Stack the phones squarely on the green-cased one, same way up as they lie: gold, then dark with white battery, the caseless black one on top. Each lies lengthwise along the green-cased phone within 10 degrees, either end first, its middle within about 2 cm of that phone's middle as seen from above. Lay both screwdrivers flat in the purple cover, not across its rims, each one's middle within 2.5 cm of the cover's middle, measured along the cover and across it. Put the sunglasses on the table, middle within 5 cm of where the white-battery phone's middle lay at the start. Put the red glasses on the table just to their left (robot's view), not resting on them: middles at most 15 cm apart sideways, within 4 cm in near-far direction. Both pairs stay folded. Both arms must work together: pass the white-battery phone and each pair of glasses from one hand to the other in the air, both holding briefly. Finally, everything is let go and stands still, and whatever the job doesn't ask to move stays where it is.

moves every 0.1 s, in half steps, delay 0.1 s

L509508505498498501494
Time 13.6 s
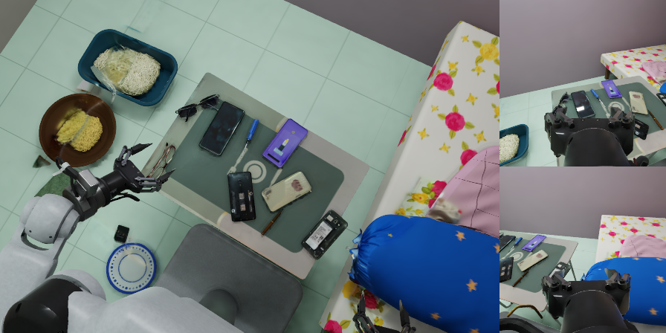C578 R579738223517561578597503476088e512681092 L449736306560557555568498427088e370690181

L520514510497496504494
L539524517495494504488e486524546
L552530522494492507488e486536564
L557530518494494505488
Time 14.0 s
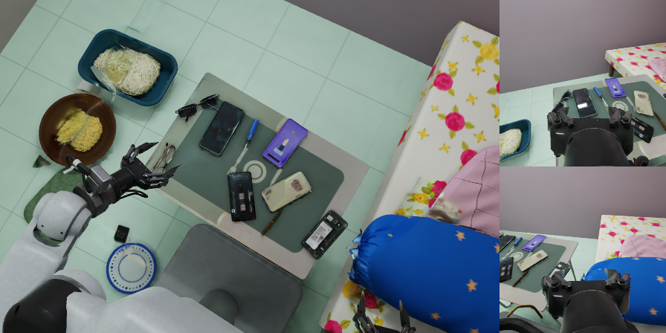C578 R579738223517561578597503476088e512681092 L452741309555561556572499431078e368694187

L557524518495494503488
L549526519494492505488e437482624
L548534513493494508488e441478638
L548534513493494508488
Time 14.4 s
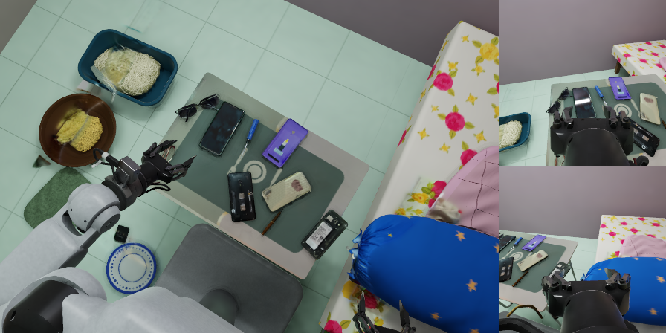C578 R579738223517561578597503476088e512681092 L462747314549566557577498436062e363697206

L549534515492494506488
L551532520492494506488e510520621
L552534522493492508488e524526621
L556536525493490508488
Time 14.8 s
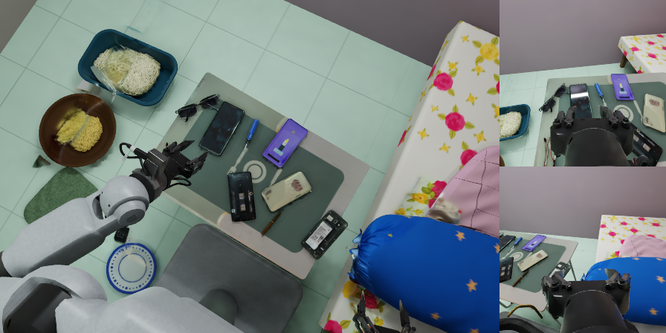C578 R579738223517561578597503476088e512681092 L470754317541572556581498442046e362700229

L560538525492490506489
L566542529490490507493e571546599
L571544533488488508500e584546600
L579550541486484509500
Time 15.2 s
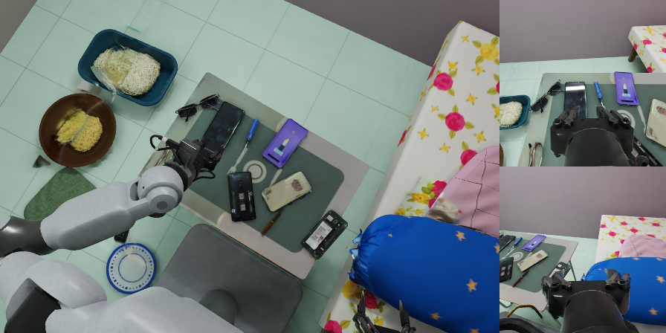C578 R579738223517561578597503476088e512681092 L481762322532578554586499449034e374709248

L586556542486482509500
L579554536487486506500e611540563
L566548533489490505500e589518558
L539534526494494505500
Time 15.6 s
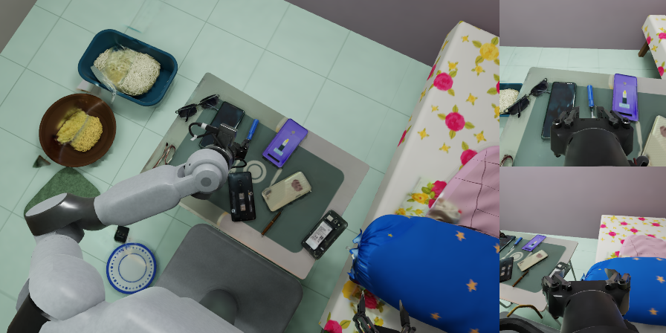C578 R579738223517561578597503476088e512681092 L498774330521585548592500460033e396719261

L526522514
L510512507e506488526
L505504502e498486523
hold
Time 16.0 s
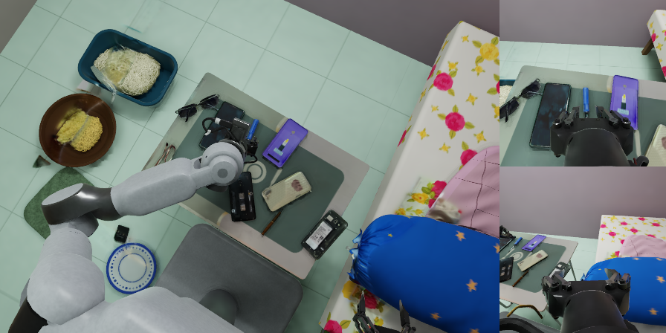C578 R579738223517561578597503476088e512681092 L501777331520586547592500461033e402720266

hold
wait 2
L502514510
L506526517500498500500
L506536522
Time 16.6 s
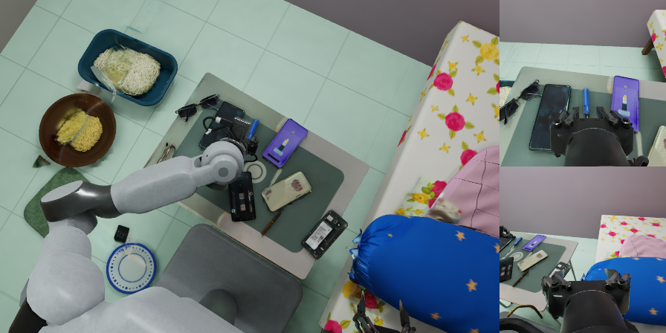C578 R579738223517561578597503476088e512681092 L501780333520586548592500462033e402718268

L508534518e503476540
L504530518e499468549
L499516516
L502514508501498502500
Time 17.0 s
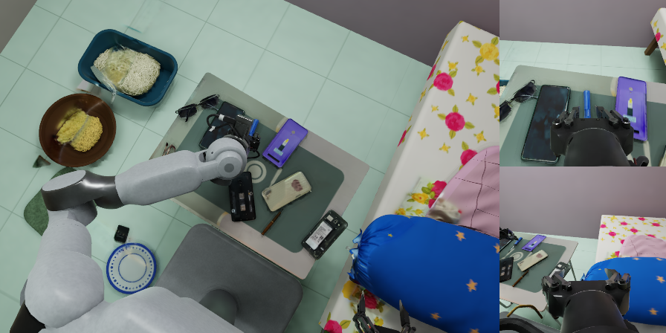C578 R579738223517561578597503476088e512681092 L503785336520586548592500462033e402715274

L503514507e504482527
L503514507e500476533
L499510512
L501512506
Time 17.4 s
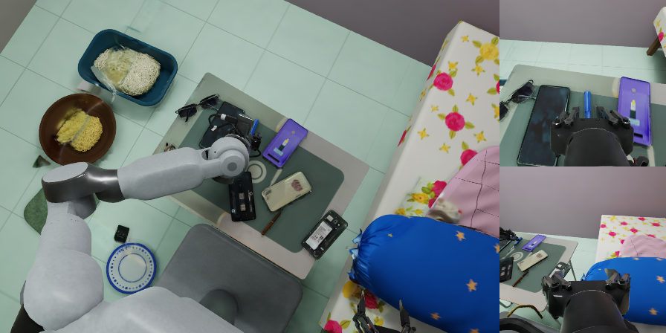C578 R579738223517561578597503476088e512681092 L503788338519586548593500463033e403713277

L502510504
L504508505e501484522
L504508505e503480525
L499504507
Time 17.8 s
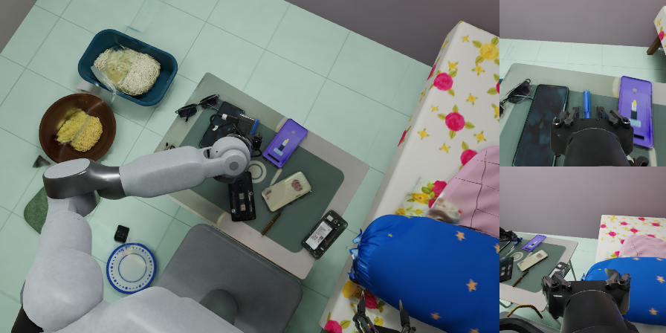C578 R579738223517561578597503476088e512681092 L504789339519586548593500463033e404711279

L499504503500500500494
L500502500500500500494
L498500501500500500488
L498500501500500500488
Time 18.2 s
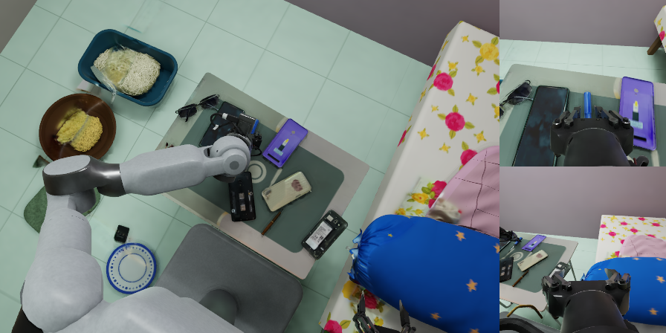C578 R579738223517561578597503476088e512681092 L504790339519586548593500463026e404710280

L498500501500500500488
L500500500500500500489
L500500500500500500491
L500500500500500500492
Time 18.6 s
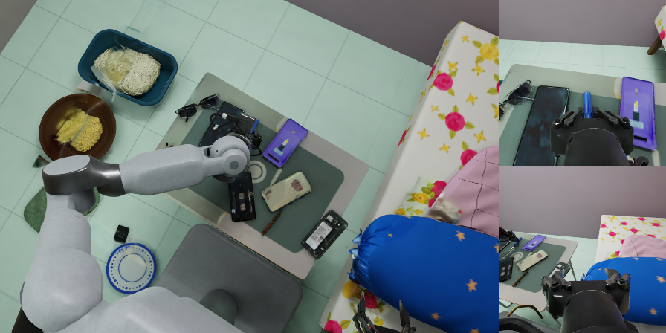C578 R579738223517561578597503476088e512681092 L504790339519586548593500463015e404710281

L500500500500500500495
L500500500500500500495
L500500500500500500504
hold
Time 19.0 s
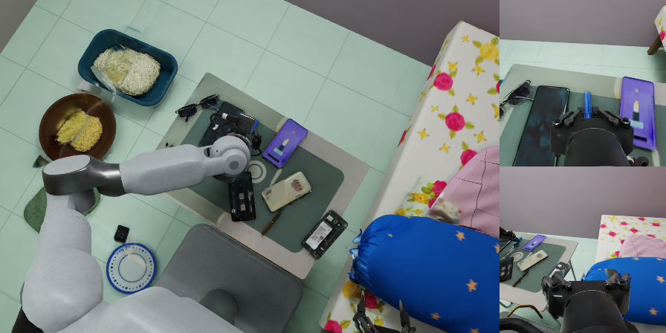C578 R579738223517561578597503476088e512681092 L504790339519586548593500463015e404710281

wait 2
L500482500
L500464500
L533438500500512500500
L563422497502524499500
L596442497503530496500e543468549
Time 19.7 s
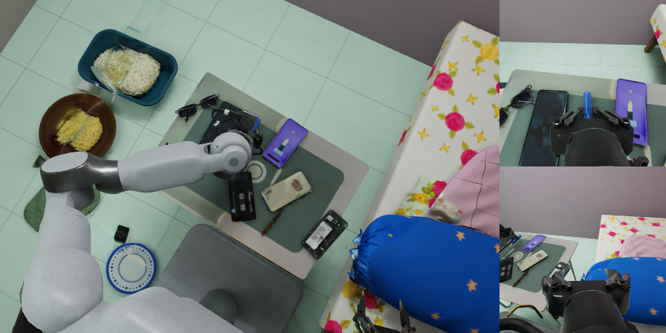C578 R579738223517561578597503476088e512681092 L509780338522586546590501456015e406708284

L613478491501532497500e563472550
L596510493501528502500
L576520498501520502500
L541526498501510502500
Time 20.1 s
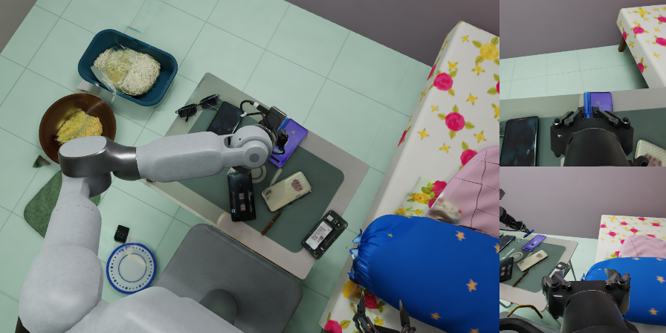C578 R579738223517561578597503476088e512681092 L528779337532586541579500439015e415704291

L522522501e523474525
L506514499e509472524
L500502504
L497500504
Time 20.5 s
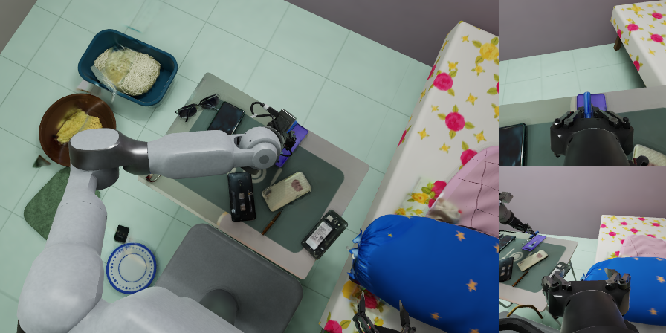C578 R579738223517561578597503476088e512681092 L531782336532586541579500438015e419702294

hold
hold
hold
hold
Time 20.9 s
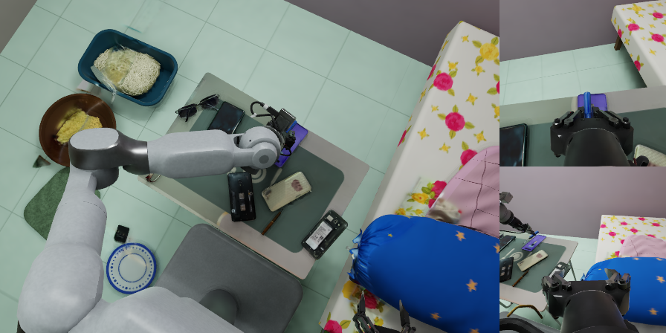C578 R579738223517561578597503476088e512681092 L531782337532586541579500438015e419701294

L500512500
L500522500
L498522501
L498522496e505482515
L499520498e507476519
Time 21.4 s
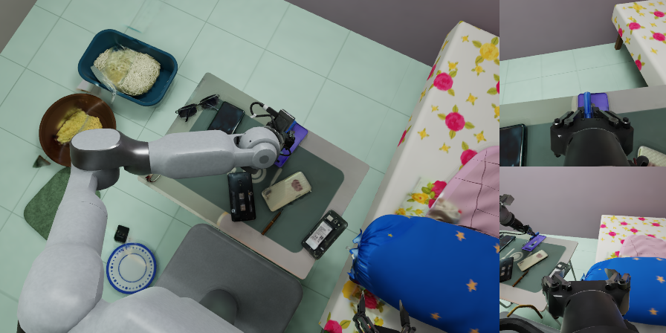C578 R579738223517561578597503476088e512681092 L531786336532586540579499438015e420701294

L497514504
L497512504
L500512500
L502512499e506488508
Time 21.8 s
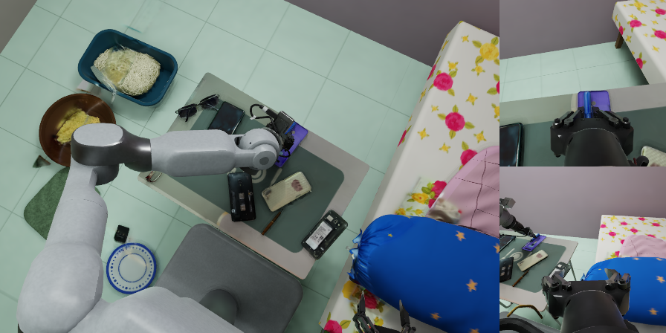C578 R579738223517561578597503476088e512681092 L531788337532586541579500438015e421699296

L501514497e507486510
L500508500500502500514
L498504501500500500510
L497502499500500500507
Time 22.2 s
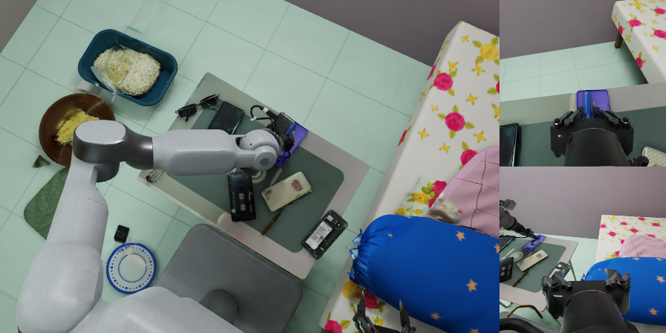C578 R579738223517561578597503476088e512681092 L531790337532586540578500438024e422697297

hold
hold
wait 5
L499480498
L499460498
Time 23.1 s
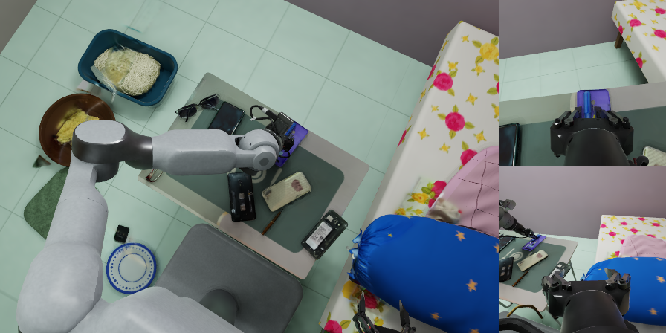C578 R579738223517561578597503476088e512681092 L531789337532586540578500438025e421697297

L497436461496512502540
L493422424495524504540
L491440385495532504540
L489464364495534503531e469468510
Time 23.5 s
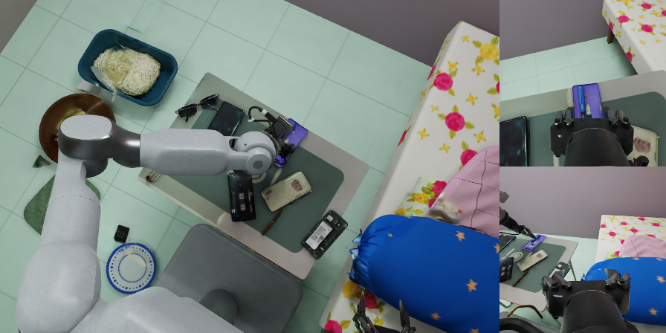C578 R579738223517561578597503476088e512681092 L529779326534588535571501430060e416693299

L481486355494532505519e478472510
L480488362496532506509
L485494383497528504500
L486502405497522504500
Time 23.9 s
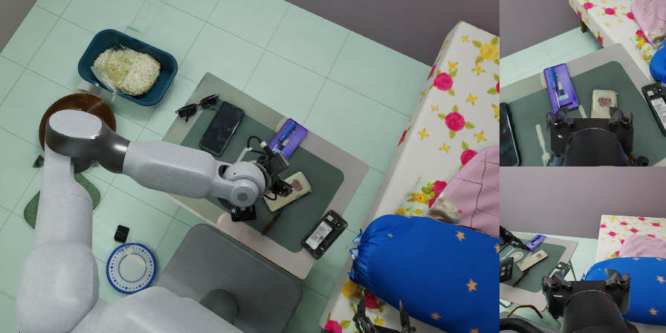C578 R579738223517561578597503476088e512681092 L525775297538590523552500415084e412688301

L489512439497512504500e512484512
L496514462e518478516
L499504489
L500500496
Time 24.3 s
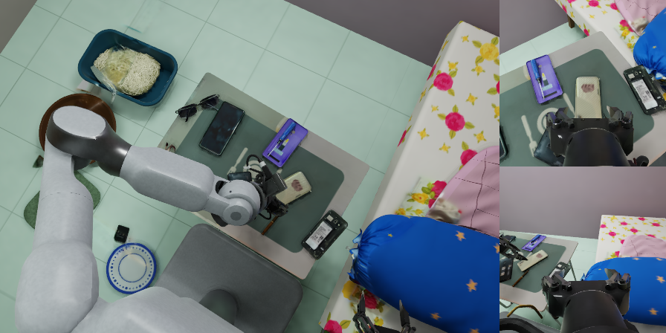C578 R579738223517561578597503476088e512681092 L523778288537591520548500412084e413687302

hold
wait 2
L508514503
L513528505
L513540509
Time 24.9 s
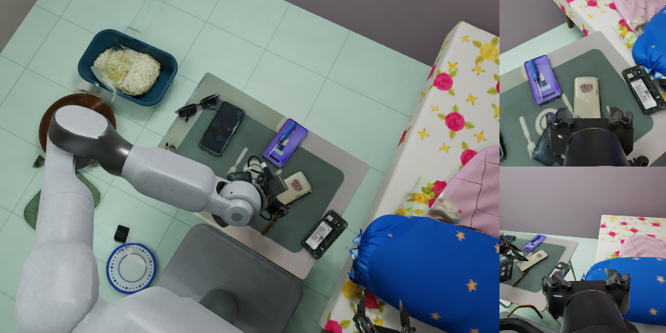C578 R579738223517561578597503476088e512681092 L525779288538590520548499412084e415687302

L511540510e530498508
L511536508e531492510
L507520510
L503516507
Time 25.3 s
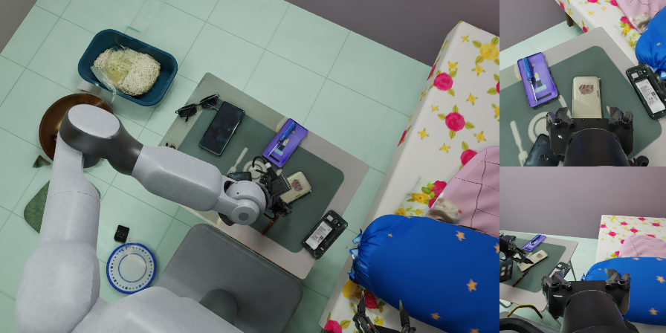C578 R579738223517561578597503476088e512681092 L527786289537591520548499412084e419687303

L505516506
L505516506e519492507
L504516503e519490509
L503512507
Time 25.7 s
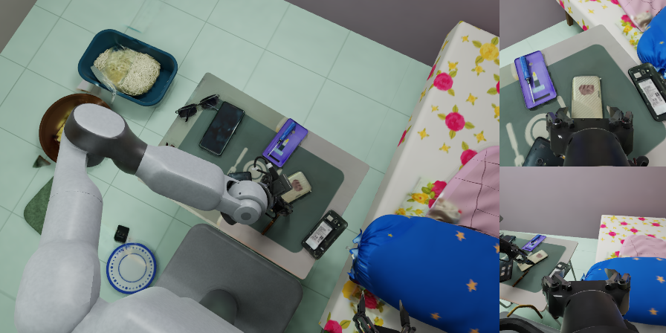C578 R579738223517561578597503476088e512681092 L528788290538591520548499412084e421687303

L503510505
L504510505
L504512505
L504508503e513492505
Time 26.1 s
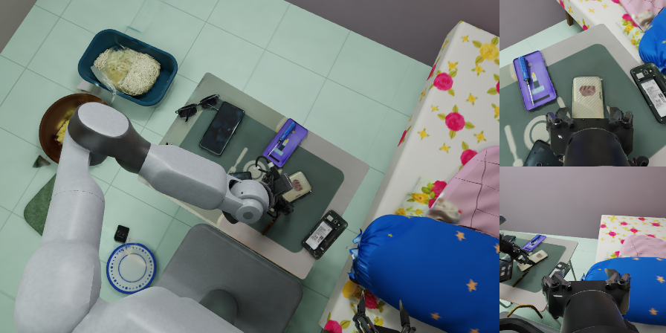C578 R579738223517561578597503476088e512681092 L529790291538591520548499412084e423686304

L498506501501498502460e511492506
L502500504503500501460
L502500504500500500460
L500502504500500500460
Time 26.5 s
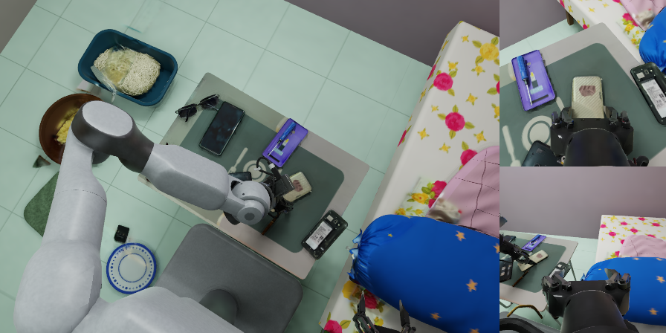C578 R579738223517561578597503476088e512681092 L529791290537591520548500412069e424686304

L500502504500500500460
L497502504500500500460
hold
hold
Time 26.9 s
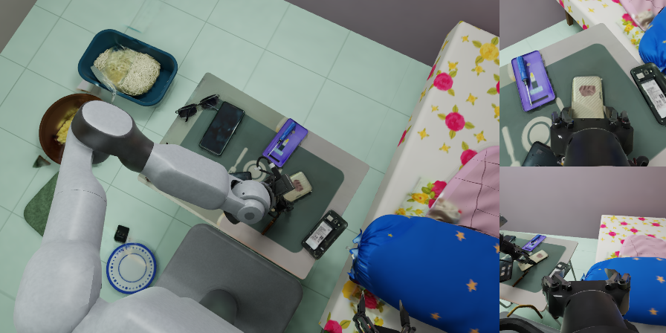C578 R579738223517561578597503476088e512682092 L529790291537591520548499412069e424685304

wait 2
R493510508498502501500 L498488501
R486518513496506500500 L498474501500498500490
R472528526492510502500 L492446511500492500490
R464534532490514502500e522524510 L487424519501488497490
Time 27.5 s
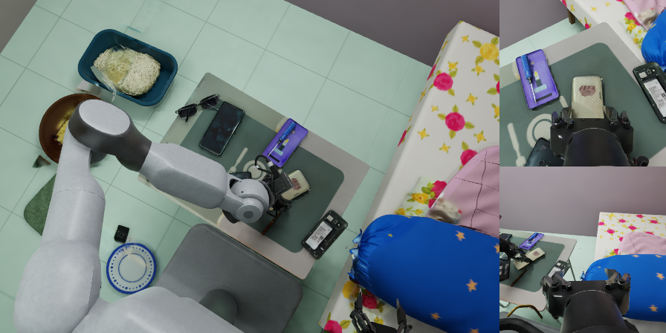C578 R578742224520563575596502473088e513683093 L527788292535591521550500413069e422684305

R462532537491514504500e529526511 L468434541501484497490
R461534534489512505500 L454456552500480496490
R465530534491512504500 L442476565501478497490
R467526533494510505500e584512509 L441486563499478498490
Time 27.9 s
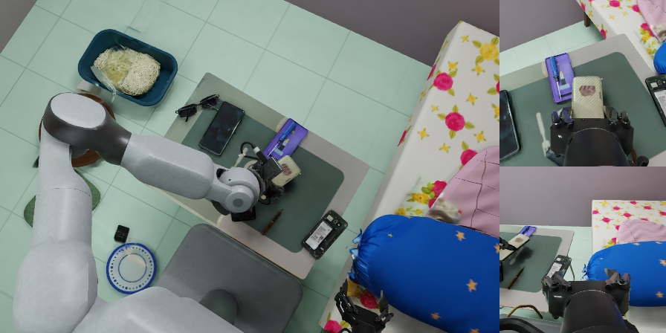C578 R571750230528570566592501460088e520690096 L517779303532591526562501422069e411678305

R467530529491508504500 L441490563499478498490
R468532526491510504500 L440490566501478497490
R467534529491512504500 L439492564501478497490e442494481
R467536529491512504500e576546550 L441492563499478498490e445496477
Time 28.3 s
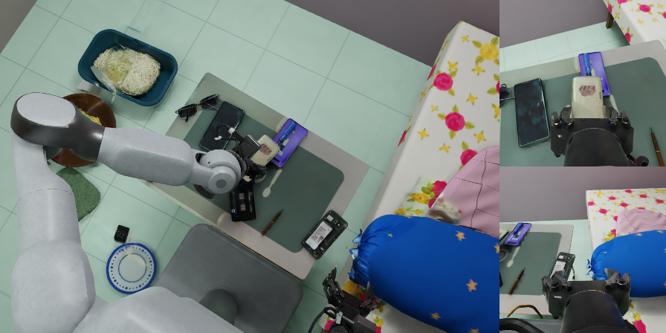C578 R566756235530575559588501453088e533695100 L505778315529591531573501431069e401674303

R463538535490512507500e566558566 L439496564499478498490
R461544536488514508500 L440496566499478498490
R455552545486518509500 L439498564500478500490
R447560551485522511500e492600614 L441500563500480500490
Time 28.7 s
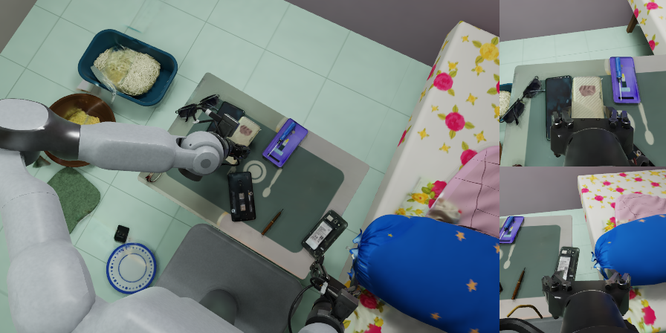C578 R558766241533582547581501441088e541710116 L490777330523591535584501445069e391672299

R451556551486518509500e479584607 L454504552501484497490e470502483
R455554545488516508500 L459508545501488497490e476506482
R468540530492510506500 L478510524499494498490
R480526518497504504500e521512536 L487508515
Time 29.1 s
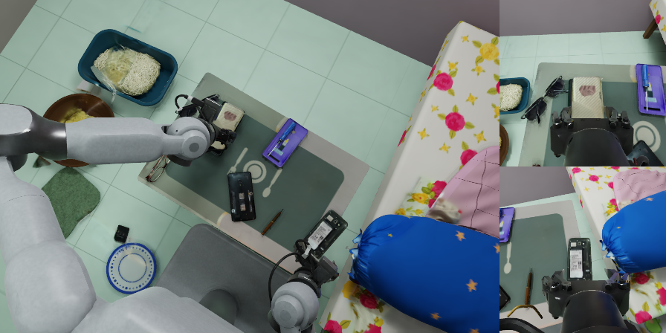C578 R549776250533587536574500432088e538723133 L481779339520591537588500453069e386672297

R494512507e538498515 L502504504
R501504502
L505498497
L505498497
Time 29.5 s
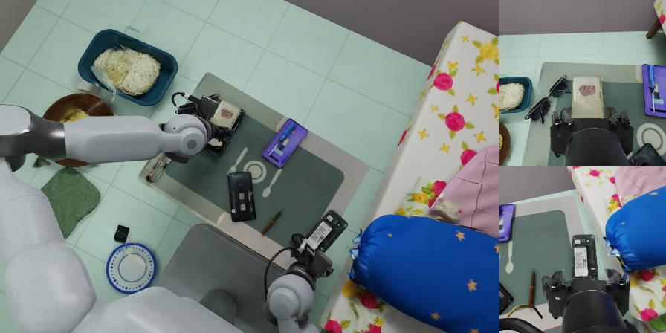C578 R548777251533587536573500432088e540724136 L480780339520591537588500453069e386672296

L507498497
L505498497
L506498499
L504498500
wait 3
R505514506 L500508500
R512528512 L500516500
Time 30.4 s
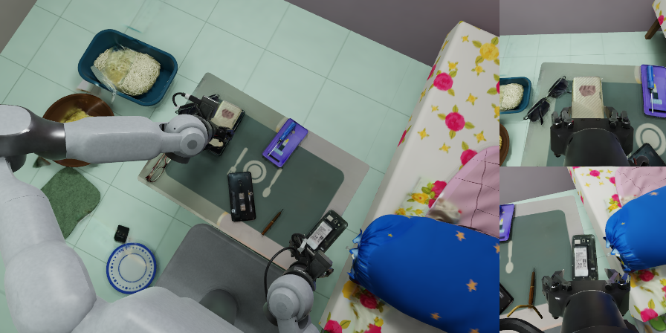C578 R549778251533587536573500432088e541724137 L481780339521590537588499452069e386672296

R515536513e546494518 L497522499
R515536513e554492521 L497522499
R512530512 L497520499
R505518506 L497514499
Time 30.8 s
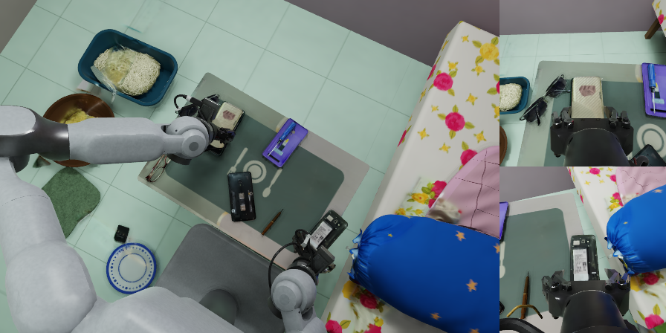C578 R551785254533587536573500432088e548723139 L482783339521590537588499452069e387673297

R504514505e528494513 L496512500
R505514506e534492517 L496512502
R508514507 L496512500
R503512505 L496510500
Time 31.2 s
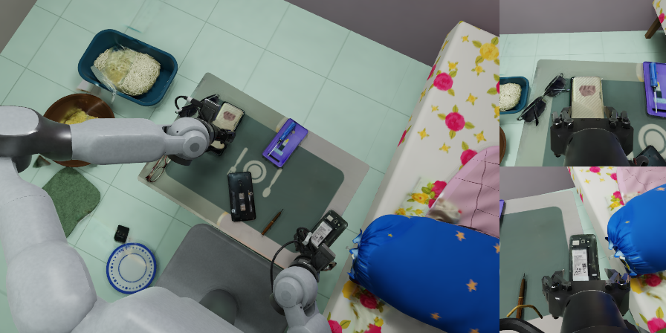C578 R553787255534587536573500432088e552722141 L482785339521590537588499452069e388674297

R503512505 L497510499
R500508504e521496512 L498508501
R502508504e526494514 L496508500
R504508505 L496508500
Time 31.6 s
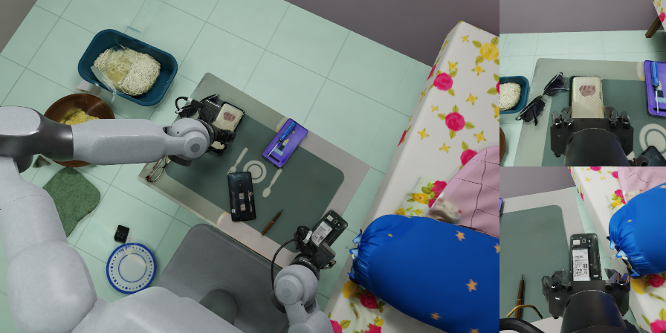C578 R553789256533587536573500432088e554722142 L482786339521590537588499452069e388675297

R502508504 L496508500
R499504503500502500460 L497506499501500502520
R498502501500502500460 L498504501501500502520
R496500502501500502460e509498505 L497502499498498501517
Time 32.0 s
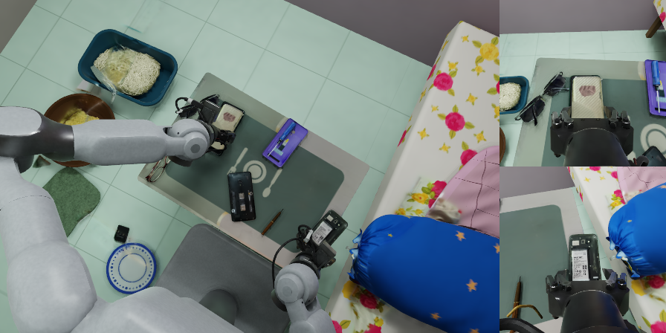C578 R554790256534587536573500431074e555721143 L482787339521590538588500452076e388675297

R499502498498500501460e511496504 L496502500498498501506
R499502498498500501460 L494502501
R497502499500500500460 L496502502
L496502502
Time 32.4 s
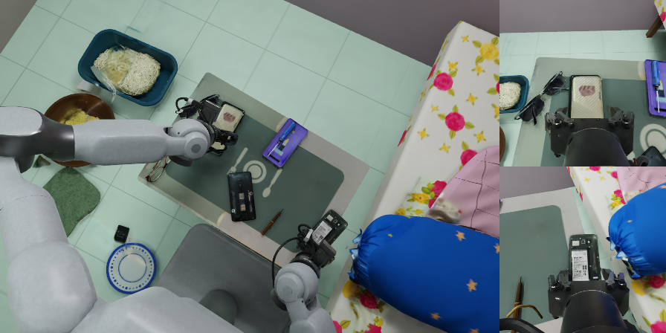C578 R554790256534587535573500431071e556721144 L482787339520591537588500453087e388675297

hold
hold
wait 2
R497482499498496501490 L499482498500504500500
R498464501498494501490 L501464497500506500500
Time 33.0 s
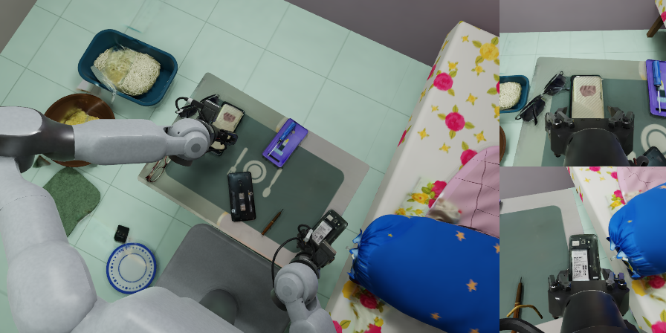C578 R553790255533588535573499432071e559720144 L481786339520591537588500452087e388674297

R497442517502474499490 L515448491502524499500
R493430532506456499490e585448507 L526440481502542499500
R486438542505448497490e600440520 L530446475502552499500
R479448550504444498490 L533454471499554498500
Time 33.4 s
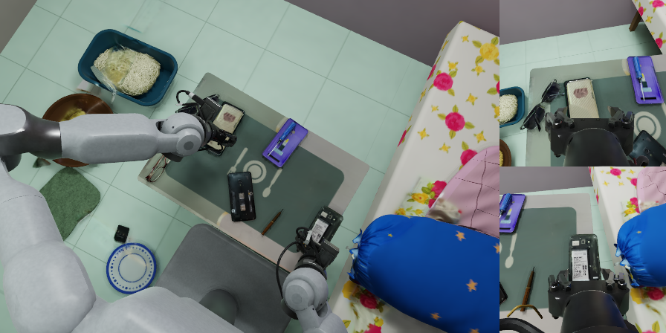C578 R550780259522588542589500454071e569713145 L485776336529591531572501431087e384669296

R474462554504446498490 L535464466499552498500
R478468552504450498490 L533466467502552499500
R477476550504450498490e604406582 L537472461500552500500
R484478551503452496490e594398588 L538472463500552500500
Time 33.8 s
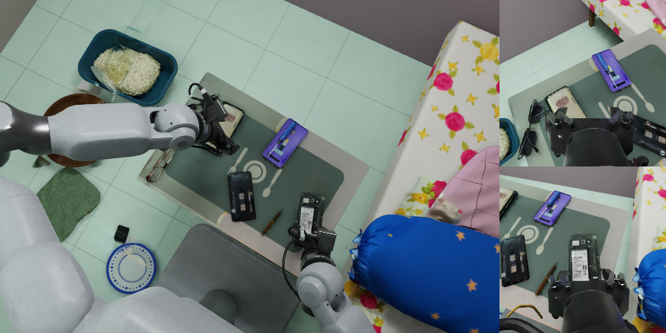C578 R543776267504588547599502487071e584702153 L491771329538591519545500411087e383664297

R483482550502454495490 L539474464502554499500e524462522
R482482552503454496490 L537476465502552499500e531456528
R482484551503452496490e544414585 L536476468503552501500
R483482554505450496490 L538476467500554500500
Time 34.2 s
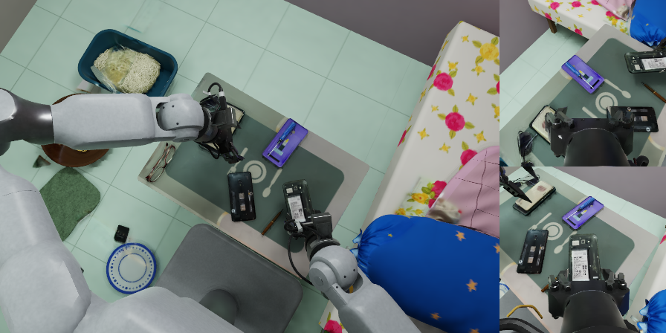C578 R537774275488588546598502522071e597685170 L498766320542591503508500400087e387657300

R479480558503446496490 L539474466500554500500
R476484558501446497490e511438590 L536476468502552499500
R480480562505446496490 L538476467502552499500
R478484557504448498490 L533478467501550502500e558468526
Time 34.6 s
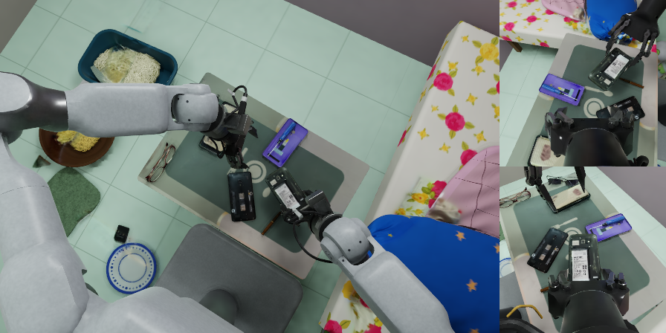C578 R529771286469588537579501562071e601671189 L506761311540590484465499406087e397652306

R481486553504456498490 L533478471503542501500e555472523
R483486550503466496490e483450583 L528480476502534499500
R487488539501480497490e485456567 L522486481500522500500
R491488533502488499490 L518490487500512500500
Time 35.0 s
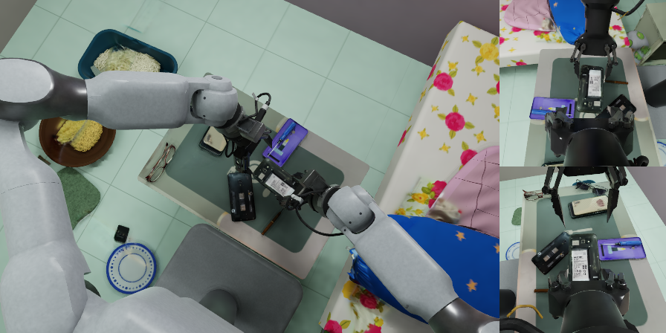C578 R524769294461588529560501580071e599663203 L512757305535590475443500418087e405648309

R498494519 L510494493
R498494510 L504498498
R498494505
R496494506
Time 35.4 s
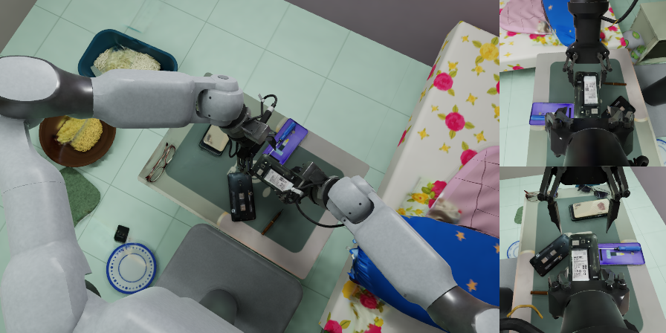C578 R524769296461588528559501581071e598661207 L513757304534590475441500419087e407648310

R496494506
R496494506
R498494505
R497496504
R497496504
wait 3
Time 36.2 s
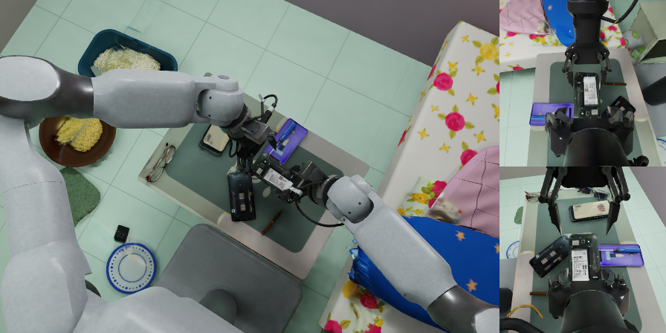C578 R524768296460587528559501581071e598661207 L513757304534590475441500419087e408648310

hold
L506520495
L513538490
L509538487
L505532491
L506528495
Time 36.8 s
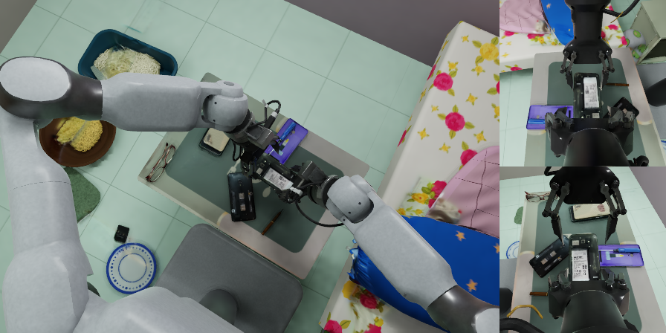C578 R524768296460587528559501581071e598661207 L516762303535590475441500419087e411651311

L505528491
L503524492
L502520495
L503518496
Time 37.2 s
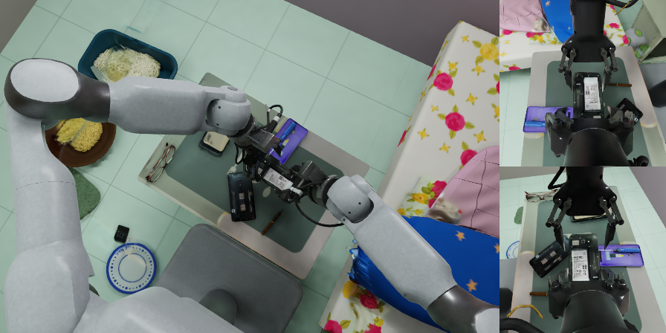C578 R524768296460587528559501581071e598661207 L517766302535590475441500419087e413653311

L501512497
L500512496
L500514496
L502516495
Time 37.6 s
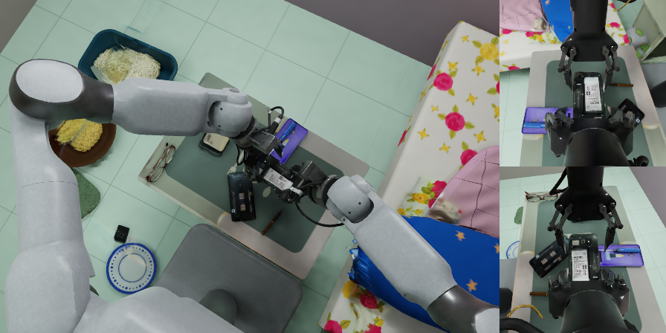C578 R524768296460587528559500581071e598661207 L518768301535590475441500419087e414654311

L500512496
L499506498501500502460
L497504499500500500460
L497504499500500500460
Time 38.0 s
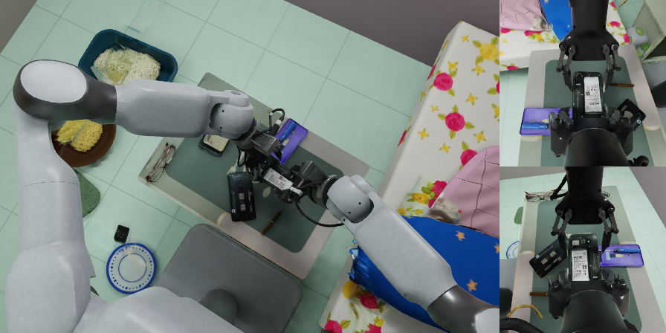C578 R524768296461587528559500581071e598661207 L518769301534591475441500419074e415655311

L498502501500500500460
L500502500500500500460
L498502501500500500460
hold
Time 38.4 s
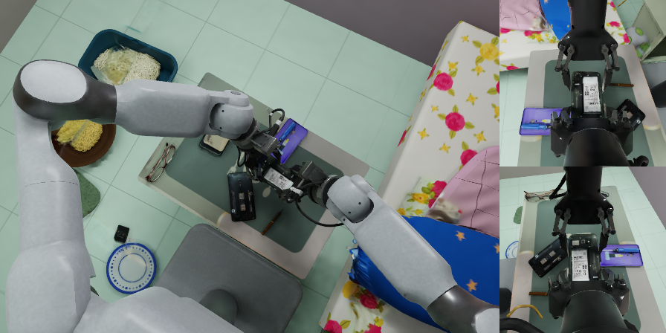C578 R524768296461587528559500581071e598661207 L518769301534590475441500419071e414655311

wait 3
R499500498500500500518
R499500498500500500518
R499500498500500500516
R505502502501500497505
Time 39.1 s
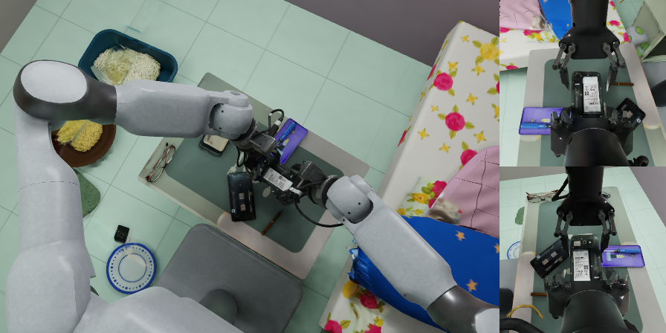C578 R523768296460587528559501581085e598661207 L517770301534591475441500419071e414655311

R505502502 L502498499
R505502502 L502498499
L502498499
R510484493
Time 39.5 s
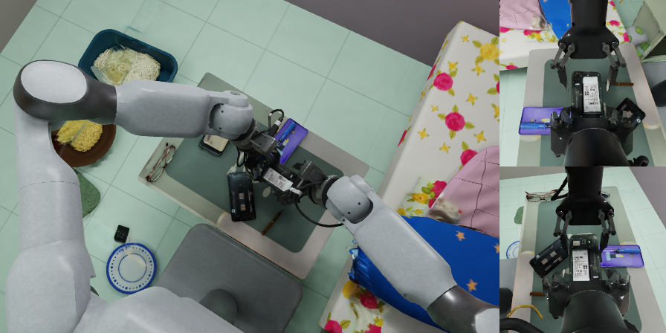C578 R524768296460587528558500581087e598661206 L518770301534591475441500419071e414655311

R517466485
R512464470500516500460
R501470455500530500460e521484450
R483488449498536501460e514498458 L493500508500490500490
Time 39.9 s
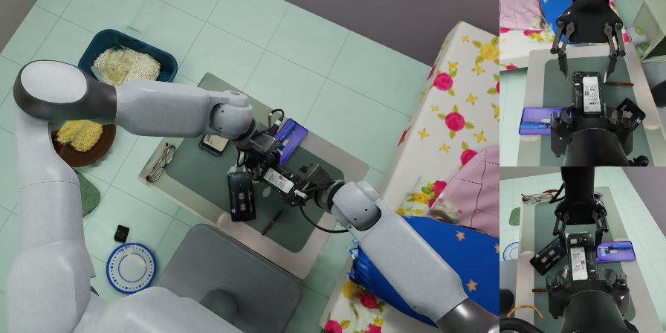C578 R528762293464588532566499575067e601659201 L518770301534591475441500419071e414655311

R482500456497538499472 L484502514500482500490
R476510458496542502484 L469504523500466500490
R476512463496544502493 L463506529500452500490
R473514462498544501500e493534499 L455508532500446500490
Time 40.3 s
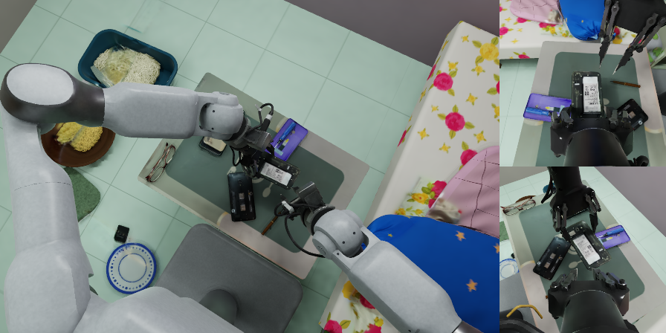C578 R526763285479589541588499548031e602664194 L513770307539591485463501407071e405656308

R474514464498546501500e491526513 L455508527497444499490
R473518457496550502500 L455506527497444499490
R473522457496554502500 L454506530500444500490e454504477
R469522457496554502500 L457506531500444500490e463500482
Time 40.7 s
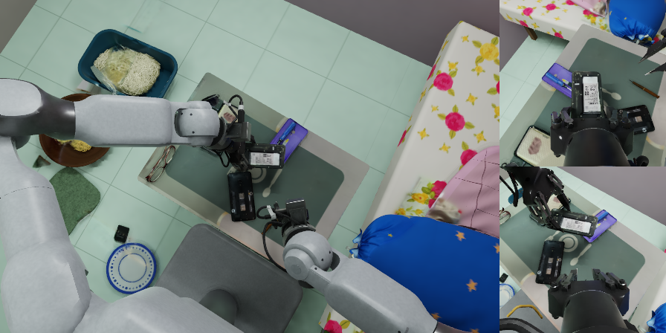C578 R523765279494589546599499516031e599672196 L505771314542591500499500400071e394660304

R470522459496556502500 L455506532500444500490
R472522460495556504500 L455508532500444500490
R472524460495556504500 L457508531500444500490
R477522464496554502500 L459506530499444498490
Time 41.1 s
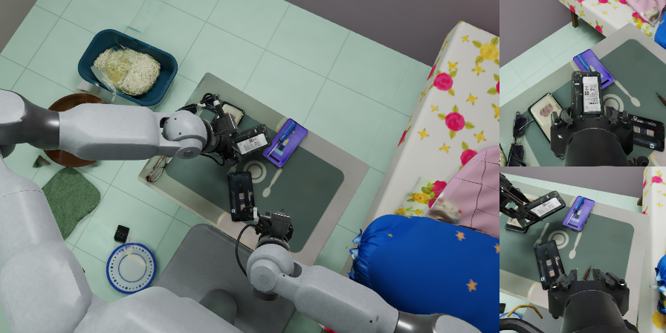C578 R519770271514590542595500469031e590686205 L494773324537591520546501411071e387661300

R477524464496552502500 L458506533499444498490e490504493
R484522470499544503500 L458510533498444501490e499506498
R498516481501534497500 L458510533501446502490
R497518479498522496500e472458568 L467510529500456500490
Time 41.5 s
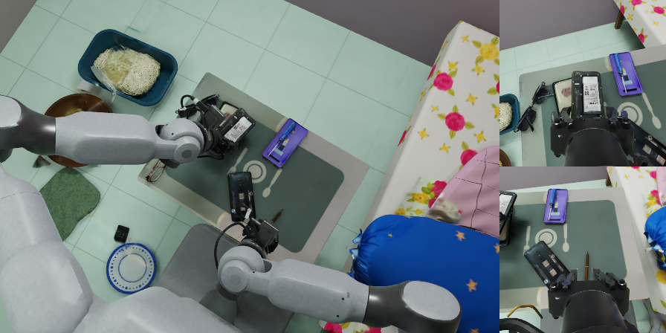C578 R515774264525591534579501439031e582686218 L485774331526591533578500438071e385663298

R498516486498510496500e480482538 L469514523500464500490
R502512490 L477514522500478500490
R502506495 L484516514500490500490
L492510511
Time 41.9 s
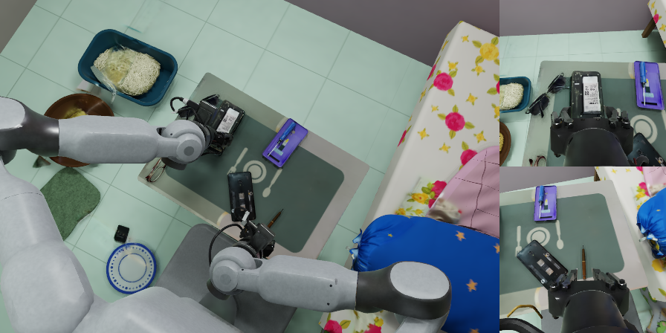C578 R514776263527591532577500436031e579682226 L480777335520591537588500452071e386665298

L497506504
hold
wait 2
R504516505 L503508501
R507530510 L503516501
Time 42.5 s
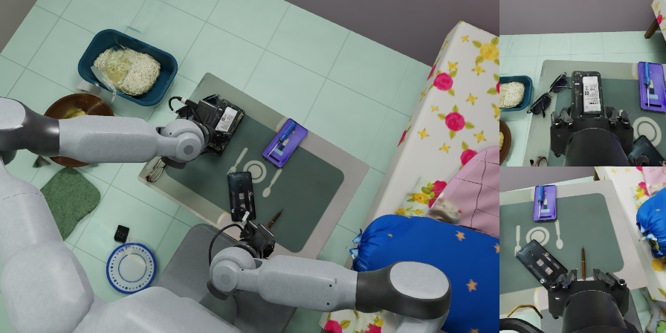C578 R514777263527591532577500436031e579683225 L479778336520591537588500453071e386665298

R511538515 L500522500
R513536514 L497522499
R512532512 L497520499
R507520506 L500512500
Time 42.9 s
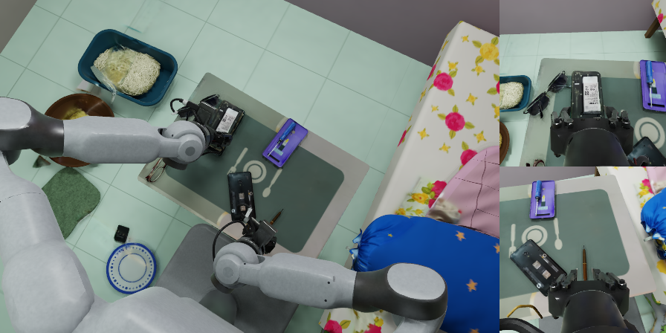C578 R516783265527591532577500436031e578685224 L479781336520591537588500453071e387667299

R506516504 L500510500
R505516506 L500510500
R507516506 L499510498
R504512505 L499508498
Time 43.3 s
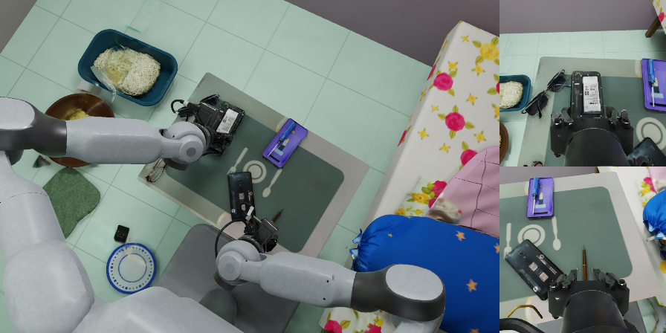C578 R517787266527591532577500436031e578687223 L479783336520591537588500453071e388668299

R504512505 L500508500
R504510503 L500506500
R504510503 L499506498
R502510504 L499506498
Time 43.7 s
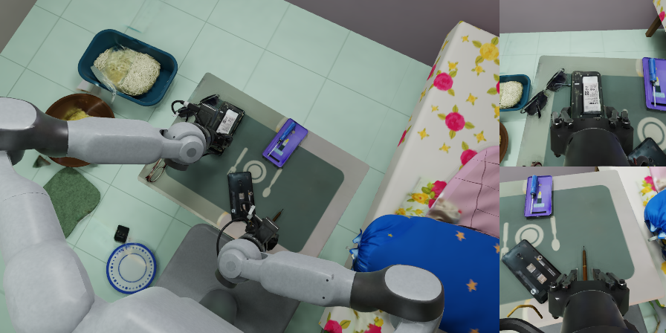C578 R518789267527591532576499436031e578687223 L479784336520591537588500453071e388668299

R502508504 L500506500
R501504502501500502470 L500504500500500500518
R501504502501500502470 L500502500500500500518
R502502499500500500481 L499502498500500500516
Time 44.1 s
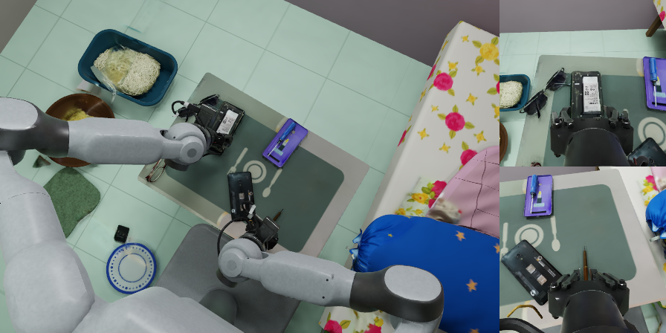C578 R518790267527591532576500436015e578688223 L479785336520591537588500453077e388668299

R500500500500500500491 L499502498500500500505
R500500500500500500491
R500500500500500500491
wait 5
R500482500500500500504 L499480498
R501462502 L497460499
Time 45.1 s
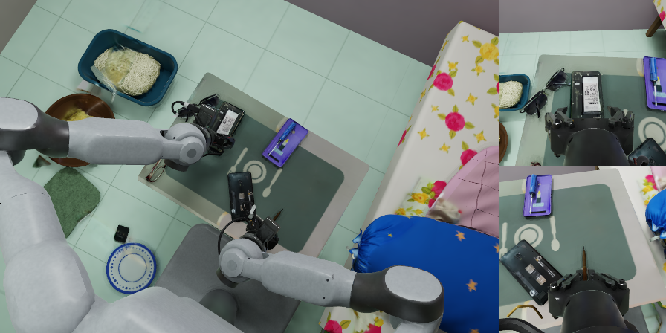C578 R518790267527591532576500435010e578687223 L479785336520591537588500453087e387668298

R507436543502498499500 L464442479500502500494
R515424579503496501500 L431434457500506500494
R525444619504496500500 L401458434498508501488
R532474635503496501500 L394482424499508498488
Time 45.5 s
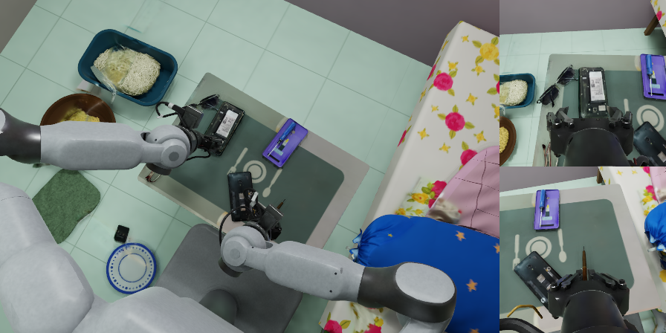C578 R520778279526591532578500438010e579681226 L467774329521590537586500450080e374660290

R536490642502496499500 L383498415498506501488e409454410
R538492643504498498500 L380502413496506502488e418446406
R537496640504498498500 L395500421496506502488
R539498636502498499500 L402502431497504504488
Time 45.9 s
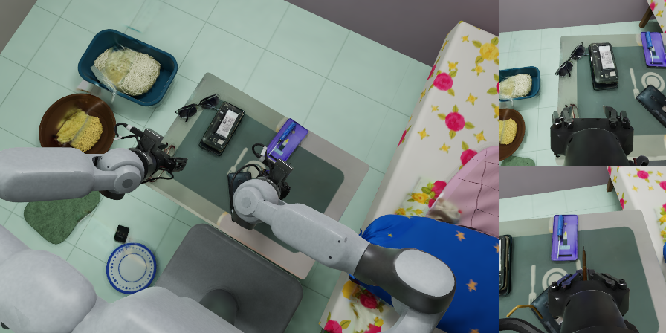C578 R526778306524591534581500442010e575678232 L444774314523591535584500445063e359649274

R533506613 L418508439498504501489
R530512592502500499500e466524518 L424512445498504501493
R517518556e476530505 L446516461
R511522528 L467516478
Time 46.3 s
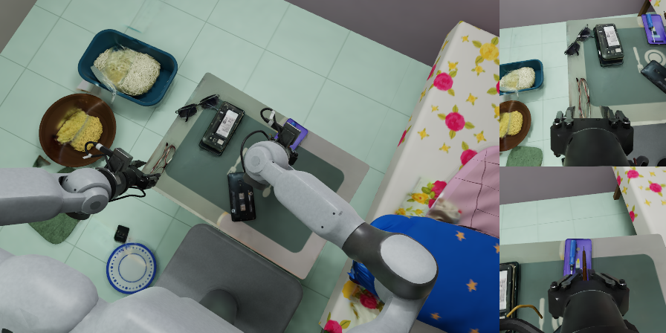C578 R531781324525591534582499443010e570679236 L430775303524591534582500443053e354640265

R501510513 L488508493
R501500506 L491504500
R499496503 L496500502
R497496504
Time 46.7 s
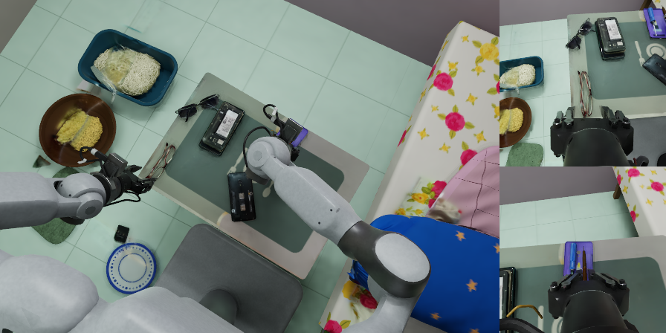C578 R531782325524591534582500443010e568681236 L429776302524591534582500443053e354640264

R497496504
R499496503
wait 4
R500508500 L505514506
R499516498 L510530513500496500500
R498524496 L514538516
R497526495 L512538512498496501500
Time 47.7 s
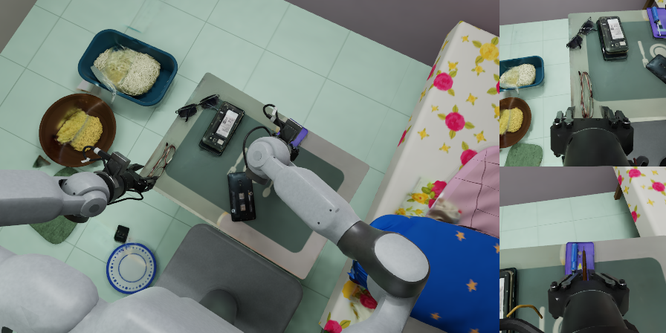C578 R531784326524591535582500443010e567682236 L431781305523591534583500444053e355643268

R499522494e493526490 L510532511
R502514495e497524488 L505520506
R499514494 L503516505500498500500
R503512496 L503516505
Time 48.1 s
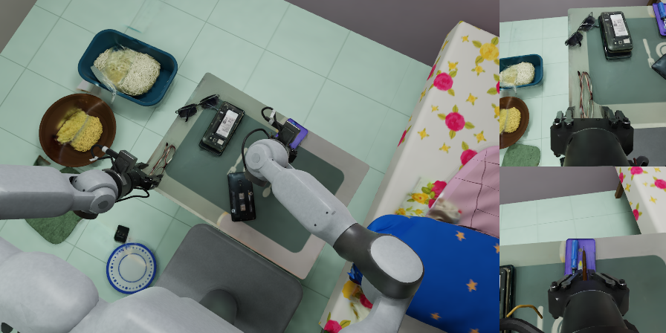C578 R531786326524591535582500443010e566685235 L432785306522591534584500445053e357648272

R500512496 L504516505500498500500
R498512496 L503514505
R498510496 L504514503
R500510496e496518491 L504510503500498500500
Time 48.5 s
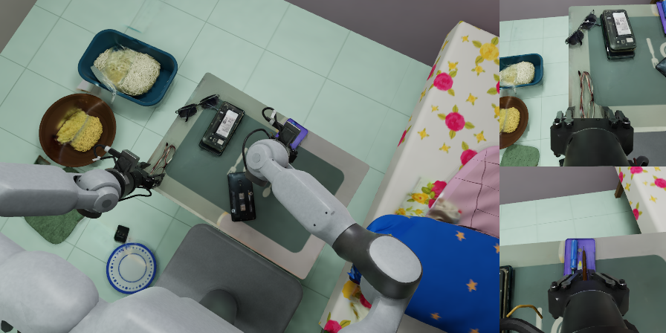C578 R531788326524591535582500442010e566686235 L433788307522591534584500446053e358649273

R500510496e496520491 L503510501
R499512494 L504510503
R502508495 L501510502
R501506497500502500514 L501504502500498500494
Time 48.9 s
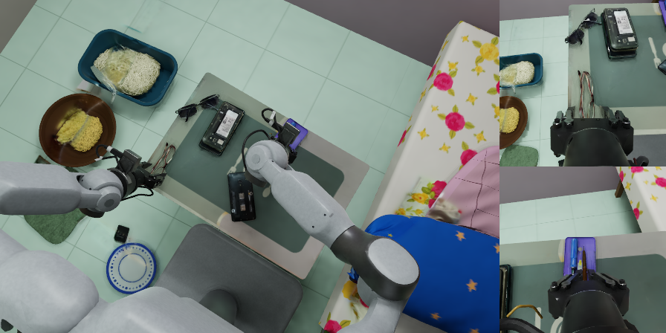C578 R531789325524591535582500443010e565688234 L433790308522591535585500447053e359651275

R501504497500502500509 L499502498500498500494
R500504496500500500506 L499502498500498500488
R500504496 L501502497498500501488
R498504496 L500502496498500501488
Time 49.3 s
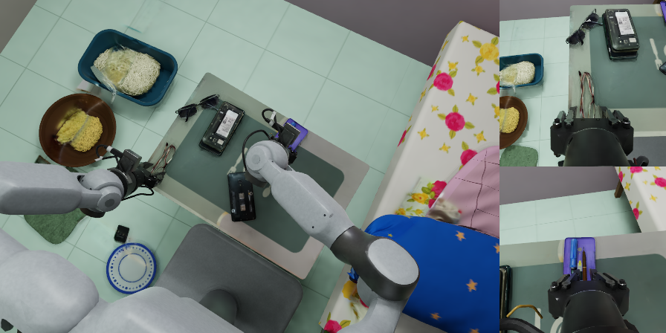C578 R531789325524590535582500442019e565689234 L434790308522591535585500447040e359651275

R499502498 L497502499501500502488
L496502500501500502488
L499502498500500500488
L499502498498500501488
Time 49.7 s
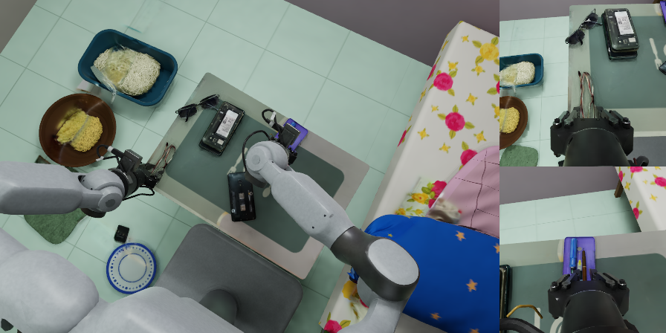C578 R531789325524590535582500442019e566689234 L433790308522591535585500447031e360652275

L497502499498500501494
L497502499500500500494
L499502498500500500494
L499502498500500500504
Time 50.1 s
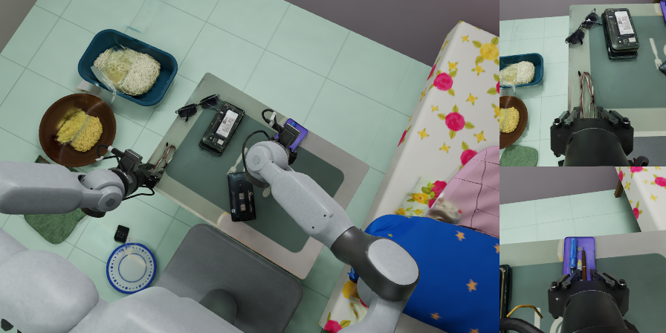C578 R531789325524590535582500442019e566688233 L433790308522591535585500447030e359651275

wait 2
R499482498500498500500 L499486498
R499464498500494500500 L499470498500504500500
R499450498502474499500 L516448501500512500500
R497446495502456499500 L536434507503522496500
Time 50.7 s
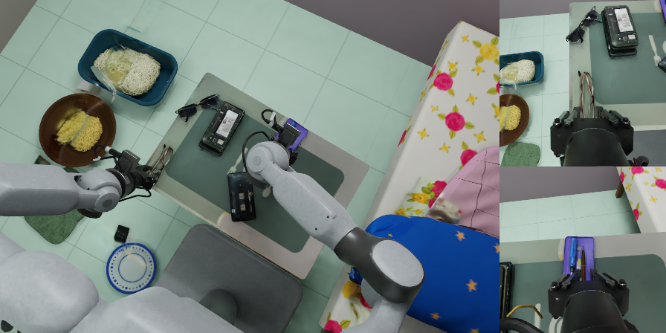C578 R530786324522591536585500447019e569687232 L432787306521592533584501445030e358649273

R500450485504446498537e565470459 L553440510505526496500
R496454482504444498537e562468453 L553456509503526496500
R494460474503446501527 L558468506503524496500
R493458477503444501509 L553474509503522496500
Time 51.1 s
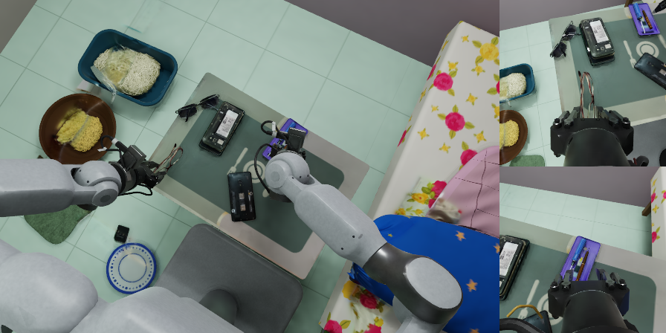C578 R529776320505590544599500487055e582678224 L440778307527592528571501430030e357647271

R500464471502446499500 L574476503503530496500
R500466471504446498500 L589476507503540496500
R499468470504446500500e535416481 L614476504502552495500
R501470469503448501500e526408490 L623476509503556496500
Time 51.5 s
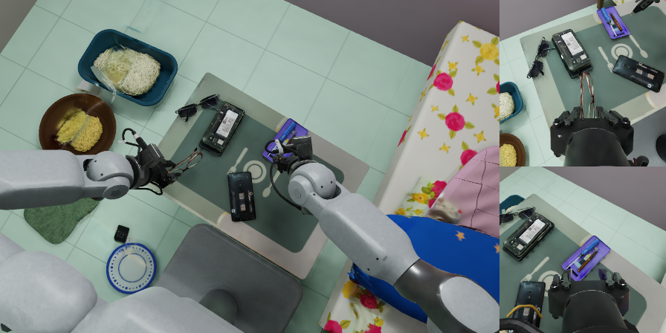C578 R528771315489589544597501523056e590668218 L453776305533592520553499415030e360650275

R506468471504448498500 L631474507503558496500
R505472469502448499500 L632474509505560496500
R504472467502448499500 L630474510505558496500e569552563
R505470469504446498500e500426504 L630476508503558496500e582546568
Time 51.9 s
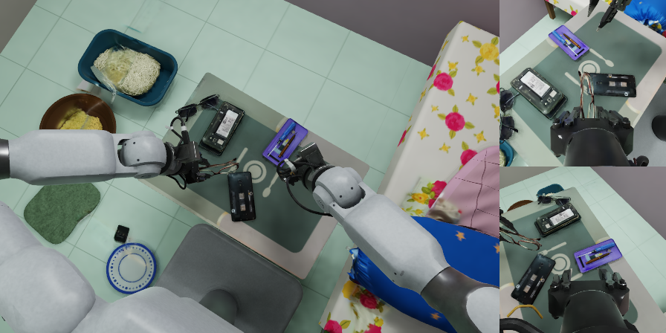C578 R527765307472588538581501558056e594653216 L477773303539592504512499401030e371659287

R506472471502448499500e494430507 L627476507503556496500
R509472472502448499500 L621478510503556496500
R509476476503458501500 L606480510503546496500
R508478479502466499500 L591482510504536498500
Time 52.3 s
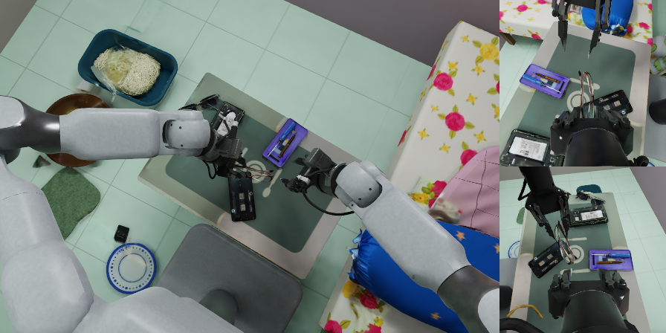C578 R527759299458587524550501586056e594641216 L503770302539591486469499405030e390665300

R502480481502478499500 L562486509502522499500
R502482486502488499500 L544488508502510499500
R500490491 L519492509e521484512
R501494497 L512492503e511484508
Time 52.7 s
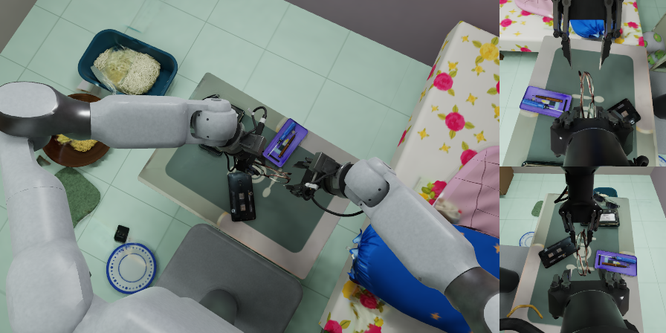C578 R528757296456588520541500591056e594638216 L512769302536591483460499409030e400665306

R501496502 L506492504
L506494504
L506494504
L507492501
L505494502
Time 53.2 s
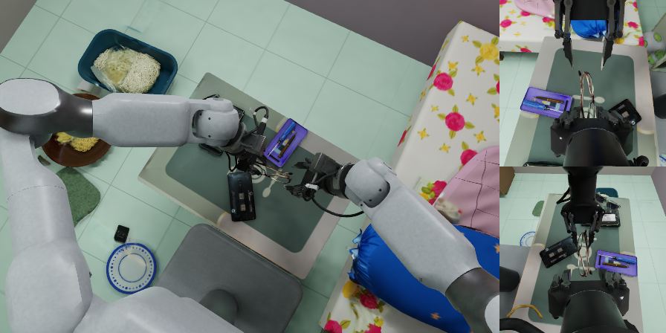C578 R527756296456588520541500591056e594637216 L512768303536592483459499409030e402664306

L504496500
L503496501
L502498499
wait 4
R488518503
R479534507
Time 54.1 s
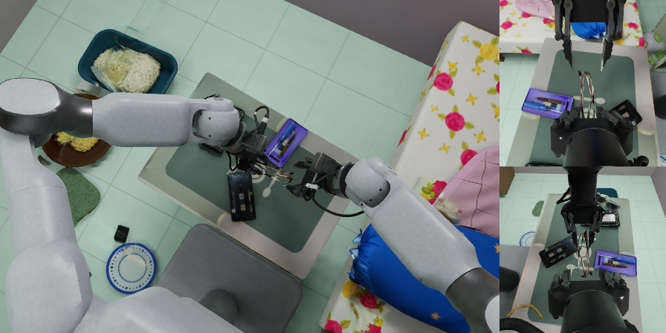C578 R527757297456588520541499591056e594638216 L512768303537591483459500409030e402664306

R478534504
R483528506
R486524509
R486522507
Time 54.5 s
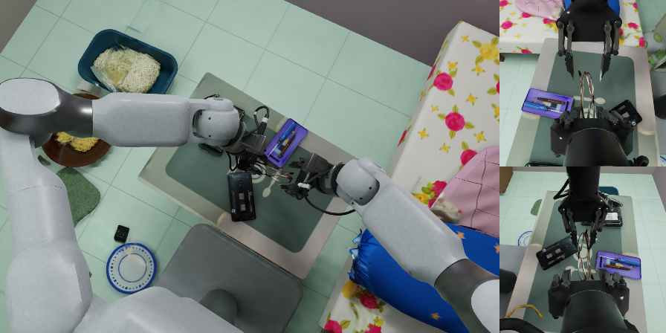C578 R524763297456588520540500591056e592641219 L512768303537591483459500409030e402664306

R487516506e499524503
R489514505e501522502
R490512502
R495508503
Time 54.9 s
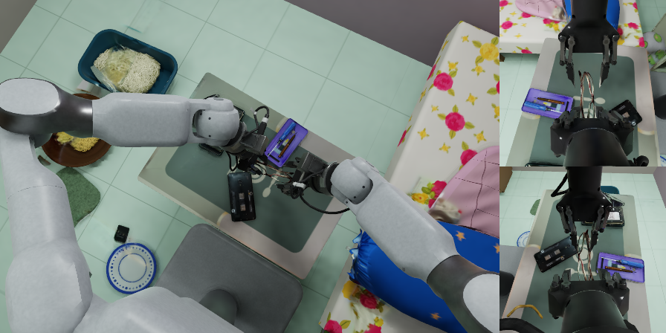C578 R522766298456588520541500591056e591645221 L512768303537591483459500409030e402664306

R493508503
R493508503501502502500
R492510502
R492508502
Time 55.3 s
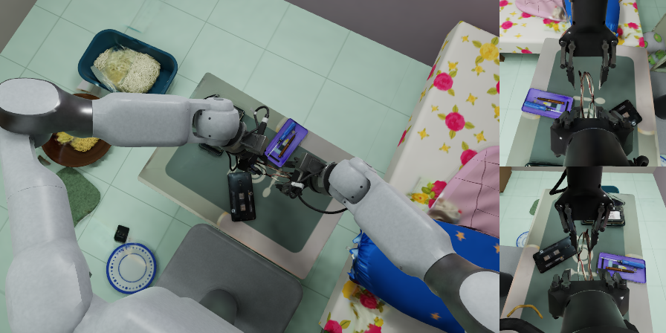C578 R522768299456588520541500591056e591646221 L512768303537591483459500409030e402664306

R495504503500502500494
R496502502500500500494
R496500500500500500488
R496500500500500500488
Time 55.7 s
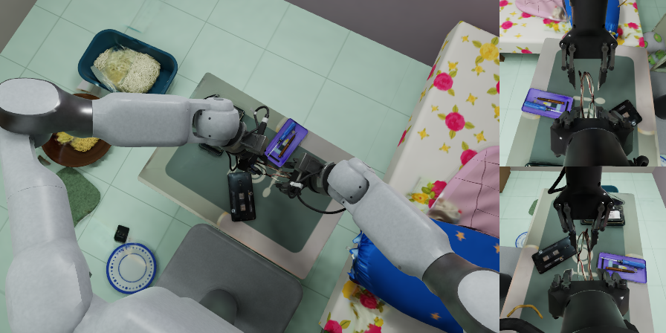C578 R521768299456588520541500591050e591647222 L512768303537591483459500409030e402664306

R496500500500500500488
R496500502500500500488
R498500501500500500488
R500500500500500500488
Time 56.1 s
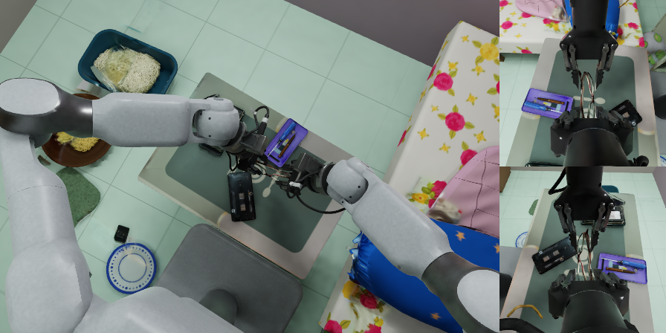C578 R521768299456588520541500591032e591647222 L512768303537591483459500409030e402664306

R500500500500500500488
R500500500500500500488
R500500500500500500494
R500500500500500500494
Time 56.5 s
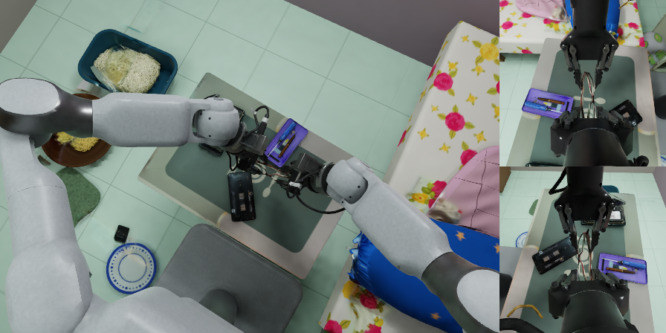C578 R521768299456588520541500591029e591647222 L513768303537591483459500409030e402664306

R500500500500500500494
R500500500500500500504
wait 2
L500500500500500500526
L500500500500500500526
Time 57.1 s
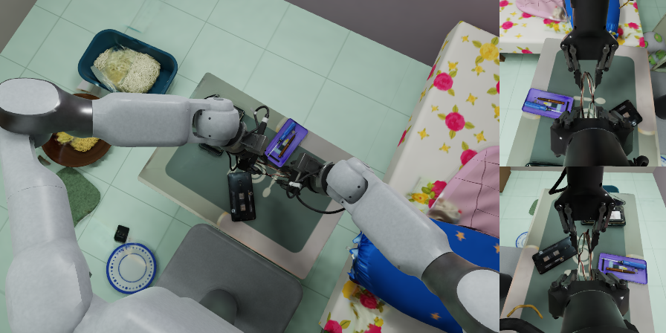C578 R521768299456588520541500591029e591647222 L513768303537591483459500409033e402664306

L500500500500500500520
L500500500500500500506
hold
hold
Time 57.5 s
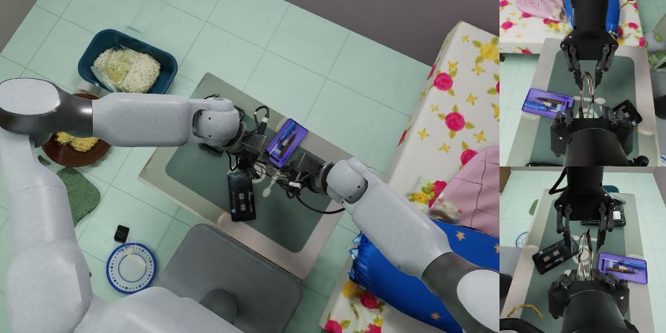C578 R521768299456588520541500591029e591647222 L513768303537591483459500409056e401663306

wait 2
L493482503
L484464508
L451454541502488499500
L421454563502476499500
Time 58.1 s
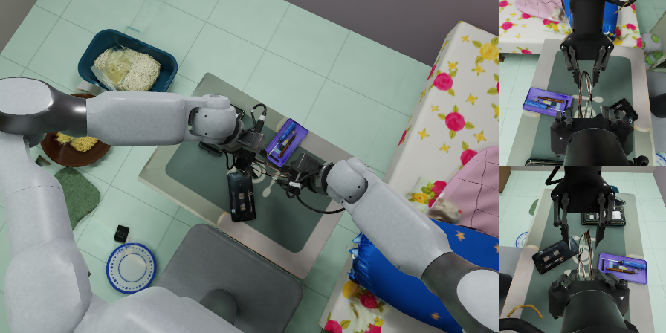C578 R521768299456588520541500591029e591647221 L508763305538591484461500408056e395661304

R504502494500508500500 L399484582502462499500
R505504487500516500500 L398510585502456499500
R503508470498534501500 L392532586498454501500
R502510462499546503500 L390534587498454501500
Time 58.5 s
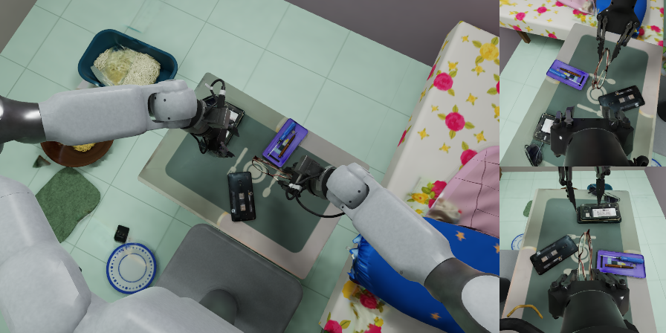C578 R523769298460588527554499584029e594649217 L488763321541591495489500401056e380657296

R498512453499548503500 L388534592501454502500
R499510454499550503500 L388536592501454502500
R495508456499548503500 L394536589501456502500
R498510457499548503500 L393536588501456502500
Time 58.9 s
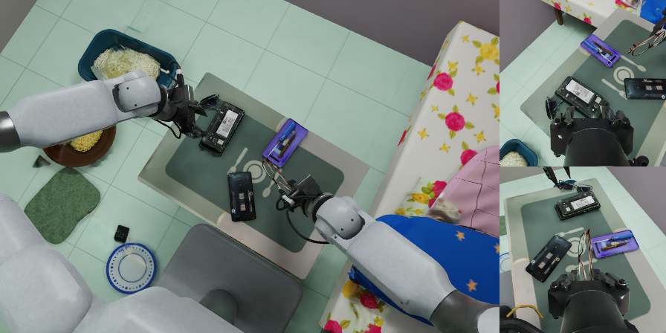C578 R526771291473587540582499558029e599656206 L467769339540591508521500402056e372656289

R495510456499548503500 L409534574500464500500
R498510457499550503500e501538479 L422532561501472502500
R498512457499552503500e496542486 L450524539501484502500
R501514455498552501500 L471520522501492502500
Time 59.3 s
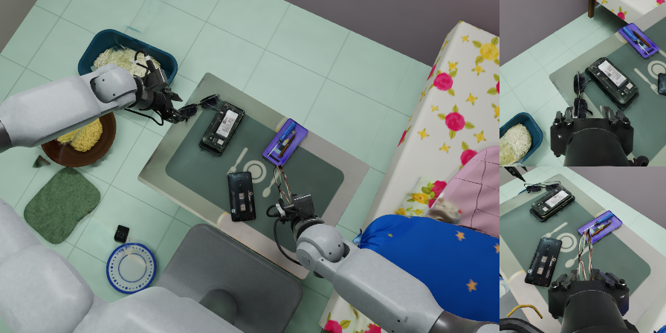C578 R527773284487587547596499527029e600665200 L454775350538591516539500408056e369656287

R498516453499554503500 L485512509
R500514458501554502500 L493506503
R500518458499554503500
R499518461499552503500e472578491
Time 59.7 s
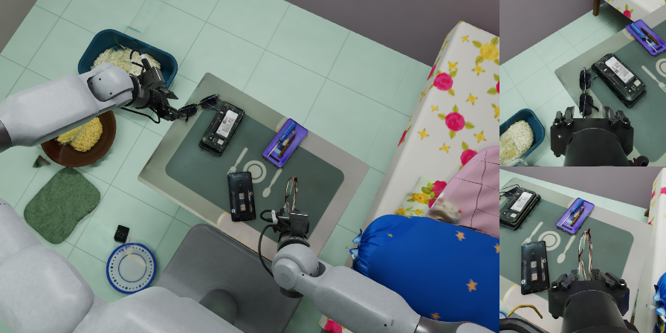C578 R530777275510587548598499481029e596678198 L451776352537591517541500409056e369657287

R498520468499542503500e472568491
R495522471499536503500
R502520481500522500500
R500522485500510500500
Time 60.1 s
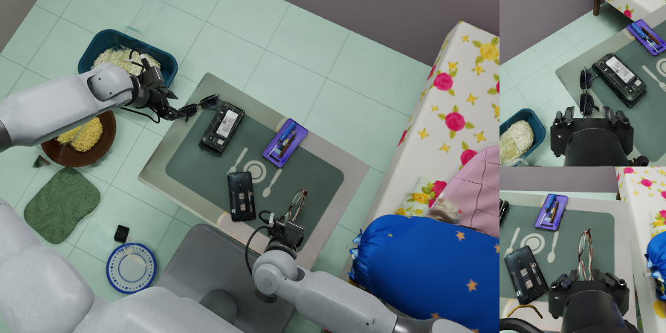C578 R530780269521587544590500457029e592688198 L451776352537591517541500409056e369657287

R505514491
R500508496
R500502500
hold
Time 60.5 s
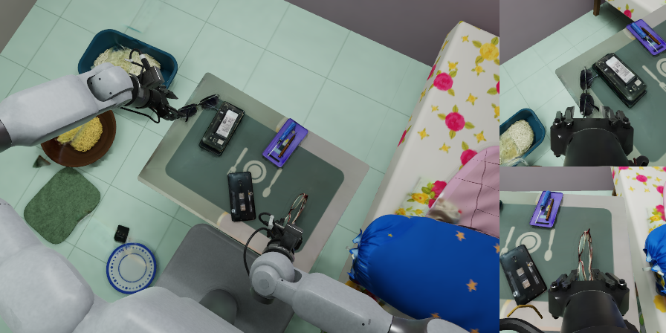C578 R531782269522587544589500455029e591690197 L451776352537591517541500409056e370657287

R499508498 L506514504
R499516498 L512530507
R498524496500496500500 L516540506500502500500
R498522496 L511538506
R500520496 L510532507498502501500
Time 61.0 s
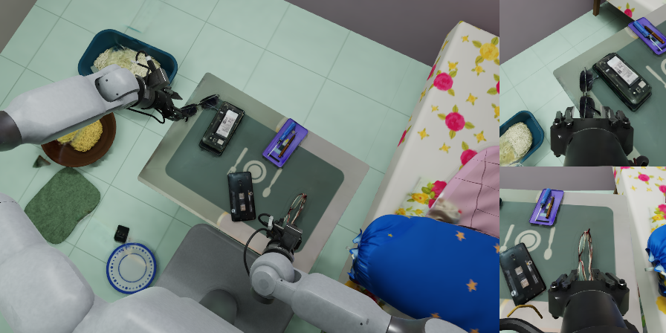C578 R530785269521587544590500456029e591690197 L454782354538591517540500408056e373660289

R499512498 L504520505
R499510498 L504516505
R497510499e500494509 L502518504
R499512498498498501500e501492511 L504518500
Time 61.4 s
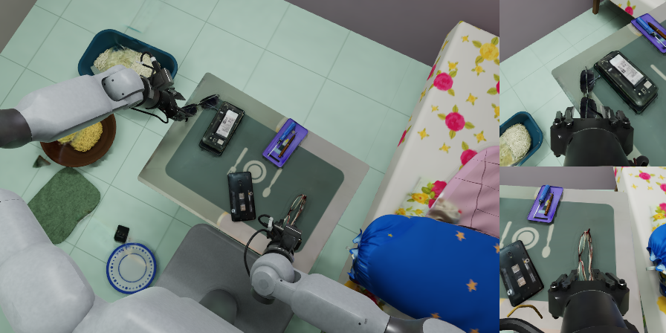C578 R530788268521587544590500457029e590691197 L456786355538591516540500408056e376662292

R501506502 L503514501
R504506503 L503512501
R500506500 L503510501
R500506500 L503510501500502500500
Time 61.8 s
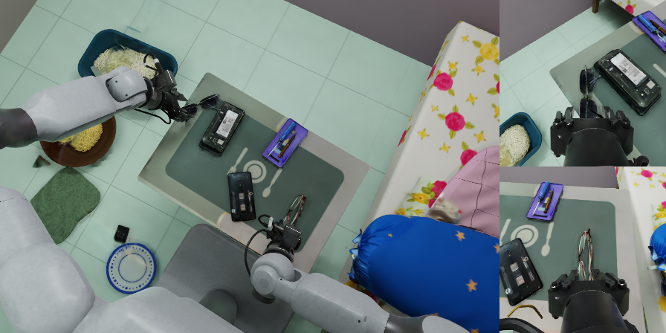C578 R531789268521588544590500457029e590690198 L456789355537591516540500408056e377664293

R498506501 L503510501
R499506498 L502508499
R499504498500498500520 L499506498500500500494
R497502499500498500520 L500502500500500500494e504492505
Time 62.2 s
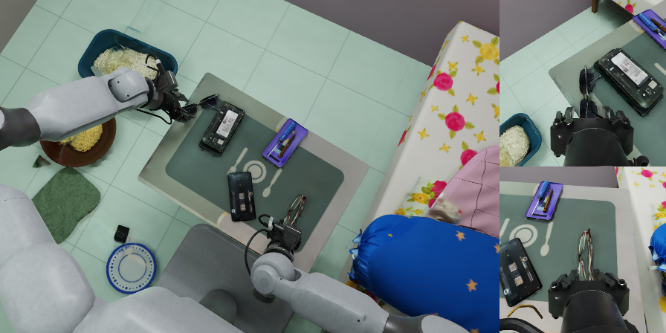C578 R531789268521588544590500457030e590690198 L457790355538591516539500408055e378664293

R500502500500498500515 L498502501500500500488e504492505
L498500501501502502488
L496500500501500502488
L497502499500500500488
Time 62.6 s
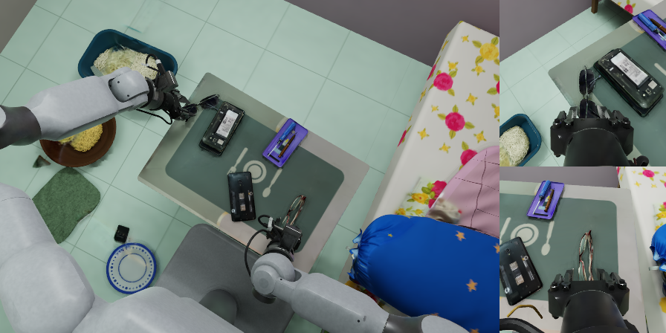C578 R530790268520588544591500458047e590690198 L457790355538591516539500408040e379664294

L499502498500500500488
L499502498500500500488
L497502499500500500494
L497502499500500500494
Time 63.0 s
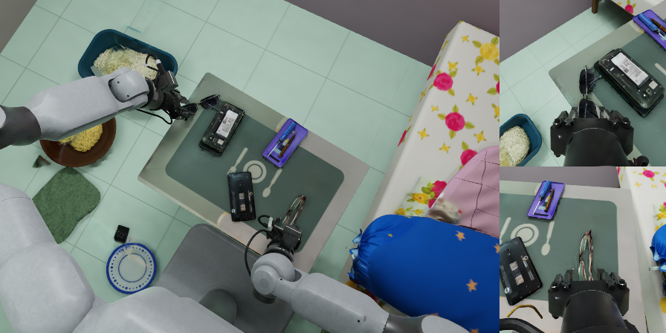C578 R530790268520587544591500458047e590690198 L457790356538591516539500408037e379663294

L499500498500500500494
L499500498498500501504
hold
hold
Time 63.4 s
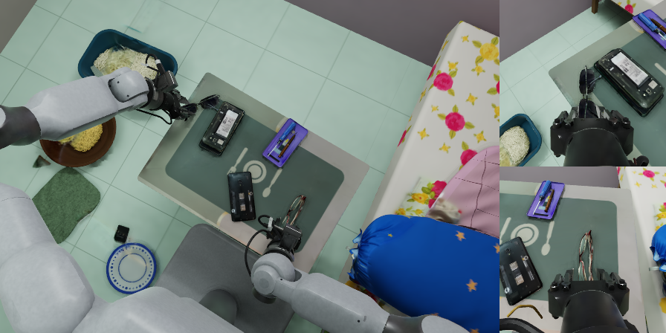C578 R530790268520587544591500458047e590690198 L457790355538591516539500408037e379663294

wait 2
R499482498 L500484500500502500500
R500462500500496500500 L500468500
R494444511503474501500 L524438485502518499500
R492436521503456501500 L550416470503534496500
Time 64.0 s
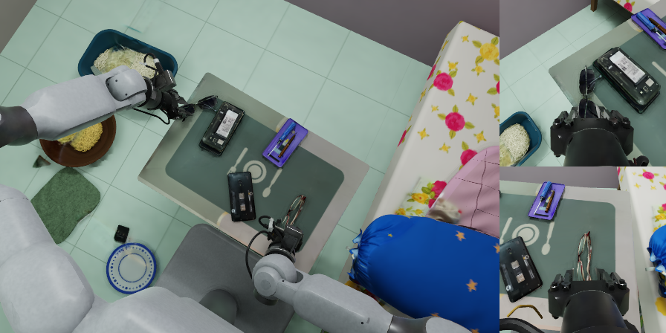C578 R530786268518588544593500463047e592687198 L456787354537592514536500407037e378662293

R495440527502448499516 L580426449502544495500
R494442534503446501516 L591450435501548497500
R497448537503446501511e527440472 L599468423501550497500
R499450540502446499500e521446479 L601472424501550497500
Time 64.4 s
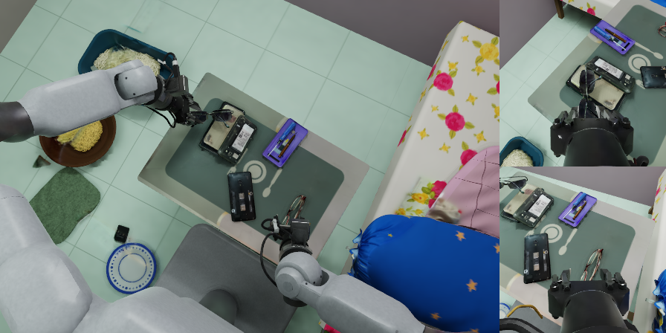C578 R529774273497588548600500505062e600671194 L471776341540592501502500400037e380658295

R497454546502450499500 L599476423501550497500
R500454551504452498500 L601476424501550497500e546518527
R501462546504452498500 L597476424501550497500e551520529
R505464544502454499500e501426535 L599476423500550496500
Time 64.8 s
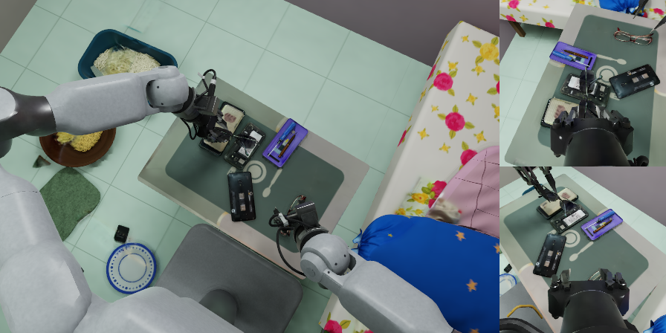C578 R527766281479587544591501542062e602660194 L489773325537592487467500406037e389660301

R504466542502456499500e493422547 L594478423500550496500
R504464547503456496500 L592478428501548497500
R503470540501462497500 L576482440502538499500
R503472539504468498500 L565482454501528497500e553516515
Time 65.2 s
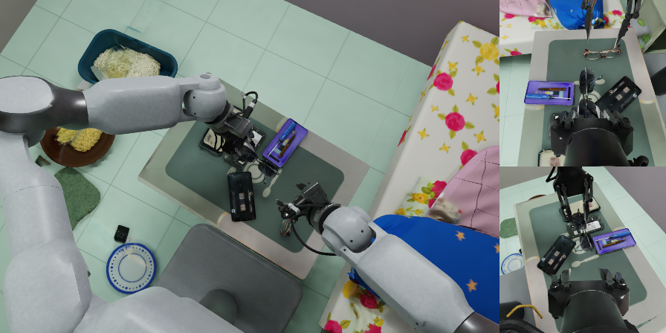C578 R526760288467588535573501568062e601647202 L506770309532591475439500421037e401662307

R502478532504482498500e484456536 L542488472499514498500e529516506
R499482527502492499500e483458534 L532490483499506498500
R498488514 L514494493
R499494507 L508494498
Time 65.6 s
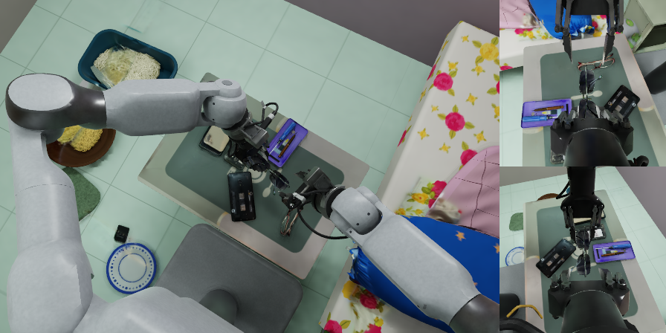C578 R527757292464588533567500574062e599641207 L512769305530591472433499425037e407664308

R496496502 L505494502
R495496503 L505494502
R496496502 L505494502
R496496502 L505494502
R496496502 L505494502
R496498502 L503496501
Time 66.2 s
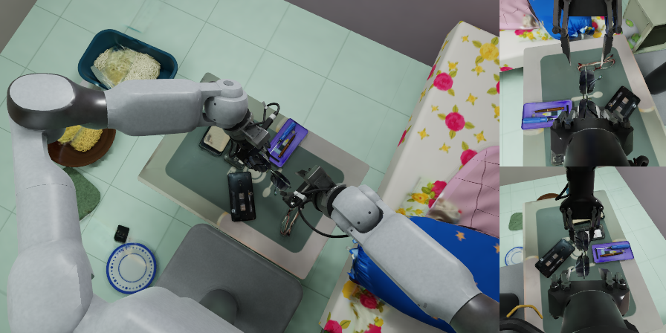C578 R527757292464587533567500574062e599640208 L512768305530591473433499425037e408664308

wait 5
R490518507
R482534513
R486534509
R493528508
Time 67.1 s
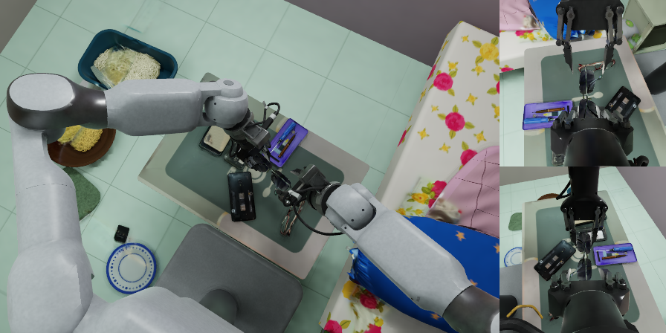C578 R524760294464587533566500575062e597642211 L512768305530591473433500426037e408664308

R493524510e486500526
R493524508e485498529
R501520506
R503516505
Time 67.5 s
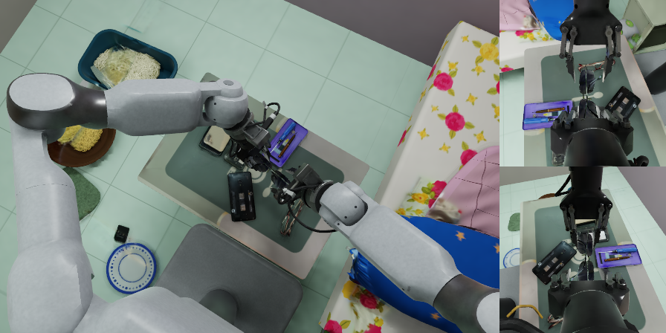C578 R522764296463587533566500575062e595644215 L512768305530591473433500426037e408664308

R499516503
R501512502
R501512502499502498500
R501512502e492494515
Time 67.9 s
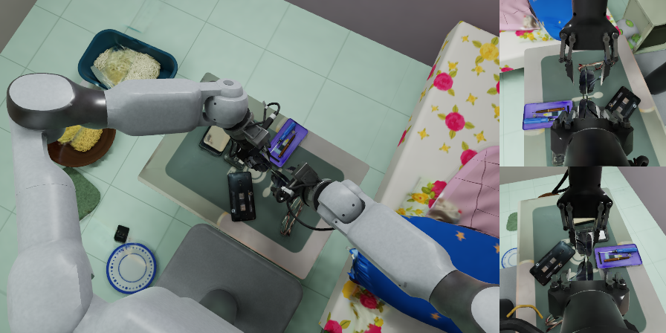C578 R521766297464587533567499575062e594645217 L512768305530591473433500426037e408664308

R498514501e490494516
R504510503
R505506502500502500494
R504504500500502500494
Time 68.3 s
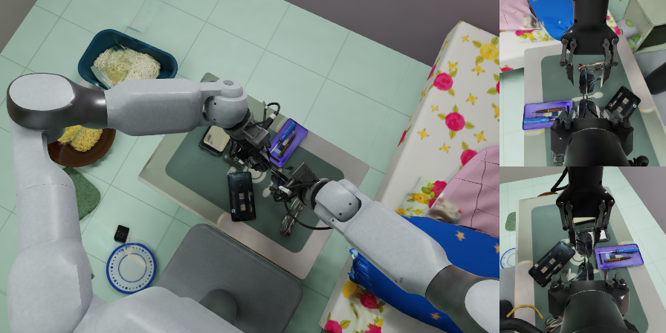C578 R520768297464587533567500574062e593644219 L512768305530591473433500426037e408664308

R505506497500502500488
R504506498498502501488
R503504496497500499488
R504502498499500498488
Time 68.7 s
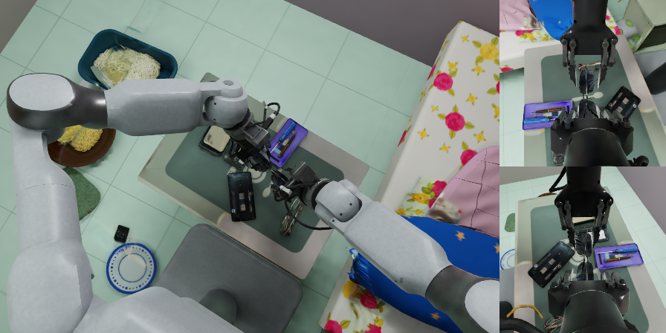C578 R521768297464587533568500574046e593644219 L512768305530591473433500426037e408664308

R502502499500500500488
R500500500500500500488
R502500499500500500488
R500500500500500500488
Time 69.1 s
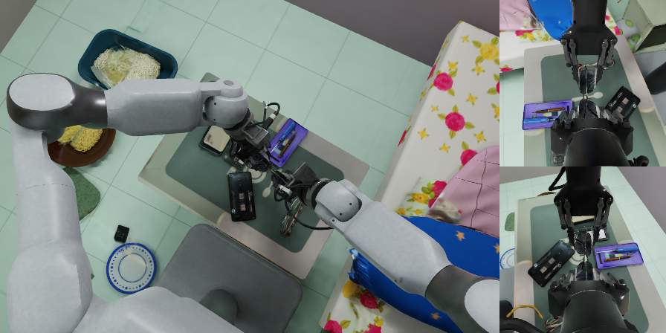C578 R521768297464587533567500574036e593644219 L512768305530591472433500426037e408664308

R500500500500500500494
R500500500500500500494
R500500500500500500494
R500500500500500500504
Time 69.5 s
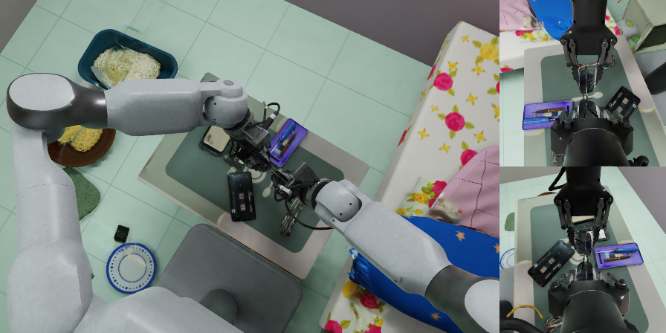C578 R521768297464587533567500574035e593644219 L512768305530591472433500426037e408664308

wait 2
L500500500500500500526
L500500500500500500526
L500500500500500500520
L500500500500500500506
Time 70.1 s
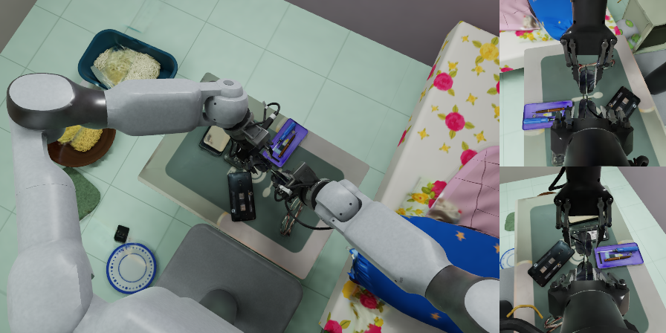C578 R521768297464587533567500574035e593644219 L512768305530591472433500426062e408664308

hold
hold
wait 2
L495486504
L491472509
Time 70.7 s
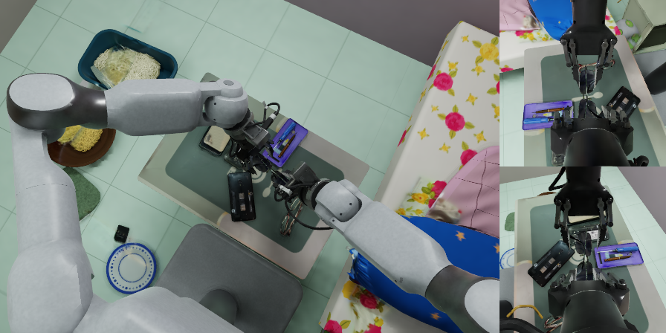C578 R521768297464587533567500574035e593644219 L512767305530591472433500426063e407663308

L478464506499504498525
L469466499499510498525
R507502488500508500500 L474484497499512498517
R516506477500516500500 L486498493499510498505
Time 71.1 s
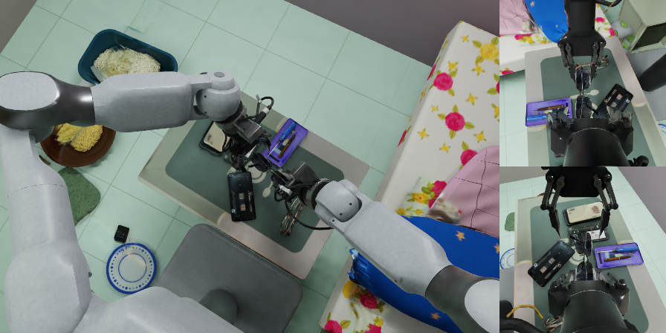C578 R522768297465587534569499572035e594645217 L508761306530591471429501429087e403660308

R523510454498534501500 L492506493
R529512440498548501500e531526439 L495504498
R528514427499554503500 L496504497
R526512428499556503500 L496504497
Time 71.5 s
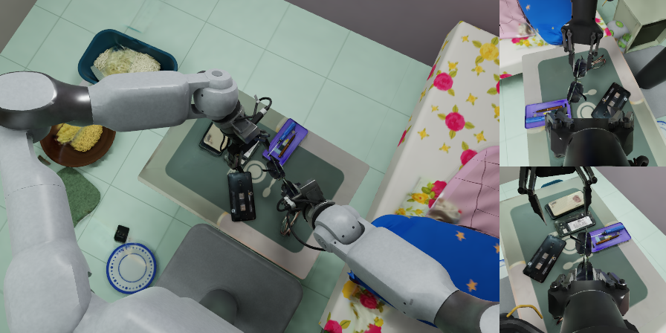C578 R529771289477588542586499551035e598649208 L507761306530591470428501431087e402660307

R528514427499558503500 L496504497
R527512430501558502500 L496504497
R528514427499558503500e511560438 L497502499
R529514429499556503500e505562440
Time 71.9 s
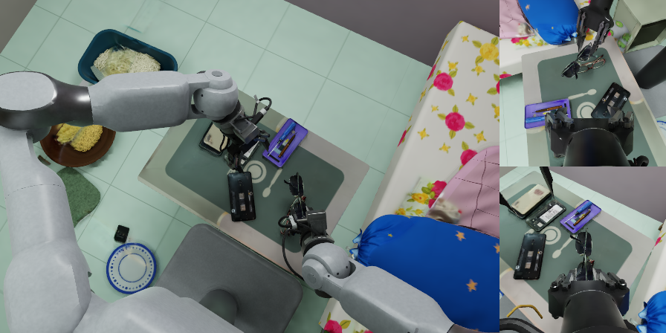C578 R539774274499587549600499504036e602659195 L507761305530591470428501431087e402660307

R530518433499556503500
R529520435499556503500
R525522444499546503500
R520526453499536503500
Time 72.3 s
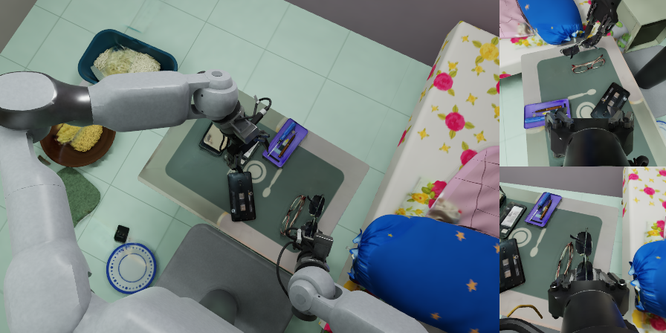C578 R546778261517587546594500466036e602669187 L507762305530591470428500431087e402660307

R515524471500522500500e493534479
R509524481500512500500e494528483
R505514491
R504504498
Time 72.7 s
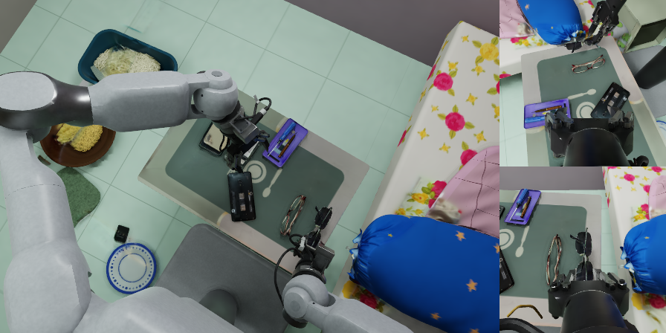C578 R548782257521587544590500456036e601674185 L506762305530591470428500431087e402660307

hold
hold
hold
hold
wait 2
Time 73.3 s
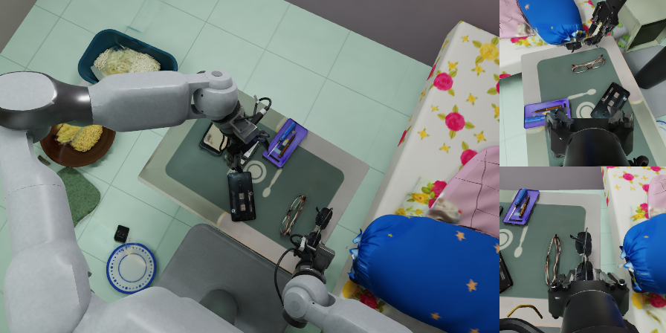C578 R548782257521587544590500455036e601674185 L506762305529591470428500431087e402660307

hold
R502512499
R502522499
R500522500
R497518499
R497516499
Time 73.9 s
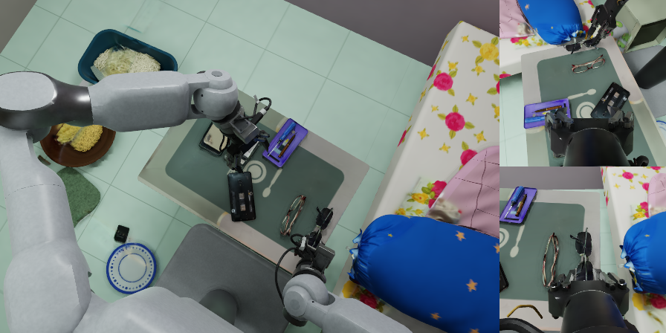C578 R549785257522587544589500455036e601676185 L506762305529591470428500431087e402660307

R496516497500496500500
R496514497
R498514496
R497514499
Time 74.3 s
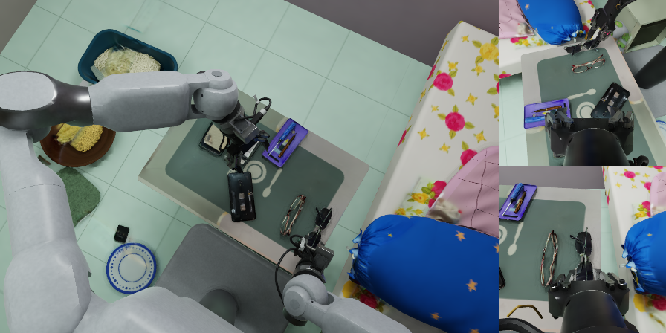C578 R549788257522587544590500456036e600677185 L506762305529591470428500431087e402660307

R497514499
R496508497498500501520
R496504497498500501520
R497502499500500500515
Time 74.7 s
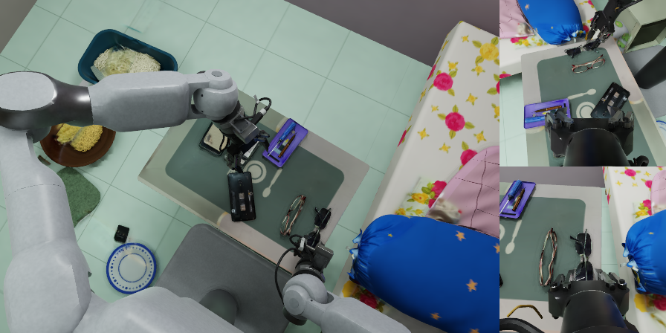C578 R549789257522587543590500456051e600677186 L506762305529591470428500431087e402660307

hold
hold
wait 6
R500484500 L497506495500506500500
R500468500 L493512490497514499500
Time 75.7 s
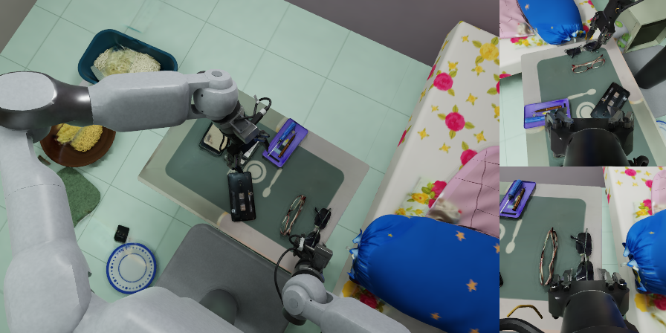C578 R548789256522587544590500456054e600677185 L506762305529591470427501431087e403660307

R502436490 L487524482495528498500
R507410481 L481532478496538497500
R510404464e520452420 L477538475495544498500
R513410452e515454400 L477538473492546497500
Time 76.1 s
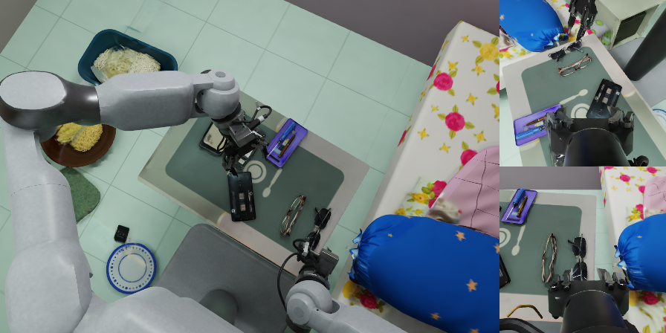C578 R551774252522587543590499456054e603670177 L502767300522589459411500454087e407662308

R514430449 L478538477493544499500
R509442458 L479538479493542499500
R505462473 L484532479495536498500e534528502
R501476484 L483530483496530500500e527524501
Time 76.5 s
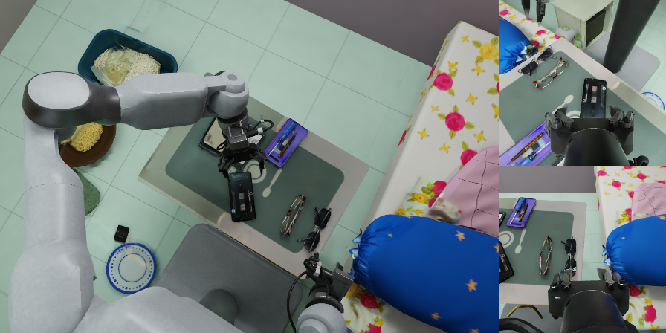C578 R554764242522587543590499456054e604663162 L498774296509586450402500483087e414666310

R502488495 L491522485497516499500
R500494500 L494516487
L494510492
L497504495
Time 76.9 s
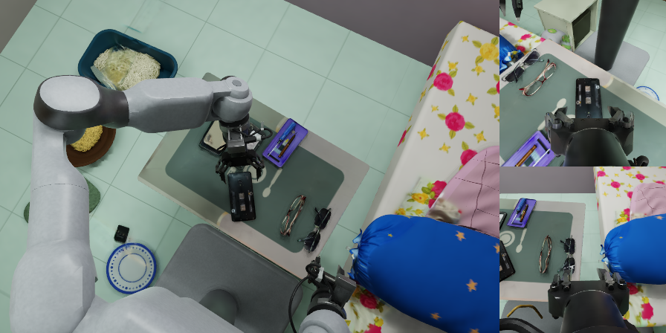C578 R554762241522587543590500456054e604661159 L496777293506586449401500490087e416668309

hold
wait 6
L500520491
L500538485
L496536482
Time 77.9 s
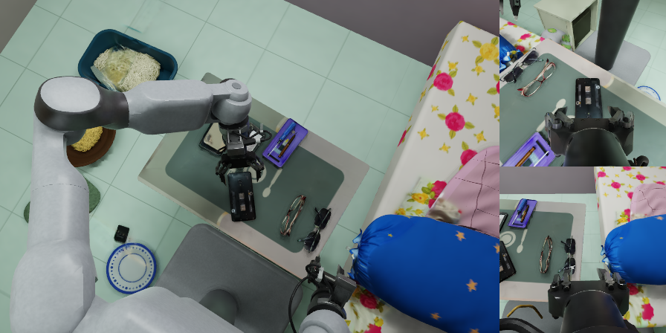C578 R554762241522587544590500456054e604661159 L496781292506586449401501490087e416670309

L498530486
L502526490
L501524488
L500518491
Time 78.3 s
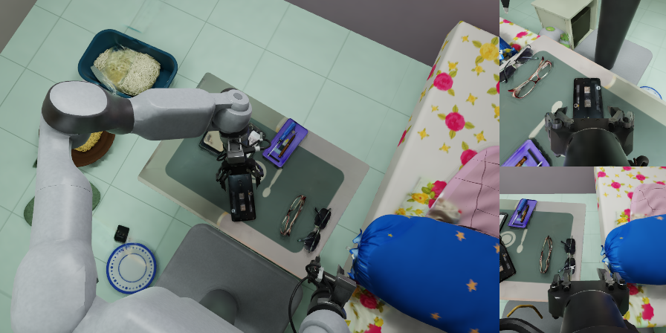C578 R554762241522587544590500456054e604661159 L496786289506586449401501490087e417672309

L499514494
L500514496
L499508498
L501508497
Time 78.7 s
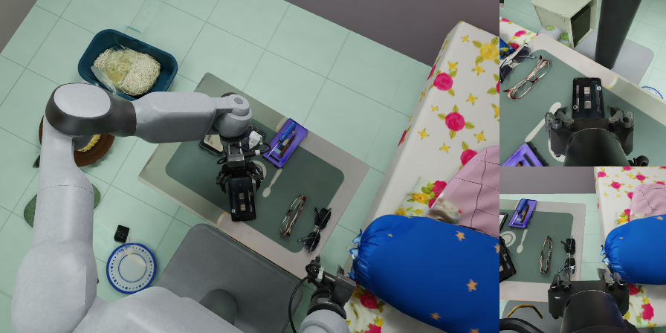C578 R554762241522587544590500456054e604661159 L496789287506586449401501490087e418674308

L501510497
L500512496
L498508496
L500504500501500502460
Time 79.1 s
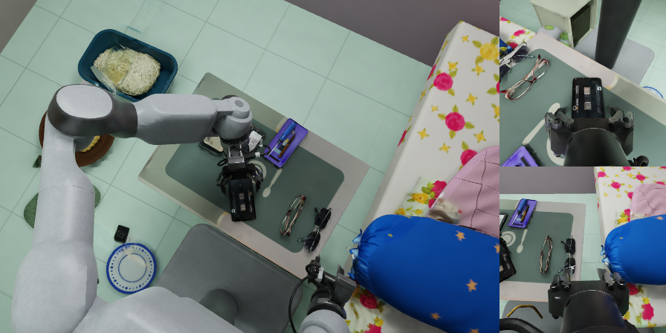C578 R554762241522587544590500456054e604661159 L496790287506586449401501490087e418675308

L501502502501500502460
L503500501500500500460
L503502501500500500460
L501502502500500500460
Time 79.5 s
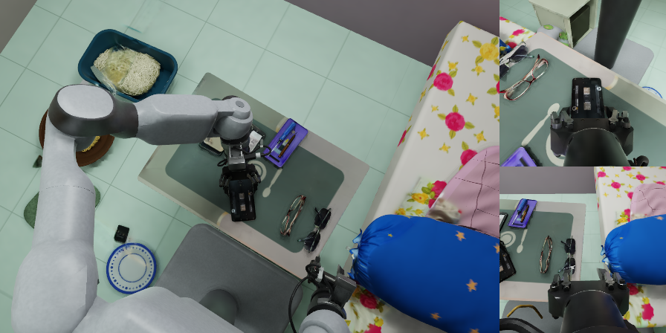C578 R554762241522587544590500456054e604661159 L496790287505586449400500490072e419675308

L501502502500500500460
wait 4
L501484502500494500490
L501464502500490500490
L501448511500470500490
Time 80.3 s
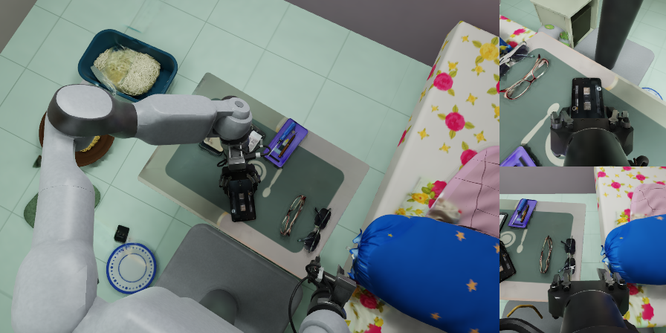C578 R554762241522587544590500456054e604661159 L495788286506586449401499486072e415673308

L503444521501454497490
L496454529501444497490
L495460531499442498490
L494468534499444498490e419496467
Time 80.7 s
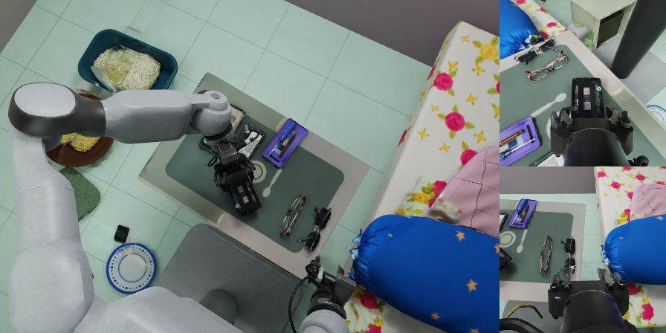C578 R554762241522587544590500456054e604661159 L495780293526586456414500450072e401669305

L492476535499444498490e423502463
L492482535499442498490
L490484536499442498490
L490486536497444499490
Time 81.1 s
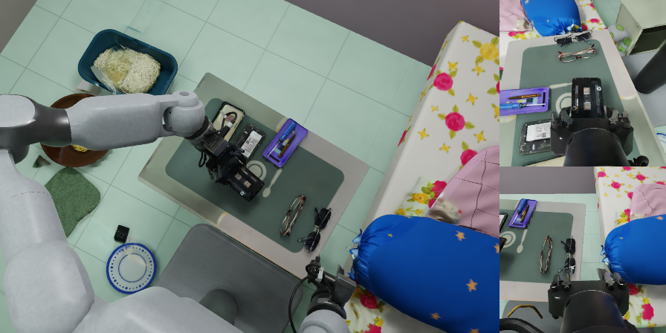C578 R554762241522587544590500456054e604661159 L493777300540586469438500422072e388668299

L489488538497442499490
L490490540499442498490
L488490536500444500490
L490490536500444500490e466508470
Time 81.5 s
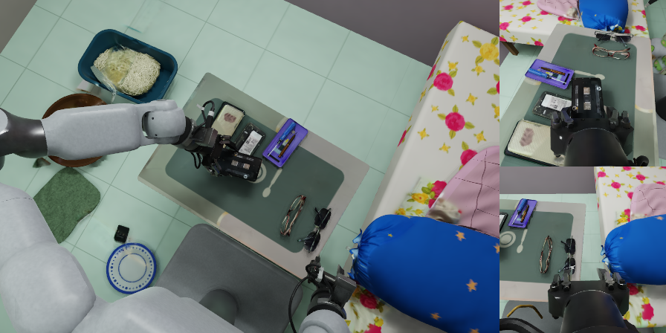C578 R554762241522587544590500456054e604661159 L490776311550586491482500402072e378666292

L493490536499444498490e471510471
L490490536498442496490
L491490537499442498490
L490492536499444498490
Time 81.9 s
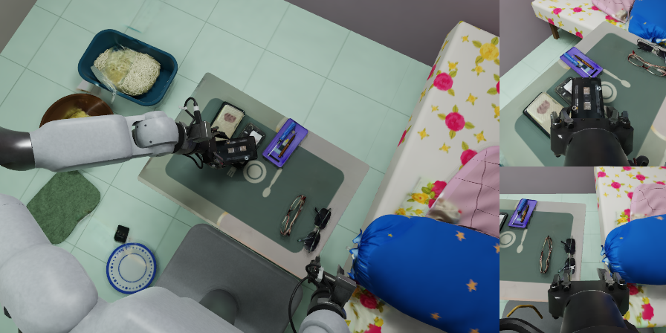C578 R554762241522587544590500456054e604661159 L487774320549586513525500403072e373668288

L493490536499444498490
L493492536499444498490
L498492538499444498490
L495494537499446498490
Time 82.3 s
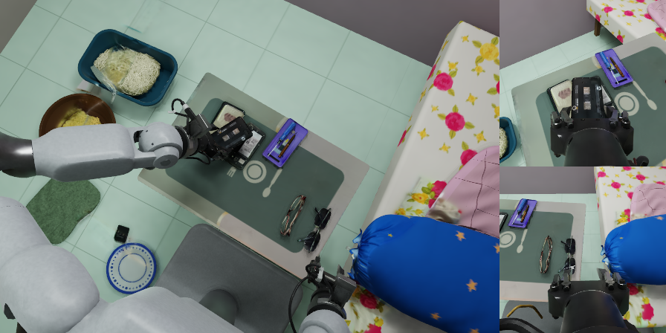C578 R554762241522587544590500456054e604661159 L484774329539586533563501422072e374672287

L498494538501446497490
L497498537501454497490
L499502531499464498490
L495506531499476498490
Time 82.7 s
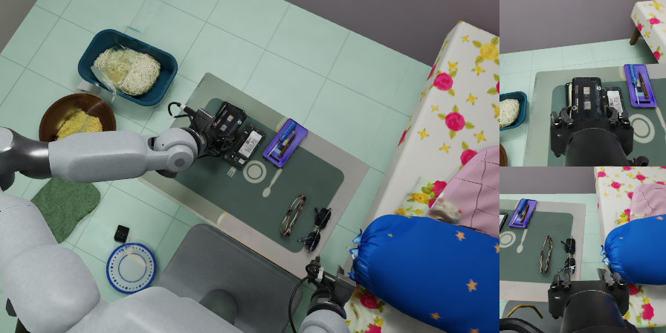C578 R554762241522587544590500456054e604661159 L482774336526586544585501448072e378678288

L498508525501486497490
L498504514500494500490
L502500504
L504496505
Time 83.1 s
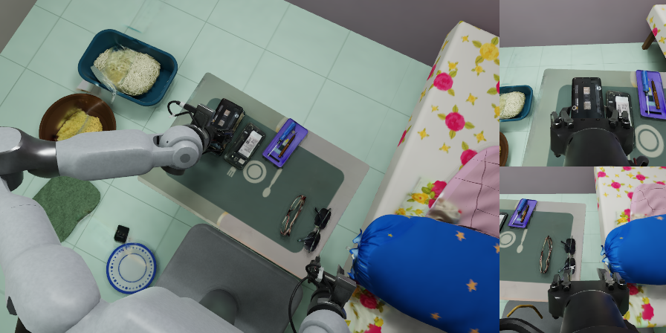C578 R554762241522587544590500456054e604661159 L481776338524586545588501452072e380680288

L505494506
L504494505
L504496503
hold
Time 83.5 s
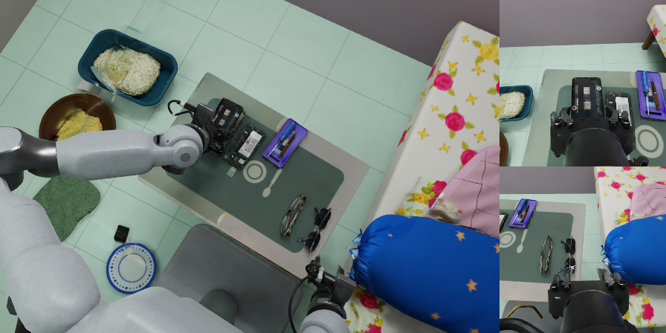C578 R554762241522587544590500456054e604661159 L481775339524586545588501453072e380681288

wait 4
L500512500
L500520500
L497522499
L494522496
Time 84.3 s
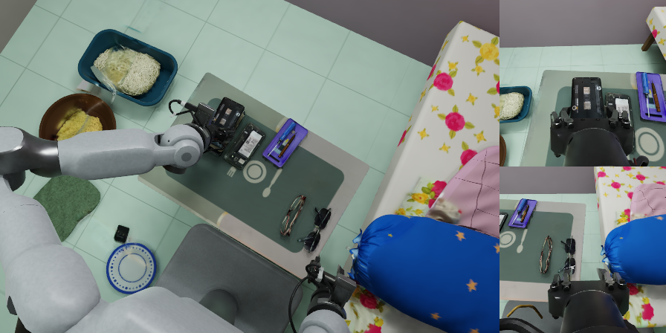C578 R554762241522587544590500456054e604661159 L482777340525586546588500453072e380681288

L495520498
L494520496
L496518495
L496516497
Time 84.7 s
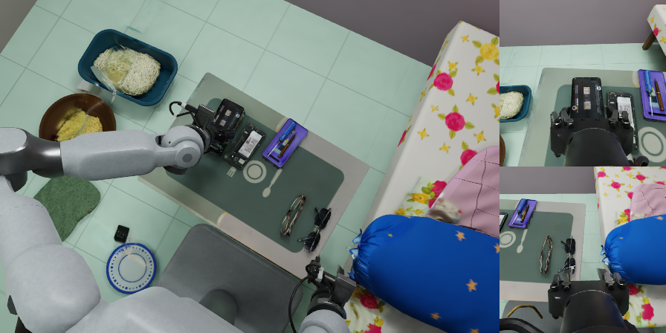C578 R554762241522587544590500456054e604661159 L482780340524586546588500453072e381682288

L496514497
L496514497
L497512495500500500517
L497508495500500500517
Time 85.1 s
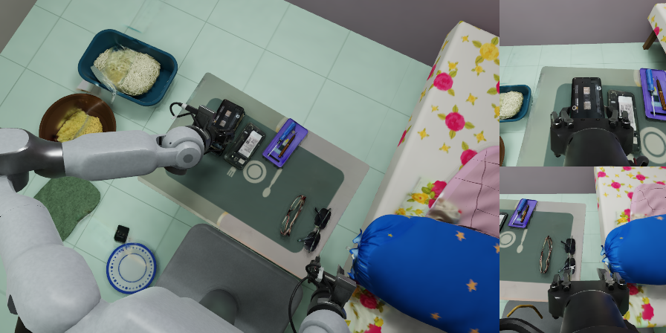C578 R554762241522587544590500456054e604661159 L482781340525585546588500453073e381683288

L496506495500500500515
L496506495498500501505
L496506495
L496504497
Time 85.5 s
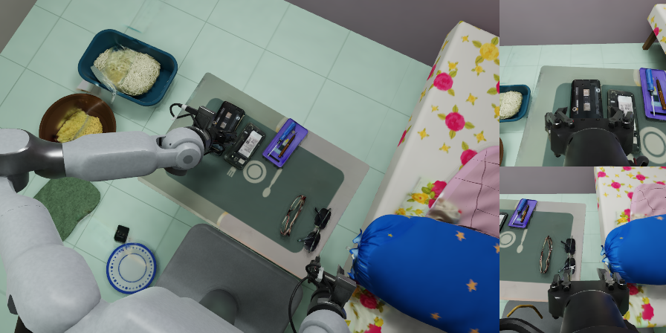C578 R554762241522587544590500456054e604661159 L482782340525586545588499453087e381683288

L497502499
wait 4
L499486498
L499472498
L493436499
L487410500
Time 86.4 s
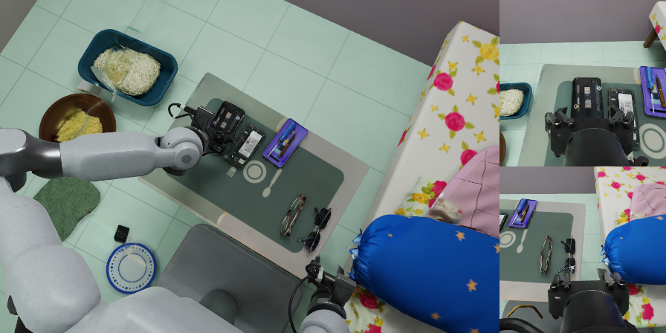C578 R554762241522587544590500456054e604661159 L480778338524587544588500453087e378679287

L471400496
L464406488
L462424489
L469436490
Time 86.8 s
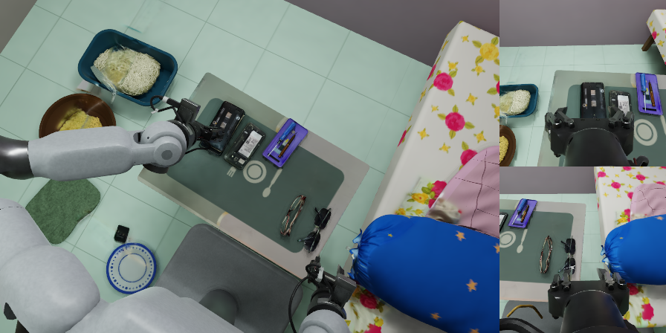C578 R554762241522587544590500456054e604661159 L471761336524586545589500454087e371669285

L481456493
L492470497
L499484498
L503490501
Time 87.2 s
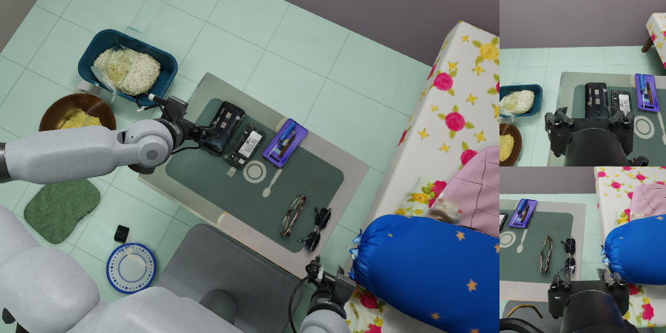C578 R554762241522587544590500456054e604661159 L468756335524586545588500453087e367664282

L504494500
L507494501
L505494502
L505494502
L504496500
hold
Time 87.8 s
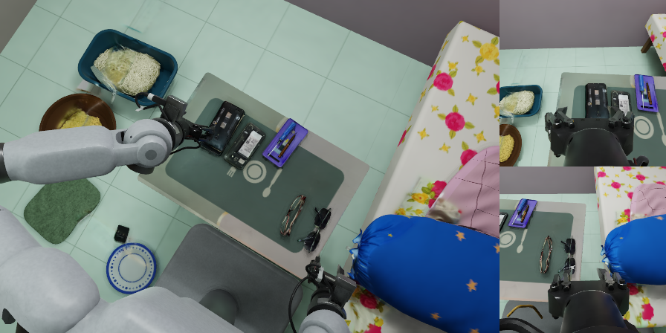C578 R554762241522587544590500456054e604661159 L468755335524586545588500453087e367664282

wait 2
L508512498
L514524498497500504500
L524550495492500506500
L535566495487500506500
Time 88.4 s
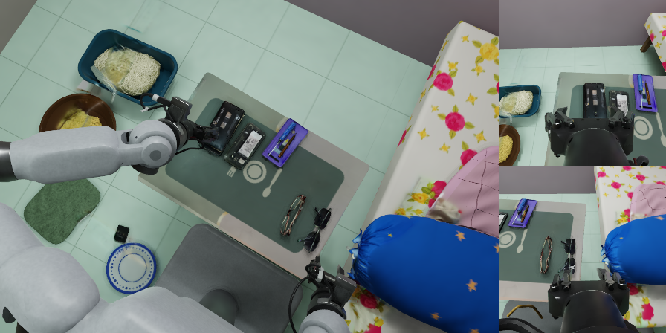C578 R554762241522587544590500456054e604661159 L472759335523587543588500453087e370668284

L533566496488500508500
L526556499492500506500
L515538500
L507526501
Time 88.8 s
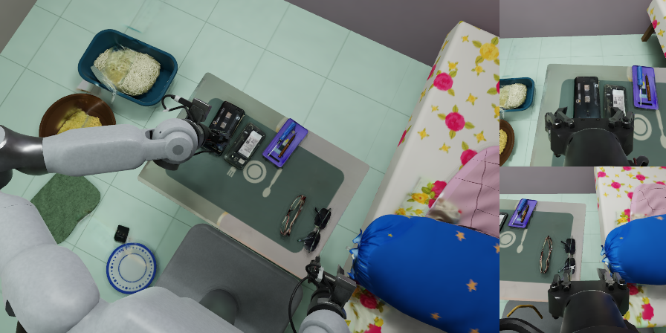C578 R554762241522587544590500456054e604661159 L478769334521590538588500452087e377675288

L503514501
L499510498
L495506498
L496506497
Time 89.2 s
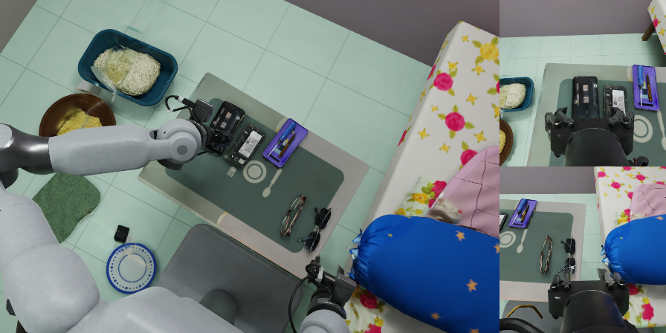C578 R554762241522587544590500456054e604661159 L479771334521590538588500452087e379677289

L497504499
hold
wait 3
L503514505
L506530513
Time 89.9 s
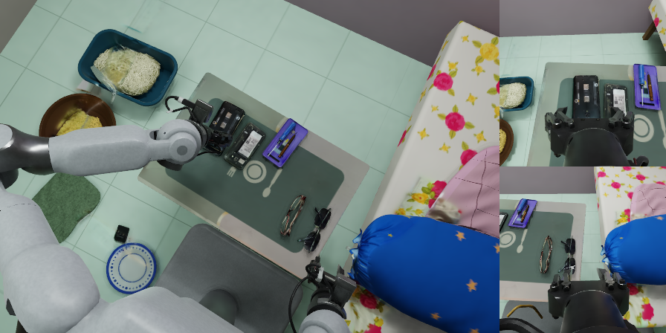C578 R554762241522587544590500456054e604661159 L479772334520590538588500452087e379678289

L508540516
L506538517
L505532515
L502520508
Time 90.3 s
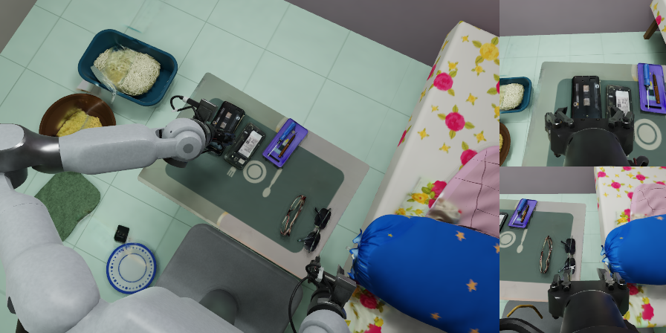C578 R554762241522587544590500456054e604661159 L480779337520590538588500452087e382681290

L501516506
L503516507e510494511
L503516507e512494512
L504510509
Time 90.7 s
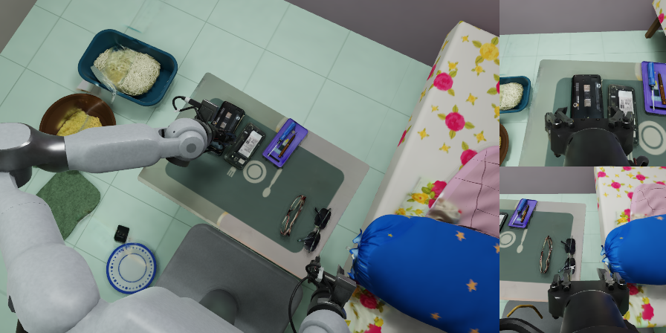C578 R554762241522587544590500456054e604661159 L480782338520591537588500452087e383681291

L504508509
L503504507
L503506505
L503508507
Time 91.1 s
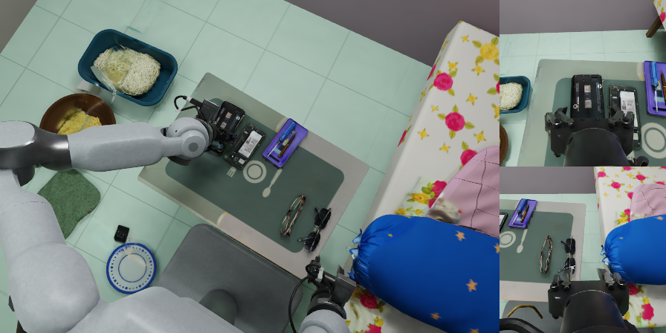C578 R554762241522587544590500456054e604661159 L481784339520591537588500452087e385682291

L503506505
L501502502500500500460e503492507
L503500501500500500460e503490507
L502496504500500500460
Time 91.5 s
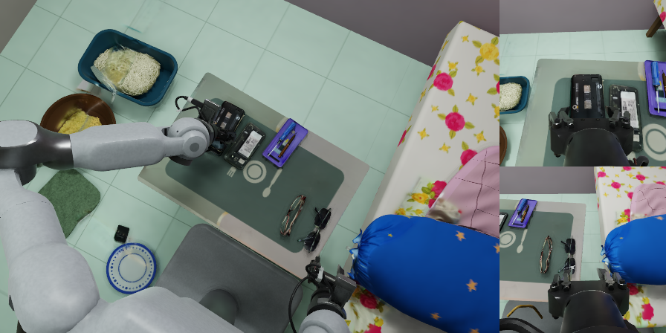C578 R554762241522587544590500456054e604661159 L482786339520591537588500452072e386682292

L500496504500500500460
L500496504500500500460
L500496504500500500460
L499498503
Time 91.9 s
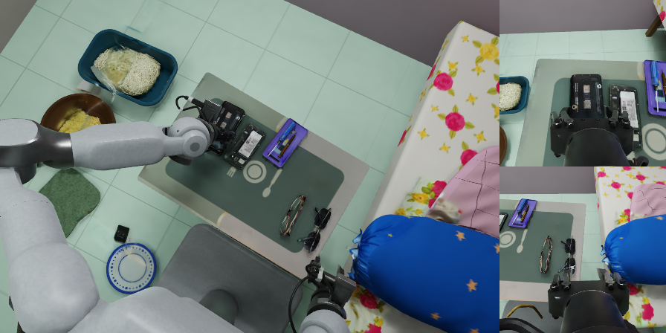C578 R554762241522587544590500456054e604661159 L481785339520591537588500452072e386681292

hold
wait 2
L498478501
L497458499
L457440485
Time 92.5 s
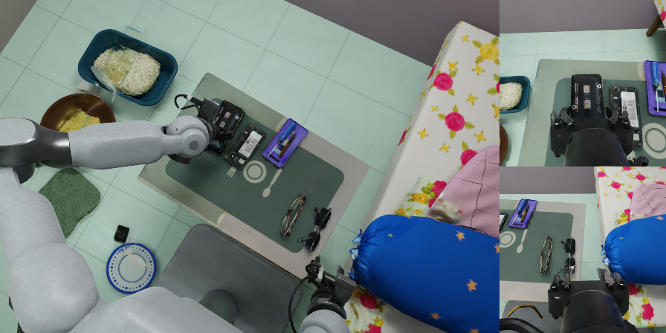C578 R554762241522587544590500456054e604661159 L480782340520591537588500452072e382677291

L418438466
L381468454
L376498443
L392530449
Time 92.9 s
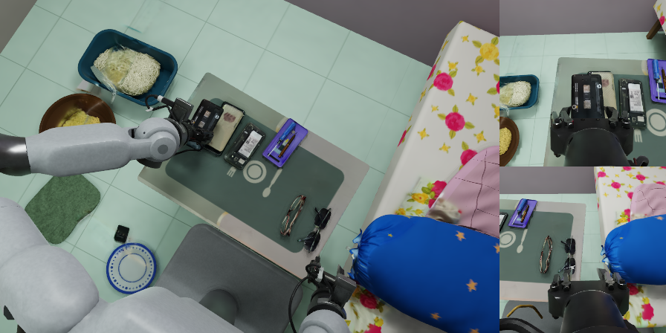C578 R554762241522587544590500456054e604661159 L463774335521590538588500452072e371667285

L419546458
L459544473
L475538485
L493520494
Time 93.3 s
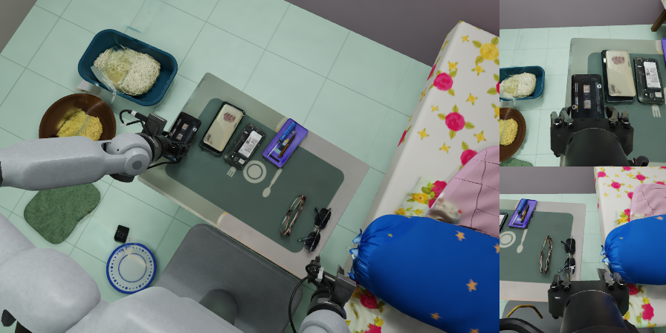C578 R554762241522587544590500456054e604661159 L449781329520590538588500452072e363660279

L497510493
L500504496
L501502497
L501502497
L500502496
L501502497
hold
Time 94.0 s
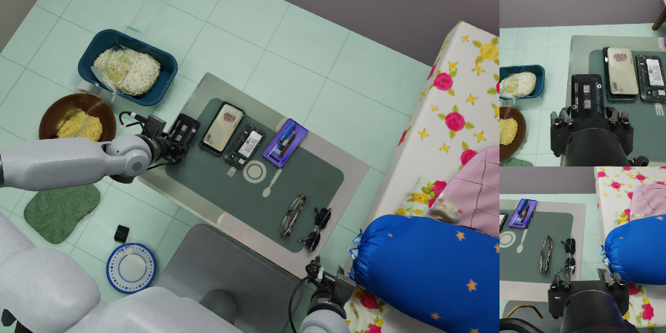C578 R554762241522587544590500456054e604661159 L449782328520591537588500452072e364661279

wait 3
L499512498
L499522498
L498522496
L497518499
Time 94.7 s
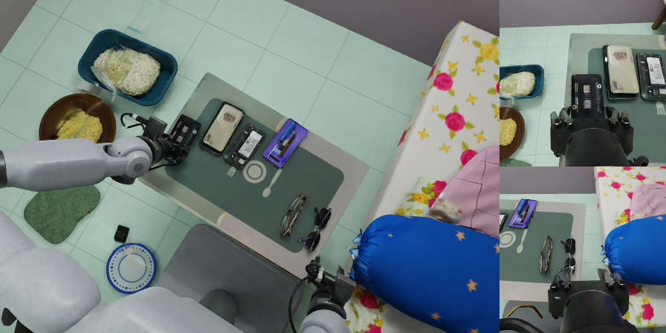C578 R554762241522587544590500456054e604661159 L449785328520591537588500452072e364662280

L498514501
L497514499
L499514498
L499512498
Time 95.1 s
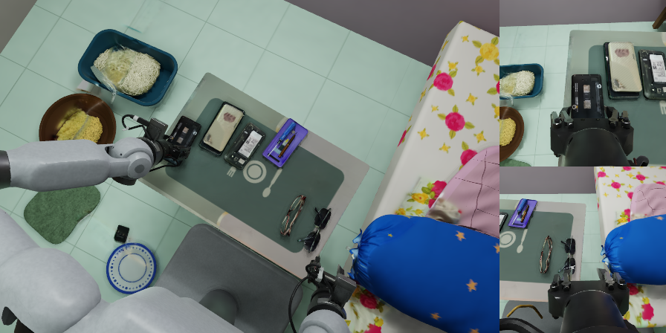C578 R554762241522587544590500456054e604661159 L449788328520591537588500452072e365664280

L500512500
L498510501
L497508499500498500517
L497504499500498500517
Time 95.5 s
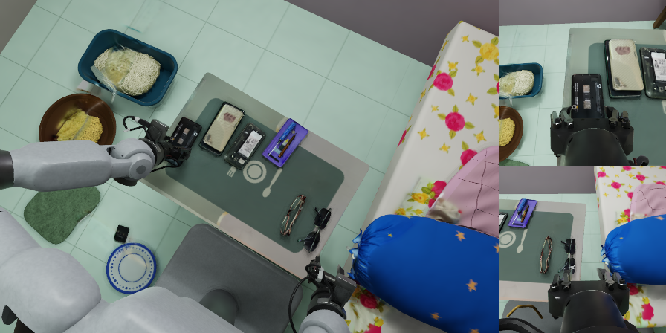C578 R554762241522587544590500456054e604661159 L449790328520591537588500452072e366665281

L500502500500500500515
L497502499500500500505
hold
hold
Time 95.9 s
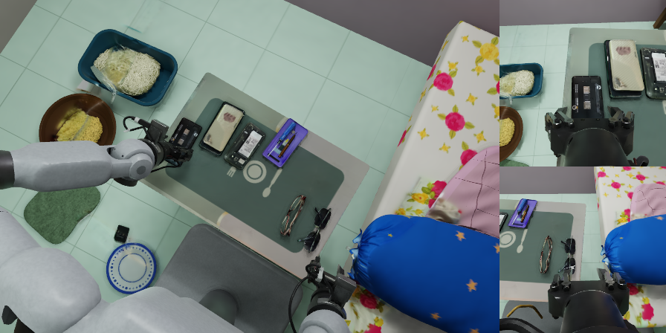C578 R554762241522587544590500456054e604661159 L449790328520590537588500452087e366665281

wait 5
L500478500
L503458501
L549432501495504503494
L592420499489508505494
L643432504490510502494
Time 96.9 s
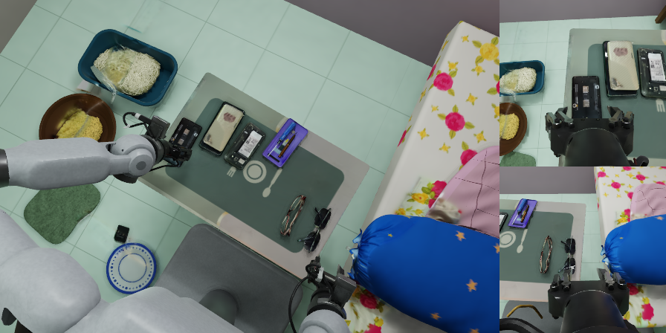C578 R554762241522587544590500456054e604661159 L454780326517593532587501451083e369666283

L656458504491510504500
L659476501489510505500
L650480505489508505500
L627488507491506504500
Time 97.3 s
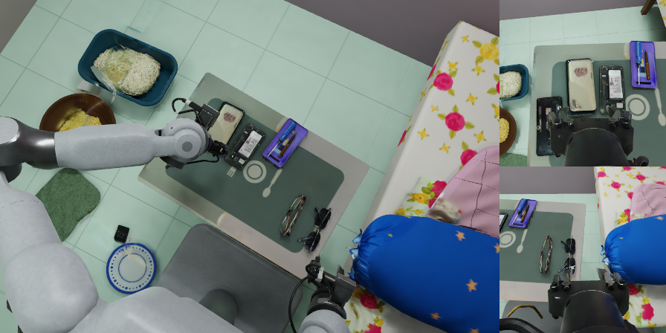C578 R554762241522587544590500456054e604661159 L480776325514596523584501446081e384676293

L603496507495506503500
L563506508
L537510505
L512506503e521482517
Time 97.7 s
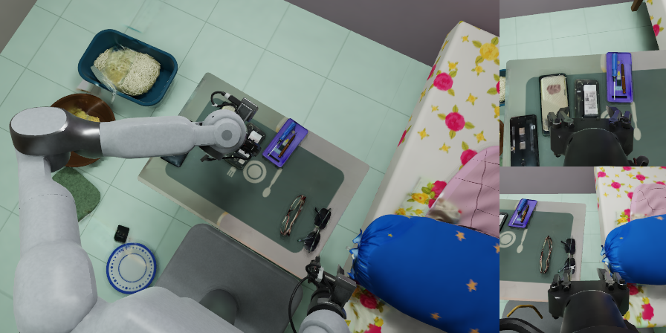C578 R554762241522587544590500456054e604661159 L498776325513597519582500443080e401683300

L505500502e511478515
L500496504
hold
L501496502
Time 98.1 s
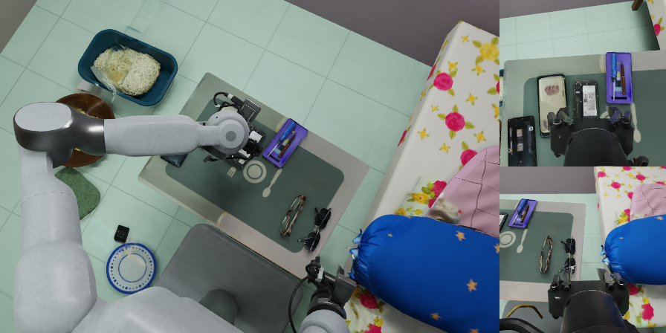C578 R554762241522587544590500456054e604661159 L499777325513597519582500443080e402681301

L504496503
hold
hold
hold
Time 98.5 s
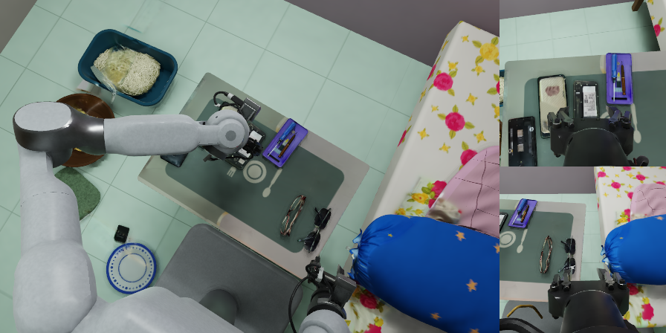C578 R554762241522587544590500456054e604661159 L499776326513597519582500443080e403681301

hold
L502516504
L503532505498498501500
L500544504
L500544504e518494509
L500538504e517486512
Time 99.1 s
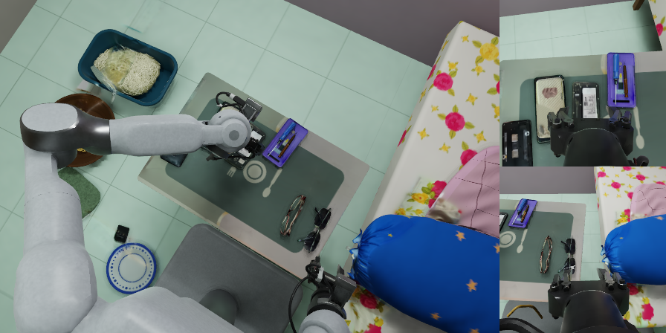C578 R554762241522587544590500456054e604661159 L500782327513597519583500444080e405683301

L497520508
L501516506
L502516504500498500500
L501518502e513486509
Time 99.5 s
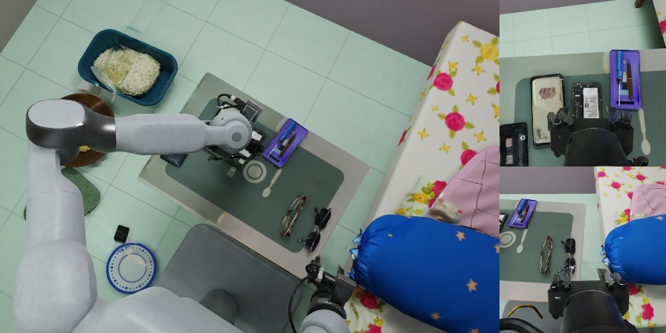C578 R554762241522587544590500456054e604661159 L500787328513597519583500444080e407681303

L498518501e512482512
L498514505
L500508504
L501510502
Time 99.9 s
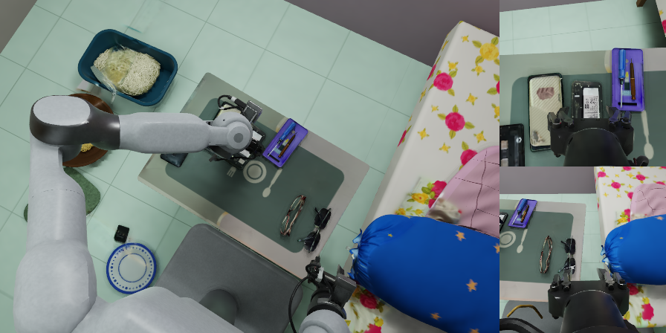C578 R554762241522587544590500456054e604661159 L500789328513598518583500445080e409679304

L501512502e512488507
L500510500e511482510
L497504504503500501460
L499500503502500499460
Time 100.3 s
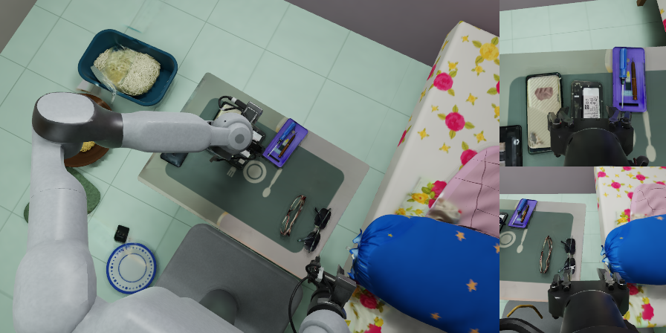C578 R554762241522587544590500456054e604661159 L501791328513597519583500445076e411678305

L497502499500500500460
L496502497500500500460
L496502497501500502460
L496502497
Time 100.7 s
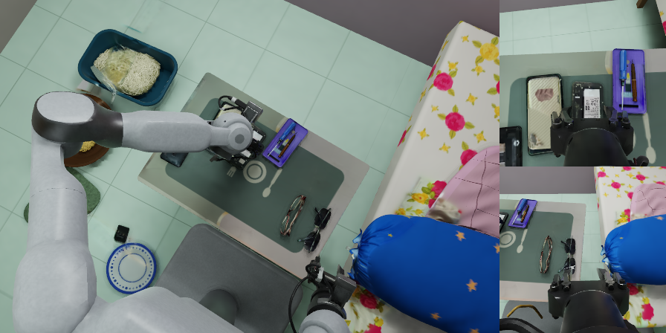C578 R554762241522587544590500456054e604661159 L501791329513597519583500445071e411677305

hold
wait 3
L499486498
L499470498
L491436513499496498490
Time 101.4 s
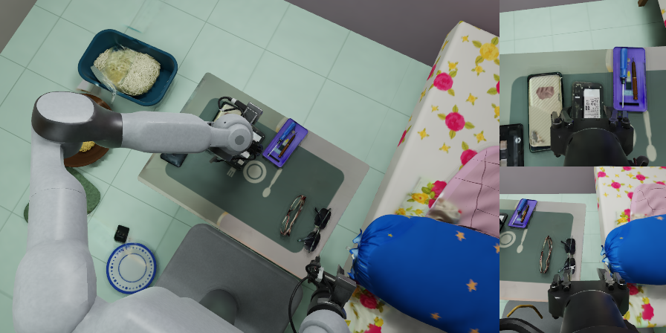C578 R554762241522587544590500456054e604661159 L500790328511598519583501445071e410677305

L484408532501492497490
L461422558503490496490
L445448567503490496490
L437478563502490499490
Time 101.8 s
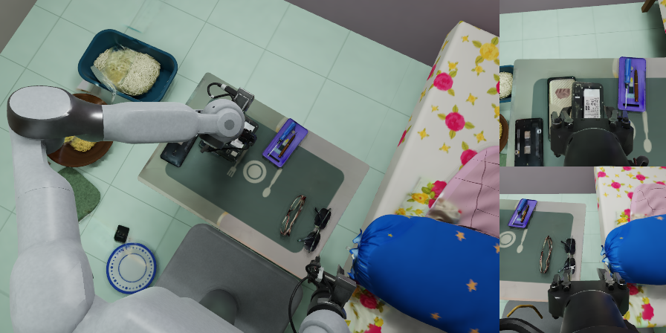C578 R554762241522587544590500456054e604661159 L490777335510598519586501450071e402670305

L453490555501492497490e471470496
L473498537e489476501
L480502529
L496500515
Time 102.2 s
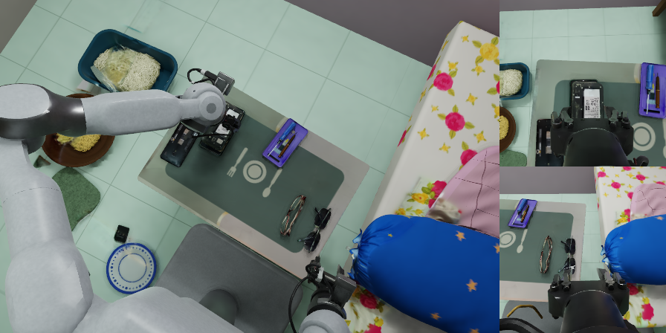C578 R554762241522587544590500456054e604661159 L483778341510598519588500452071e397666304

L501496511
L503494507
L503494507
L505494506
L505494506
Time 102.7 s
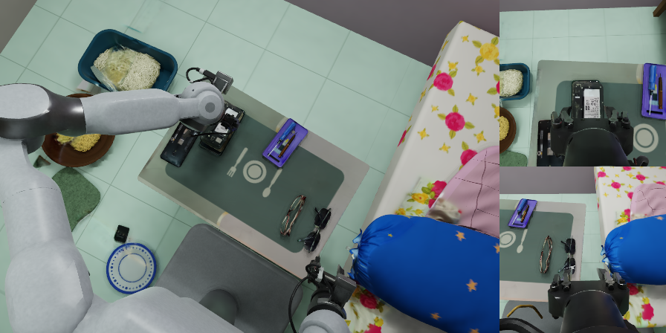C578 R554762241522587544590500456054e604661159 L483778342510598519588500453071e397666304

L504496503
hold
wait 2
L500512500
L500520500
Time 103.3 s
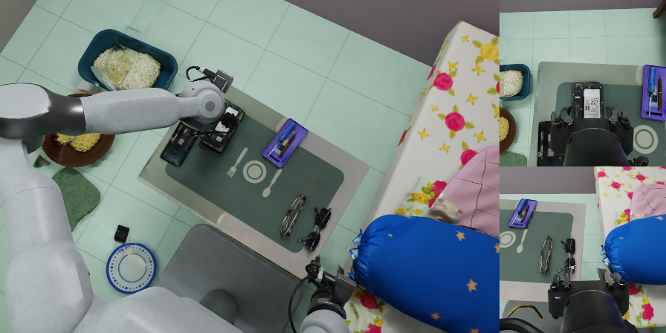C578 R554762241522587544590500456054e604661159 L483777343511597520588500453071e397666304

L496522497
L496522495
L496520497e512490507
L496520495e515486508
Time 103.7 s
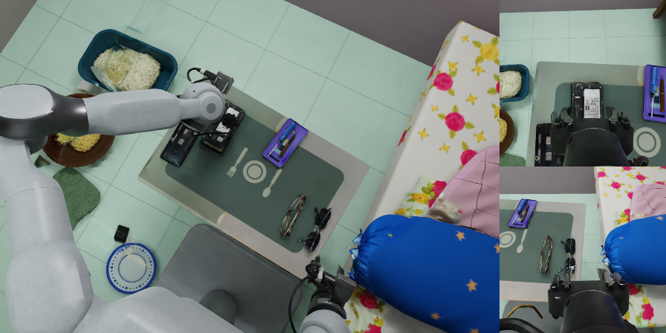C578 R554762241522587544590500456054e604661159 L484781343511597520588499453071e398666304

L496516500
L498512501
L497512499
L496514497
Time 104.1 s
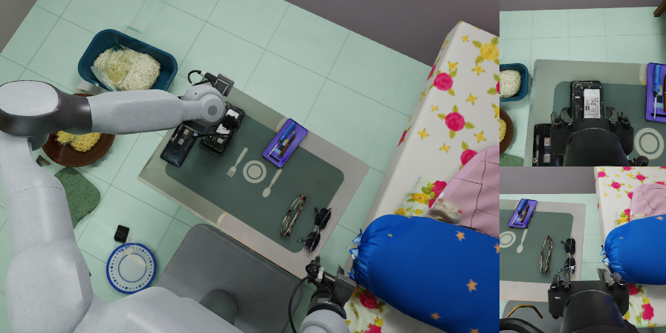C578 R554762241522587544590500456054e604661159 L484783343511597520588500453071e400665305

L496512495501500502518e509492505
L496508497501500502518e509490505
L499502498498500501516
L498504496498500501505
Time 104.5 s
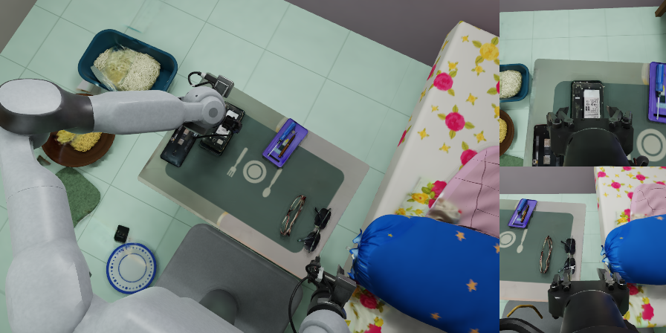C578 R554762241522587544590500456054e604661159 L483784343511597520588500453087e401664306

L496504497
L497504499
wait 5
L499482498
L499466498
L470446483506500495500
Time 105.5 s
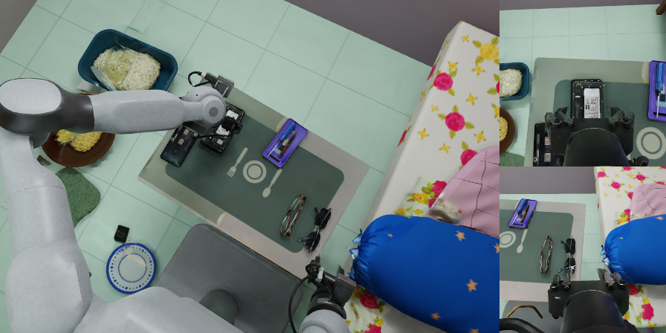C578 R554762241522587544590500456054e604661159 L482782343510598520588501453087e397662304

L440436466512500492500
L408458446512500492500
L403480435514502491500
L395500427512502492500
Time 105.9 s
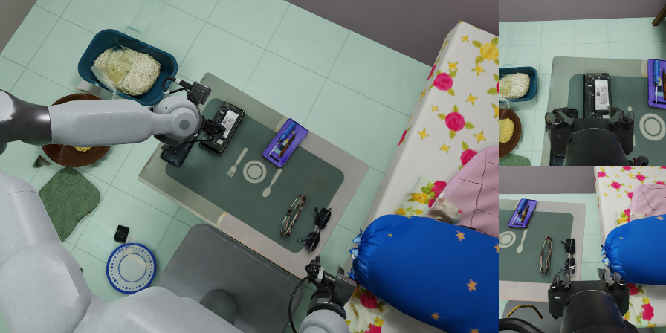C578 R554762241522587544590500456054e604661159 L467773337515594531588501453087e380656295

L396508423509502491500
L415514436508502494500
L427520448505500496500
L461520463
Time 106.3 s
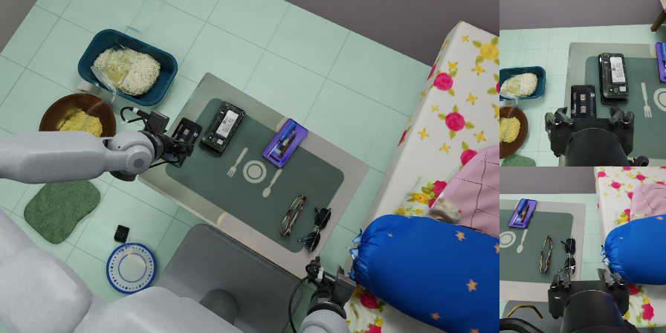C578 R554762241522587544590500456054e604661159 L449775325520591537588500452087e365652282

L472520478
L493510490
L496504495
hold
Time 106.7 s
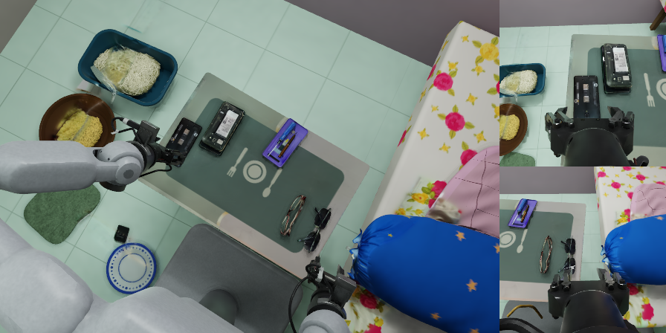C578 R554762241522587544590500456054e604661159 L446777323520591537588500452087e363651280

hold
L503514505
L506528513
L508538516
L507538514
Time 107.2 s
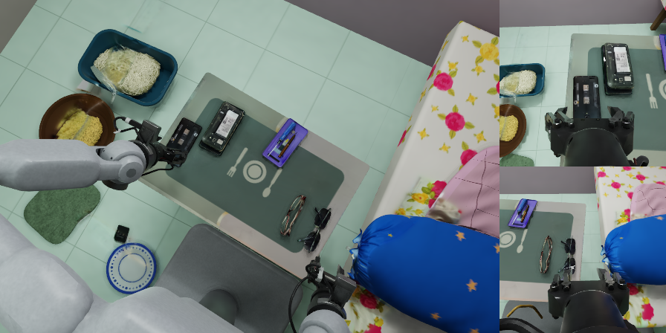C578 R554762241522587544590500456054e604661159 L447781325521591537588499452087e365653282

L506534513501498502500
L503520505
L502516504
L501518506
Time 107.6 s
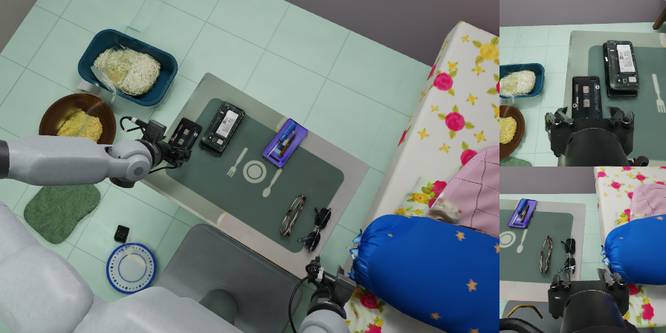C578 R554762241522587544590500456054e604661159 L448786327520591538588500453087e369656286

L503518505
L502514504
L504512503
L503510501
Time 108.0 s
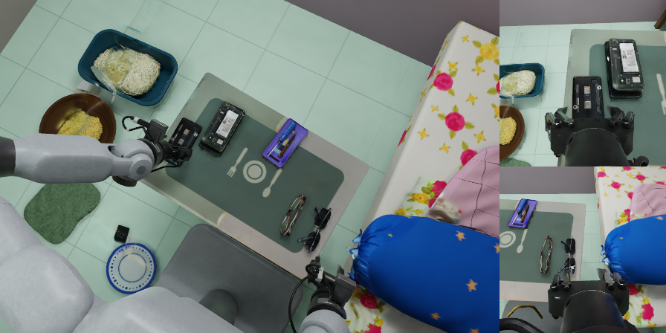C578 R554762241522587544590500456054e604661159 L449789328520591538588501453087e370657287

L503510501
L501512502
L501510502
L500504500500500500460
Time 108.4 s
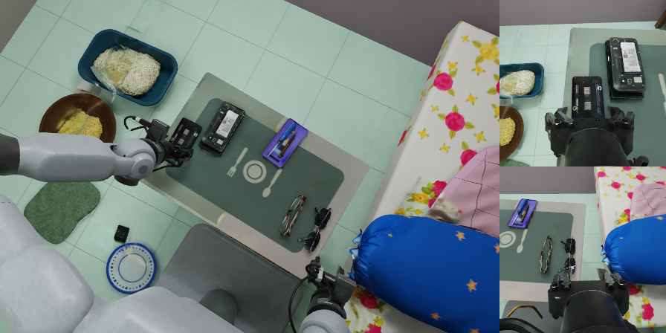C578 R554762241522587544590500456054e604661159 L449790329520591538588500453087e371658288

L502502499500500500460
L501502497499500498460
L499502498500500500460
L499502498500500500460
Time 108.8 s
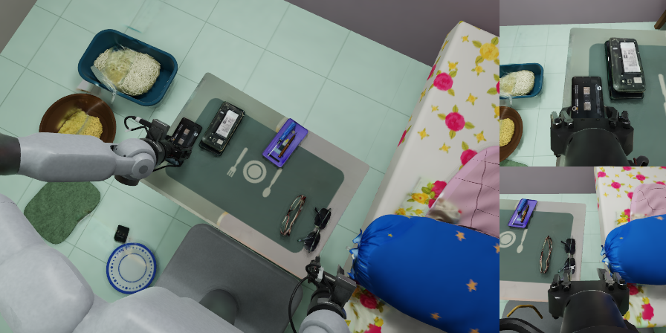C578 R554762241522587544590500456054e604661159 L449790329520590538588500453072e371658288

L498502496500500500460
hold
hold
hold
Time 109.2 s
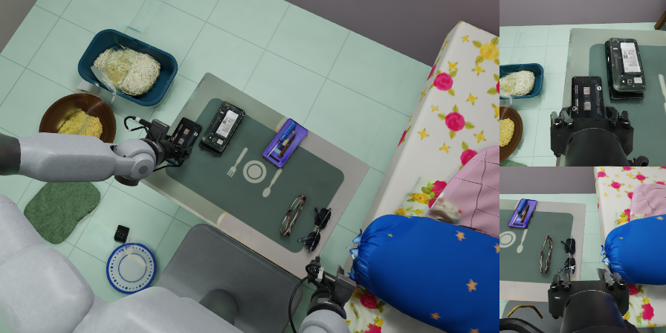C578 R554762241522587544590500456054e604661159 L449790329520590538588500453072e371658288

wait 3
L499486498
L499470498
L518432509
L539404522
L581410537
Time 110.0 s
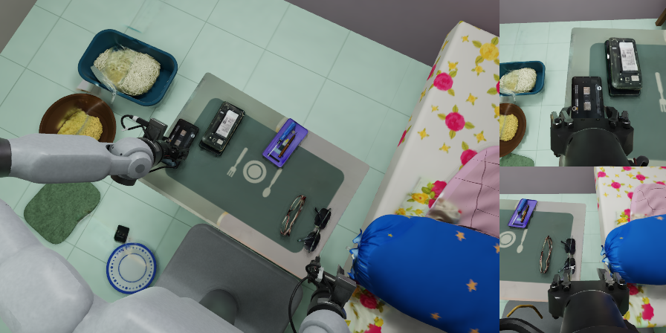C578 R554762241522587544590500456054e604661159 L450781328519591536588501453072e371656288

L604434544
L620460545
L614476550e568542550
L595490542e561542540
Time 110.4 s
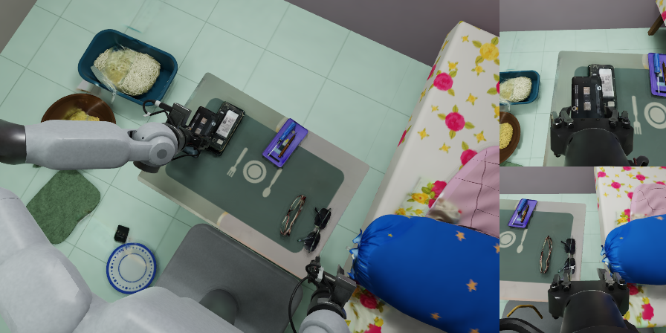C578 R554762241522587544590500456054e604661159 L467774333519591537588500453072e377657293

L578498534
L547504525
L532504521
L513500514
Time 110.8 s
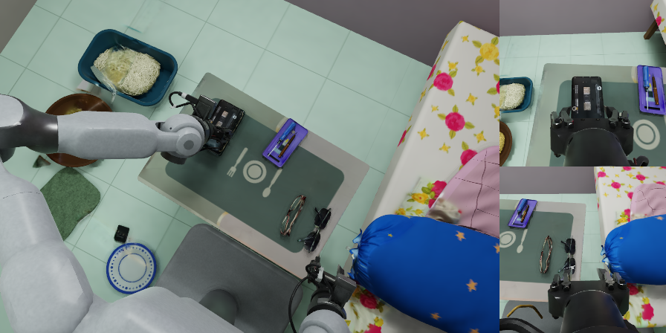C578 R554762241522587544590500456054e604661159 L480775338520591537588500452072e386663299

L509496509
L506492508
L506492508
L506492508
L506492508
L505494506
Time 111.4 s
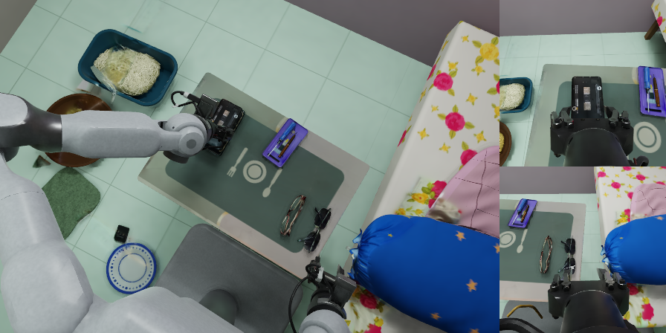C578 R554762241522587544590500456054e604661159 L481776339520591537588500453072e387664299

L504494503
L502496504
L501496502
hold
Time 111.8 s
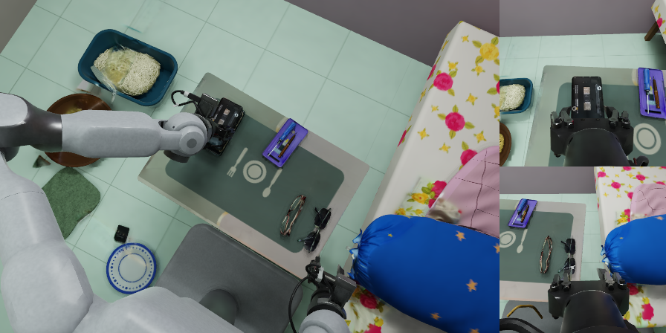C578 R554762241522587544590500456054e604661159 L481775339520590538588500453072e388664300

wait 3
L500512500
L502522499
L499524498
L496524497
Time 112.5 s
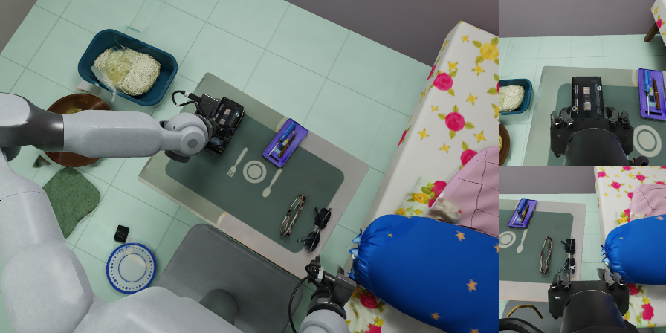C578 R554762241522587544590500456054e604661159 L482777340521590538588500453072e388664300

L497520499
L496520497
L496518497
L496518497
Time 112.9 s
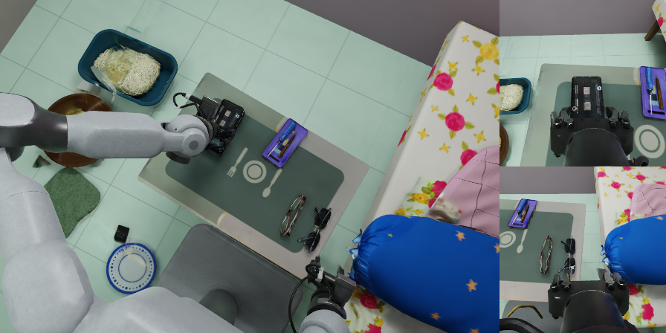C578 R554762241522587544590500456054e604661159 L481780340521590538588500453072e389666300

L497516499
L497516499
L497512499499500503517
L496508497499500503517
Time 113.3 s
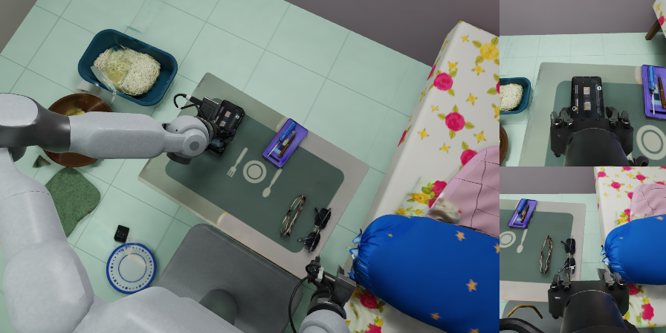C578 R554762241522587544590500456054e604661159 L481782340520590538588500453072e390667300

L498506496498500501515
L496504497500500500505
L496504497
L496504497
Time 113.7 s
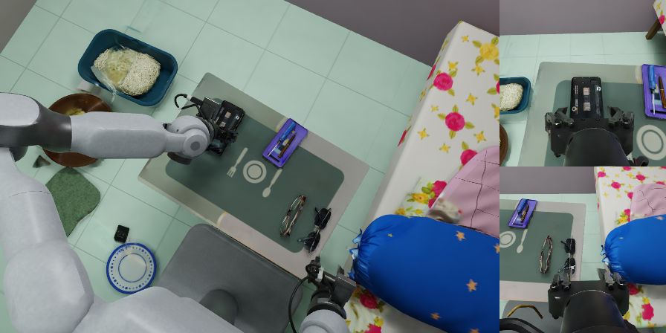C578 R554762241522587544590500456054e604661159 L482782340520590538588500453087e390667300

L498504496
L498504496
L497504499
L499502498
hold
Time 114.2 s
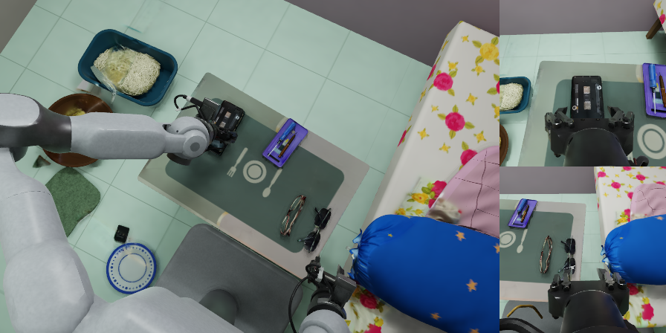C578 R554762241522587544590500456054e604661159 L481782339520590538588500453087e390667300

hold
L500486500
L500470500
L491436500
L484412499
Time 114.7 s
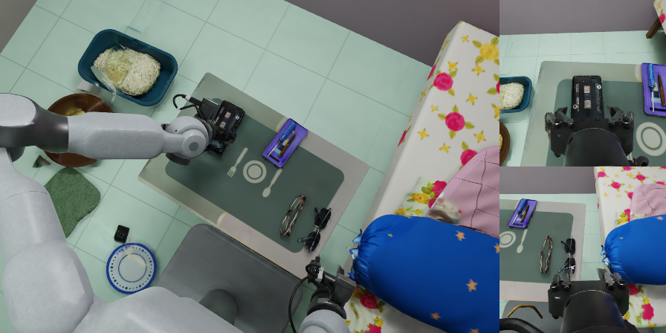C578 R554762241522587544590500456054e604661159 L480779338519591537588500453087e388665299

L469404495
L462408489
L461426487e440474457
L468438488e451482461
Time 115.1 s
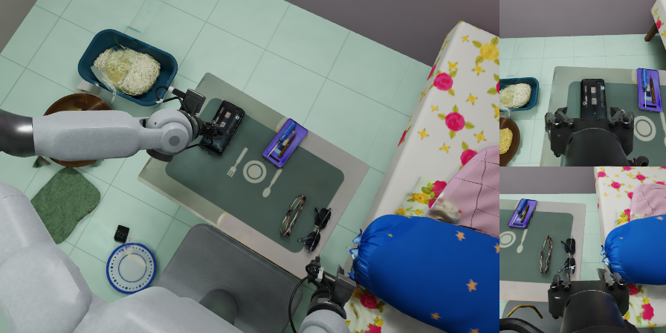C578 R554762241522587544590500456054e604661159 L473762337519591538588501453087e378657294

L478462490
L486476493
L496486500
L499492503
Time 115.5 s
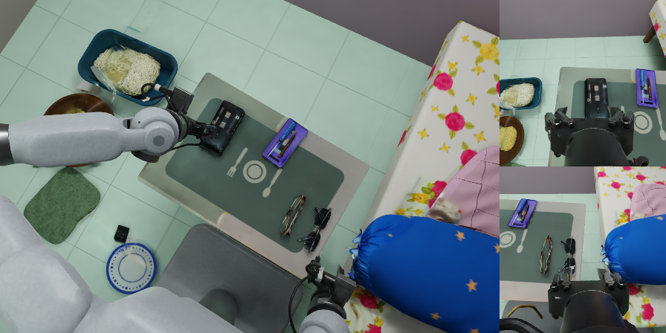C578 R554762241522587544590500456054e604661159 L468756335520591538588500453087e371655289

L501496502
L501496502
L501496502
L503496501
hold
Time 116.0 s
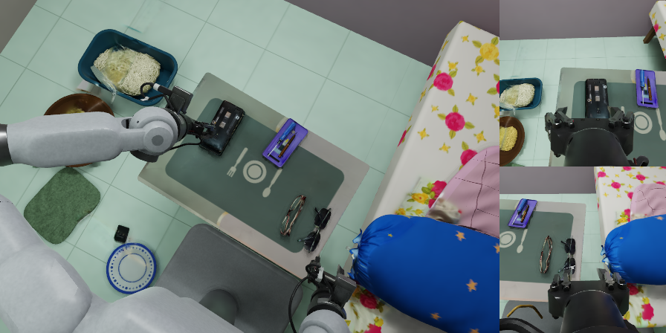C578 R554762241522587544590500456054e604661159 L468755335520590538588500453087e371655289

hold
hold
hold
hold
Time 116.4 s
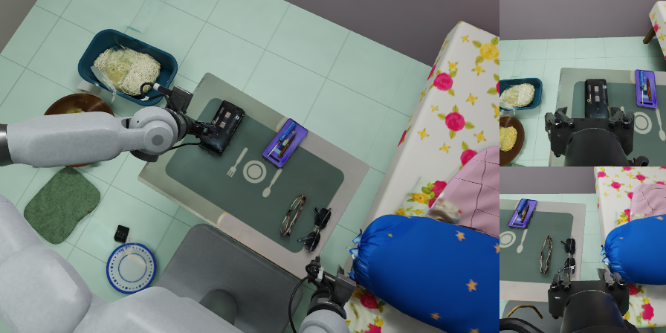C578 R554762241522587544590500456054e604661159 L468755335520590538588500453087e371655289

hold
hold
hold
hold
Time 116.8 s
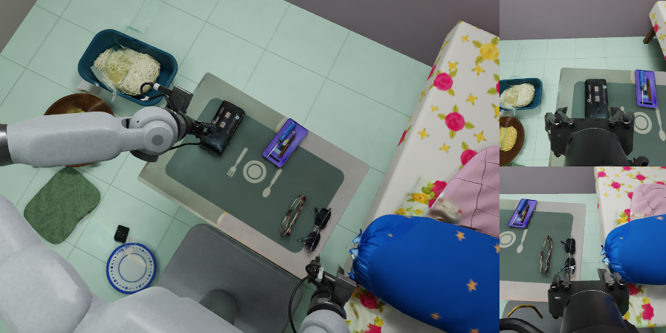C578 R554762241522587544590500456054e604661159 L468755335520590538588500453087e371655289

hold
hold
hold
hold
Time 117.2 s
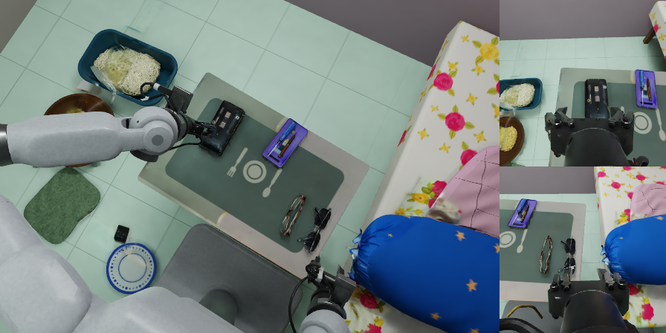C578 R554762241522587544590500456054e604661159 L468755335520590538588500453087e371655289

done
